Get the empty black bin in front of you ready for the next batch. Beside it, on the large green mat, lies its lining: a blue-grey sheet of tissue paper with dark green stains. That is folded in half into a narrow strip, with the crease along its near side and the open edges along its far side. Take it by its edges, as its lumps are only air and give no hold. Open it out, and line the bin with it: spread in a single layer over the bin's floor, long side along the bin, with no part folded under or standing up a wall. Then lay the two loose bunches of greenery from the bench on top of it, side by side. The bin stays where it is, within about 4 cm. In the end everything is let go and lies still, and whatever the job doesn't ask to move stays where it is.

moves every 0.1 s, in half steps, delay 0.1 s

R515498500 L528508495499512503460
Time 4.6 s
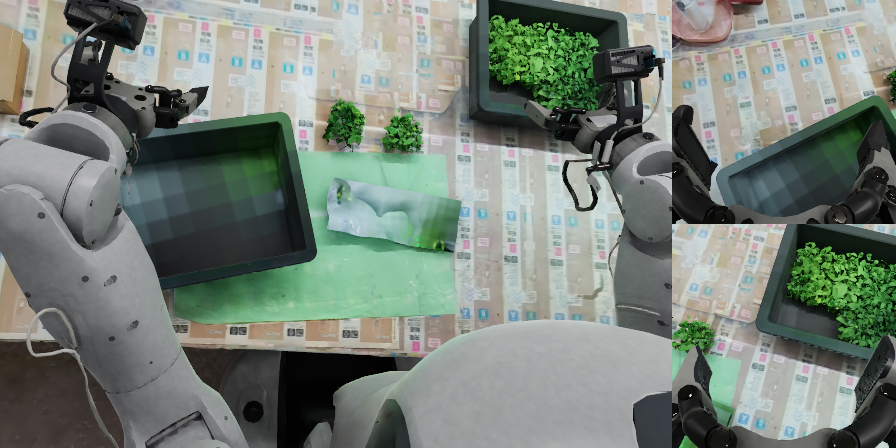C575 R609657335489554583599495516121e629646212 L467646325521558579597499475121e484642213

R531498502 L558518489497522503460
R536498502 L560520488497522503460
R538500502 L559520486495524504460e468492476
R539500501 L567520485495526504460e458490477
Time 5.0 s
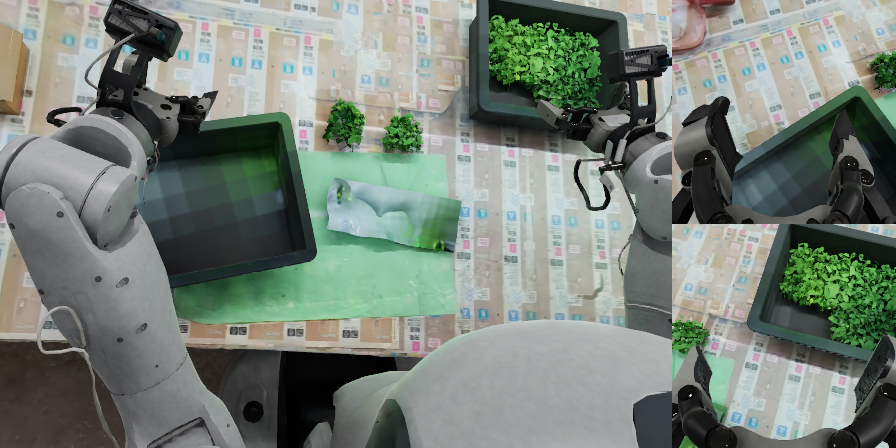C575 R614656335489554583598495517121e631646213 L476649323530559575593501462070e484642211

R537500500 L559520486496524506474
R537500500 L561520485497524503490
R539500501 L566522486497526503500
R538502502 L559522486495524504500e463488494
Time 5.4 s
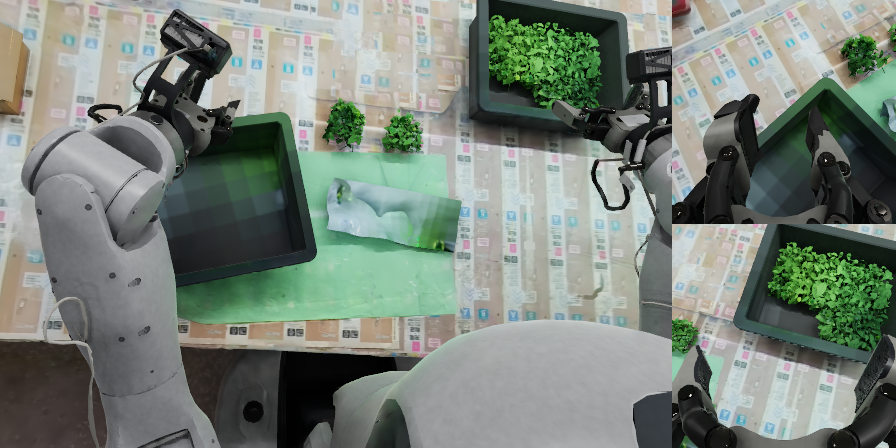C575 R620655335488554583598495517121e634645213 L488652321540562568585503447037e478641209

R535500501 L560520488495524504500e454486498
R538500502 L565524484496526506500
R538500502 L561520485497524503500
R538498502 L560518488497524503500e470490512
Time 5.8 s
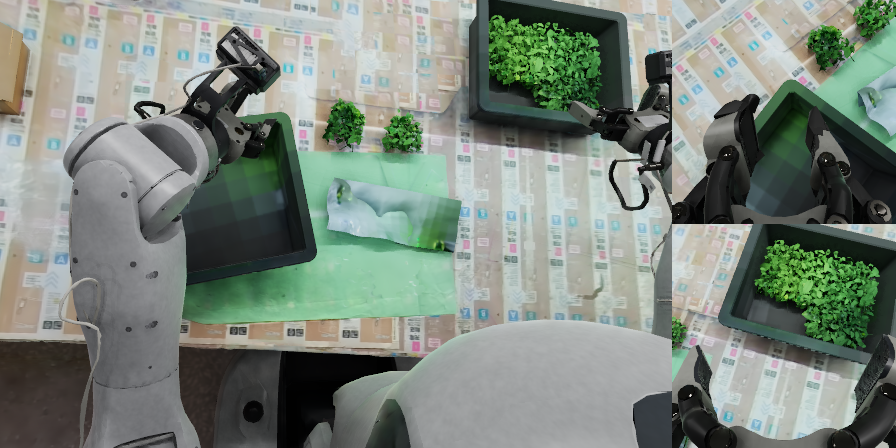C575 R627656335489554583598495517121e637645213 L501656318550564558574504433037e472639209

R538496502 L564520488496526506500e465488519
R536498502 L557520487496524506500
R536498502 L560518488497524503500
R538496503 L566520486497526503500
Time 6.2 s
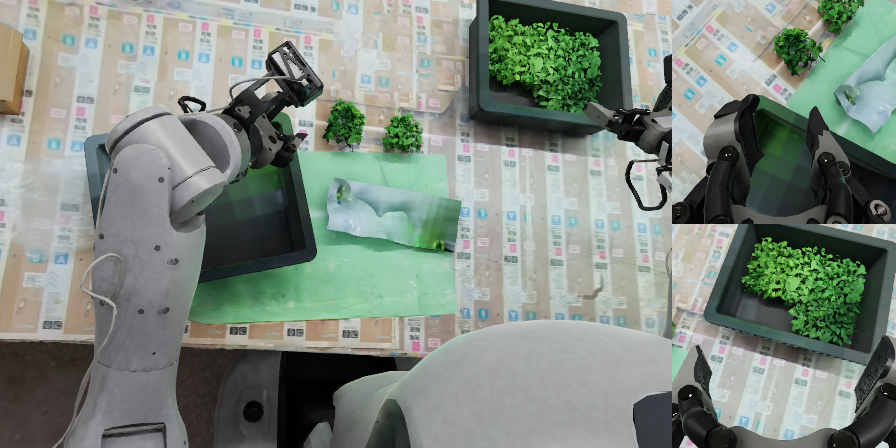C575 R634655336489554583598495517121e639644213 L512660316557567548561504421037e468638213

R536494504 L560518488497522503500e474488530
R538494503 L560518488497522503500e470486537
R540496503 L561522485497528508500
R536496502 L560518488496524506500
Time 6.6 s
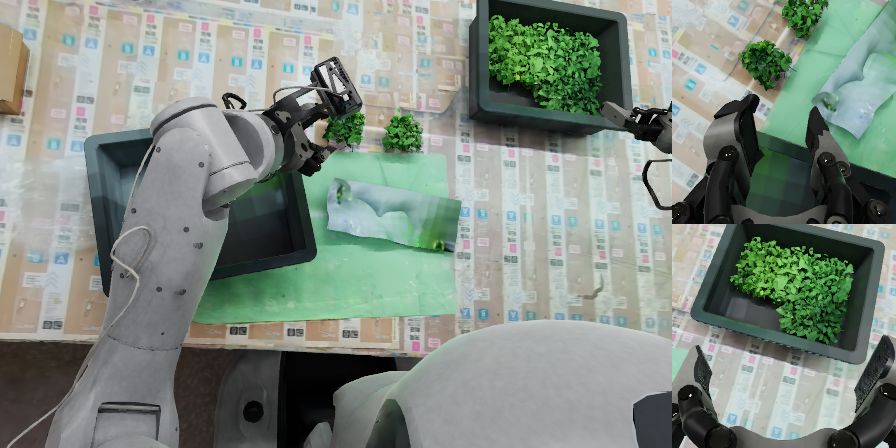C575 R640655336489554583598495517121e642643214 L524664313562570536547504412037e465636219

R520498502 L561516490497524503500
R507498501 L566518487497526503500e490488550
L560516488497522503500e483482548
L556518488498524505500
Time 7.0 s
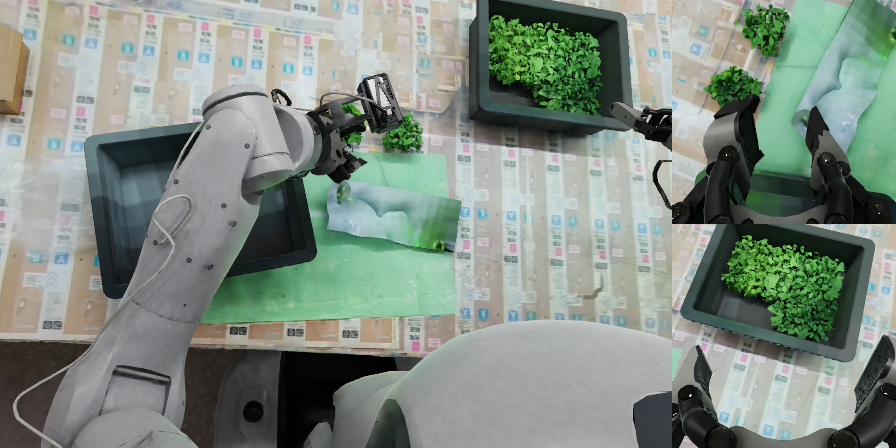C575 R644655336489554583598495516121e643643214 L536667311565572524531503405037e466636227

L564520486496526506500
L560516488497524503500
L560516488497524503500e506482556
L558518489497524503500e501476560
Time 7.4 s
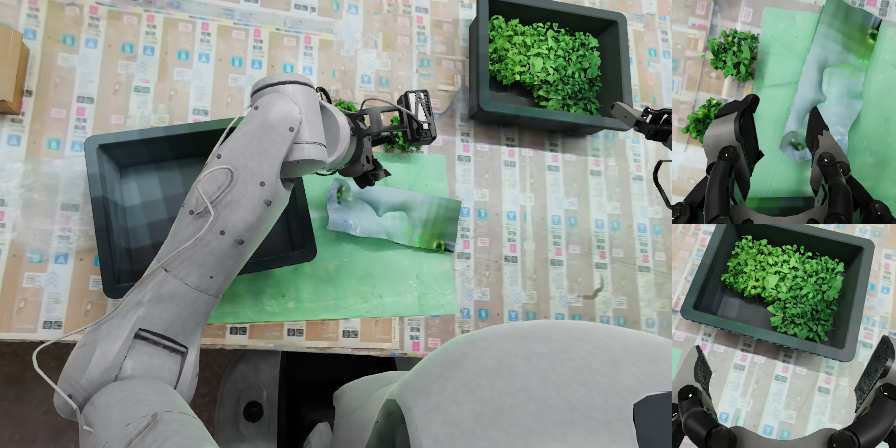C575 R644655336489554583599495516121e643643214 L548671308566574511514502401037e469634236

L552518489498522505500
L530510494500512504500
L528508495499510503500e499482535
L526510496499512503500e495476541
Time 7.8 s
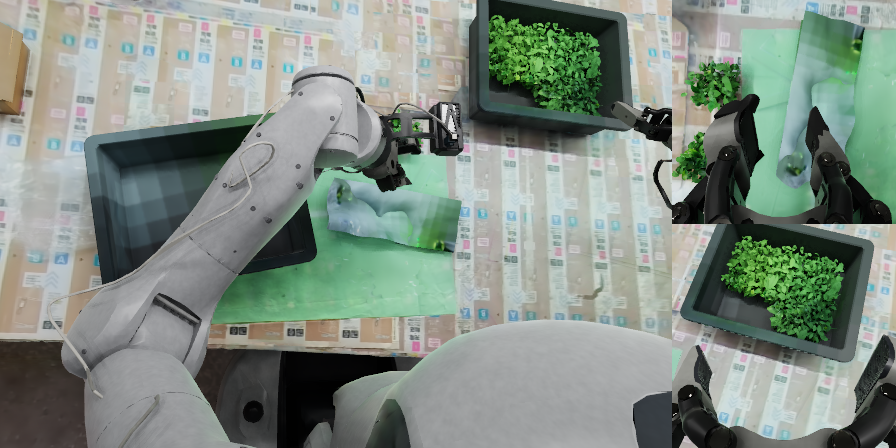C575 R644654336489554583599495516121e643643214 L557673307565576501502500400037e471631244

L524510494500512504500
L520508496499510503500
L519506494498508501500
L514504498498506501500e493478529
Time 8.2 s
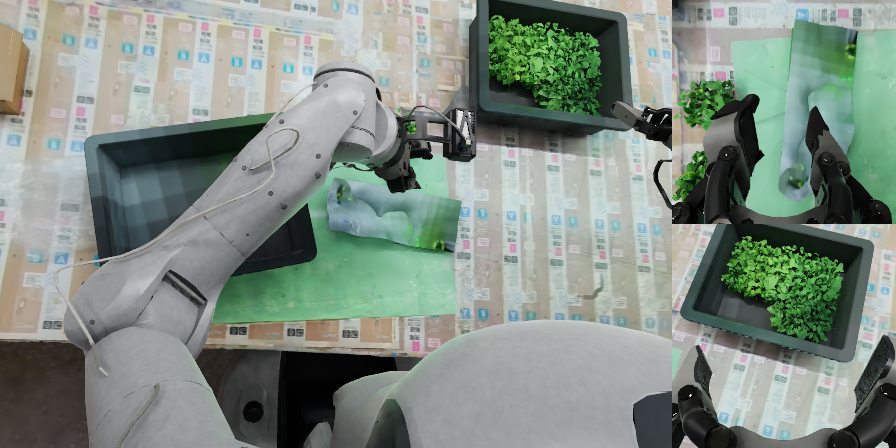C575 R644654336489554583598495516121e643643214 L561675306564577496495500400037e471628250

L514504496e488472533
L506506500502506504500
L509508496500506504500
L512504497499504503500
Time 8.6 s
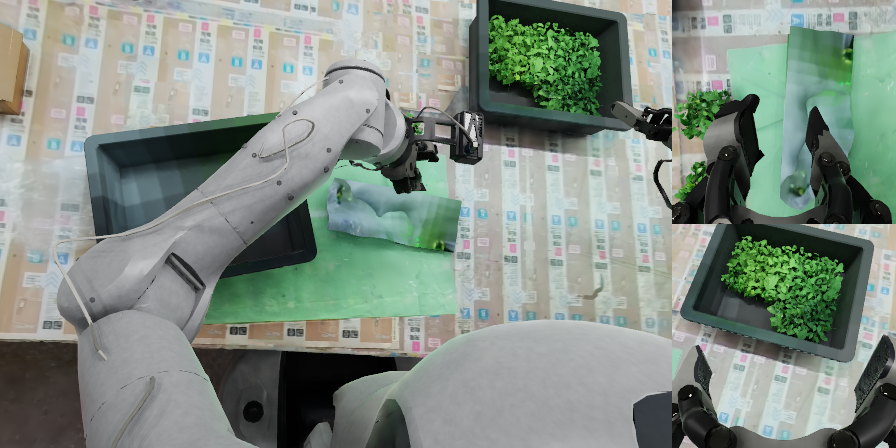C575 R644654336489554583598495516121e643643214 L564676306563577493491499400037e471625255

L507502497e496484517
Le490484513
L494502502
hold
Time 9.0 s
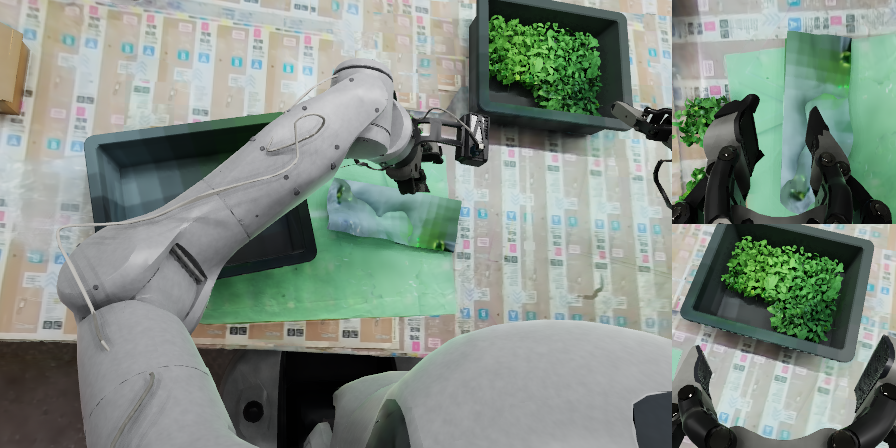C575 R644654336489554583599495516121e643643214 L565676305563577492489499401037e471623257

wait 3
L495518498502502514500
L492534497503502529500
L495536493504504535500
L495534493504504535500e534482534
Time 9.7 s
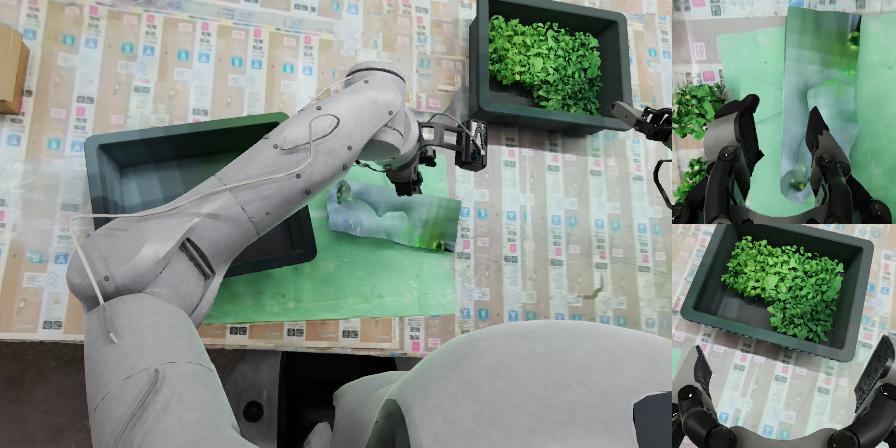C575 R644654336489554583599495516121e643643214 L563680305551586493489498401037e474622259

L496534495504504535500e536480535
L494536496505504537500
L496532495505504533500
L498526494503504527500
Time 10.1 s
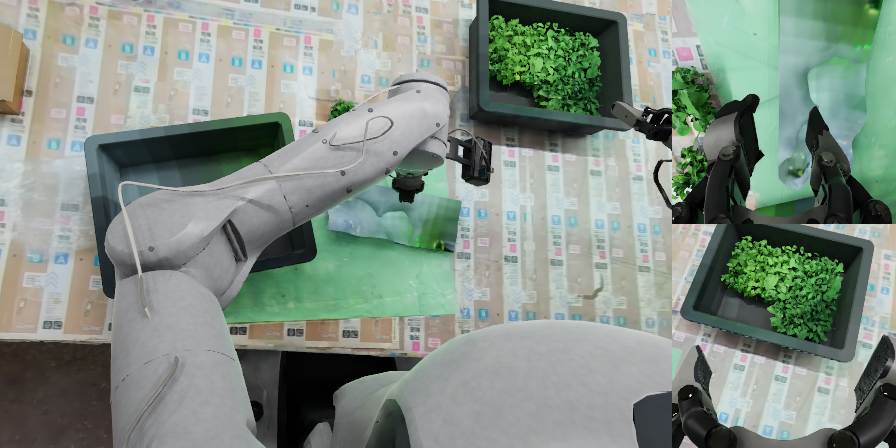C575 R644654336489554583599495516121e643643214 L562687304527596495488498401037e482620265

L497522497502502521500
L500512500502500510500e514478522
L497510499502500510500e510474524
L491510504504502514500
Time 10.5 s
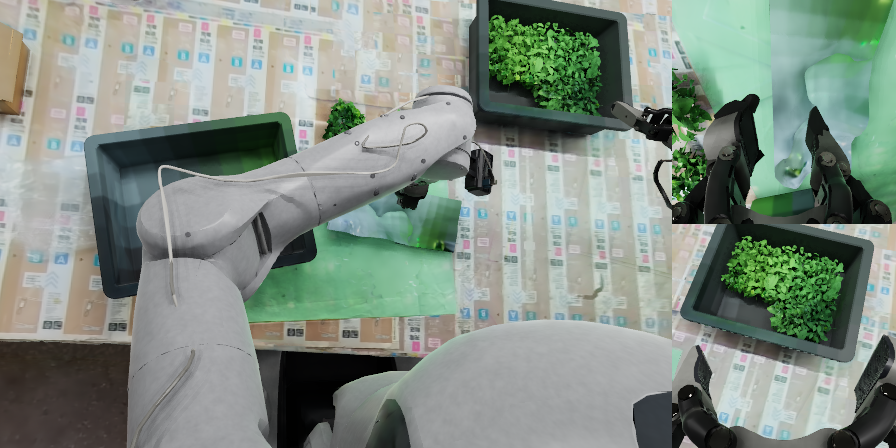C575 R644654336489554583599495516121e643643214 L562691303515599496488497401037e488618268

L497512499502502514500
L499512498501502513500
L499512498501502513500e524480516
L497510499503502512500e521476519
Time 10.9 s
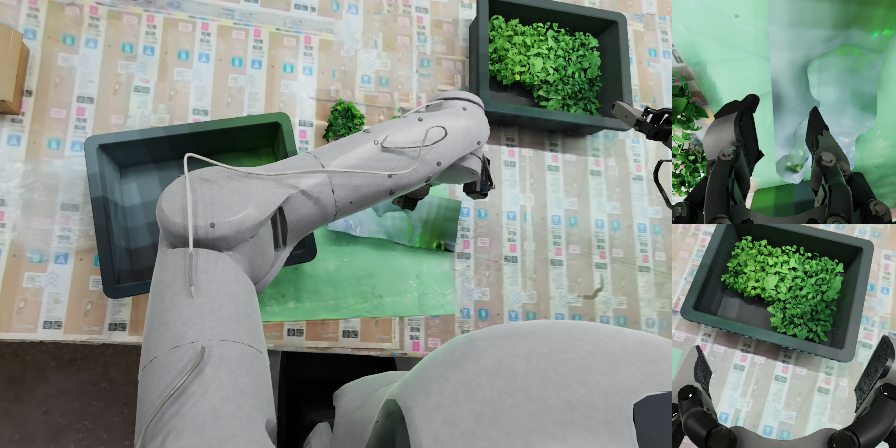C575 R644654336489554583599495516121e643643214 L561694303506600496487497401037e491616270

L499504503503502507500
hold
hold
hold
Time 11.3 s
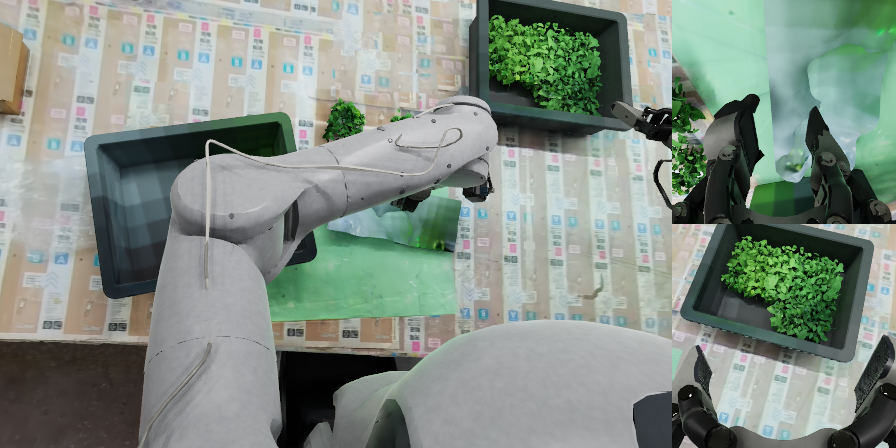C575 R644654336489554583599495516121e643643214 L561695303502600497487497401037e494613272

hold
L503508501
L501516502
L497518499
L498518496
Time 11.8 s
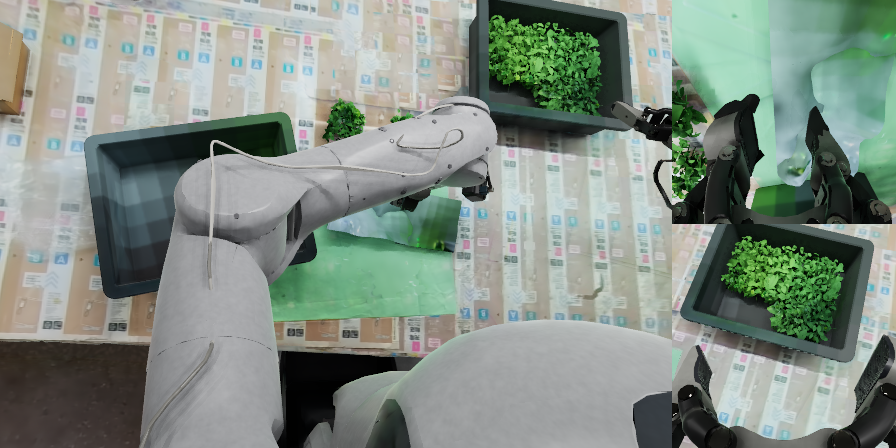C575 R644654336489554583599495516121e643643214 L561696304502600498487498401037e494613272

L501514497e503488507
L501514497e504486509
L497512503
L496514502
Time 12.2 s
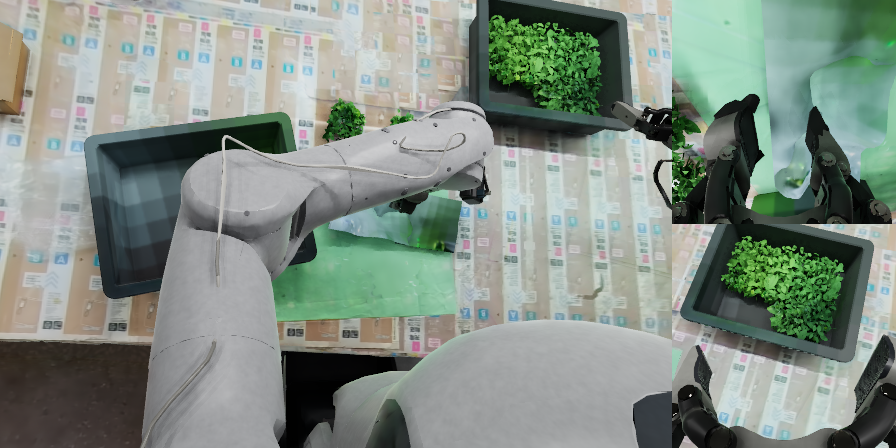C575 R644654336489554583599495516121e643643214 L561699303502600497487497401037e495612273

L498510501
L497506499500500500464
L497504497500500500464
L497504499500500500477
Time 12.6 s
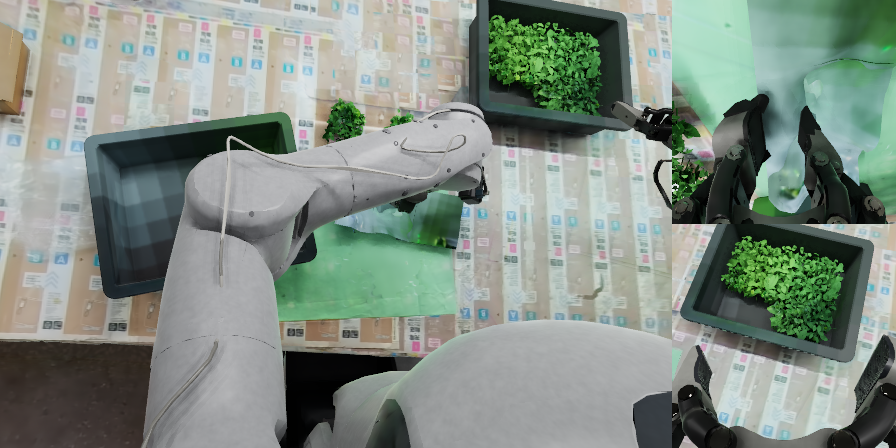C575 R644654336489554583599495516121e643643214 L562700304502600498487498401016e496612273

L498506494498500501492
L498504494498500501492
L498504496500500500492
L498504496
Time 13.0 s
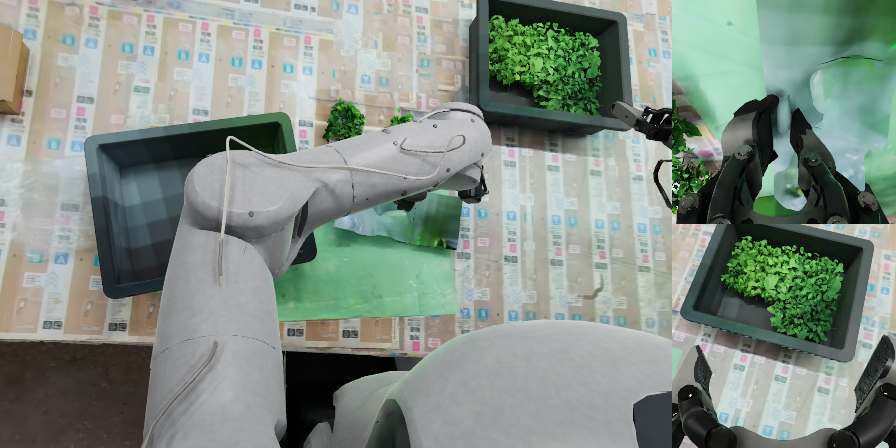C575 R644654336489554583599495516121e643643214 L561700304502600498487498401009e496612273

L498502496
L498502496
hold
hold
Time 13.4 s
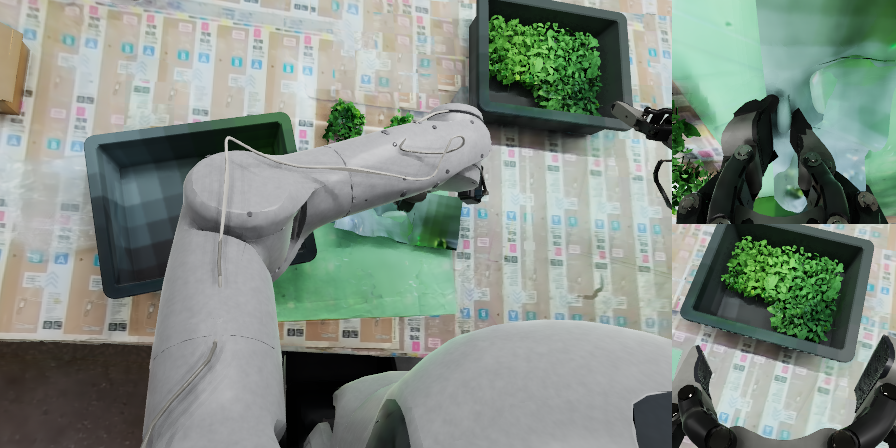C575 R644654336489554583599495516121e643643214 L561700303502600498487498401009e495613273

hold
L498492496513500499492
L498482494525500498492
L500474494529504497492
L502470495531504496492
L502454499518502497492
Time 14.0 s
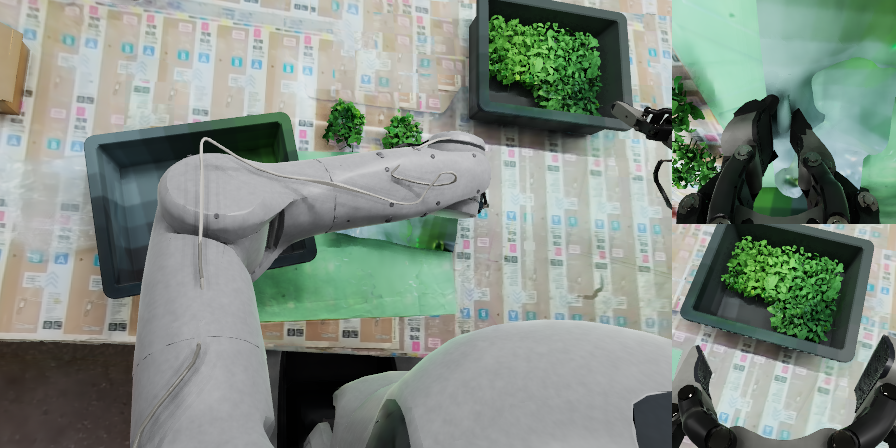C575 R644654336489554583599495516121e643643214 L561698302503599515487515402009e489613272

L502438499
L504424514
L505422513e488452529
L506424510e491446530
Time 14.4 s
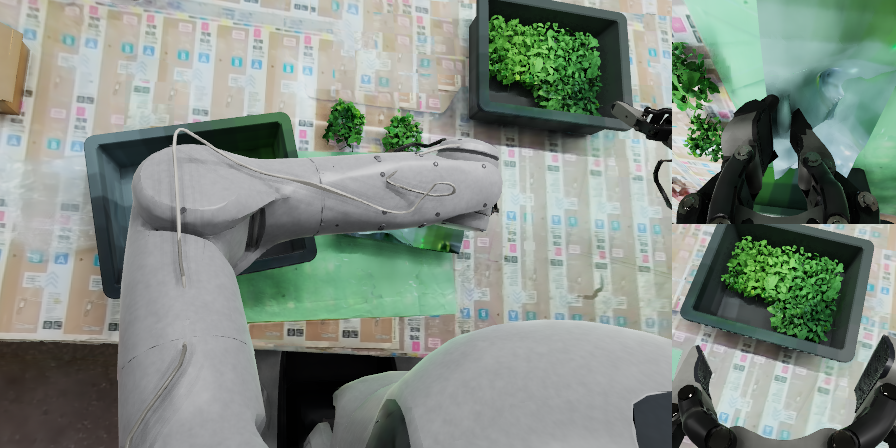C575 R644654336489554583599495516121e643643214 L560687300504598518487518403009e485610273

L502424514
L503424512
L505422511
L505450511e497454519
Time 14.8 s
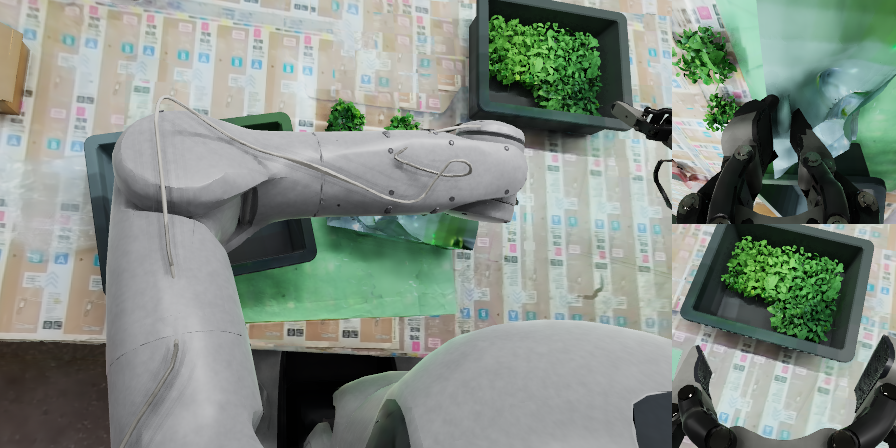C575 R644654336489554583599495516121e643643214 L560674300504598518486518403009e483602278

L505478511e500466515
L500490511
L503492507
L503492507
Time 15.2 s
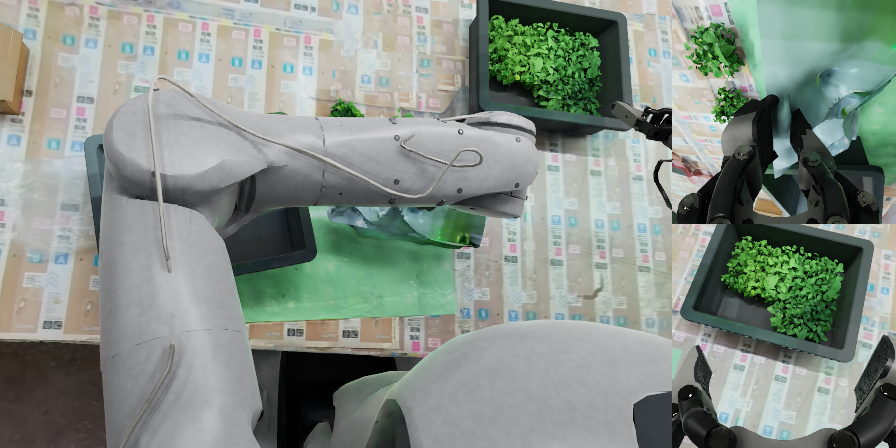C575 R644654336489554583599495516121e643643214 L560670301504598519486519403009e483598279

L503492507
L504494505
L503496503
L501498502
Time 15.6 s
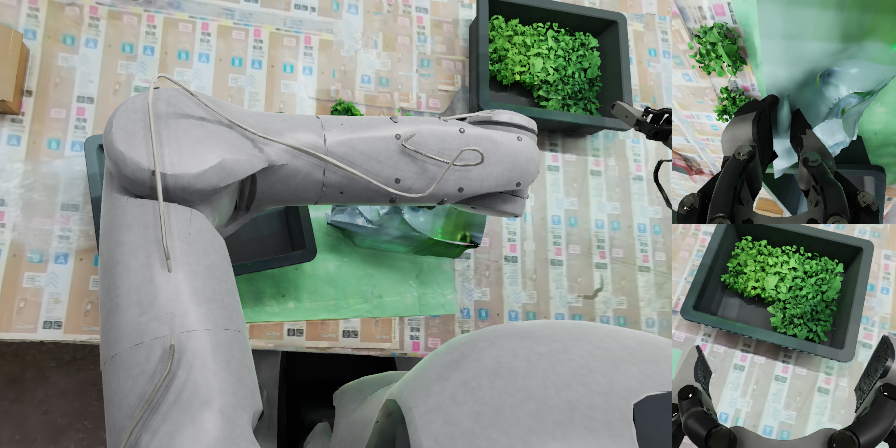C575 R644654336489554583599495516121e643643214 L561670301504598519486520403009e483597280

L501498502
hold
hold
hold
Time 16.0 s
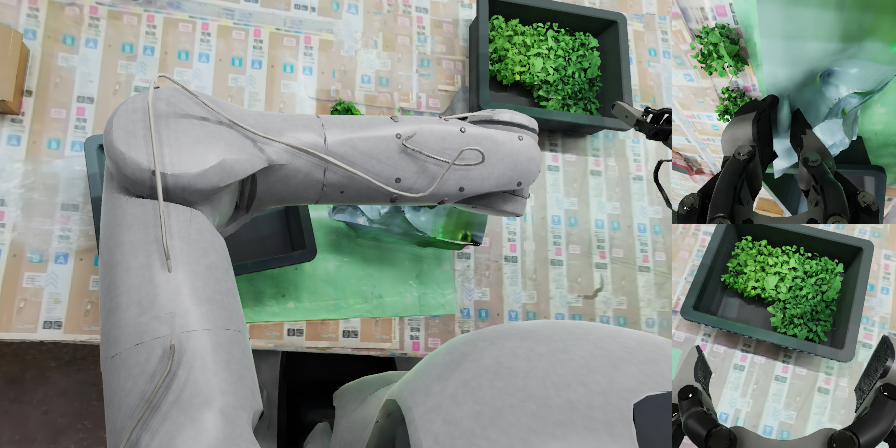C575 R644654336489554583599495516121e643643214 L561669302505598519486520403009e483597280

hold
hold
hold
L498460501
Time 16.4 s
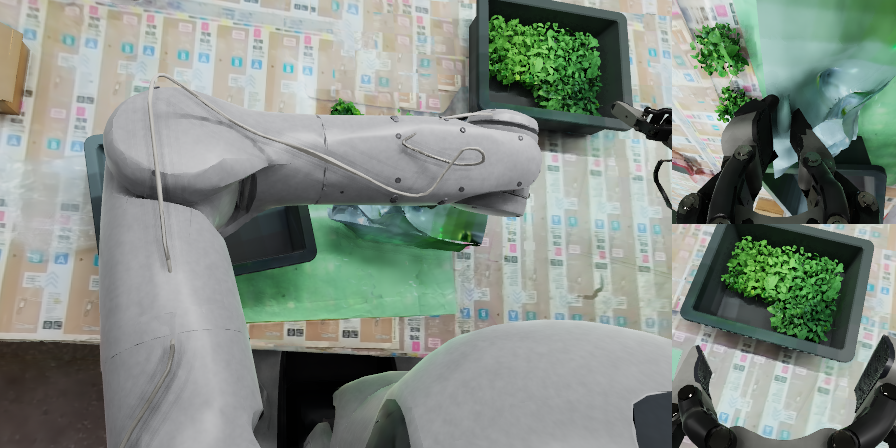C575 R644654336489554583599495516121e643643214 L561669302505598519486520403009e483597280

L497420503
L499398509
L497400508e492424518
L482414510e480418515
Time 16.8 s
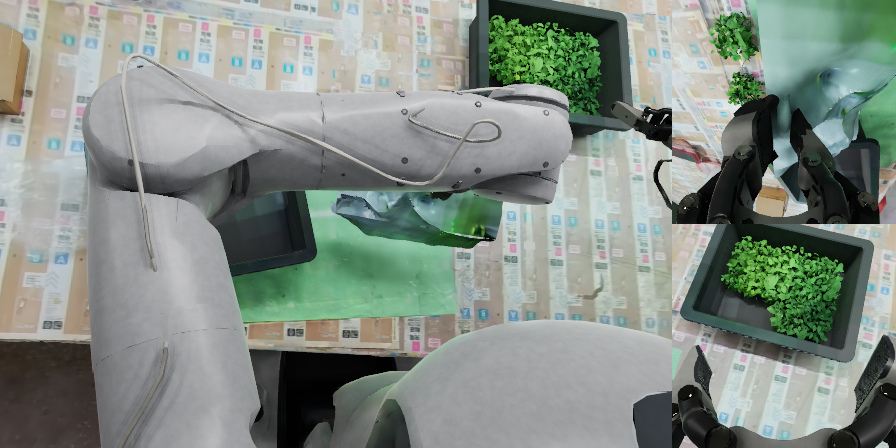C575 R644654336489554583599495516121e643643214 L560654302505598519487519403009e481590281

L464424517504498500492
L444460517503494501492
L433482517500492500492
L430496514498492501492e444458485
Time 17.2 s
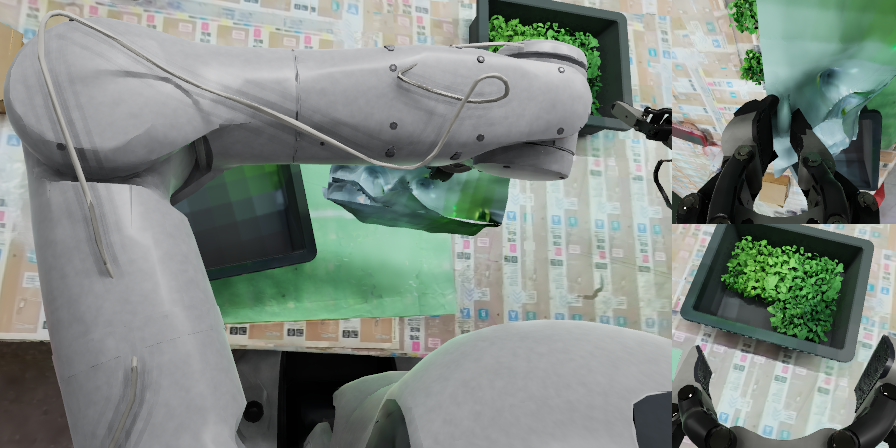C575 R644654336489554583599495516121e643643214 L553642304505598520489521403009e474579282

L433496515500492500492e445450482
L424498516502492504492
L422502515499492503492
L453504507
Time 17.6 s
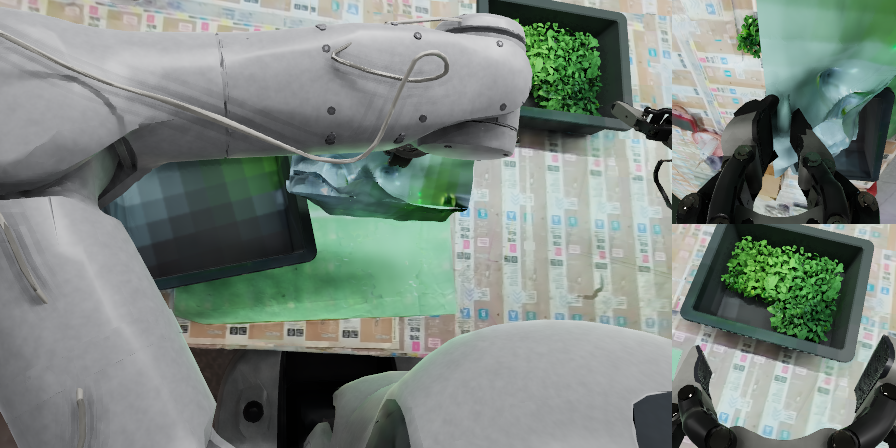C575 R644654336489554583599495516121e643643214 L539641308503598520495521402009e463573278

L453502507500494500492e469462483
L439502510500494500492e461454475
L419500519502490504492
L449502508499494503492
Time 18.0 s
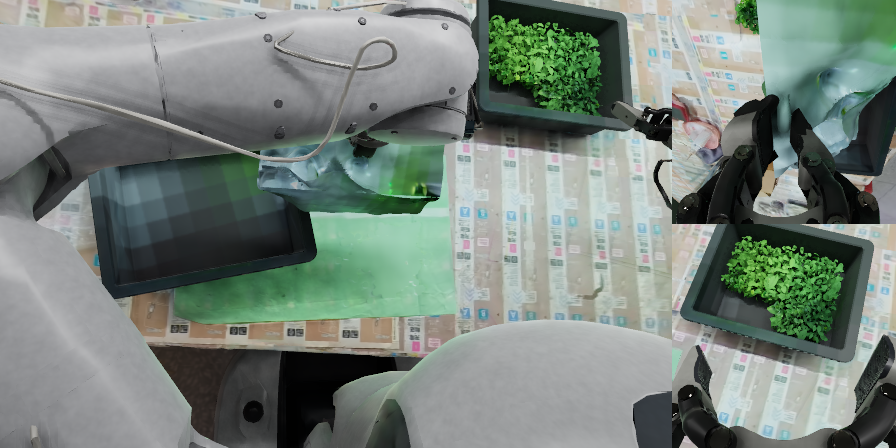C575 R644654336489554583599495516121e643643214 L528641310503598521499521402009e455568273

L453502507498494501492
L439502510500494500492e465480469
L424504515500492500492e459478463
L449502508
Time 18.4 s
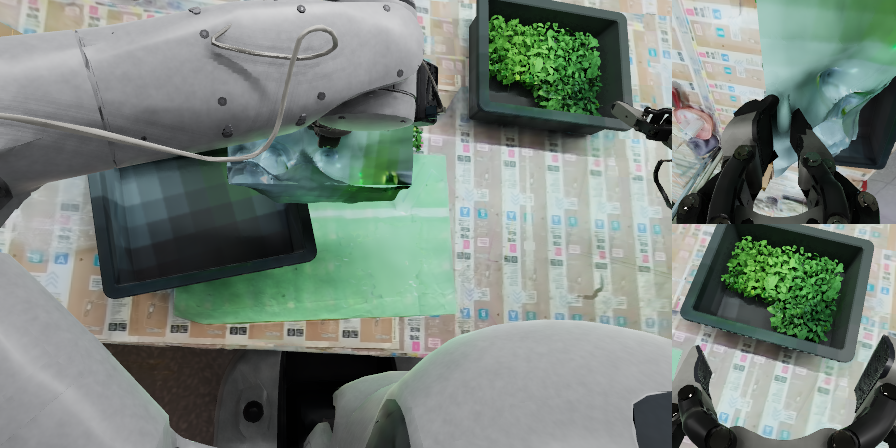C575 R644654336489554583599495516121e643643214 L517642312502598521503521402009e448565268

L451502507498494501492
L437502511498492501492
L423502517500490500492
L452502509500494500492
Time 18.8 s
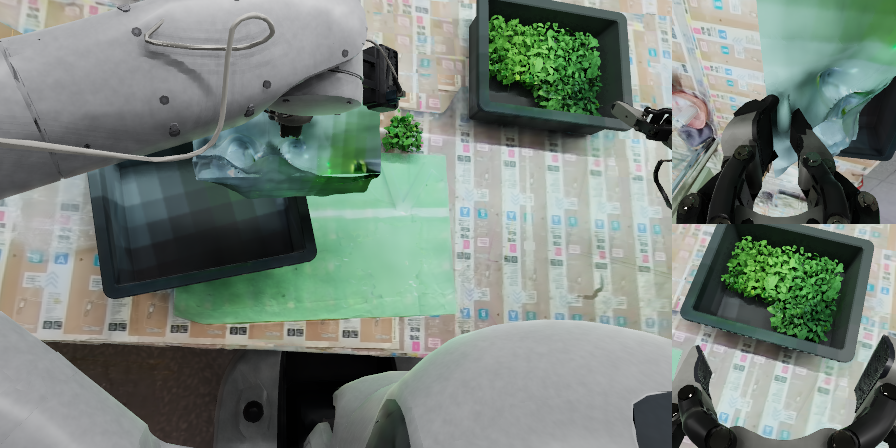C575 R644654336489554583599495516121e643643214 L505641315501598520507520402009e443564262

L451502507498494501492
L439502510498494501492e479492472
L423502517501490502492
L450502510501494502492
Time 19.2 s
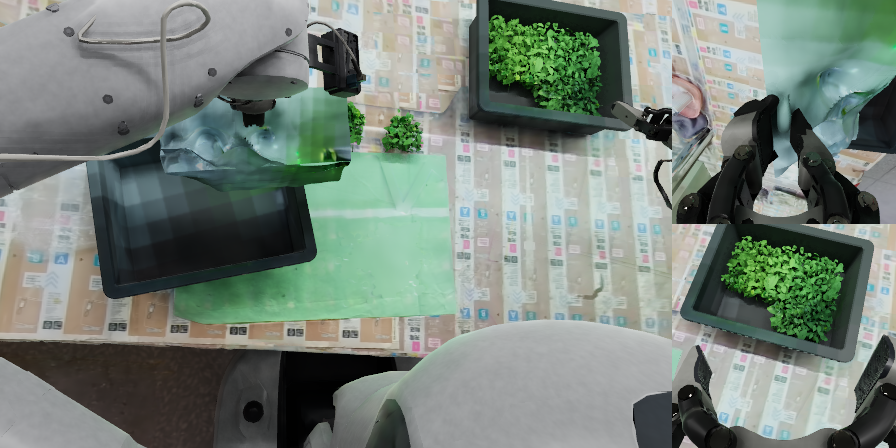C575 R644654336489554583599495516121e643643214 L494641317500598520511520403009e438564256

L451502507500492500492
L439504510497492499492
L422504515498490501492
L452502509500494500492
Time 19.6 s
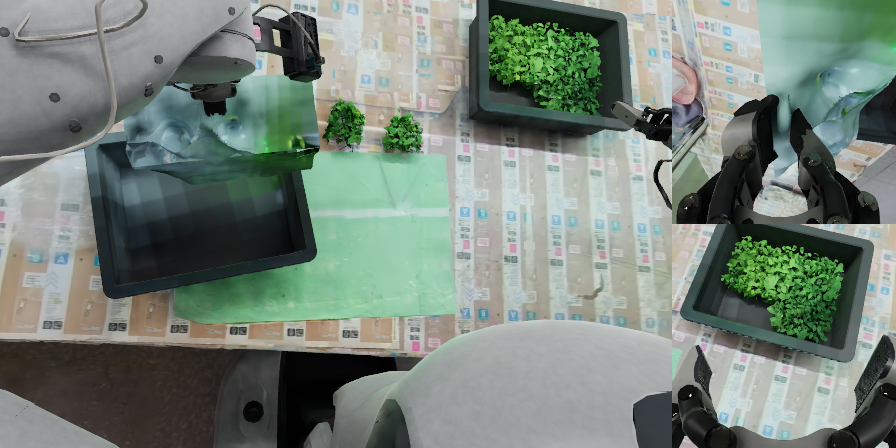C575 R644654336489554583599495516121e643643214 L483642320499598520516520403009e435564251

L459520506500494500492
L450536510500494500492
L458532504496494502492
L483546501
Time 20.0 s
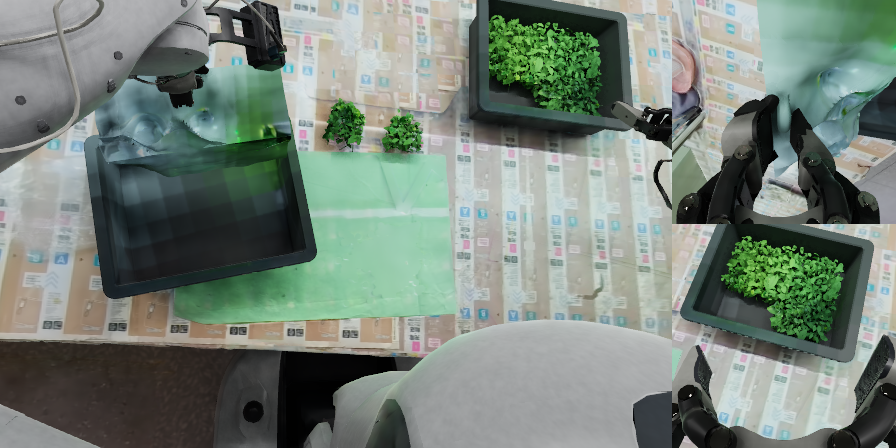C575 R644654336489554583599495516121e643643214 L474645322498598521520521404009e433566249

L496566502
L494566496
L495566498e505532511
L497570503e507538512
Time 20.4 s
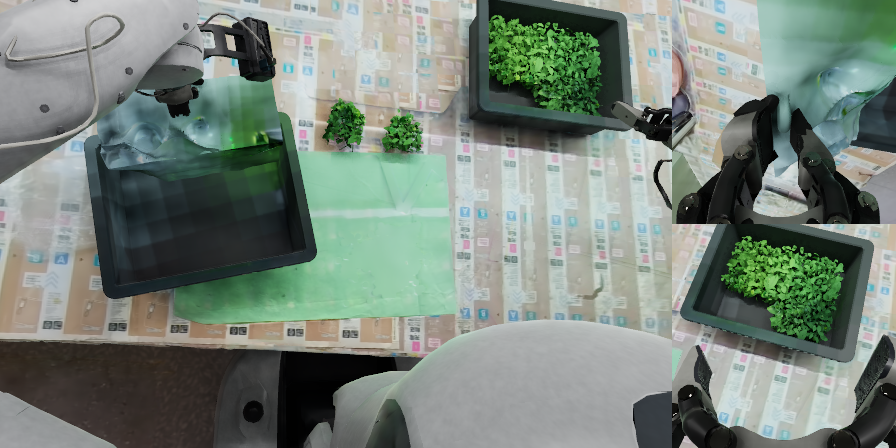C575 R644654336489554583599495516121e643643214 L472655324498598521520521404009e434569251

L499566498
L500556496
L500554496
L501550482
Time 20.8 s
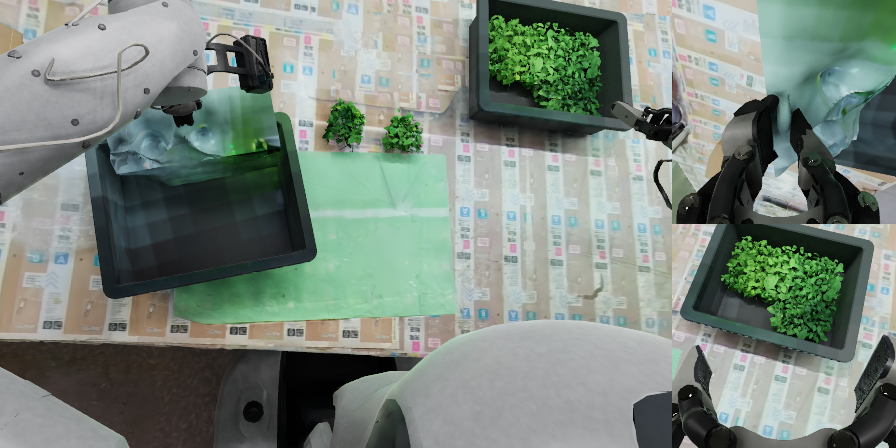C575 R644654336489554583599495516121e643643214 L472667325498598521521521404009e435574253

L502540473
L507526460
L508518447
L509520440
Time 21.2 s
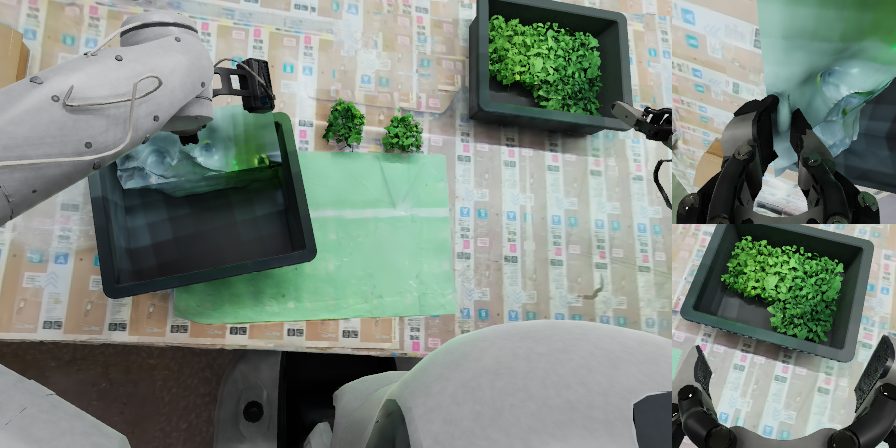C575 R644654336489554583599495516121e643643214 L474673320498598521521521404009e435577252

L511526437
L511536437494502500492
L509542440491502499492
L508548447493500499492e496526486
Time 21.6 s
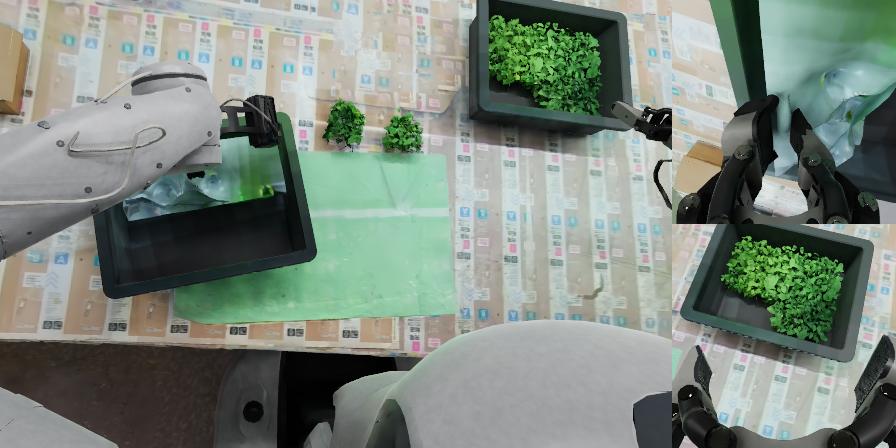C575 R644654336489554583599495516121e643643214 L476678309498598519520519404009e433578248

L506552452493500499492e498530490
L504536468
L503532481
L502536490496500500492
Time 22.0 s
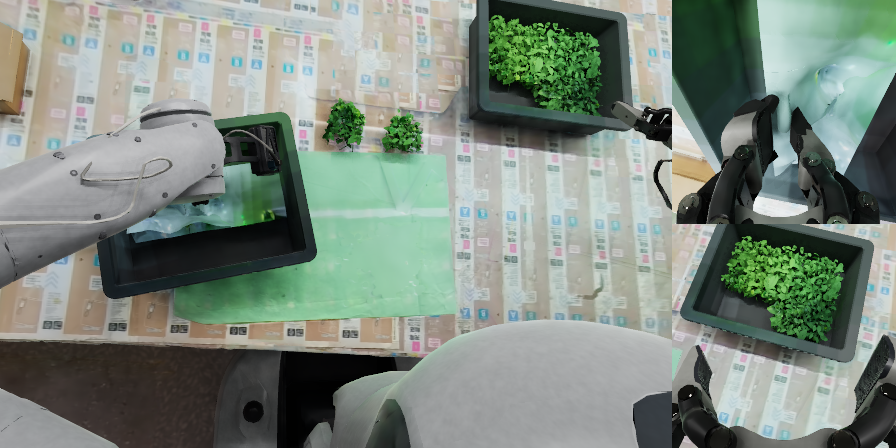C575 R644654336489554583599495516121e643643214 L477685302499599516520516403009e433582247

L502540484493500499492
L499526487
L498522490
L500522494
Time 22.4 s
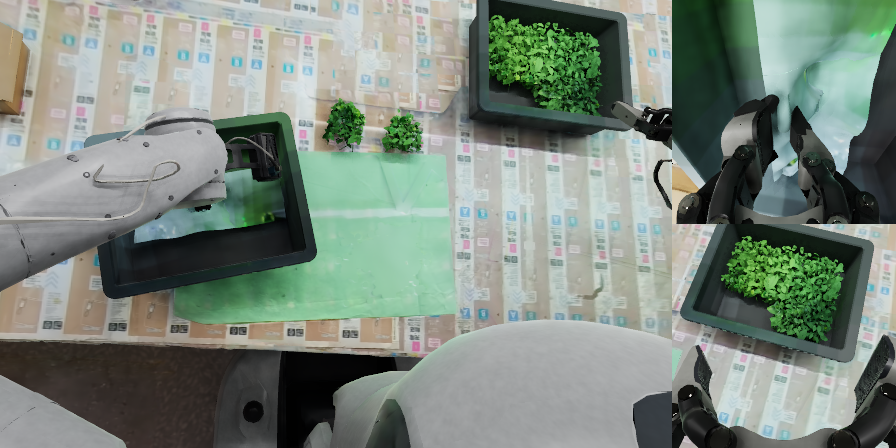C575 R644654336489554583599495516121e643643214 L478691301500599515520514403009e434584248

L500522494496500502492
L500518494
L500516494
L499518492496500500492
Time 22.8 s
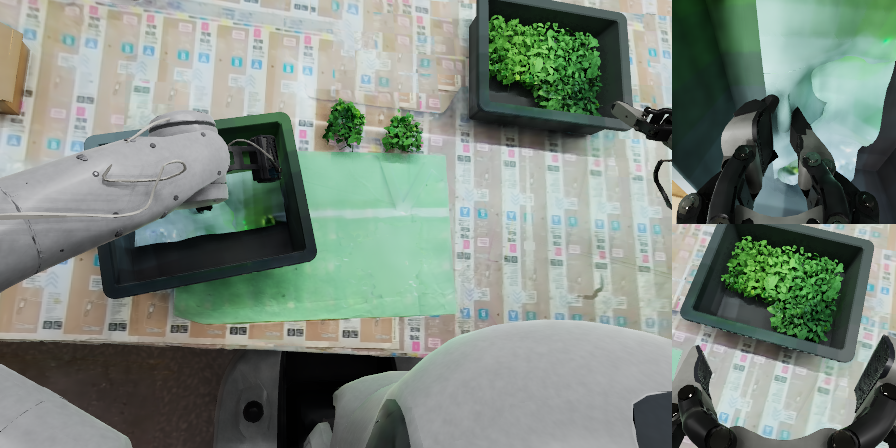C575 R644654336489554583599495516121e643643214 L478694301499599514520514403009e435585250

L498518494
L498516494
L500510494497500499521
L500506494497500499521
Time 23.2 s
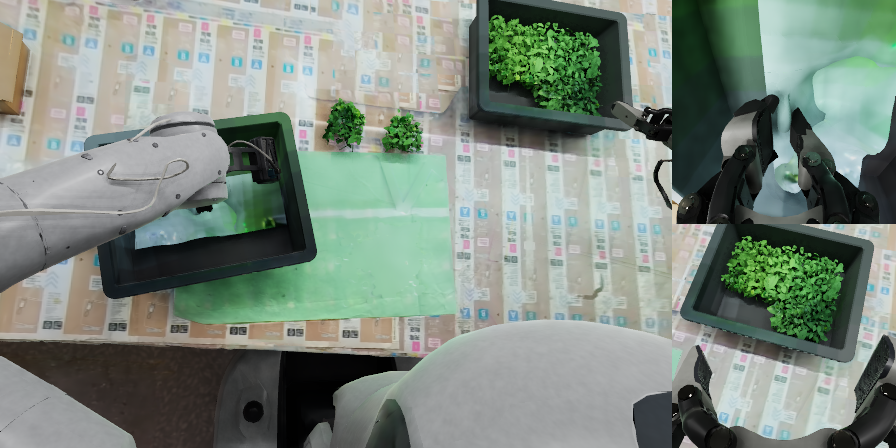C575 R644654336489554583599495516121e643643214 L478696301500599513521513403011e436586250

L500504494498500501516
L500504494
L500504494
L500502496
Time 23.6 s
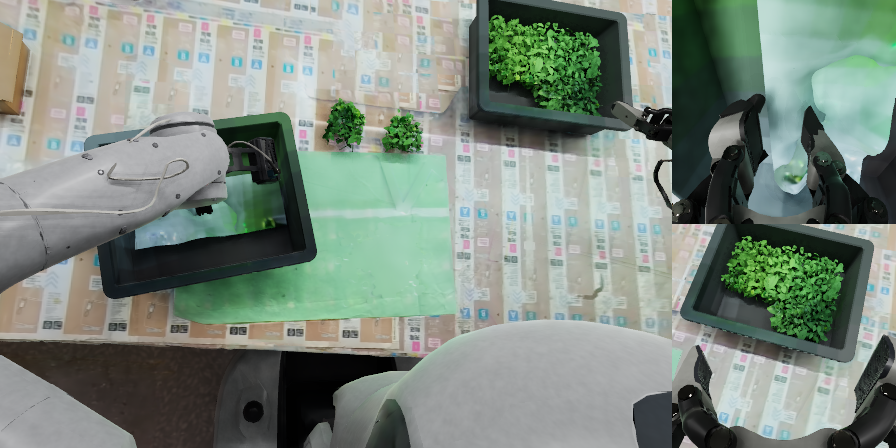C575 R644654336489554583599495516121e643643214 L477696301500599512521512403029e436587250

hold
hold
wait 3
L500500500500500500471
L500500500500500500471
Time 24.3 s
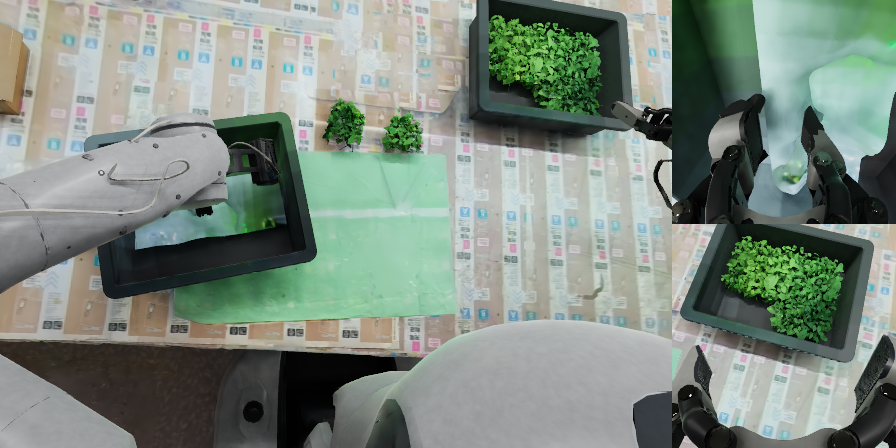C575 R644654336489554583599495516121e643643214 L477696300499599512521512403023e436587250

L500500500500500500484
L500500500500500500492
L500500500500500500492
L500500500500500500492
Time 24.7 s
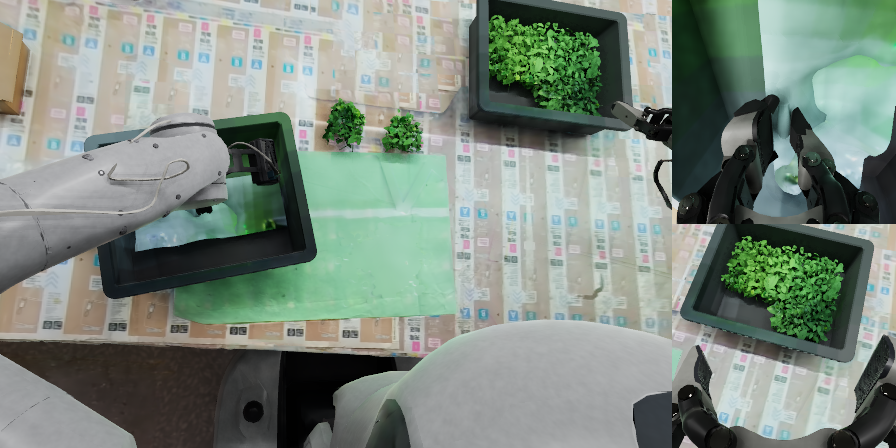C575 R644654336489554583599495516121e643643214 L477696300499599512521512403009e436587251

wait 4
L495494519503500501492
L491486541507500501492
L488472559512500502492
L488462564513500501492
L494454533514500503492
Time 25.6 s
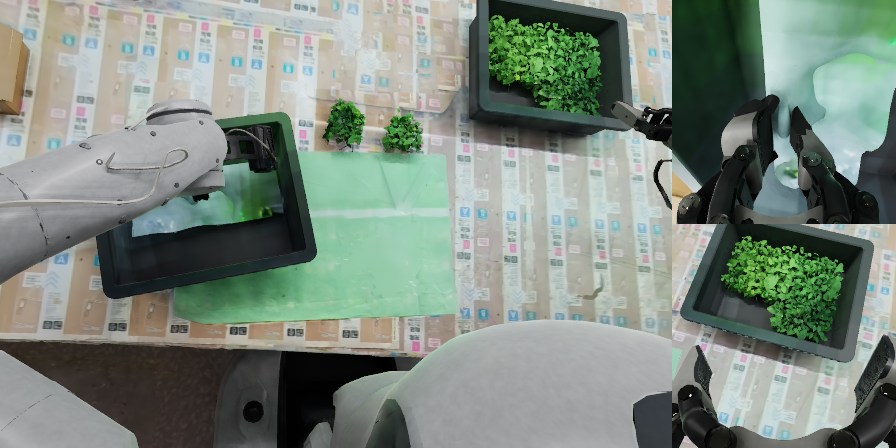C575 R644654336489554583599495516121e643642214 L476694307499599516520516403009e436586251

L499448503514500503492
L507452471514500503492
L509456459517500504492
L515468442516500502492
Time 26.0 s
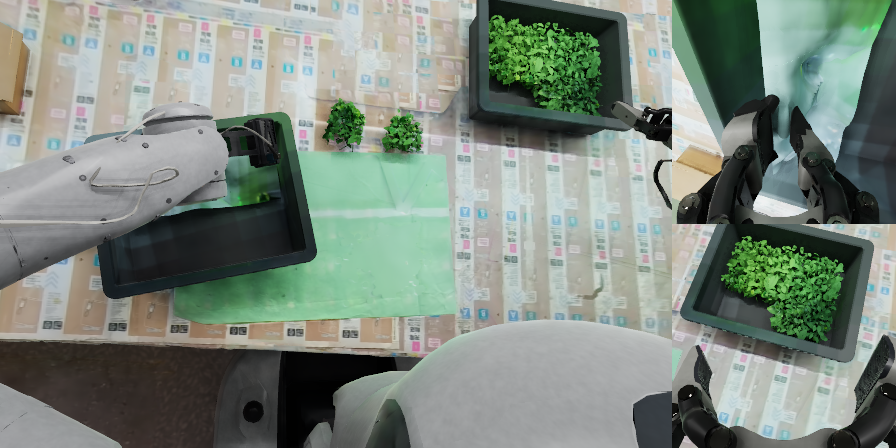C575 R644654336489554583599495516121e643642214 L476685306496596526520526406009e432582246

L515478437518500501492e476502443
L513492434517500504492e481508449
L512500441514500503492
L511504454512502502492
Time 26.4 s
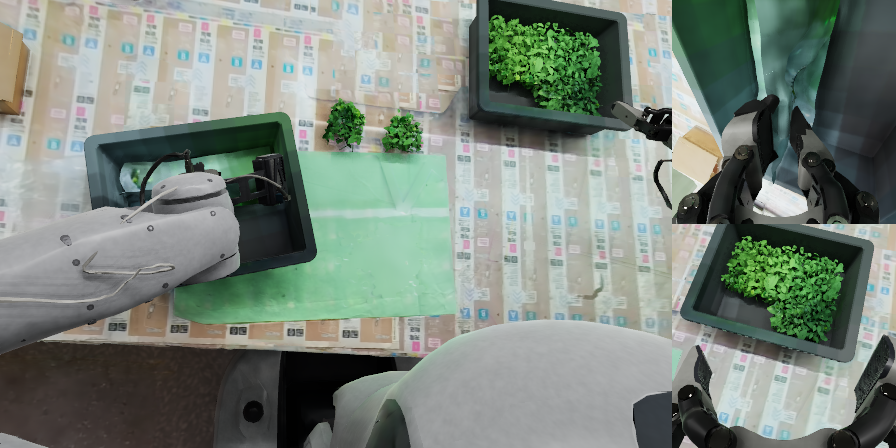C575 R644654336489554583599495516121e643642214 L479681294494592539519539410009e428582237

L504508464507500501492
L505508470505500502492
L503506475
L502506480504500500492
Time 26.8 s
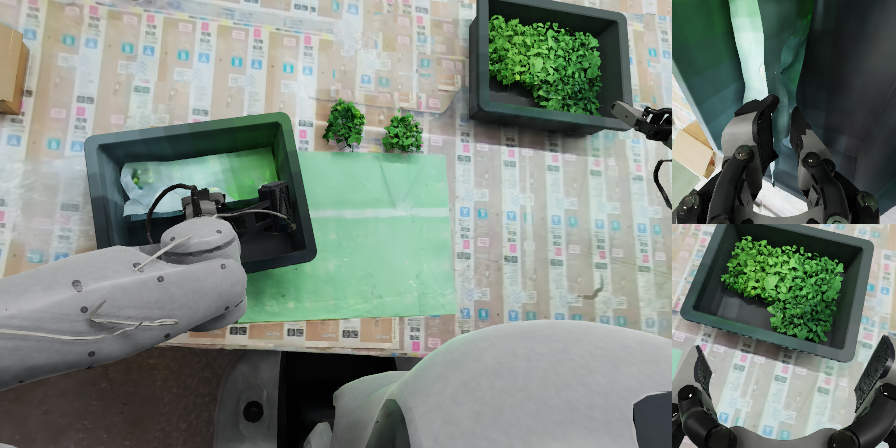C575 R644654336489554583599495516121e643642214 L481682287493589544518545412009e428583234

L501504487
L500506485
L502504488503500501492
L501504487
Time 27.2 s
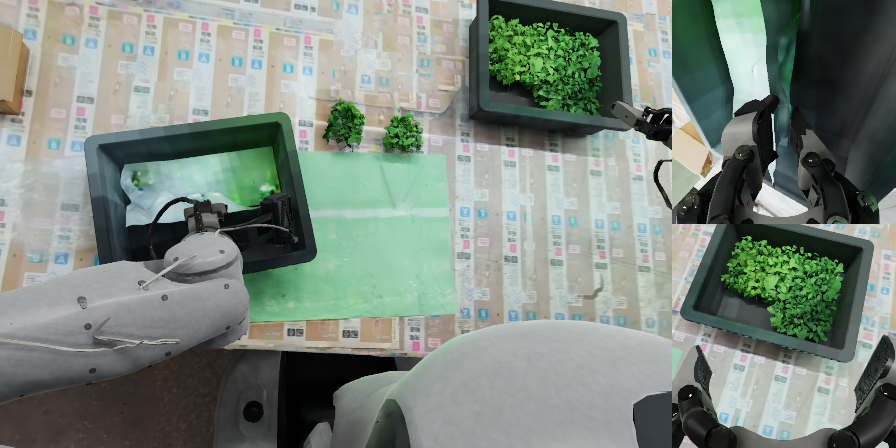C575 R644654336489554583599495516121e643642214 L481683284492588546518547413009e428584233

L501506487
L500504494
hold
hold
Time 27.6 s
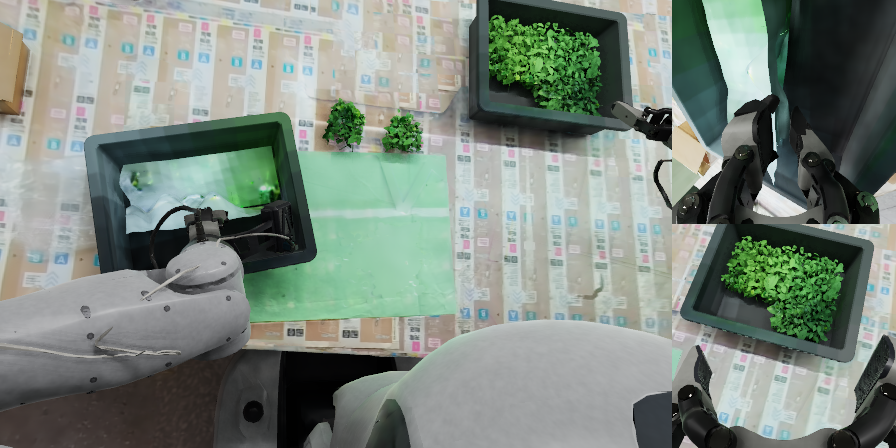C575 R644654336489554583599495516121e643642214 L481684282492588546518547414009e428584233

hold
L500500500503500501519
L500500500502500499519
L502500499500500500515
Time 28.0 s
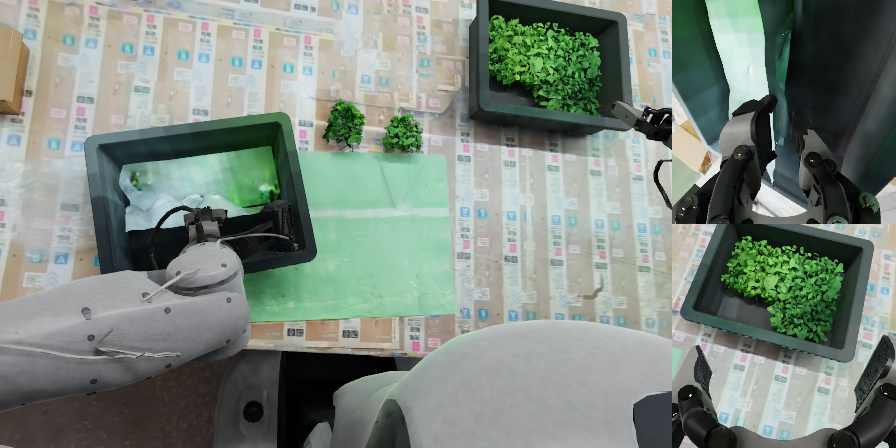C575 R644654336489554583599495516121e643642214 L481684282492588547518548414018e428584233

hold
hold
hold
hold
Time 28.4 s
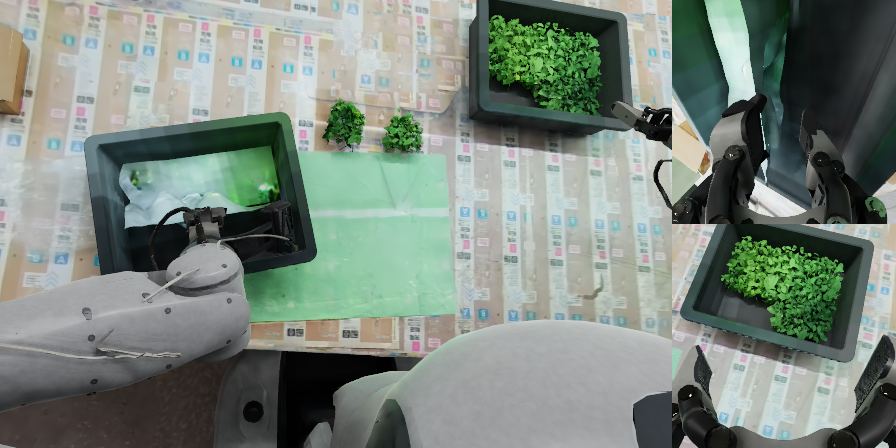C575 R644654336489554583599495516121e643642214 L481684282492588547518548414026e427584232

L500474496493500499500
L501450487486500497500
L508440525483498490500
L518446560480498482500
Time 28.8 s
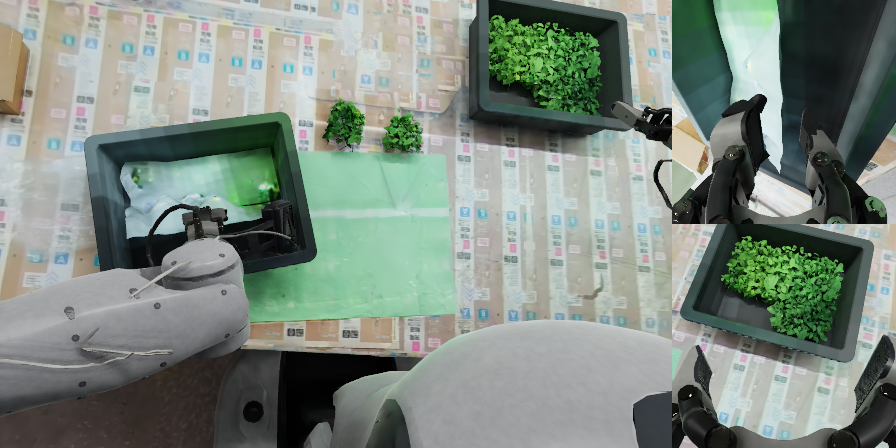C575 R644654336489554583599495516121e643642214 L482679280494592539518539410026e427581231

L529456581487500484540
L538474575491500489540
L542486558492502490540
L544492553493502494540
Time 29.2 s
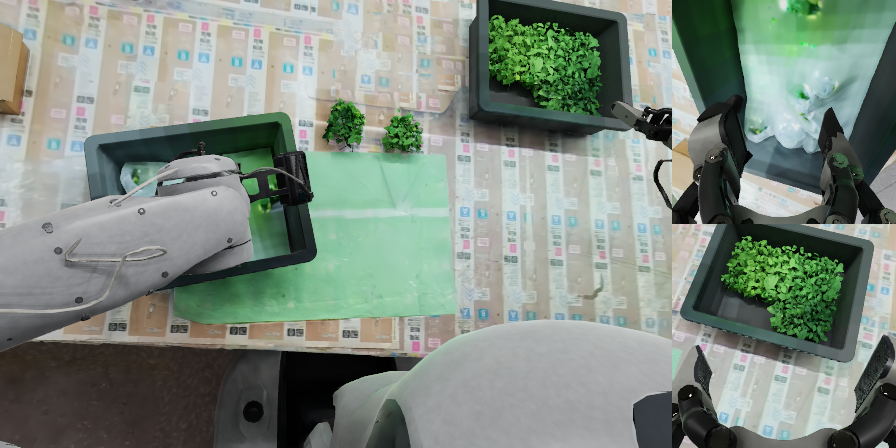C575 R644654336489554583599495516121e643642214 L489672292504596528522526406065e429580238

L550498553491500495540
L557502552491502495535e534530561
L533500536497500497519e522522532
L537504530496500495508
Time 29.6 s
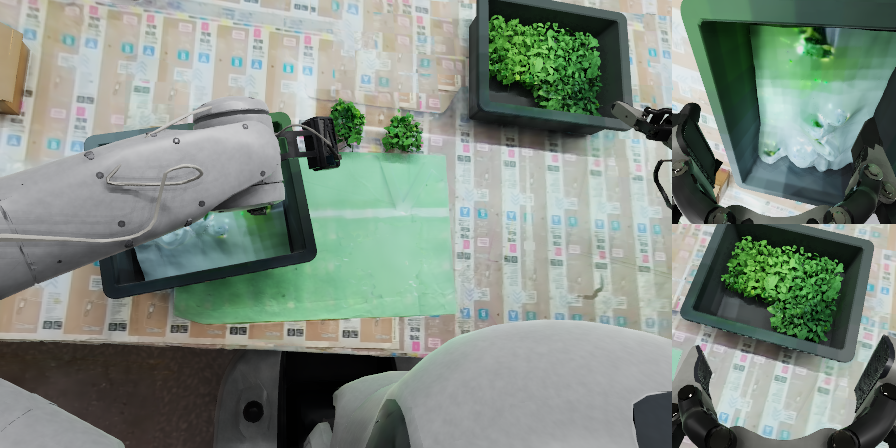C575 R644654336489554583599495516121e643642214 L498671302508597522521520404116e434583249

L546506537491500495500
L558502550491502495500
L534498534
L534500534496500495500
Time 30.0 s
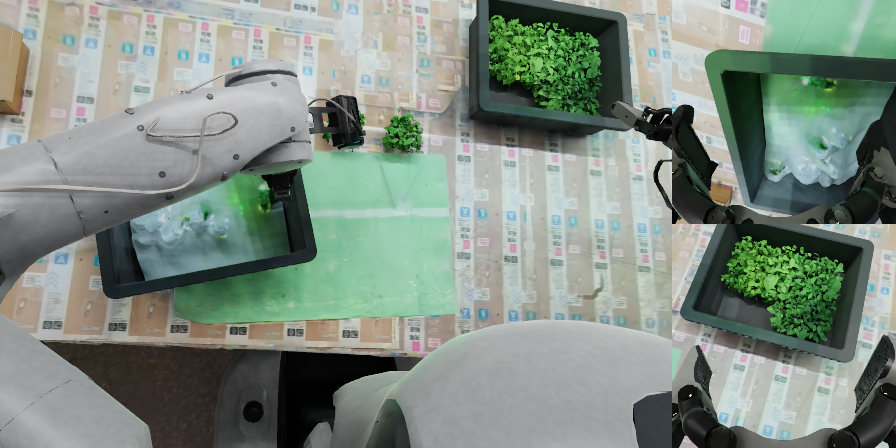C575 R644654336489554583599495516121e643642214 L507672309511598517521514403120e441586258

L543504541491500495500
L557500552493500494500
L536498535
L534500534494500496500e534518525
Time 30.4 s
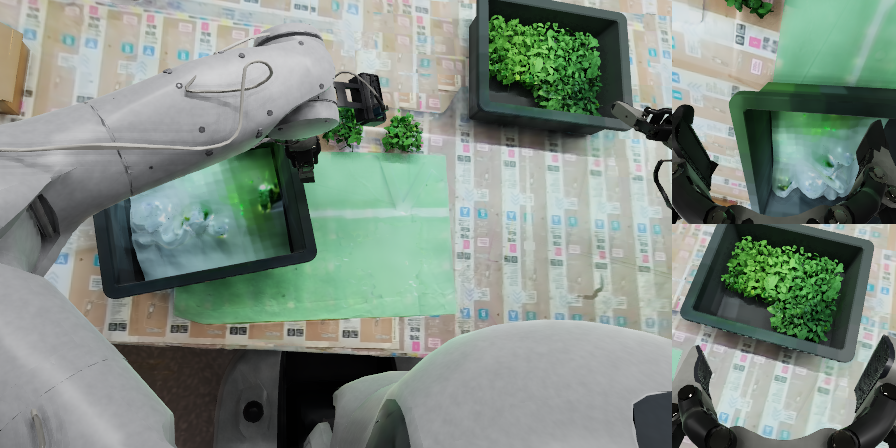C575 R644654336489554583599495516121e643642214 L516672317515598512521509403120e449588265

L545504540491502495500e548522532
L559504547491500493500
L536502528494500496500
L533506532494500496500
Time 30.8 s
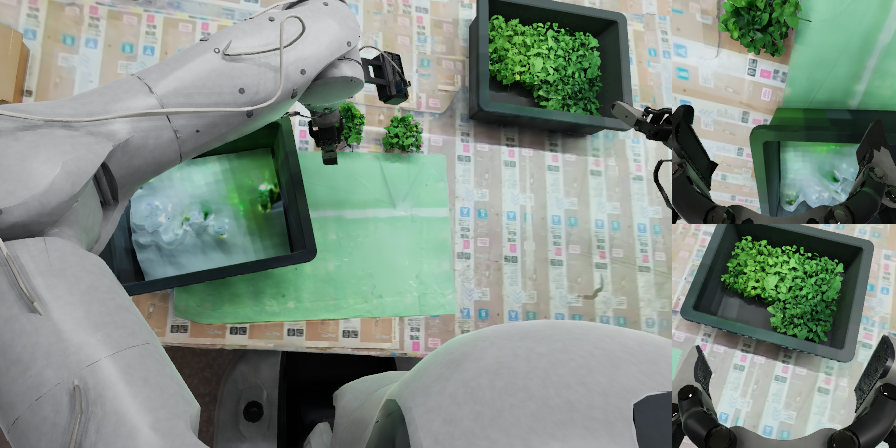C575 R644654336489554583599495516121e643642214 L525673324518598507521503402120e458592272

L543510541491500495500
L547508541493500494500
L533520532
L523530523
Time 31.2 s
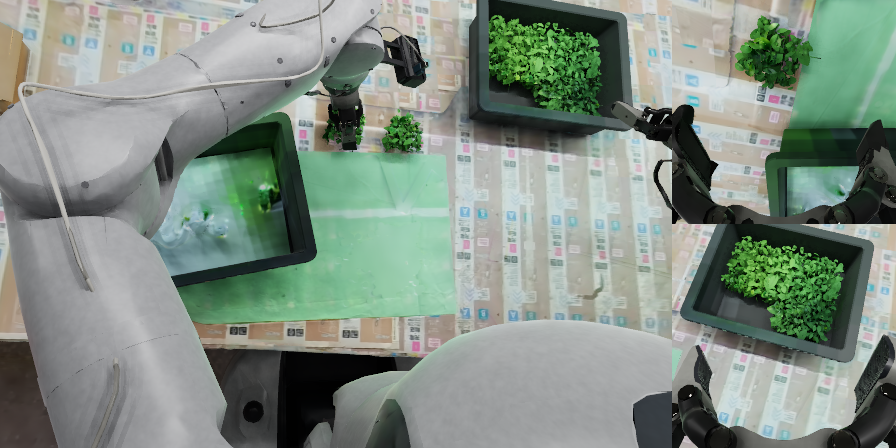C575 R644654336489554583599495516121e643642214 L532675331521598502520498402120e468593276

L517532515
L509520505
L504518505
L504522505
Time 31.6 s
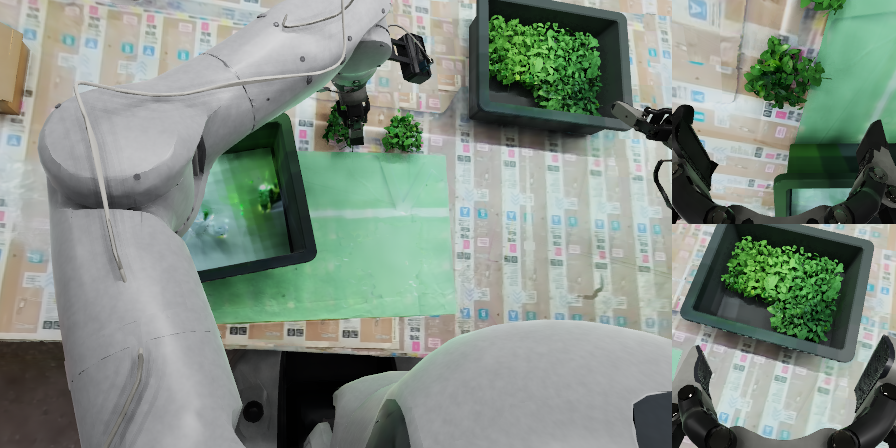C575 R644654336489554583599495516121e643642214 L536679334522598502520498402120e474596278

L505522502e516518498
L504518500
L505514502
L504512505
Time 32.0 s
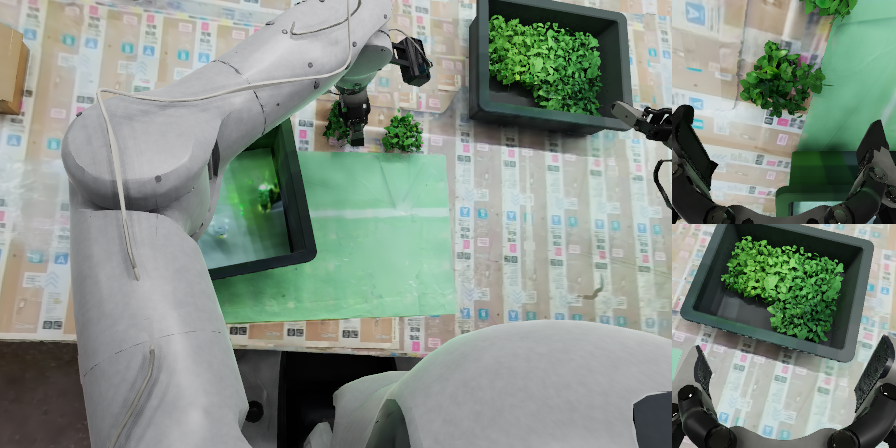C575 R644654336489554583599495516121e643642214 L537683335521598502520498402120e477598278

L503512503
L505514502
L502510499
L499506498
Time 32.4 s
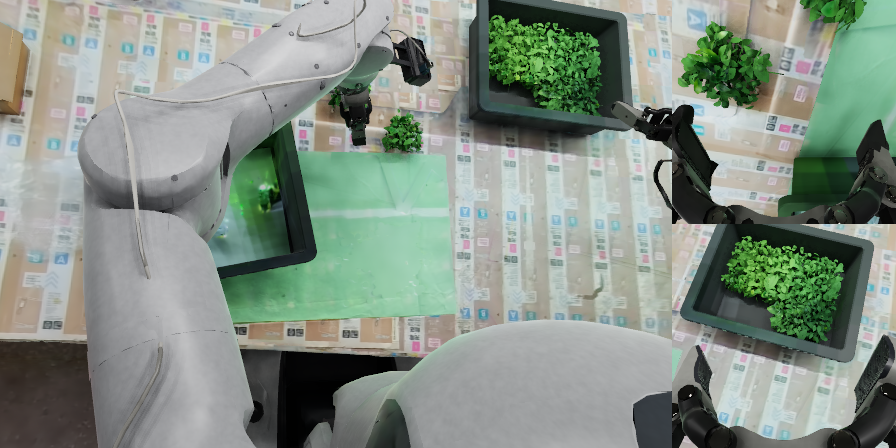C575 R644654336489554583599495516121e643642214 L538685336522598502520498402120e479599278

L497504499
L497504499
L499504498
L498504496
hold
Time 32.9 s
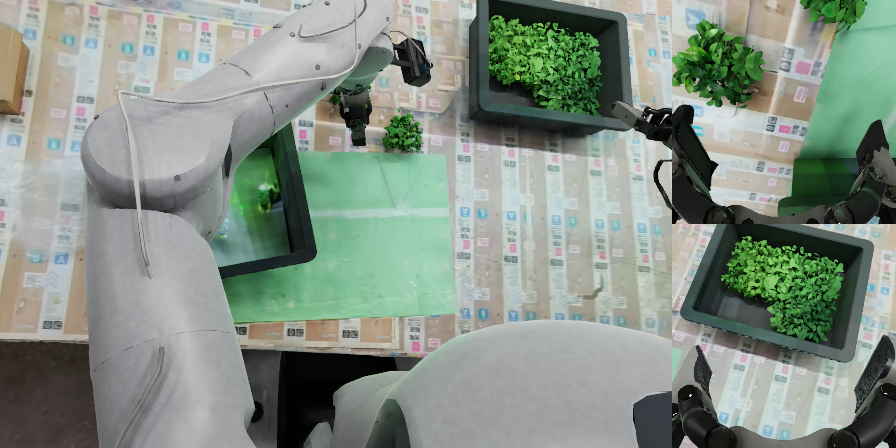C575 R644654336489554583599495516121e643642214 L538685336522598502520498402120e480599278

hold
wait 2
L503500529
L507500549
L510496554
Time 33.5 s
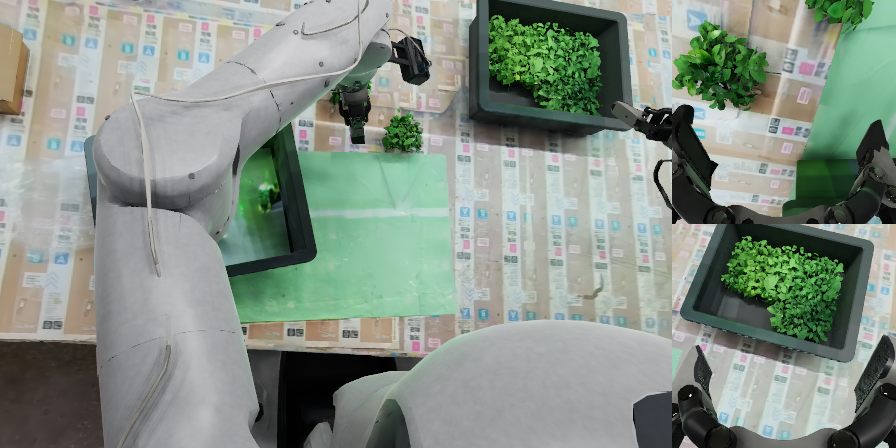C575 R644654336489554583599495516121e643642214 L538686339522598501520497402120e483599279

L506496534
L505496528
L505496528
L507496527
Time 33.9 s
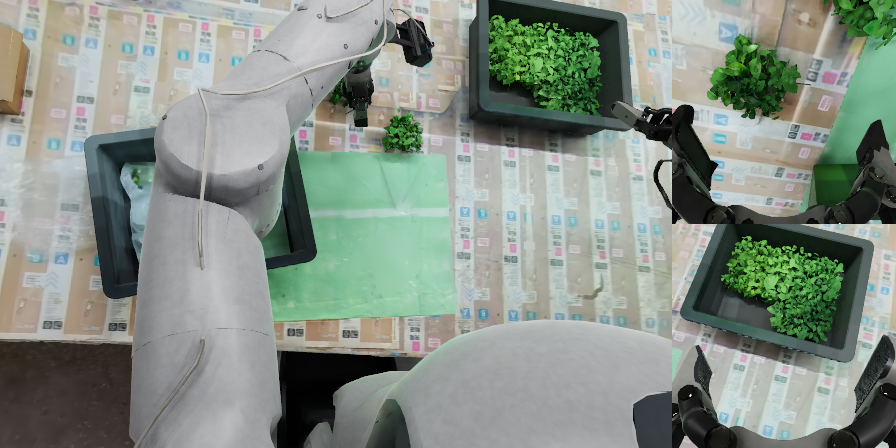C575 R644654336489554583599495516121e643642214 L539686346522598501520497402120e494598280

L504496524
L502498521
L503496518
L502496516e555496492
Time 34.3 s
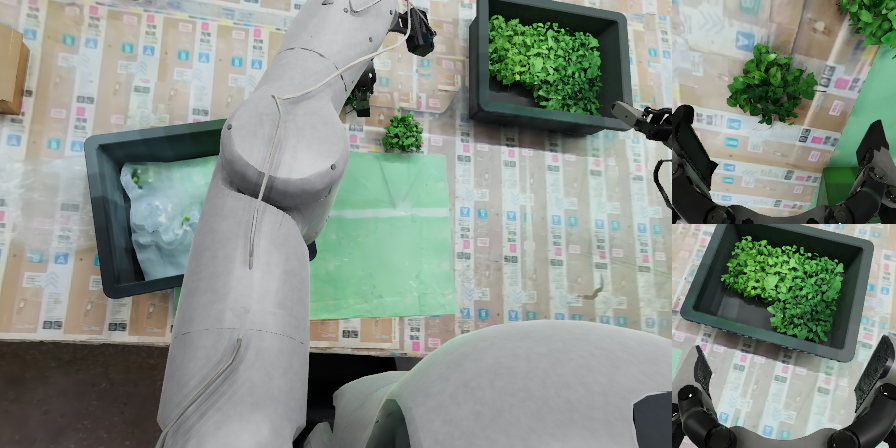C575 R644654336489554583599495516121e643642214 L540686350522598501520497402120e505597280

L502496516
L501496513504498500500
L501496508
L502496504
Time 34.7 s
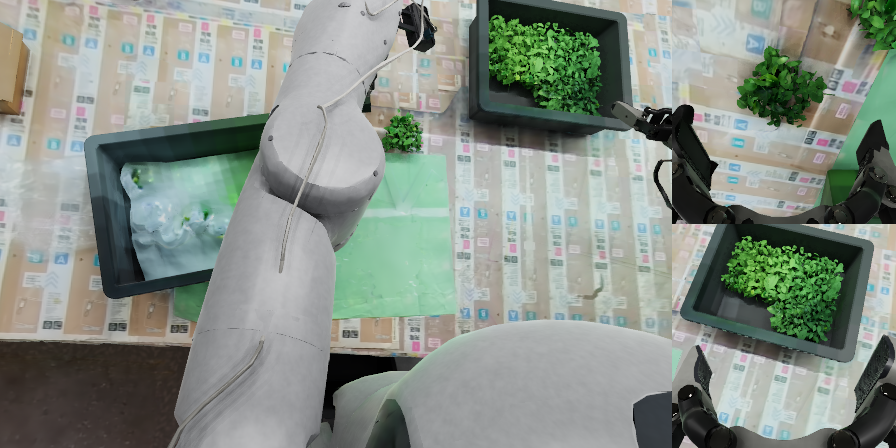C575 R644654336489554583599495516121e643642214 L540685352522598504521499402120e510597279

L501496502
L501496502
L502498504
L501498502
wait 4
L499500498501500491500
L500498496501502482500
L494502496504494479500e382510508
L494506492503488481500
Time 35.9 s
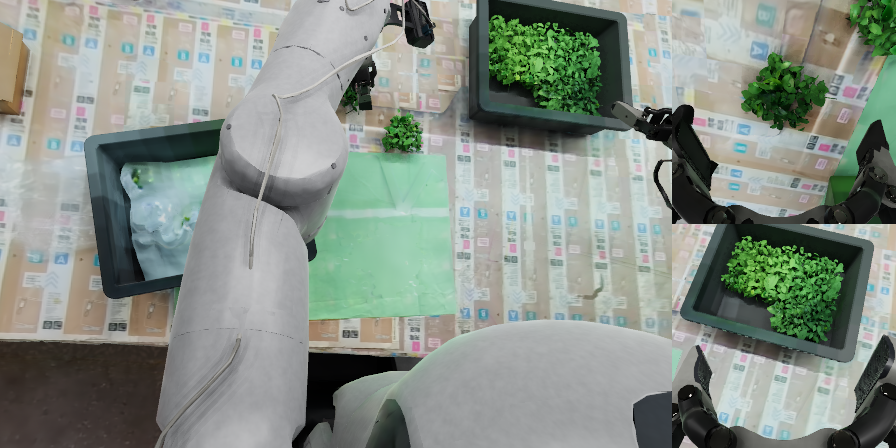C575 R644654336489554583599495516121e643642214 L540685352529596506522500402120e502598280

L499510492501476487500
L500512496502468490500
L498514496502464490500
L500514494501464491500
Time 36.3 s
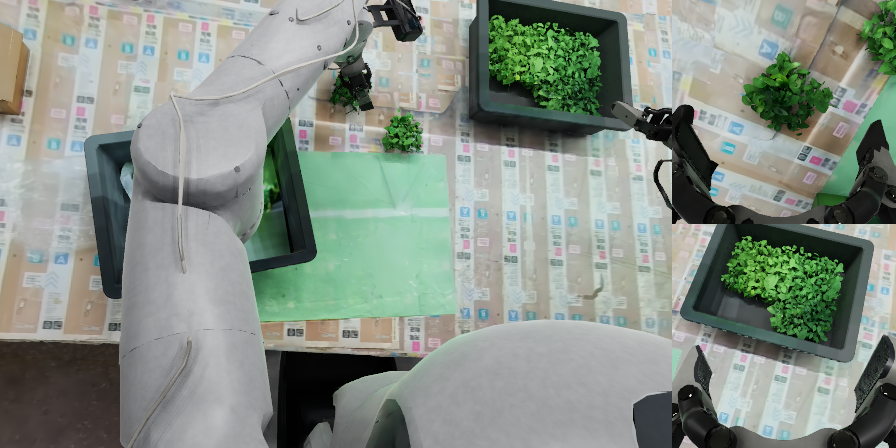C575 R644654336489554583599495516121e643642214 L540686352535592515540500408120e487600279

L500520494501468493500
L501524497501472493500
L506534498500486496500
L506538500
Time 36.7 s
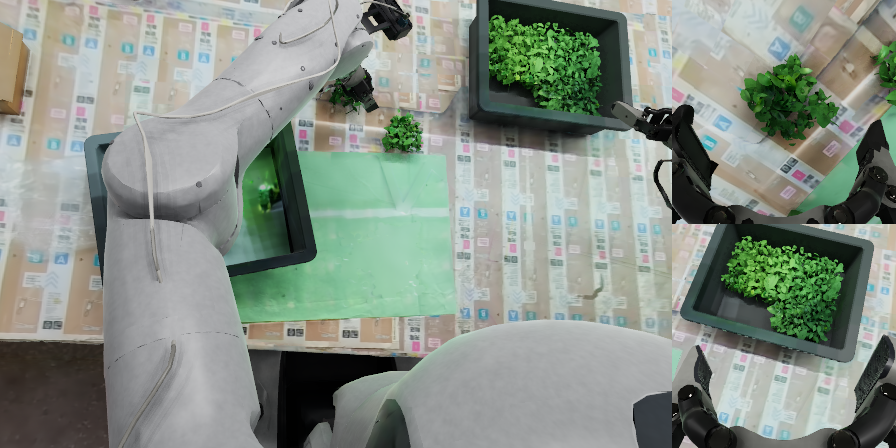C575 R644654336489554583599495516121e643642214 L540691352535591524559499419120e483604276

L506536500
L502524499
L502520499
L503520501
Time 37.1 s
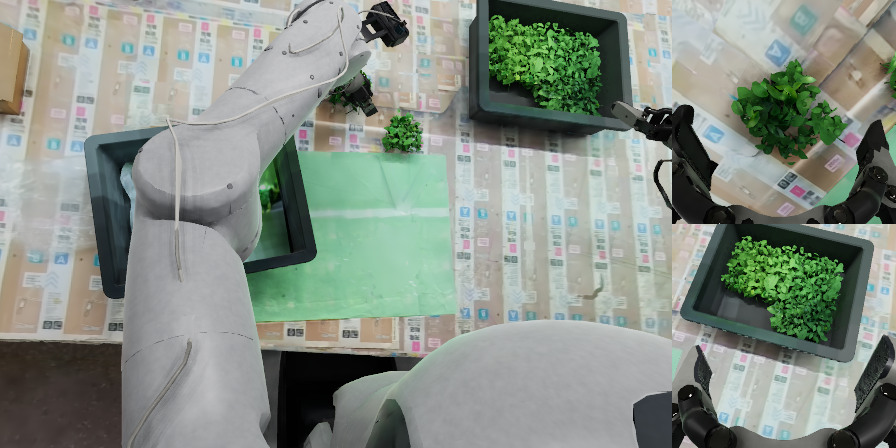C575 R644654336489554583599495516121e643642214 L541696353535590525559499420120e488606276

L504520498
L502518499
L502516499
L501516497
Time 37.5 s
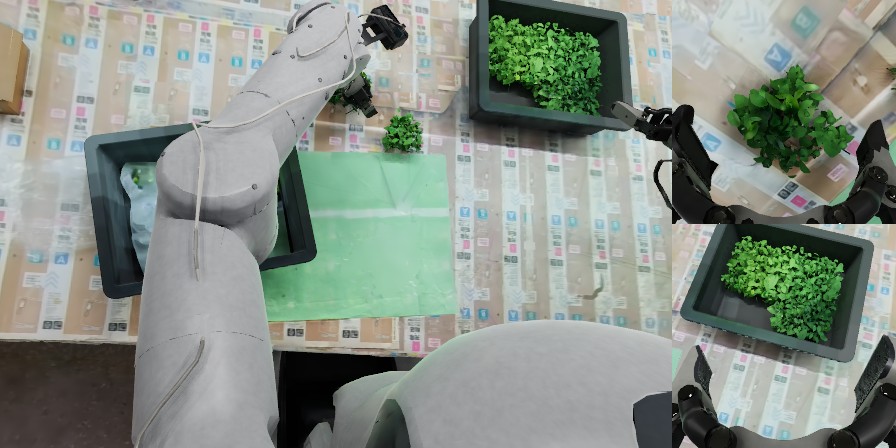C575 R644654336489554583599495516121e643642214 L541699354535590525559499420120e492607276

L502516499
L501514497
L501508497498500501460
L499506498497500499460
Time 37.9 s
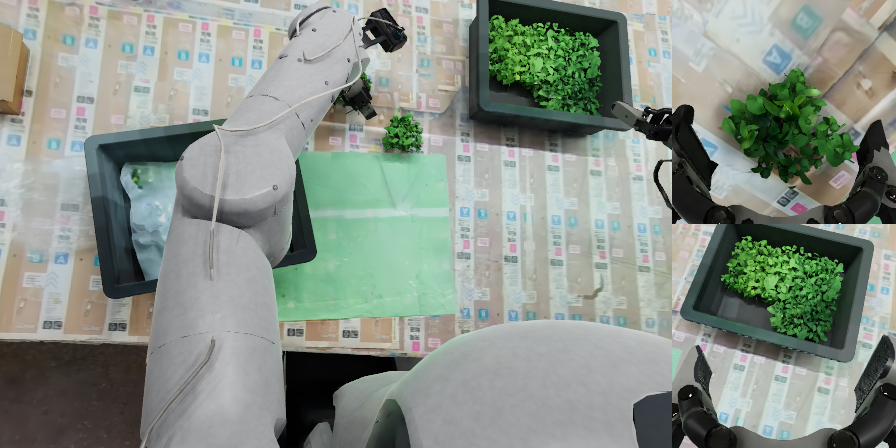C575 R644654336489554583599495516121e643642214 L542701354535590524559499420114e495608276

L499502498500500500460
L500500500500498500460
L501502497500500500460
L499502498500500500460
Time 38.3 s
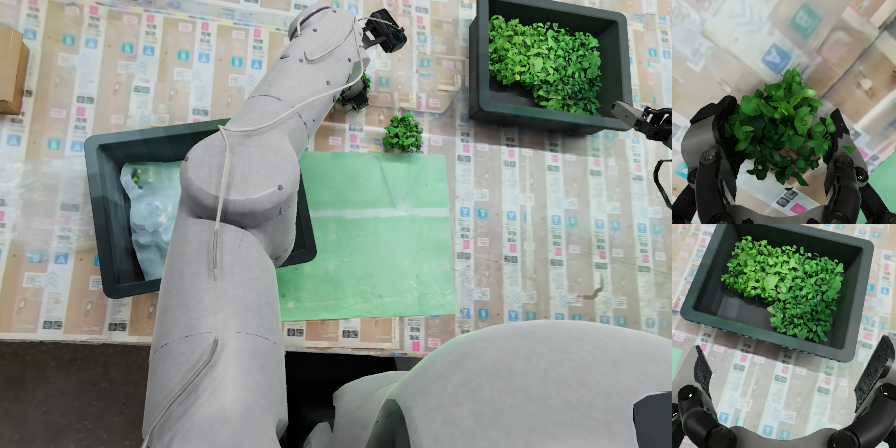C575 R644654336489554583599495516121e643642214 L542701354535591524559499420067e496608276

L499502498500500500460
L497502499500500500460
L498502501500500500460
hold
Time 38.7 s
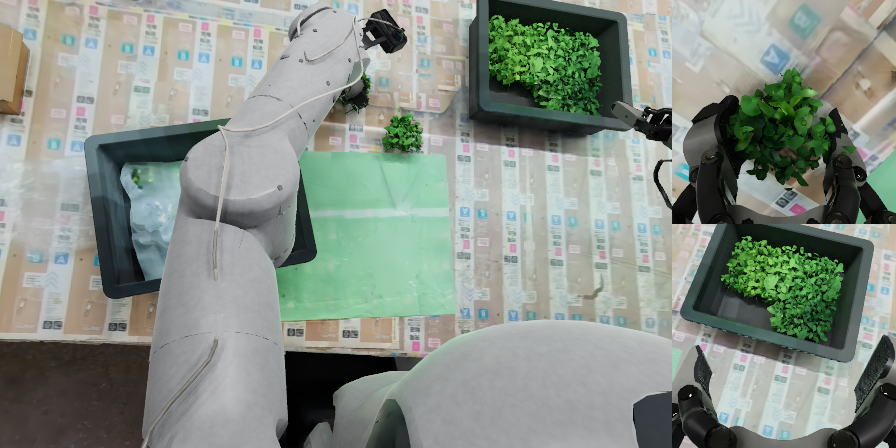C575 R644654336489554583599495516121e643642214 L542701353535590524559498419065e496608276

hold
hold
hold
L497462493
L495422487
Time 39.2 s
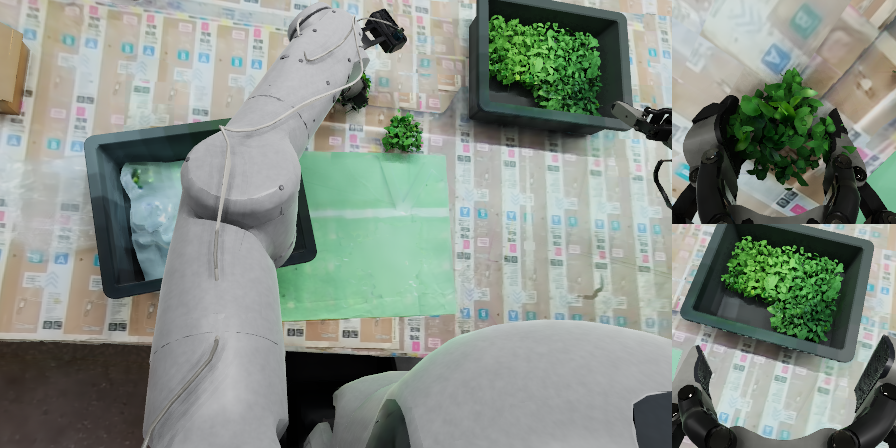C575 R644654336489554583599495516121e643642214 L541701353534591524560499420065e494607276

L499394492
L505390491
L502394488
L497396488
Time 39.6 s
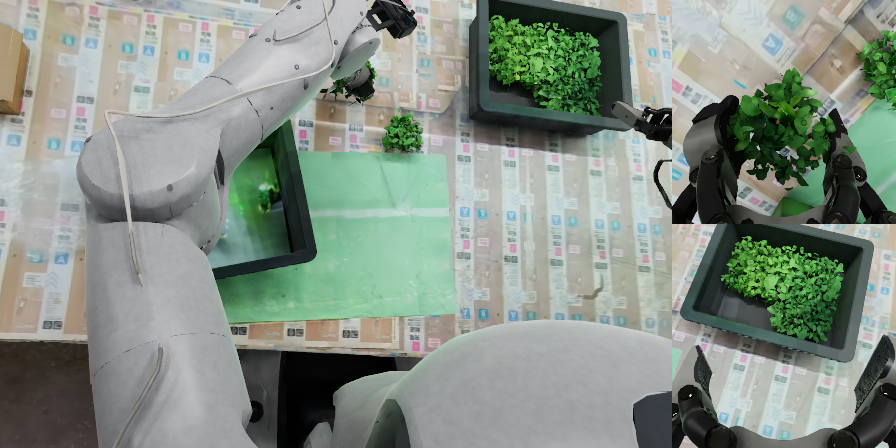C575 R644654336489554583599495516121e643642214 L540683349534591523560498420065e477602276

L480420478503504497490e440488482
L465444469503508497490e434496471
L470472474
L466486471499506498490
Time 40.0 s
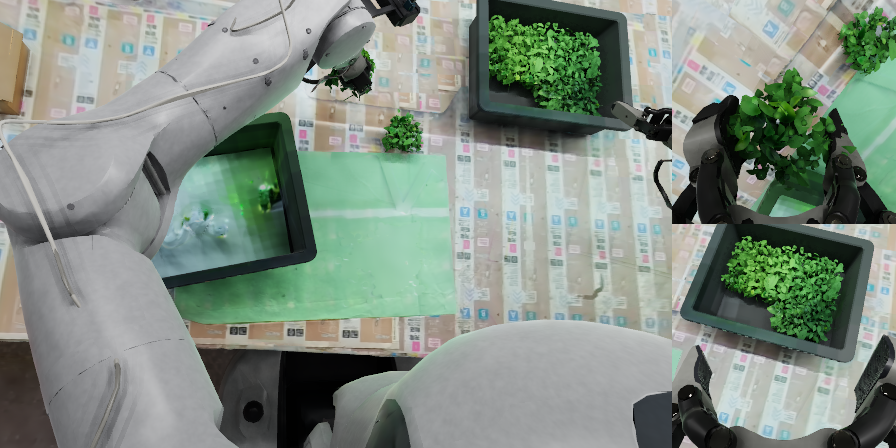C575 R644654336489554583599495516121e643642214 L535670345535591523557499418065e464599272

L455492460499510498490
L440498456500510500490
L467496473
L469498472499506498490
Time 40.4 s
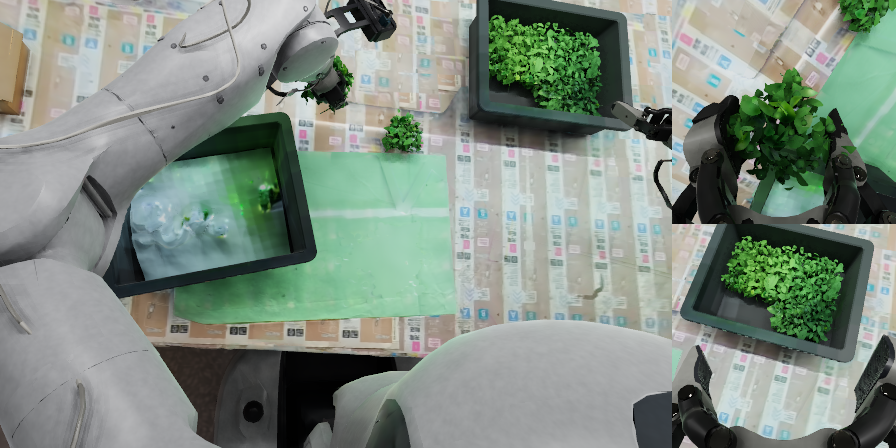C575 R644654336489554583599495516121e643642214 L525669337536591521553499415065e454598266

L458496461501510497490
L440498456500508500490
L464498472e470502469
L466498471500506500490e473502468
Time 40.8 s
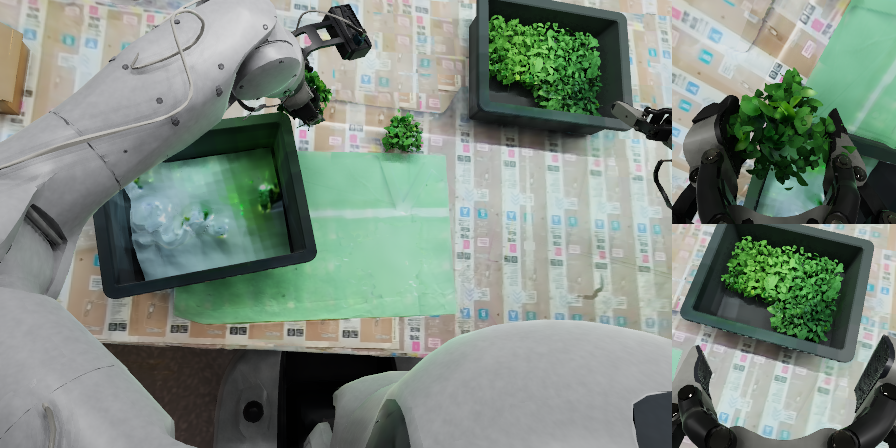C575 R644654336489554583599495516121e643642214 L516669330537591519548499412065e446596260

L458496461501510497490
L441498457502508499490
L465496473
L467496473499506498490
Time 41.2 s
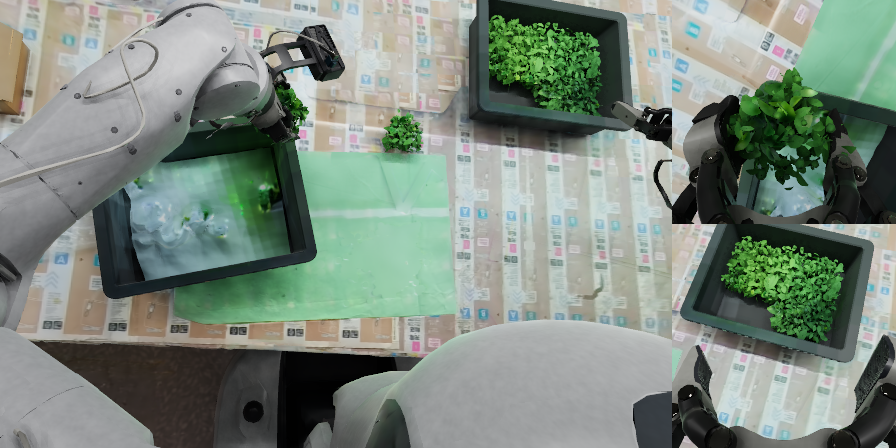C575 R644654336489554583599495516121e643642214 L507669323538591517543499410065e439594252

L459494463499510498490
L439498458500508500490
L465498473
L465498473500506500490
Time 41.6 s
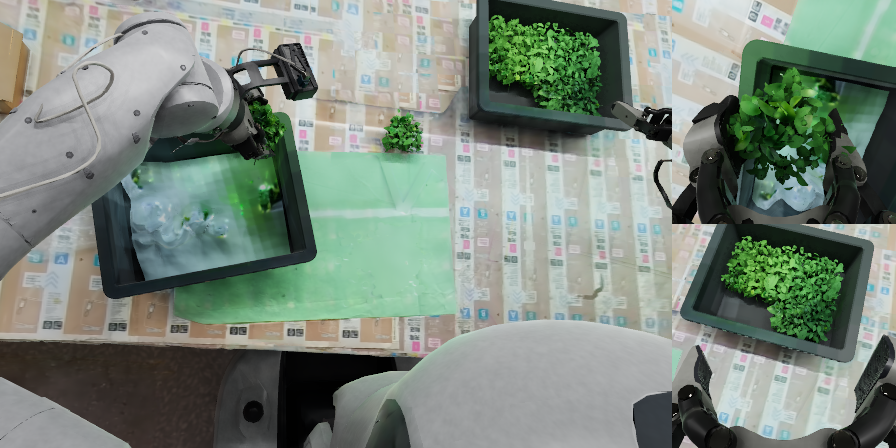C575 R644654336489554583599495516121e643642214 L498669316540591515538498408065e434591244

L458496461502510499490
L440498456500508500490
L464500472
L465500473500506500490
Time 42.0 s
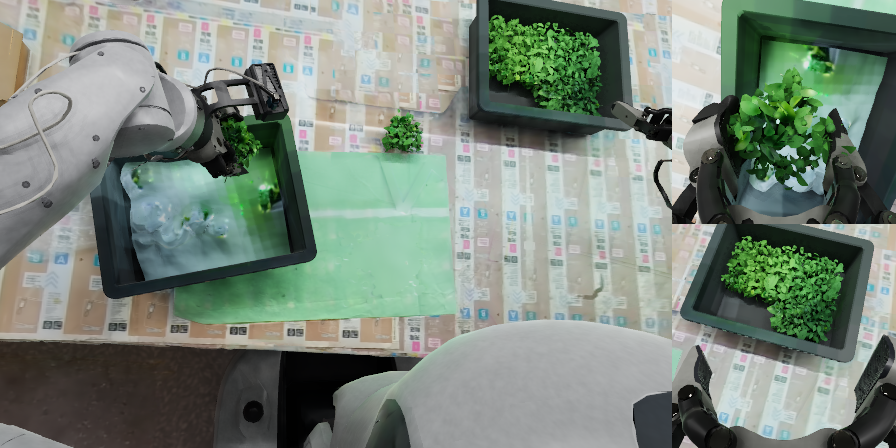C575 R644654336489554583599495516121e643642214 L489668309540591513533499406065e429587237

L457498459501510497490
L441500453500508500490
L463500470
L466500471500506500490
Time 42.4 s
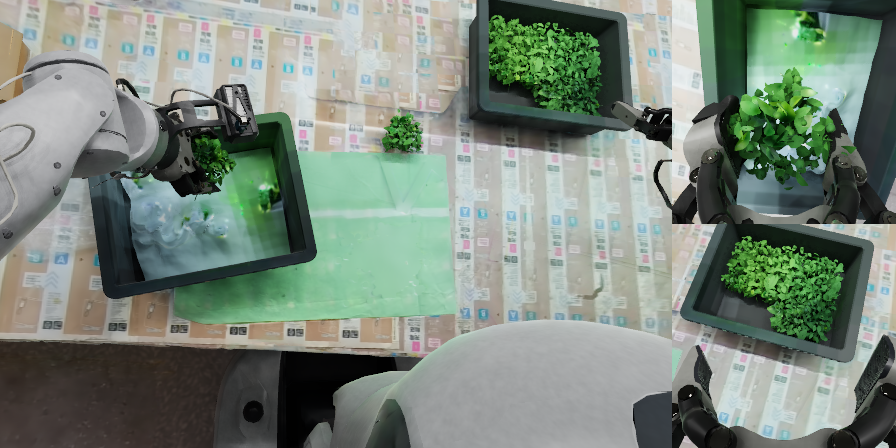C575 R644654336489554583599495516121e643642214 L480669302541591511528499404065e426583229

L458498461499510498490
L442502455498508501490
L450522463500506500490
L457544466500506500490
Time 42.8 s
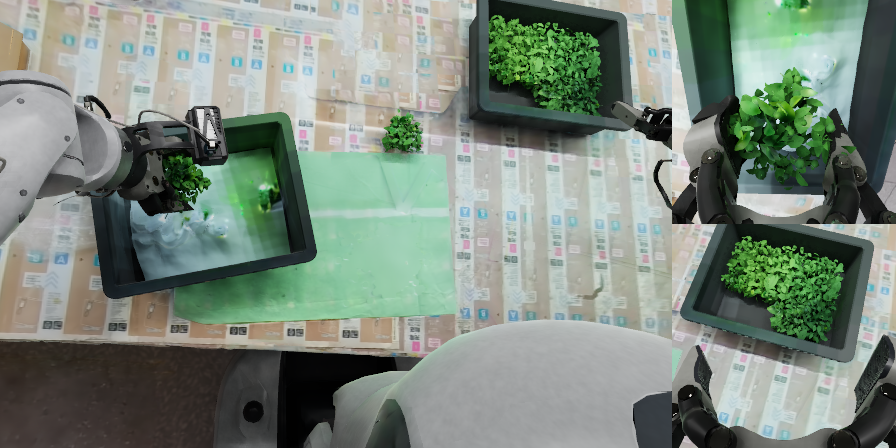C575 R644654336489554583599495516121e643642214 L471669294542590509522499402065e425579224

L477562475
L494568490
L506558498
L504548498
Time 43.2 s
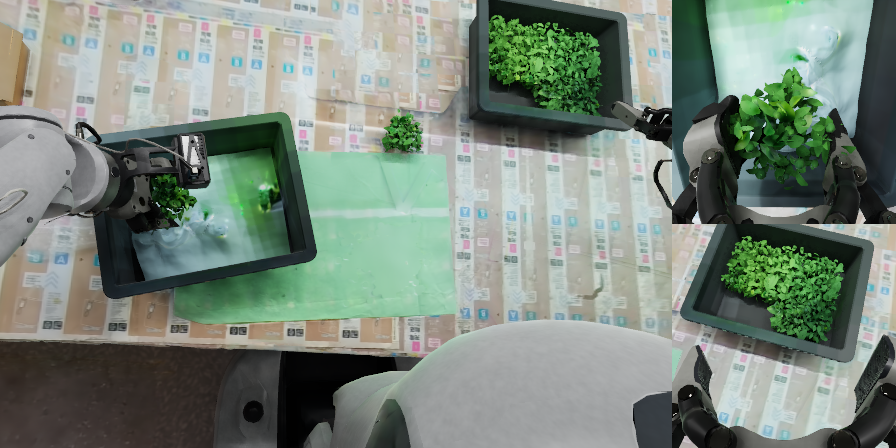C575 R644654336489554583599495516121e643642214 L466681291541591508519499402065e425581224

L502540499
L504534498
L504524498
L503520501
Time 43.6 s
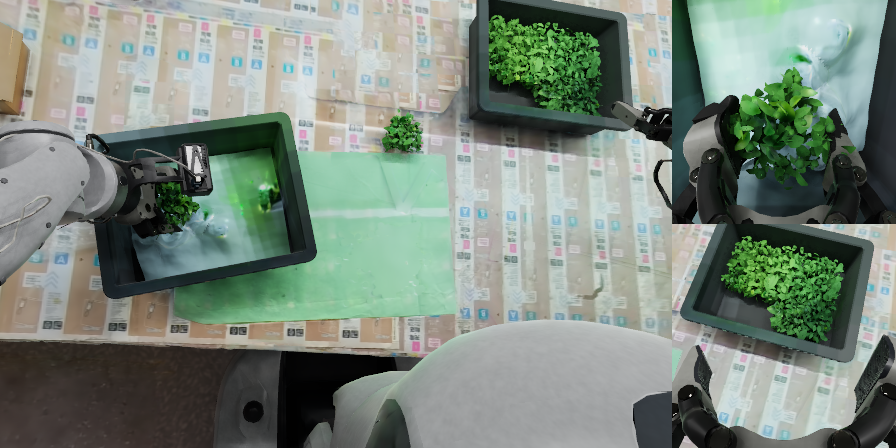C575 R644654336489554583599495516121e643642214 L466689291542591507519499402065e426585226

L503516501
L503514501
L503508501
L503508501
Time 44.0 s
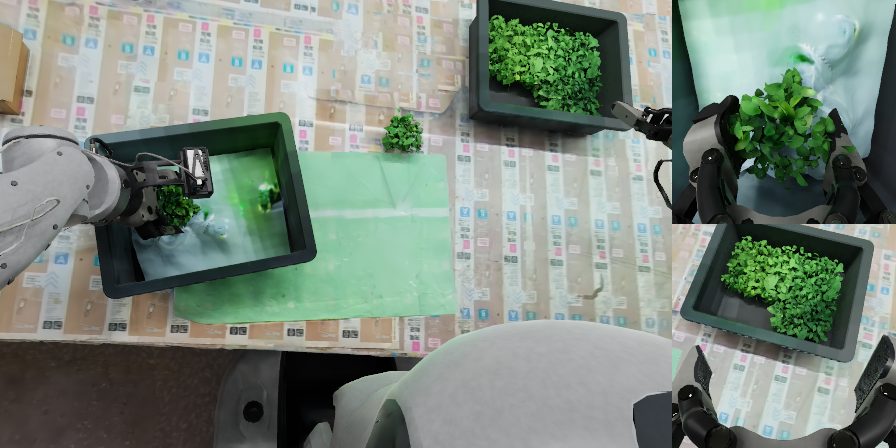C575 R644654336489554583599495516121e643642214 L466692291542591507519499402065e427587228

L503510501
L504512500
L504510500
L503504501
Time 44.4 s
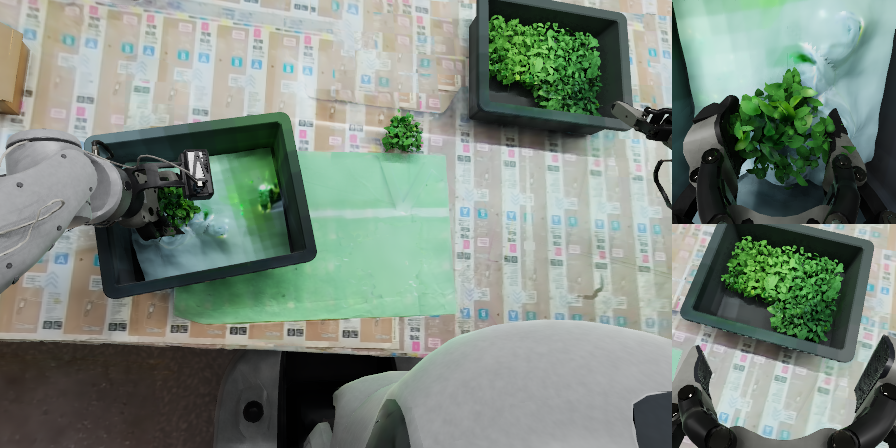C575 R644654336489554583599495516121e643642214 L466694291542591507520499402065e427588228

L503502501
L503500503
L503498503
L503498501
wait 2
L503496501500500500539
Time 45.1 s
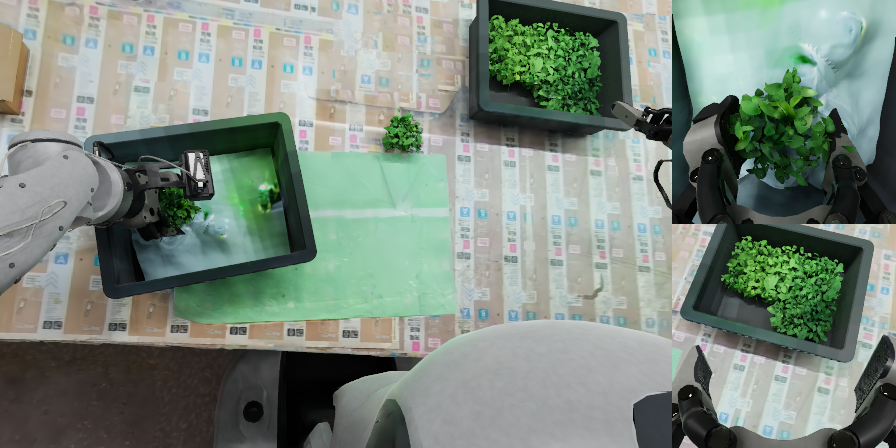C575 R644654336489554583599495516121e643642214 L467695291542591507520499402065e427588228

L503492501500500500539
L501476502500500500532
L497462503500500500512
L498432505
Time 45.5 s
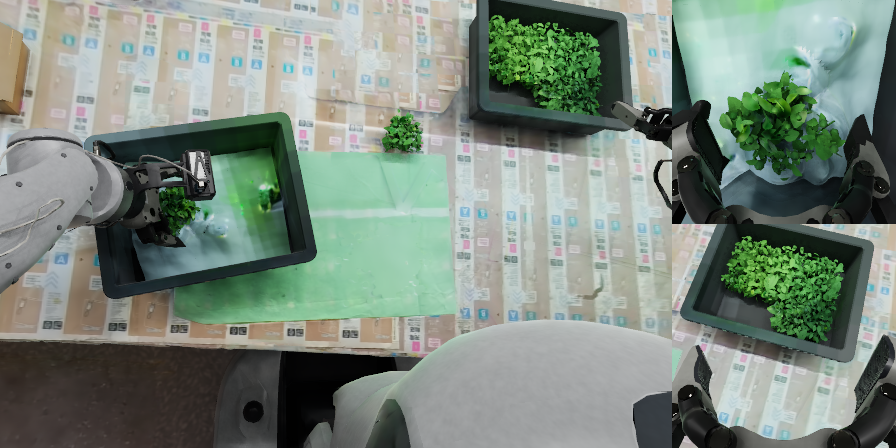C575 R644654336489554583599495516121e643642214 L467692290542591506519498402102e427587227

L498410505
L509408511503500501519
L520418516503498501519
L544450523502498499512
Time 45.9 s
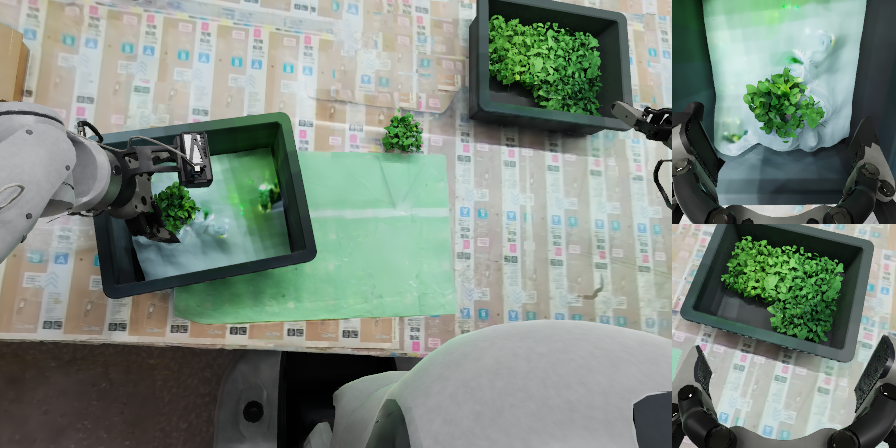C575 R644654336489554583599495516121e643642214 L468676291542591506520497402114e425580224

L559478532
L566492529500500500500
L566494529501498502500
L569498530
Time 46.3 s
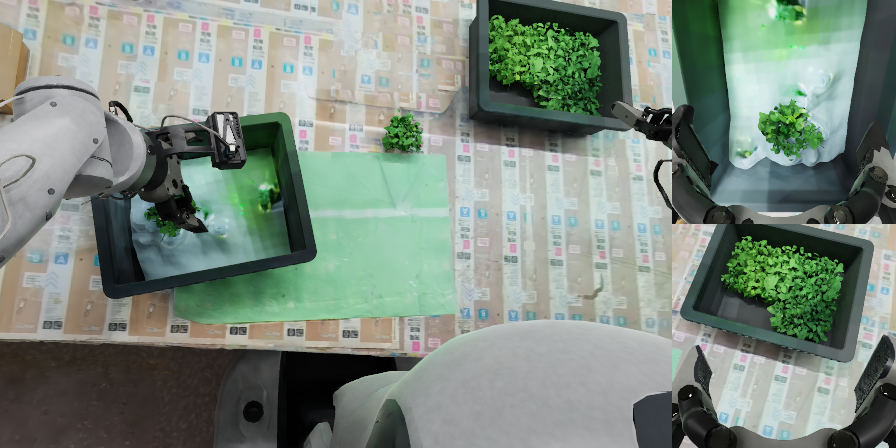C575 R644654336489554583599495516121e643642214 L479672296541591507522498402120e426582228

L573498530502498499500
L545498520
L544498518
L555500527499498503500
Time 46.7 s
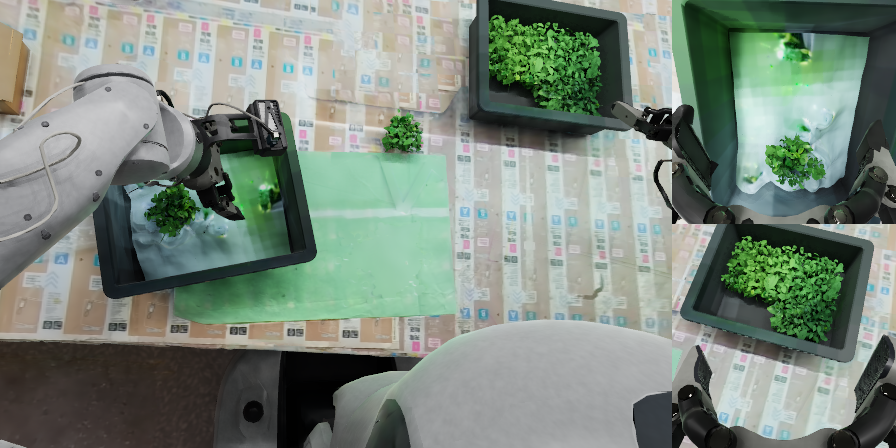C575 R644654336489554583599495516121e643642214 L490672300540591508524498403120e429587235

L573498530
L547498519
L543500519500498500500
L552502526
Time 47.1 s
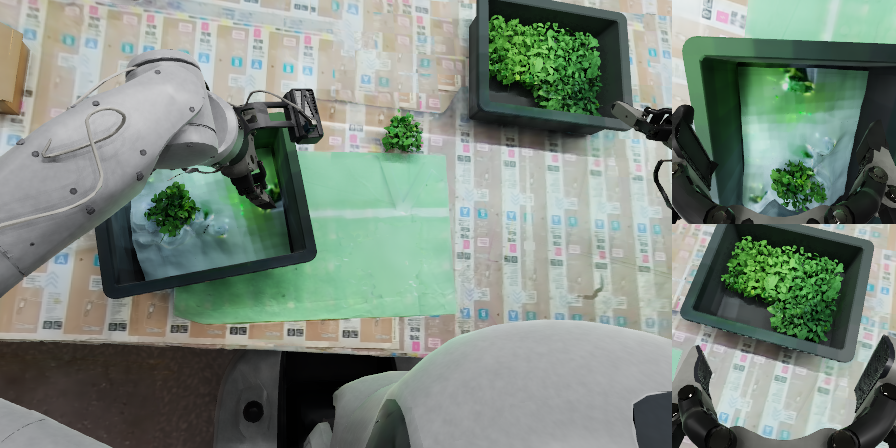C575 R644654336489554583599495516121e643642214 L501672305539592508525498403120e433592242

L572500526500498500500
L544500516
L544502516501498502500e528528525
L554504525e538534534
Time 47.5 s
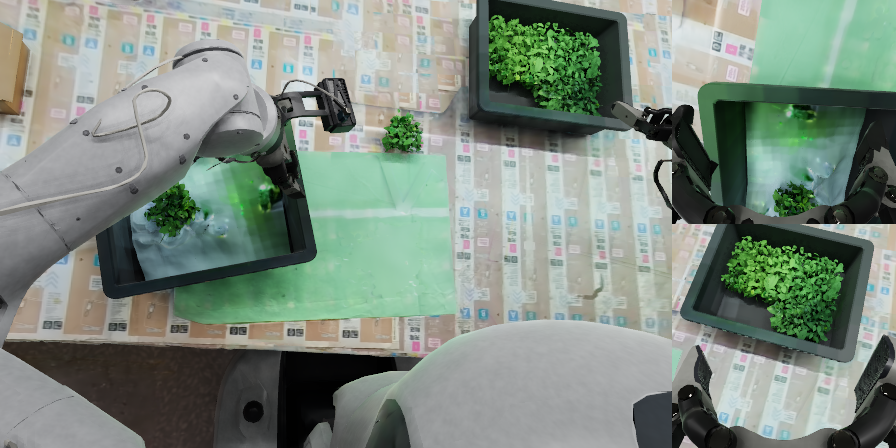C575 R644654336489554583599495516121e643642214 L511672310538592509527498404120e438596249

L574500527499498498500
L544500518
L543498521500498500500
L555500527
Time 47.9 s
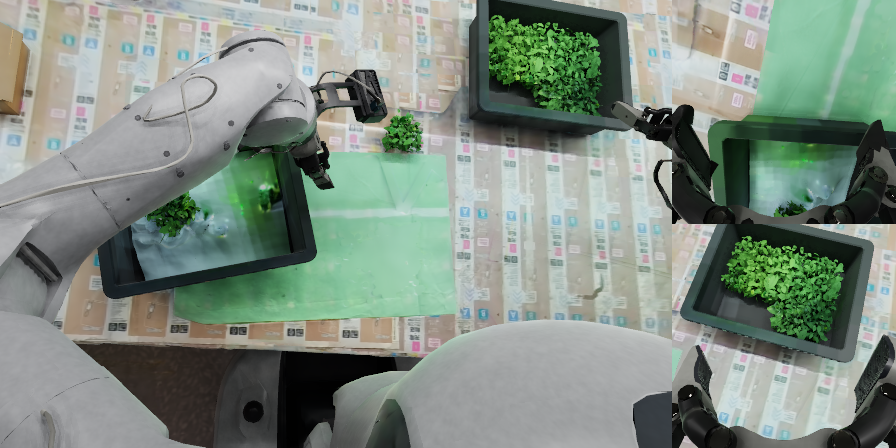C575 R644654336489554583599495516121e643642214 L522673314538592509528498404120e446601256

L573498528499498503500
L542500517
L544500516
L551504524501496502500
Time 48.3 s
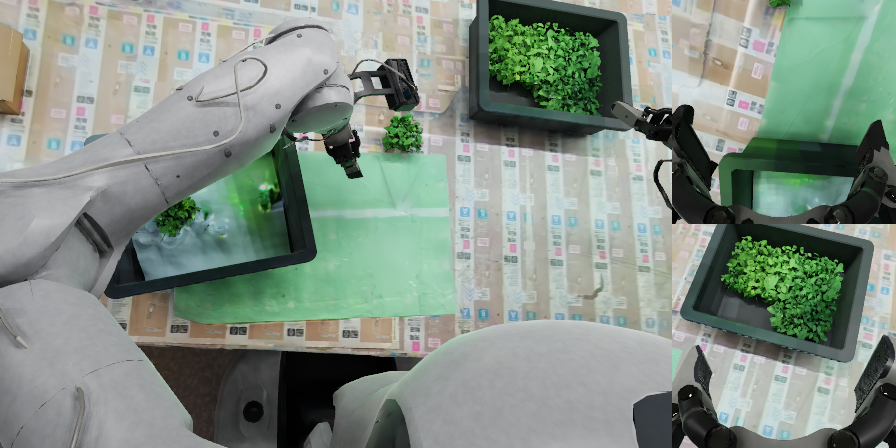C575 R644654336489554583599495516121e643642214 L533673319537593510530498404120e454604263

L570500527e563524532
L543500519e542518517
L544500518497498499500
L553504523
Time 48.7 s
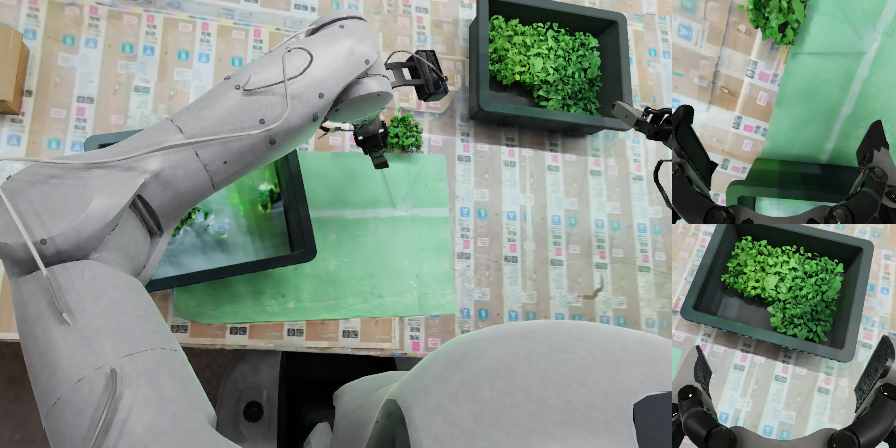C575 R644654336489554583599495516121e643642214 L543673323536593510531499405120e464606268

L573500528500498500500
L542500517
L539508516499498503500
L542516522
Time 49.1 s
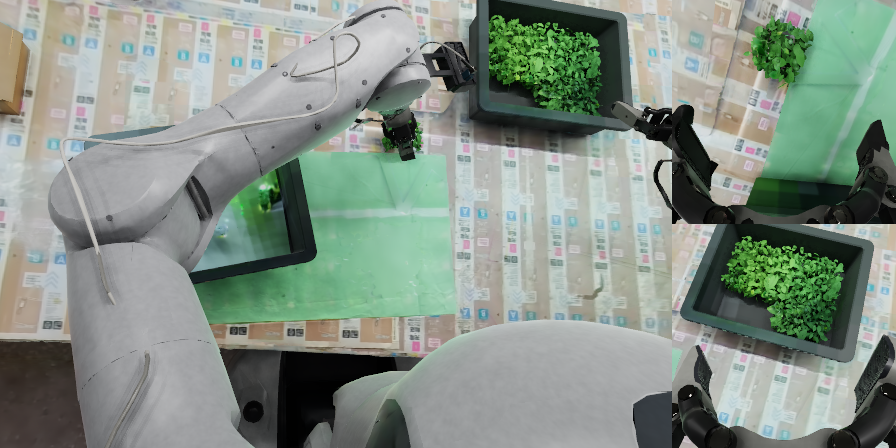C575 R644654336489554583599495516121e643642214 L554674327536593510532498405120e474607272

L543512515
L526520511
L517528510
L513528505
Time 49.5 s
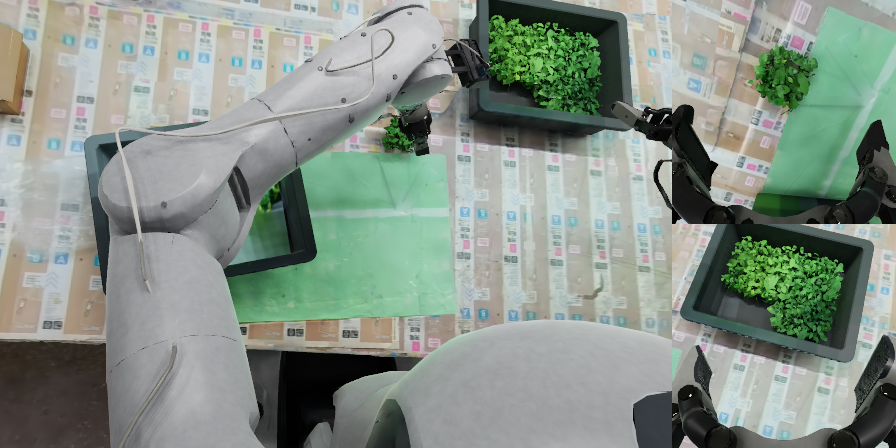C575 R644654336489554583599495516121e643642214 L561677331535593510533498406120e482608274

L507518501
L506516500e515512494
L507516501e515512494
L508516499
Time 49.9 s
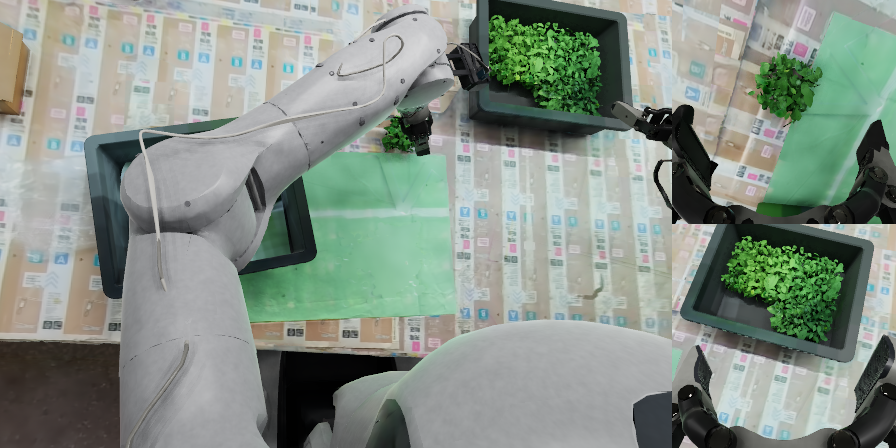C575 R644654336489554583599495516121e643642214 L563681332535593510533498405120e486609274

L507512501
L507512501
L507514501
L504516500
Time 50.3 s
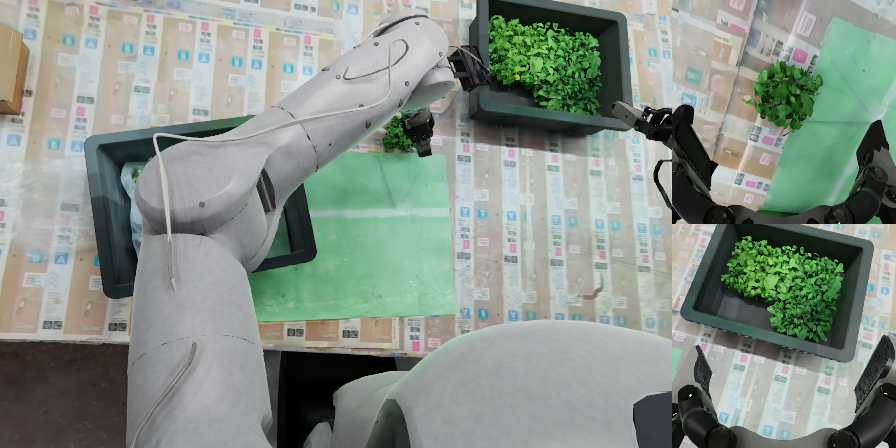C575 R644654336489554583599495516121e643642214 L564683332535593510533498406120e488610274

L504510498
L501504497
hold
hold
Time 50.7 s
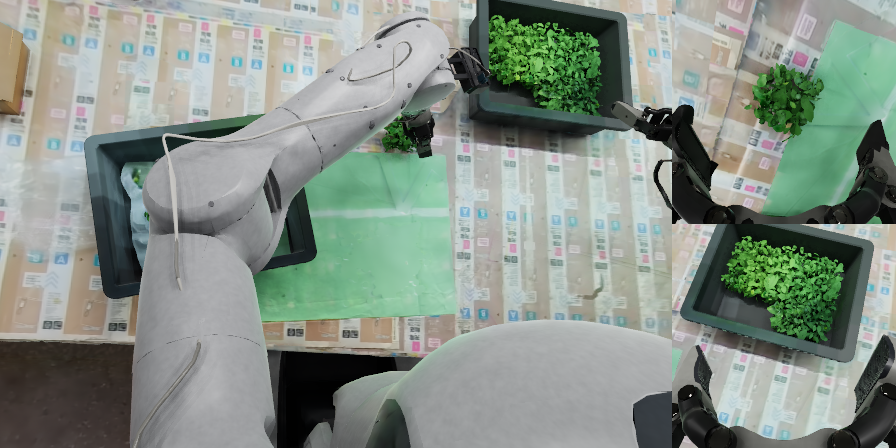C575 R644654336489554583599495516121e643642214 L565685332535593510533498406120e490610274

hold
L499528498500498504500
L499550498497498508500
L501542493496500506500
L501532497
L500534500
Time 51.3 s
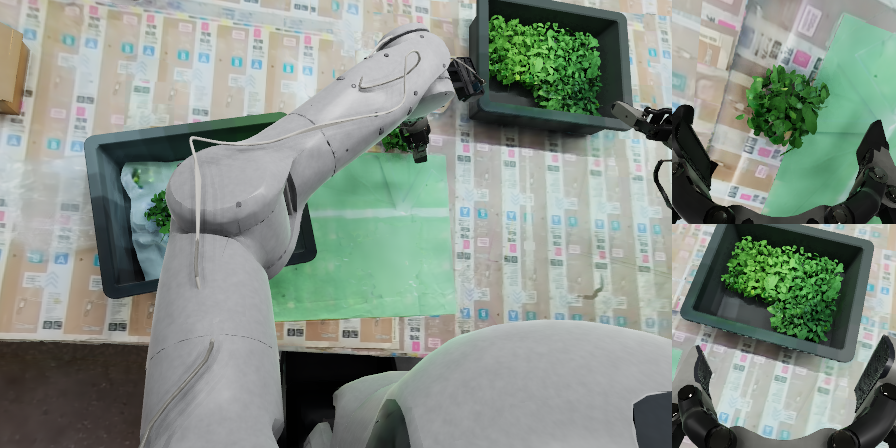C575 R644654336489554583599495516121e643642214 L565692332532594509534498406120e495611274

L497536497
L498520496
L499516498
L502518499
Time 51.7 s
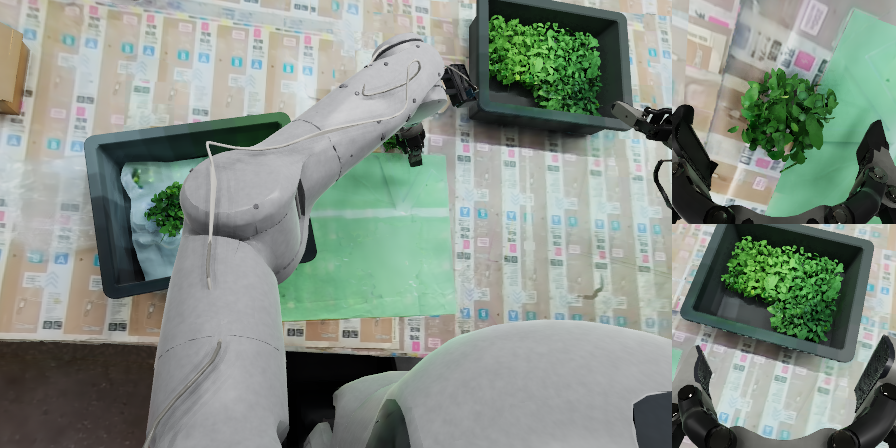C575 R644654336489554583599495516121e643642214 L565697332532594509534498406120e497612273

L499518498
L499516498
L500514500
L499516498
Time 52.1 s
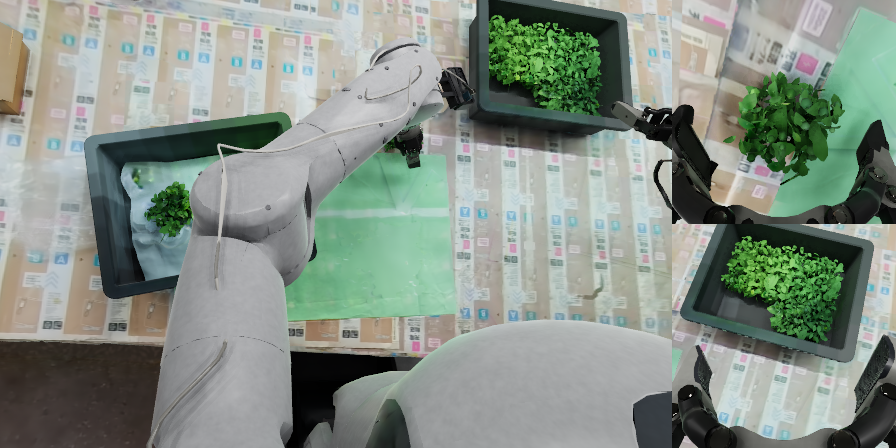C575 R644654336489554583599495516121e643642214 L565700332532594509534498406120e499613272

L501514497
L499510498
L501504497500500500460
L500502500500500500460
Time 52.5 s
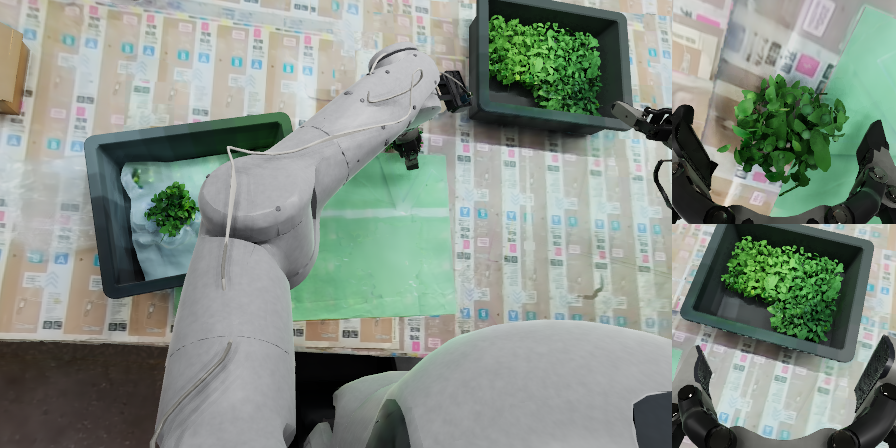C575 R644654336489554583599495516121e643642214 L565702332532594509534498406114e501613272

L500502500500500500460
L498502501500500500460
L500500500500500500460
L500500500500500500460
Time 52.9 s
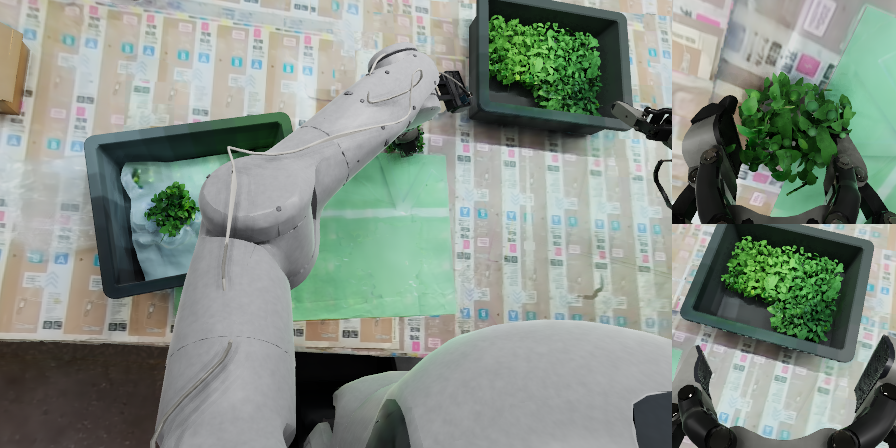C575 R644654336489554583599495516121e643642214 L565702332532594509534498406065e501613272

L500500500500500500460
L500500500500500500460
L500500500500500500460
L500500500500500500460
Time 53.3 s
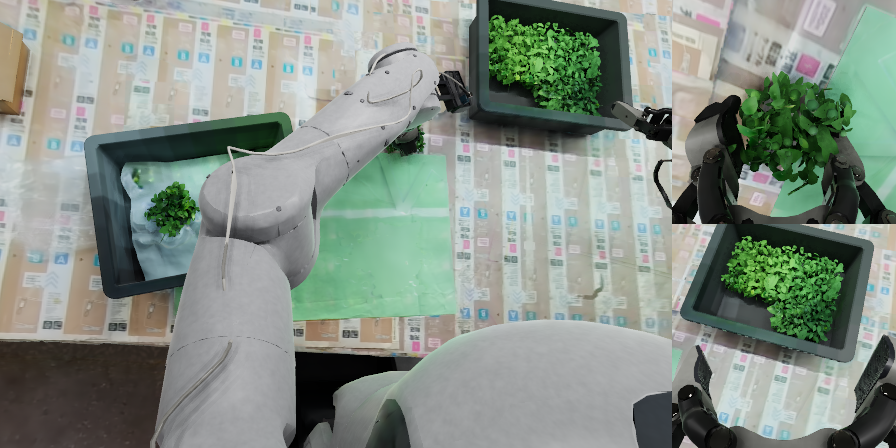C575 R644654336489554583599495516121e643642214 L565702332532594509534498406062e500613272

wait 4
L497460497
L491422495
L491398499
L492396501
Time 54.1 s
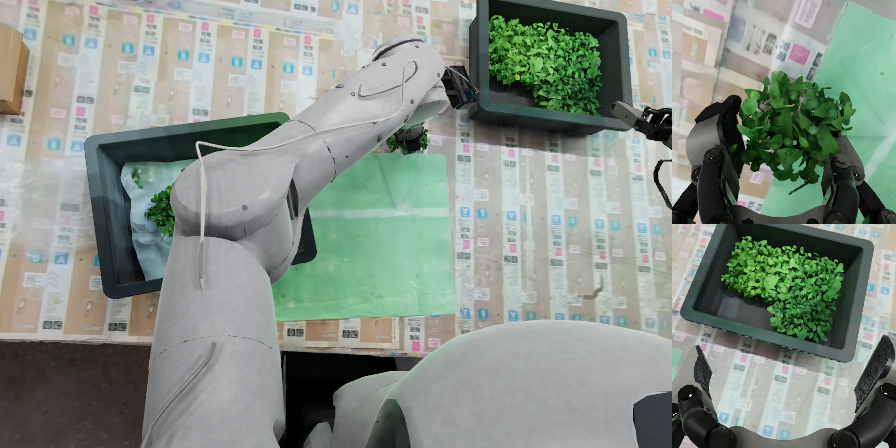C575 R644654336489554583599495516121e643642214 L564693331531595509534498406062e494612273

L491398499
L487400499
L468424490e446492495
L451448481502502499490e436496486
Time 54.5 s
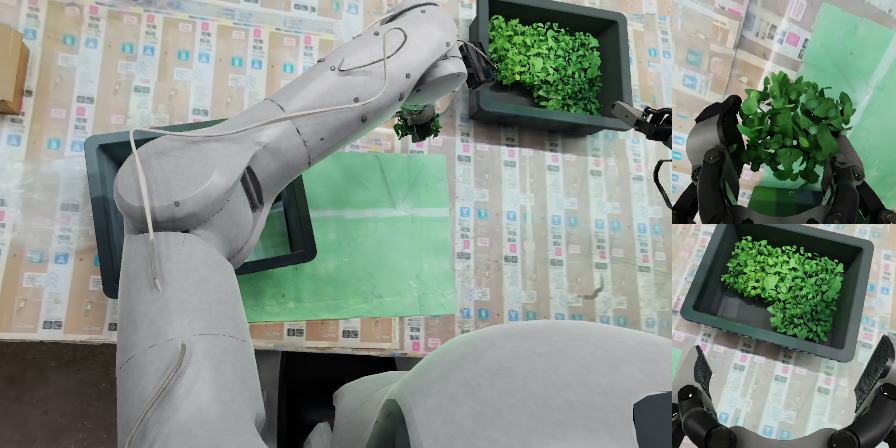C575 R644654336489554583599495516121e643642214 L561674329531595509533498406061e484608274

L458476483
L456490482502502499490
L444496474500504500490
L430500468
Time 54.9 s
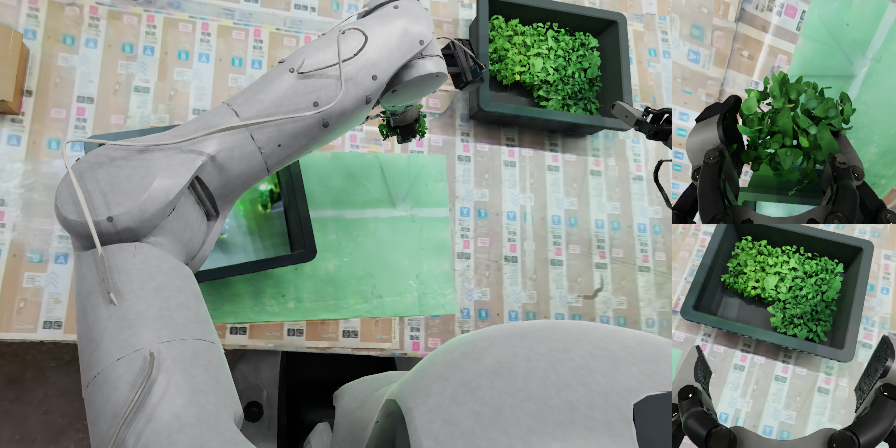C575 R644654336489554583599495516121e643642214 L552669325531595509531499405061e473608272

L457498481
L457498481499502498490e453482485
L446496475501504497490e441478477
L426500473
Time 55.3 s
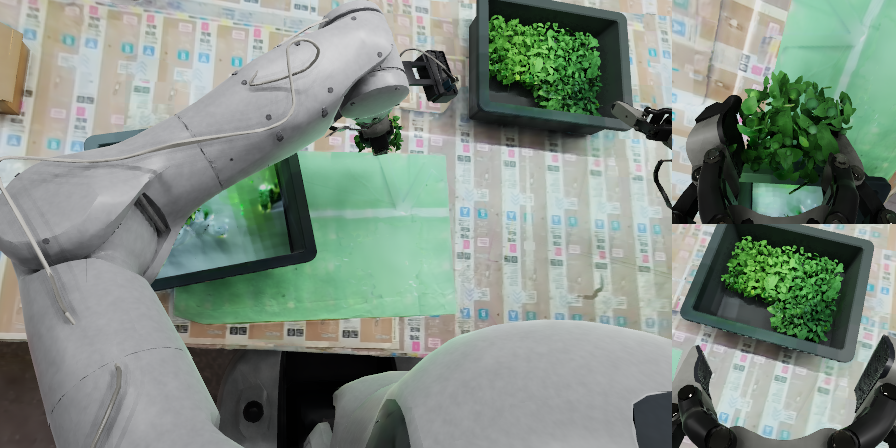C575 R644654336489554583599495516121e643642214 L541669320532594508529498404061e463606267

L457500481500502500490
L458500478500504500490
L448496474
L429500471500502500490
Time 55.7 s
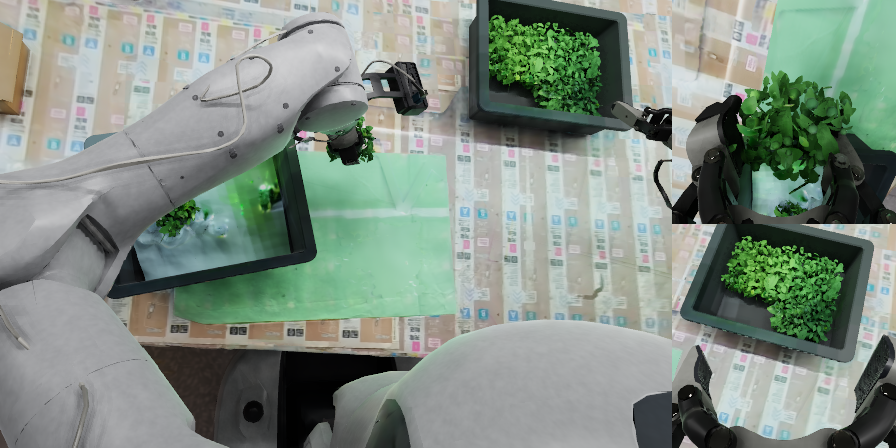C575 R644654336489554583599495516121e643642214 L531669315532594507527498404061e453604261

L457498481
L457498481
L448496474500504500490
L429500471
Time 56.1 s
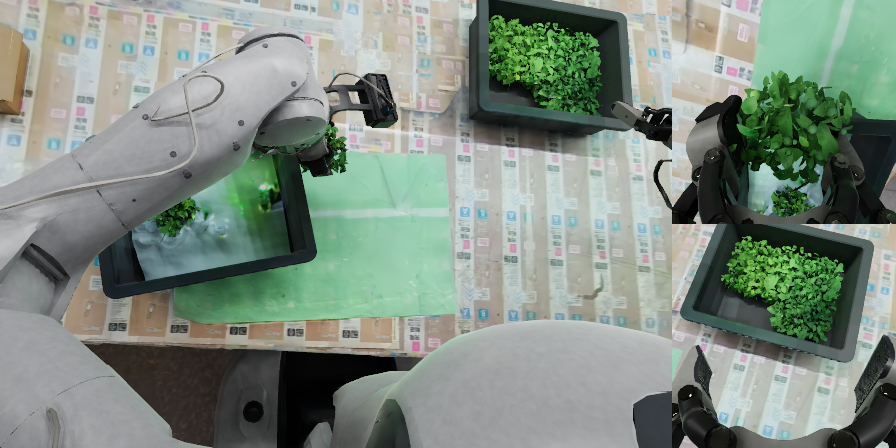C575 R644654336489554583599495516121e643642214 L520669310532594507525498403061e445601255

L458498483
L456498482500502500490
L446496475
L427500472501502502490
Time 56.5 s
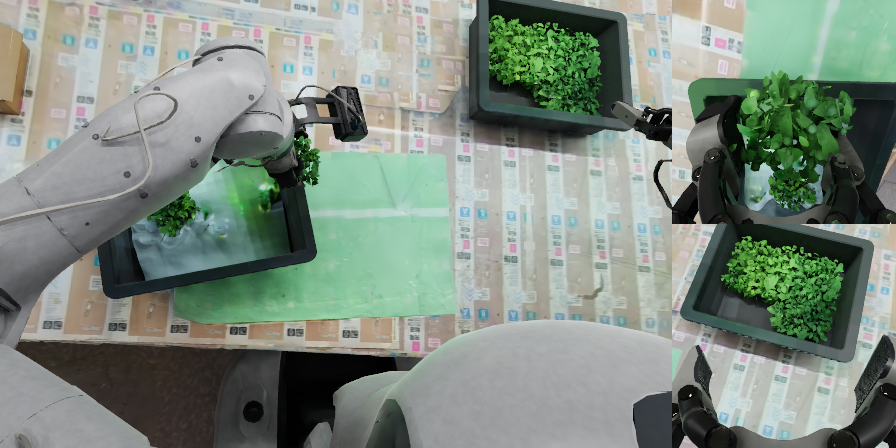C575 R644654336489554583599495516121e643642214 L510669305533594505523498403061e438597248

L457500481
L457502481
L446504475501504497490
L438508476
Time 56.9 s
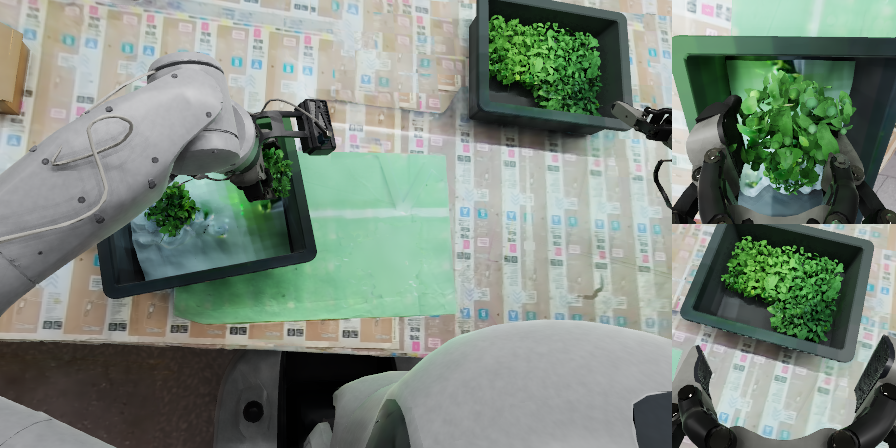C575 R644654336489554583599495516121e643642214 L500670300533594505521498402061e432593240

L456532484
L471554488
L482544488
L492546492
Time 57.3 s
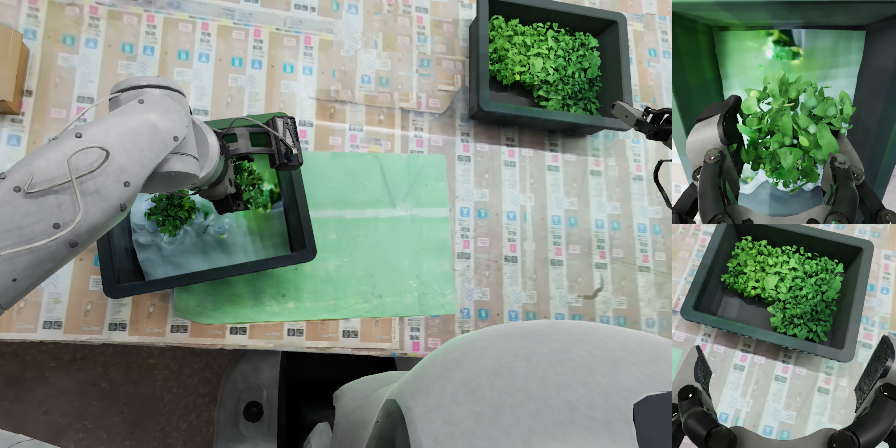C575 R644654336489554583599495516121e643642214 L492676297533594505520499402061e430592235

L500552500
L498558496
L499536498
L499528498e508522499
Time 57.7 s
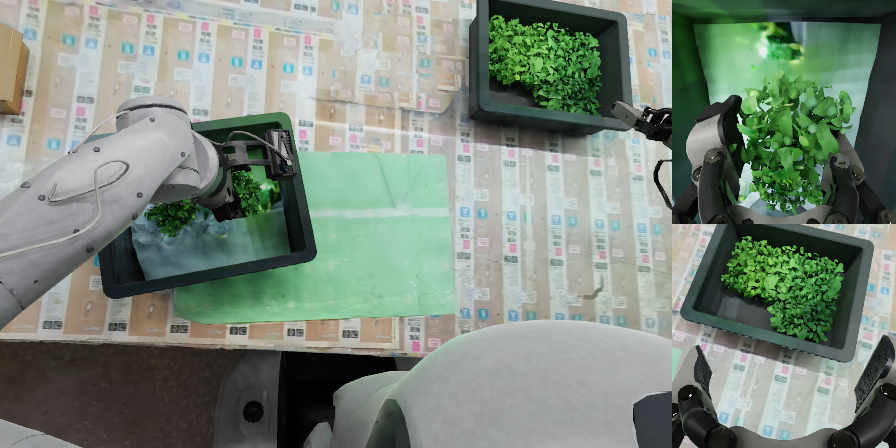C575 R644654336489554583599495516121e643642214 L491686296533594505520498402061e431595235

L500528500e508522499
L502526499
L501520502
L499512503
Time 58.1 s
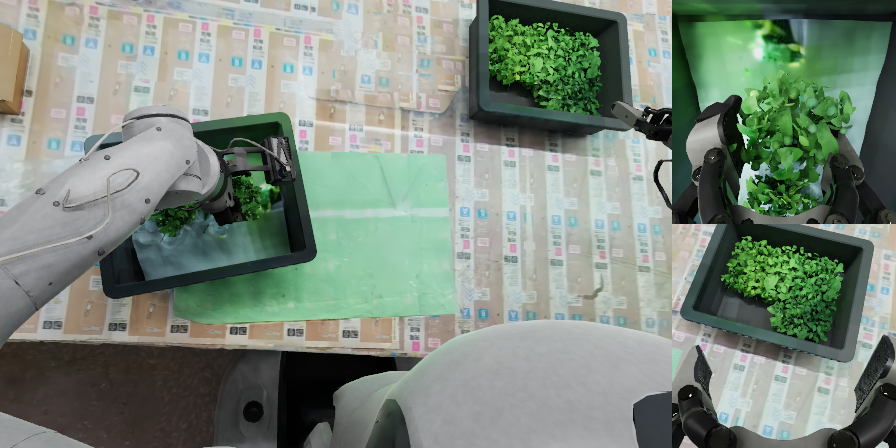C575 R644654336489554583599495516121e643642214 L491691296533594505520498402061e433598235

L498510501
L501510502
L500514500
L500514500
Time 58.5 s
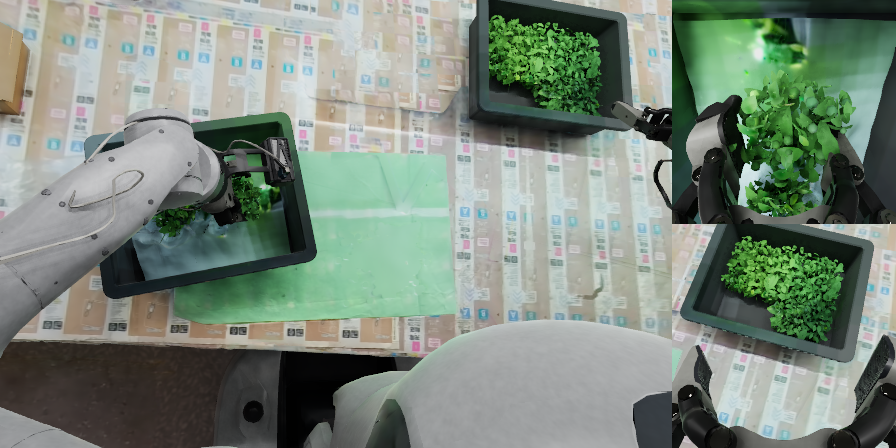C575 R644654336489554583599495516121e643642214 L491693296533594505520498402061e433600236

L500514500
L500510500
L500504500
hold
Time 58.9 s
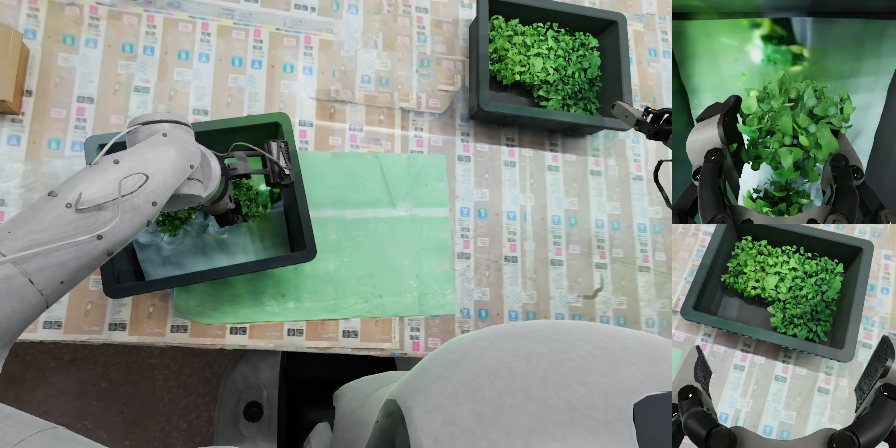C575 R644654336489554583599495516121e643642214 L491695296533594505520498402061e434601236

hold
hold
L500498500500500500540
L500494500500502500540
L500478500500502500536
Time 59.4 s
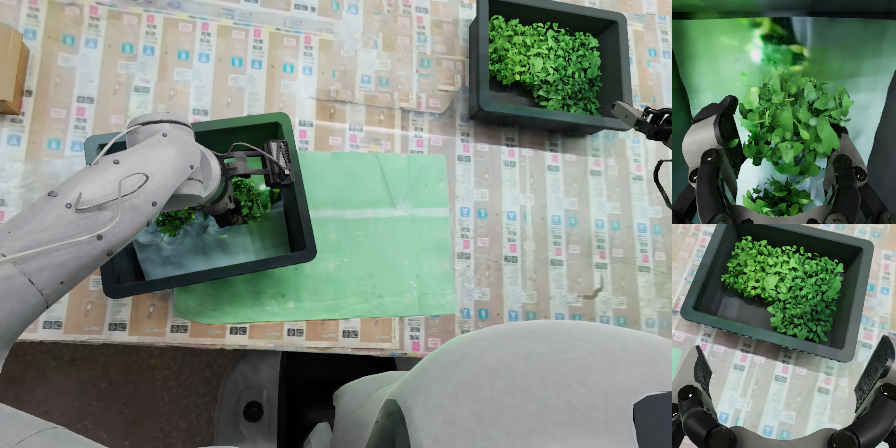C575 R644654336489554583599495516121e643642214 L491695296533594505520498402076e434600236

L499460503501500502516
L496430506
L494410507
L490400508
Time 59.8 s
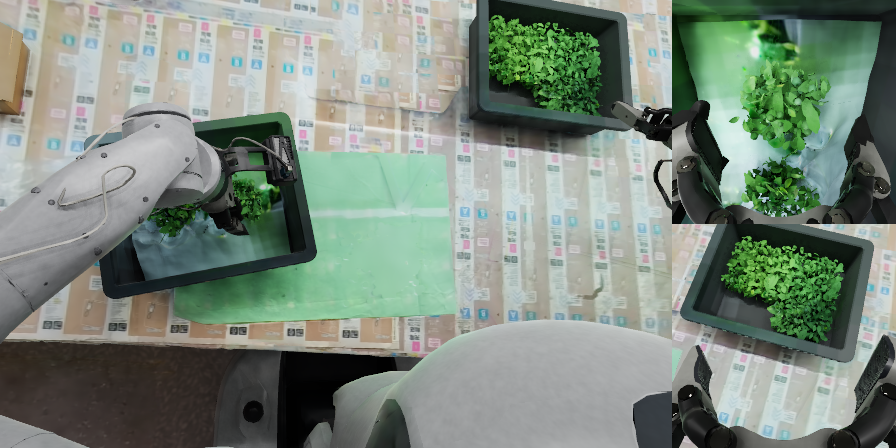C575 R644654336489554583599495516121e643642214 L491686295532595504520497402102e432596235

L492400506
L492398506
L492398506
L494438507
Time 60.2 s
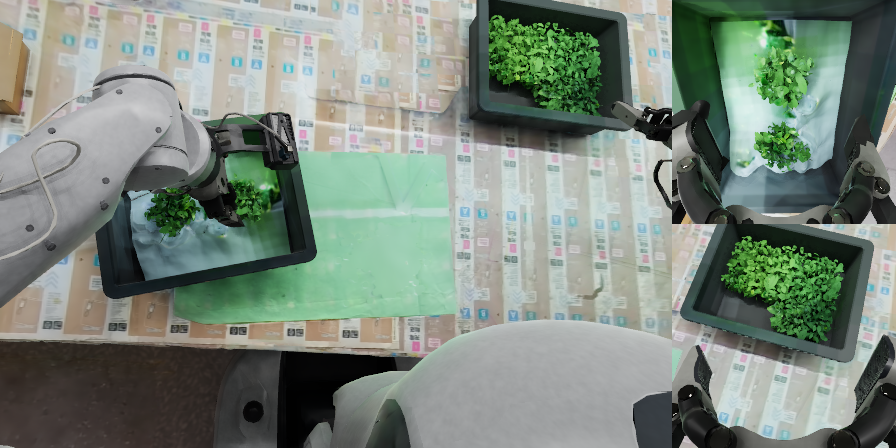C575 R644654336489554583599495516121e643642214 L490667295532595504520497402102e428588232

L497478508
hold
hold
hold
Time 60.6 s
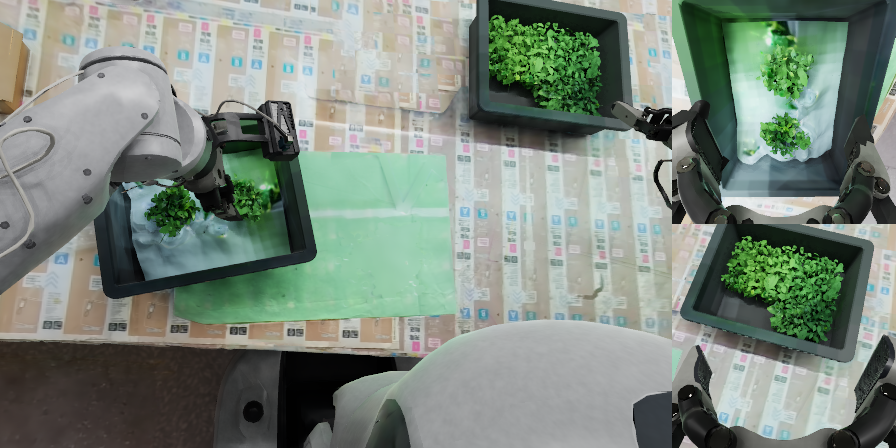C575 R644654336489554583599495516121e643642214 L490662296532595505520498402102e427586231

hold
hold
hold
hold
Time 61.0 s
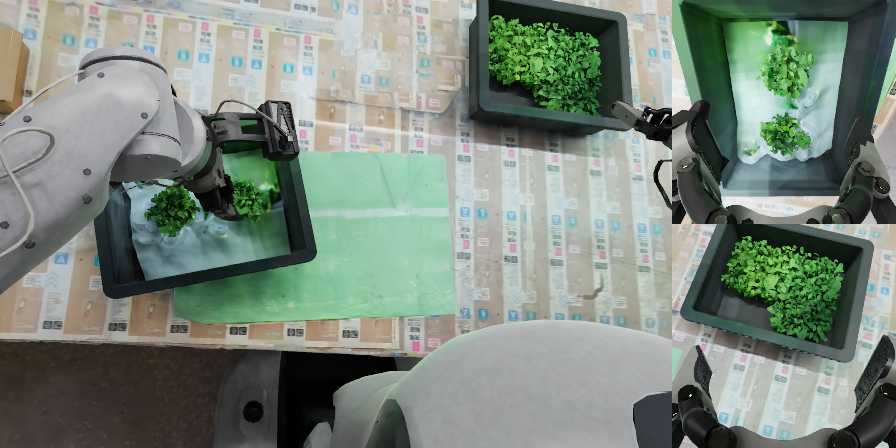C575 R644654336489554583599495516121e643642214 L489661296532595505520498402102e427585231

hold
hold
hold
hold
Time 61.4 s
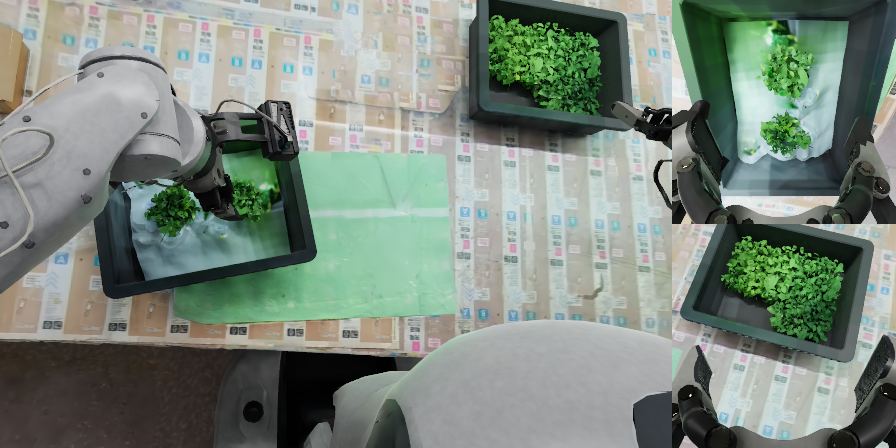C575 R644654336489554583599495516121e643642214 L489661296532595505520498402102e427585231

hold
hold
hold
hold
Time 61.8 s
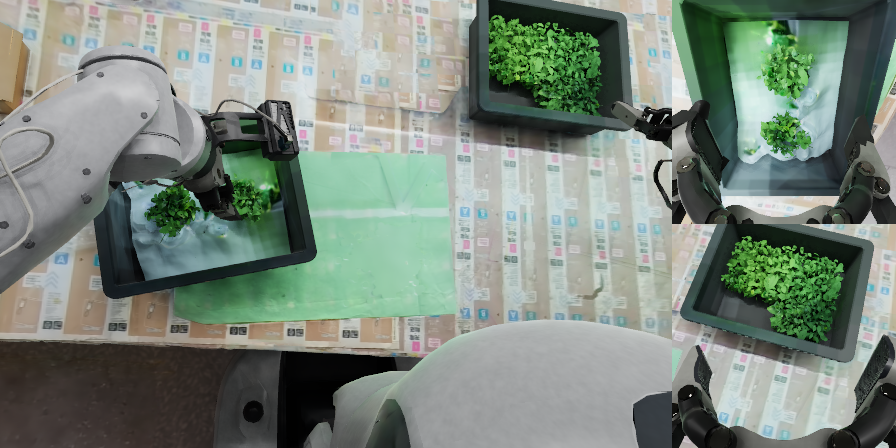C575 R644654336489554583599495516121e643642214 L489661296532595505520498402102e427585231

done
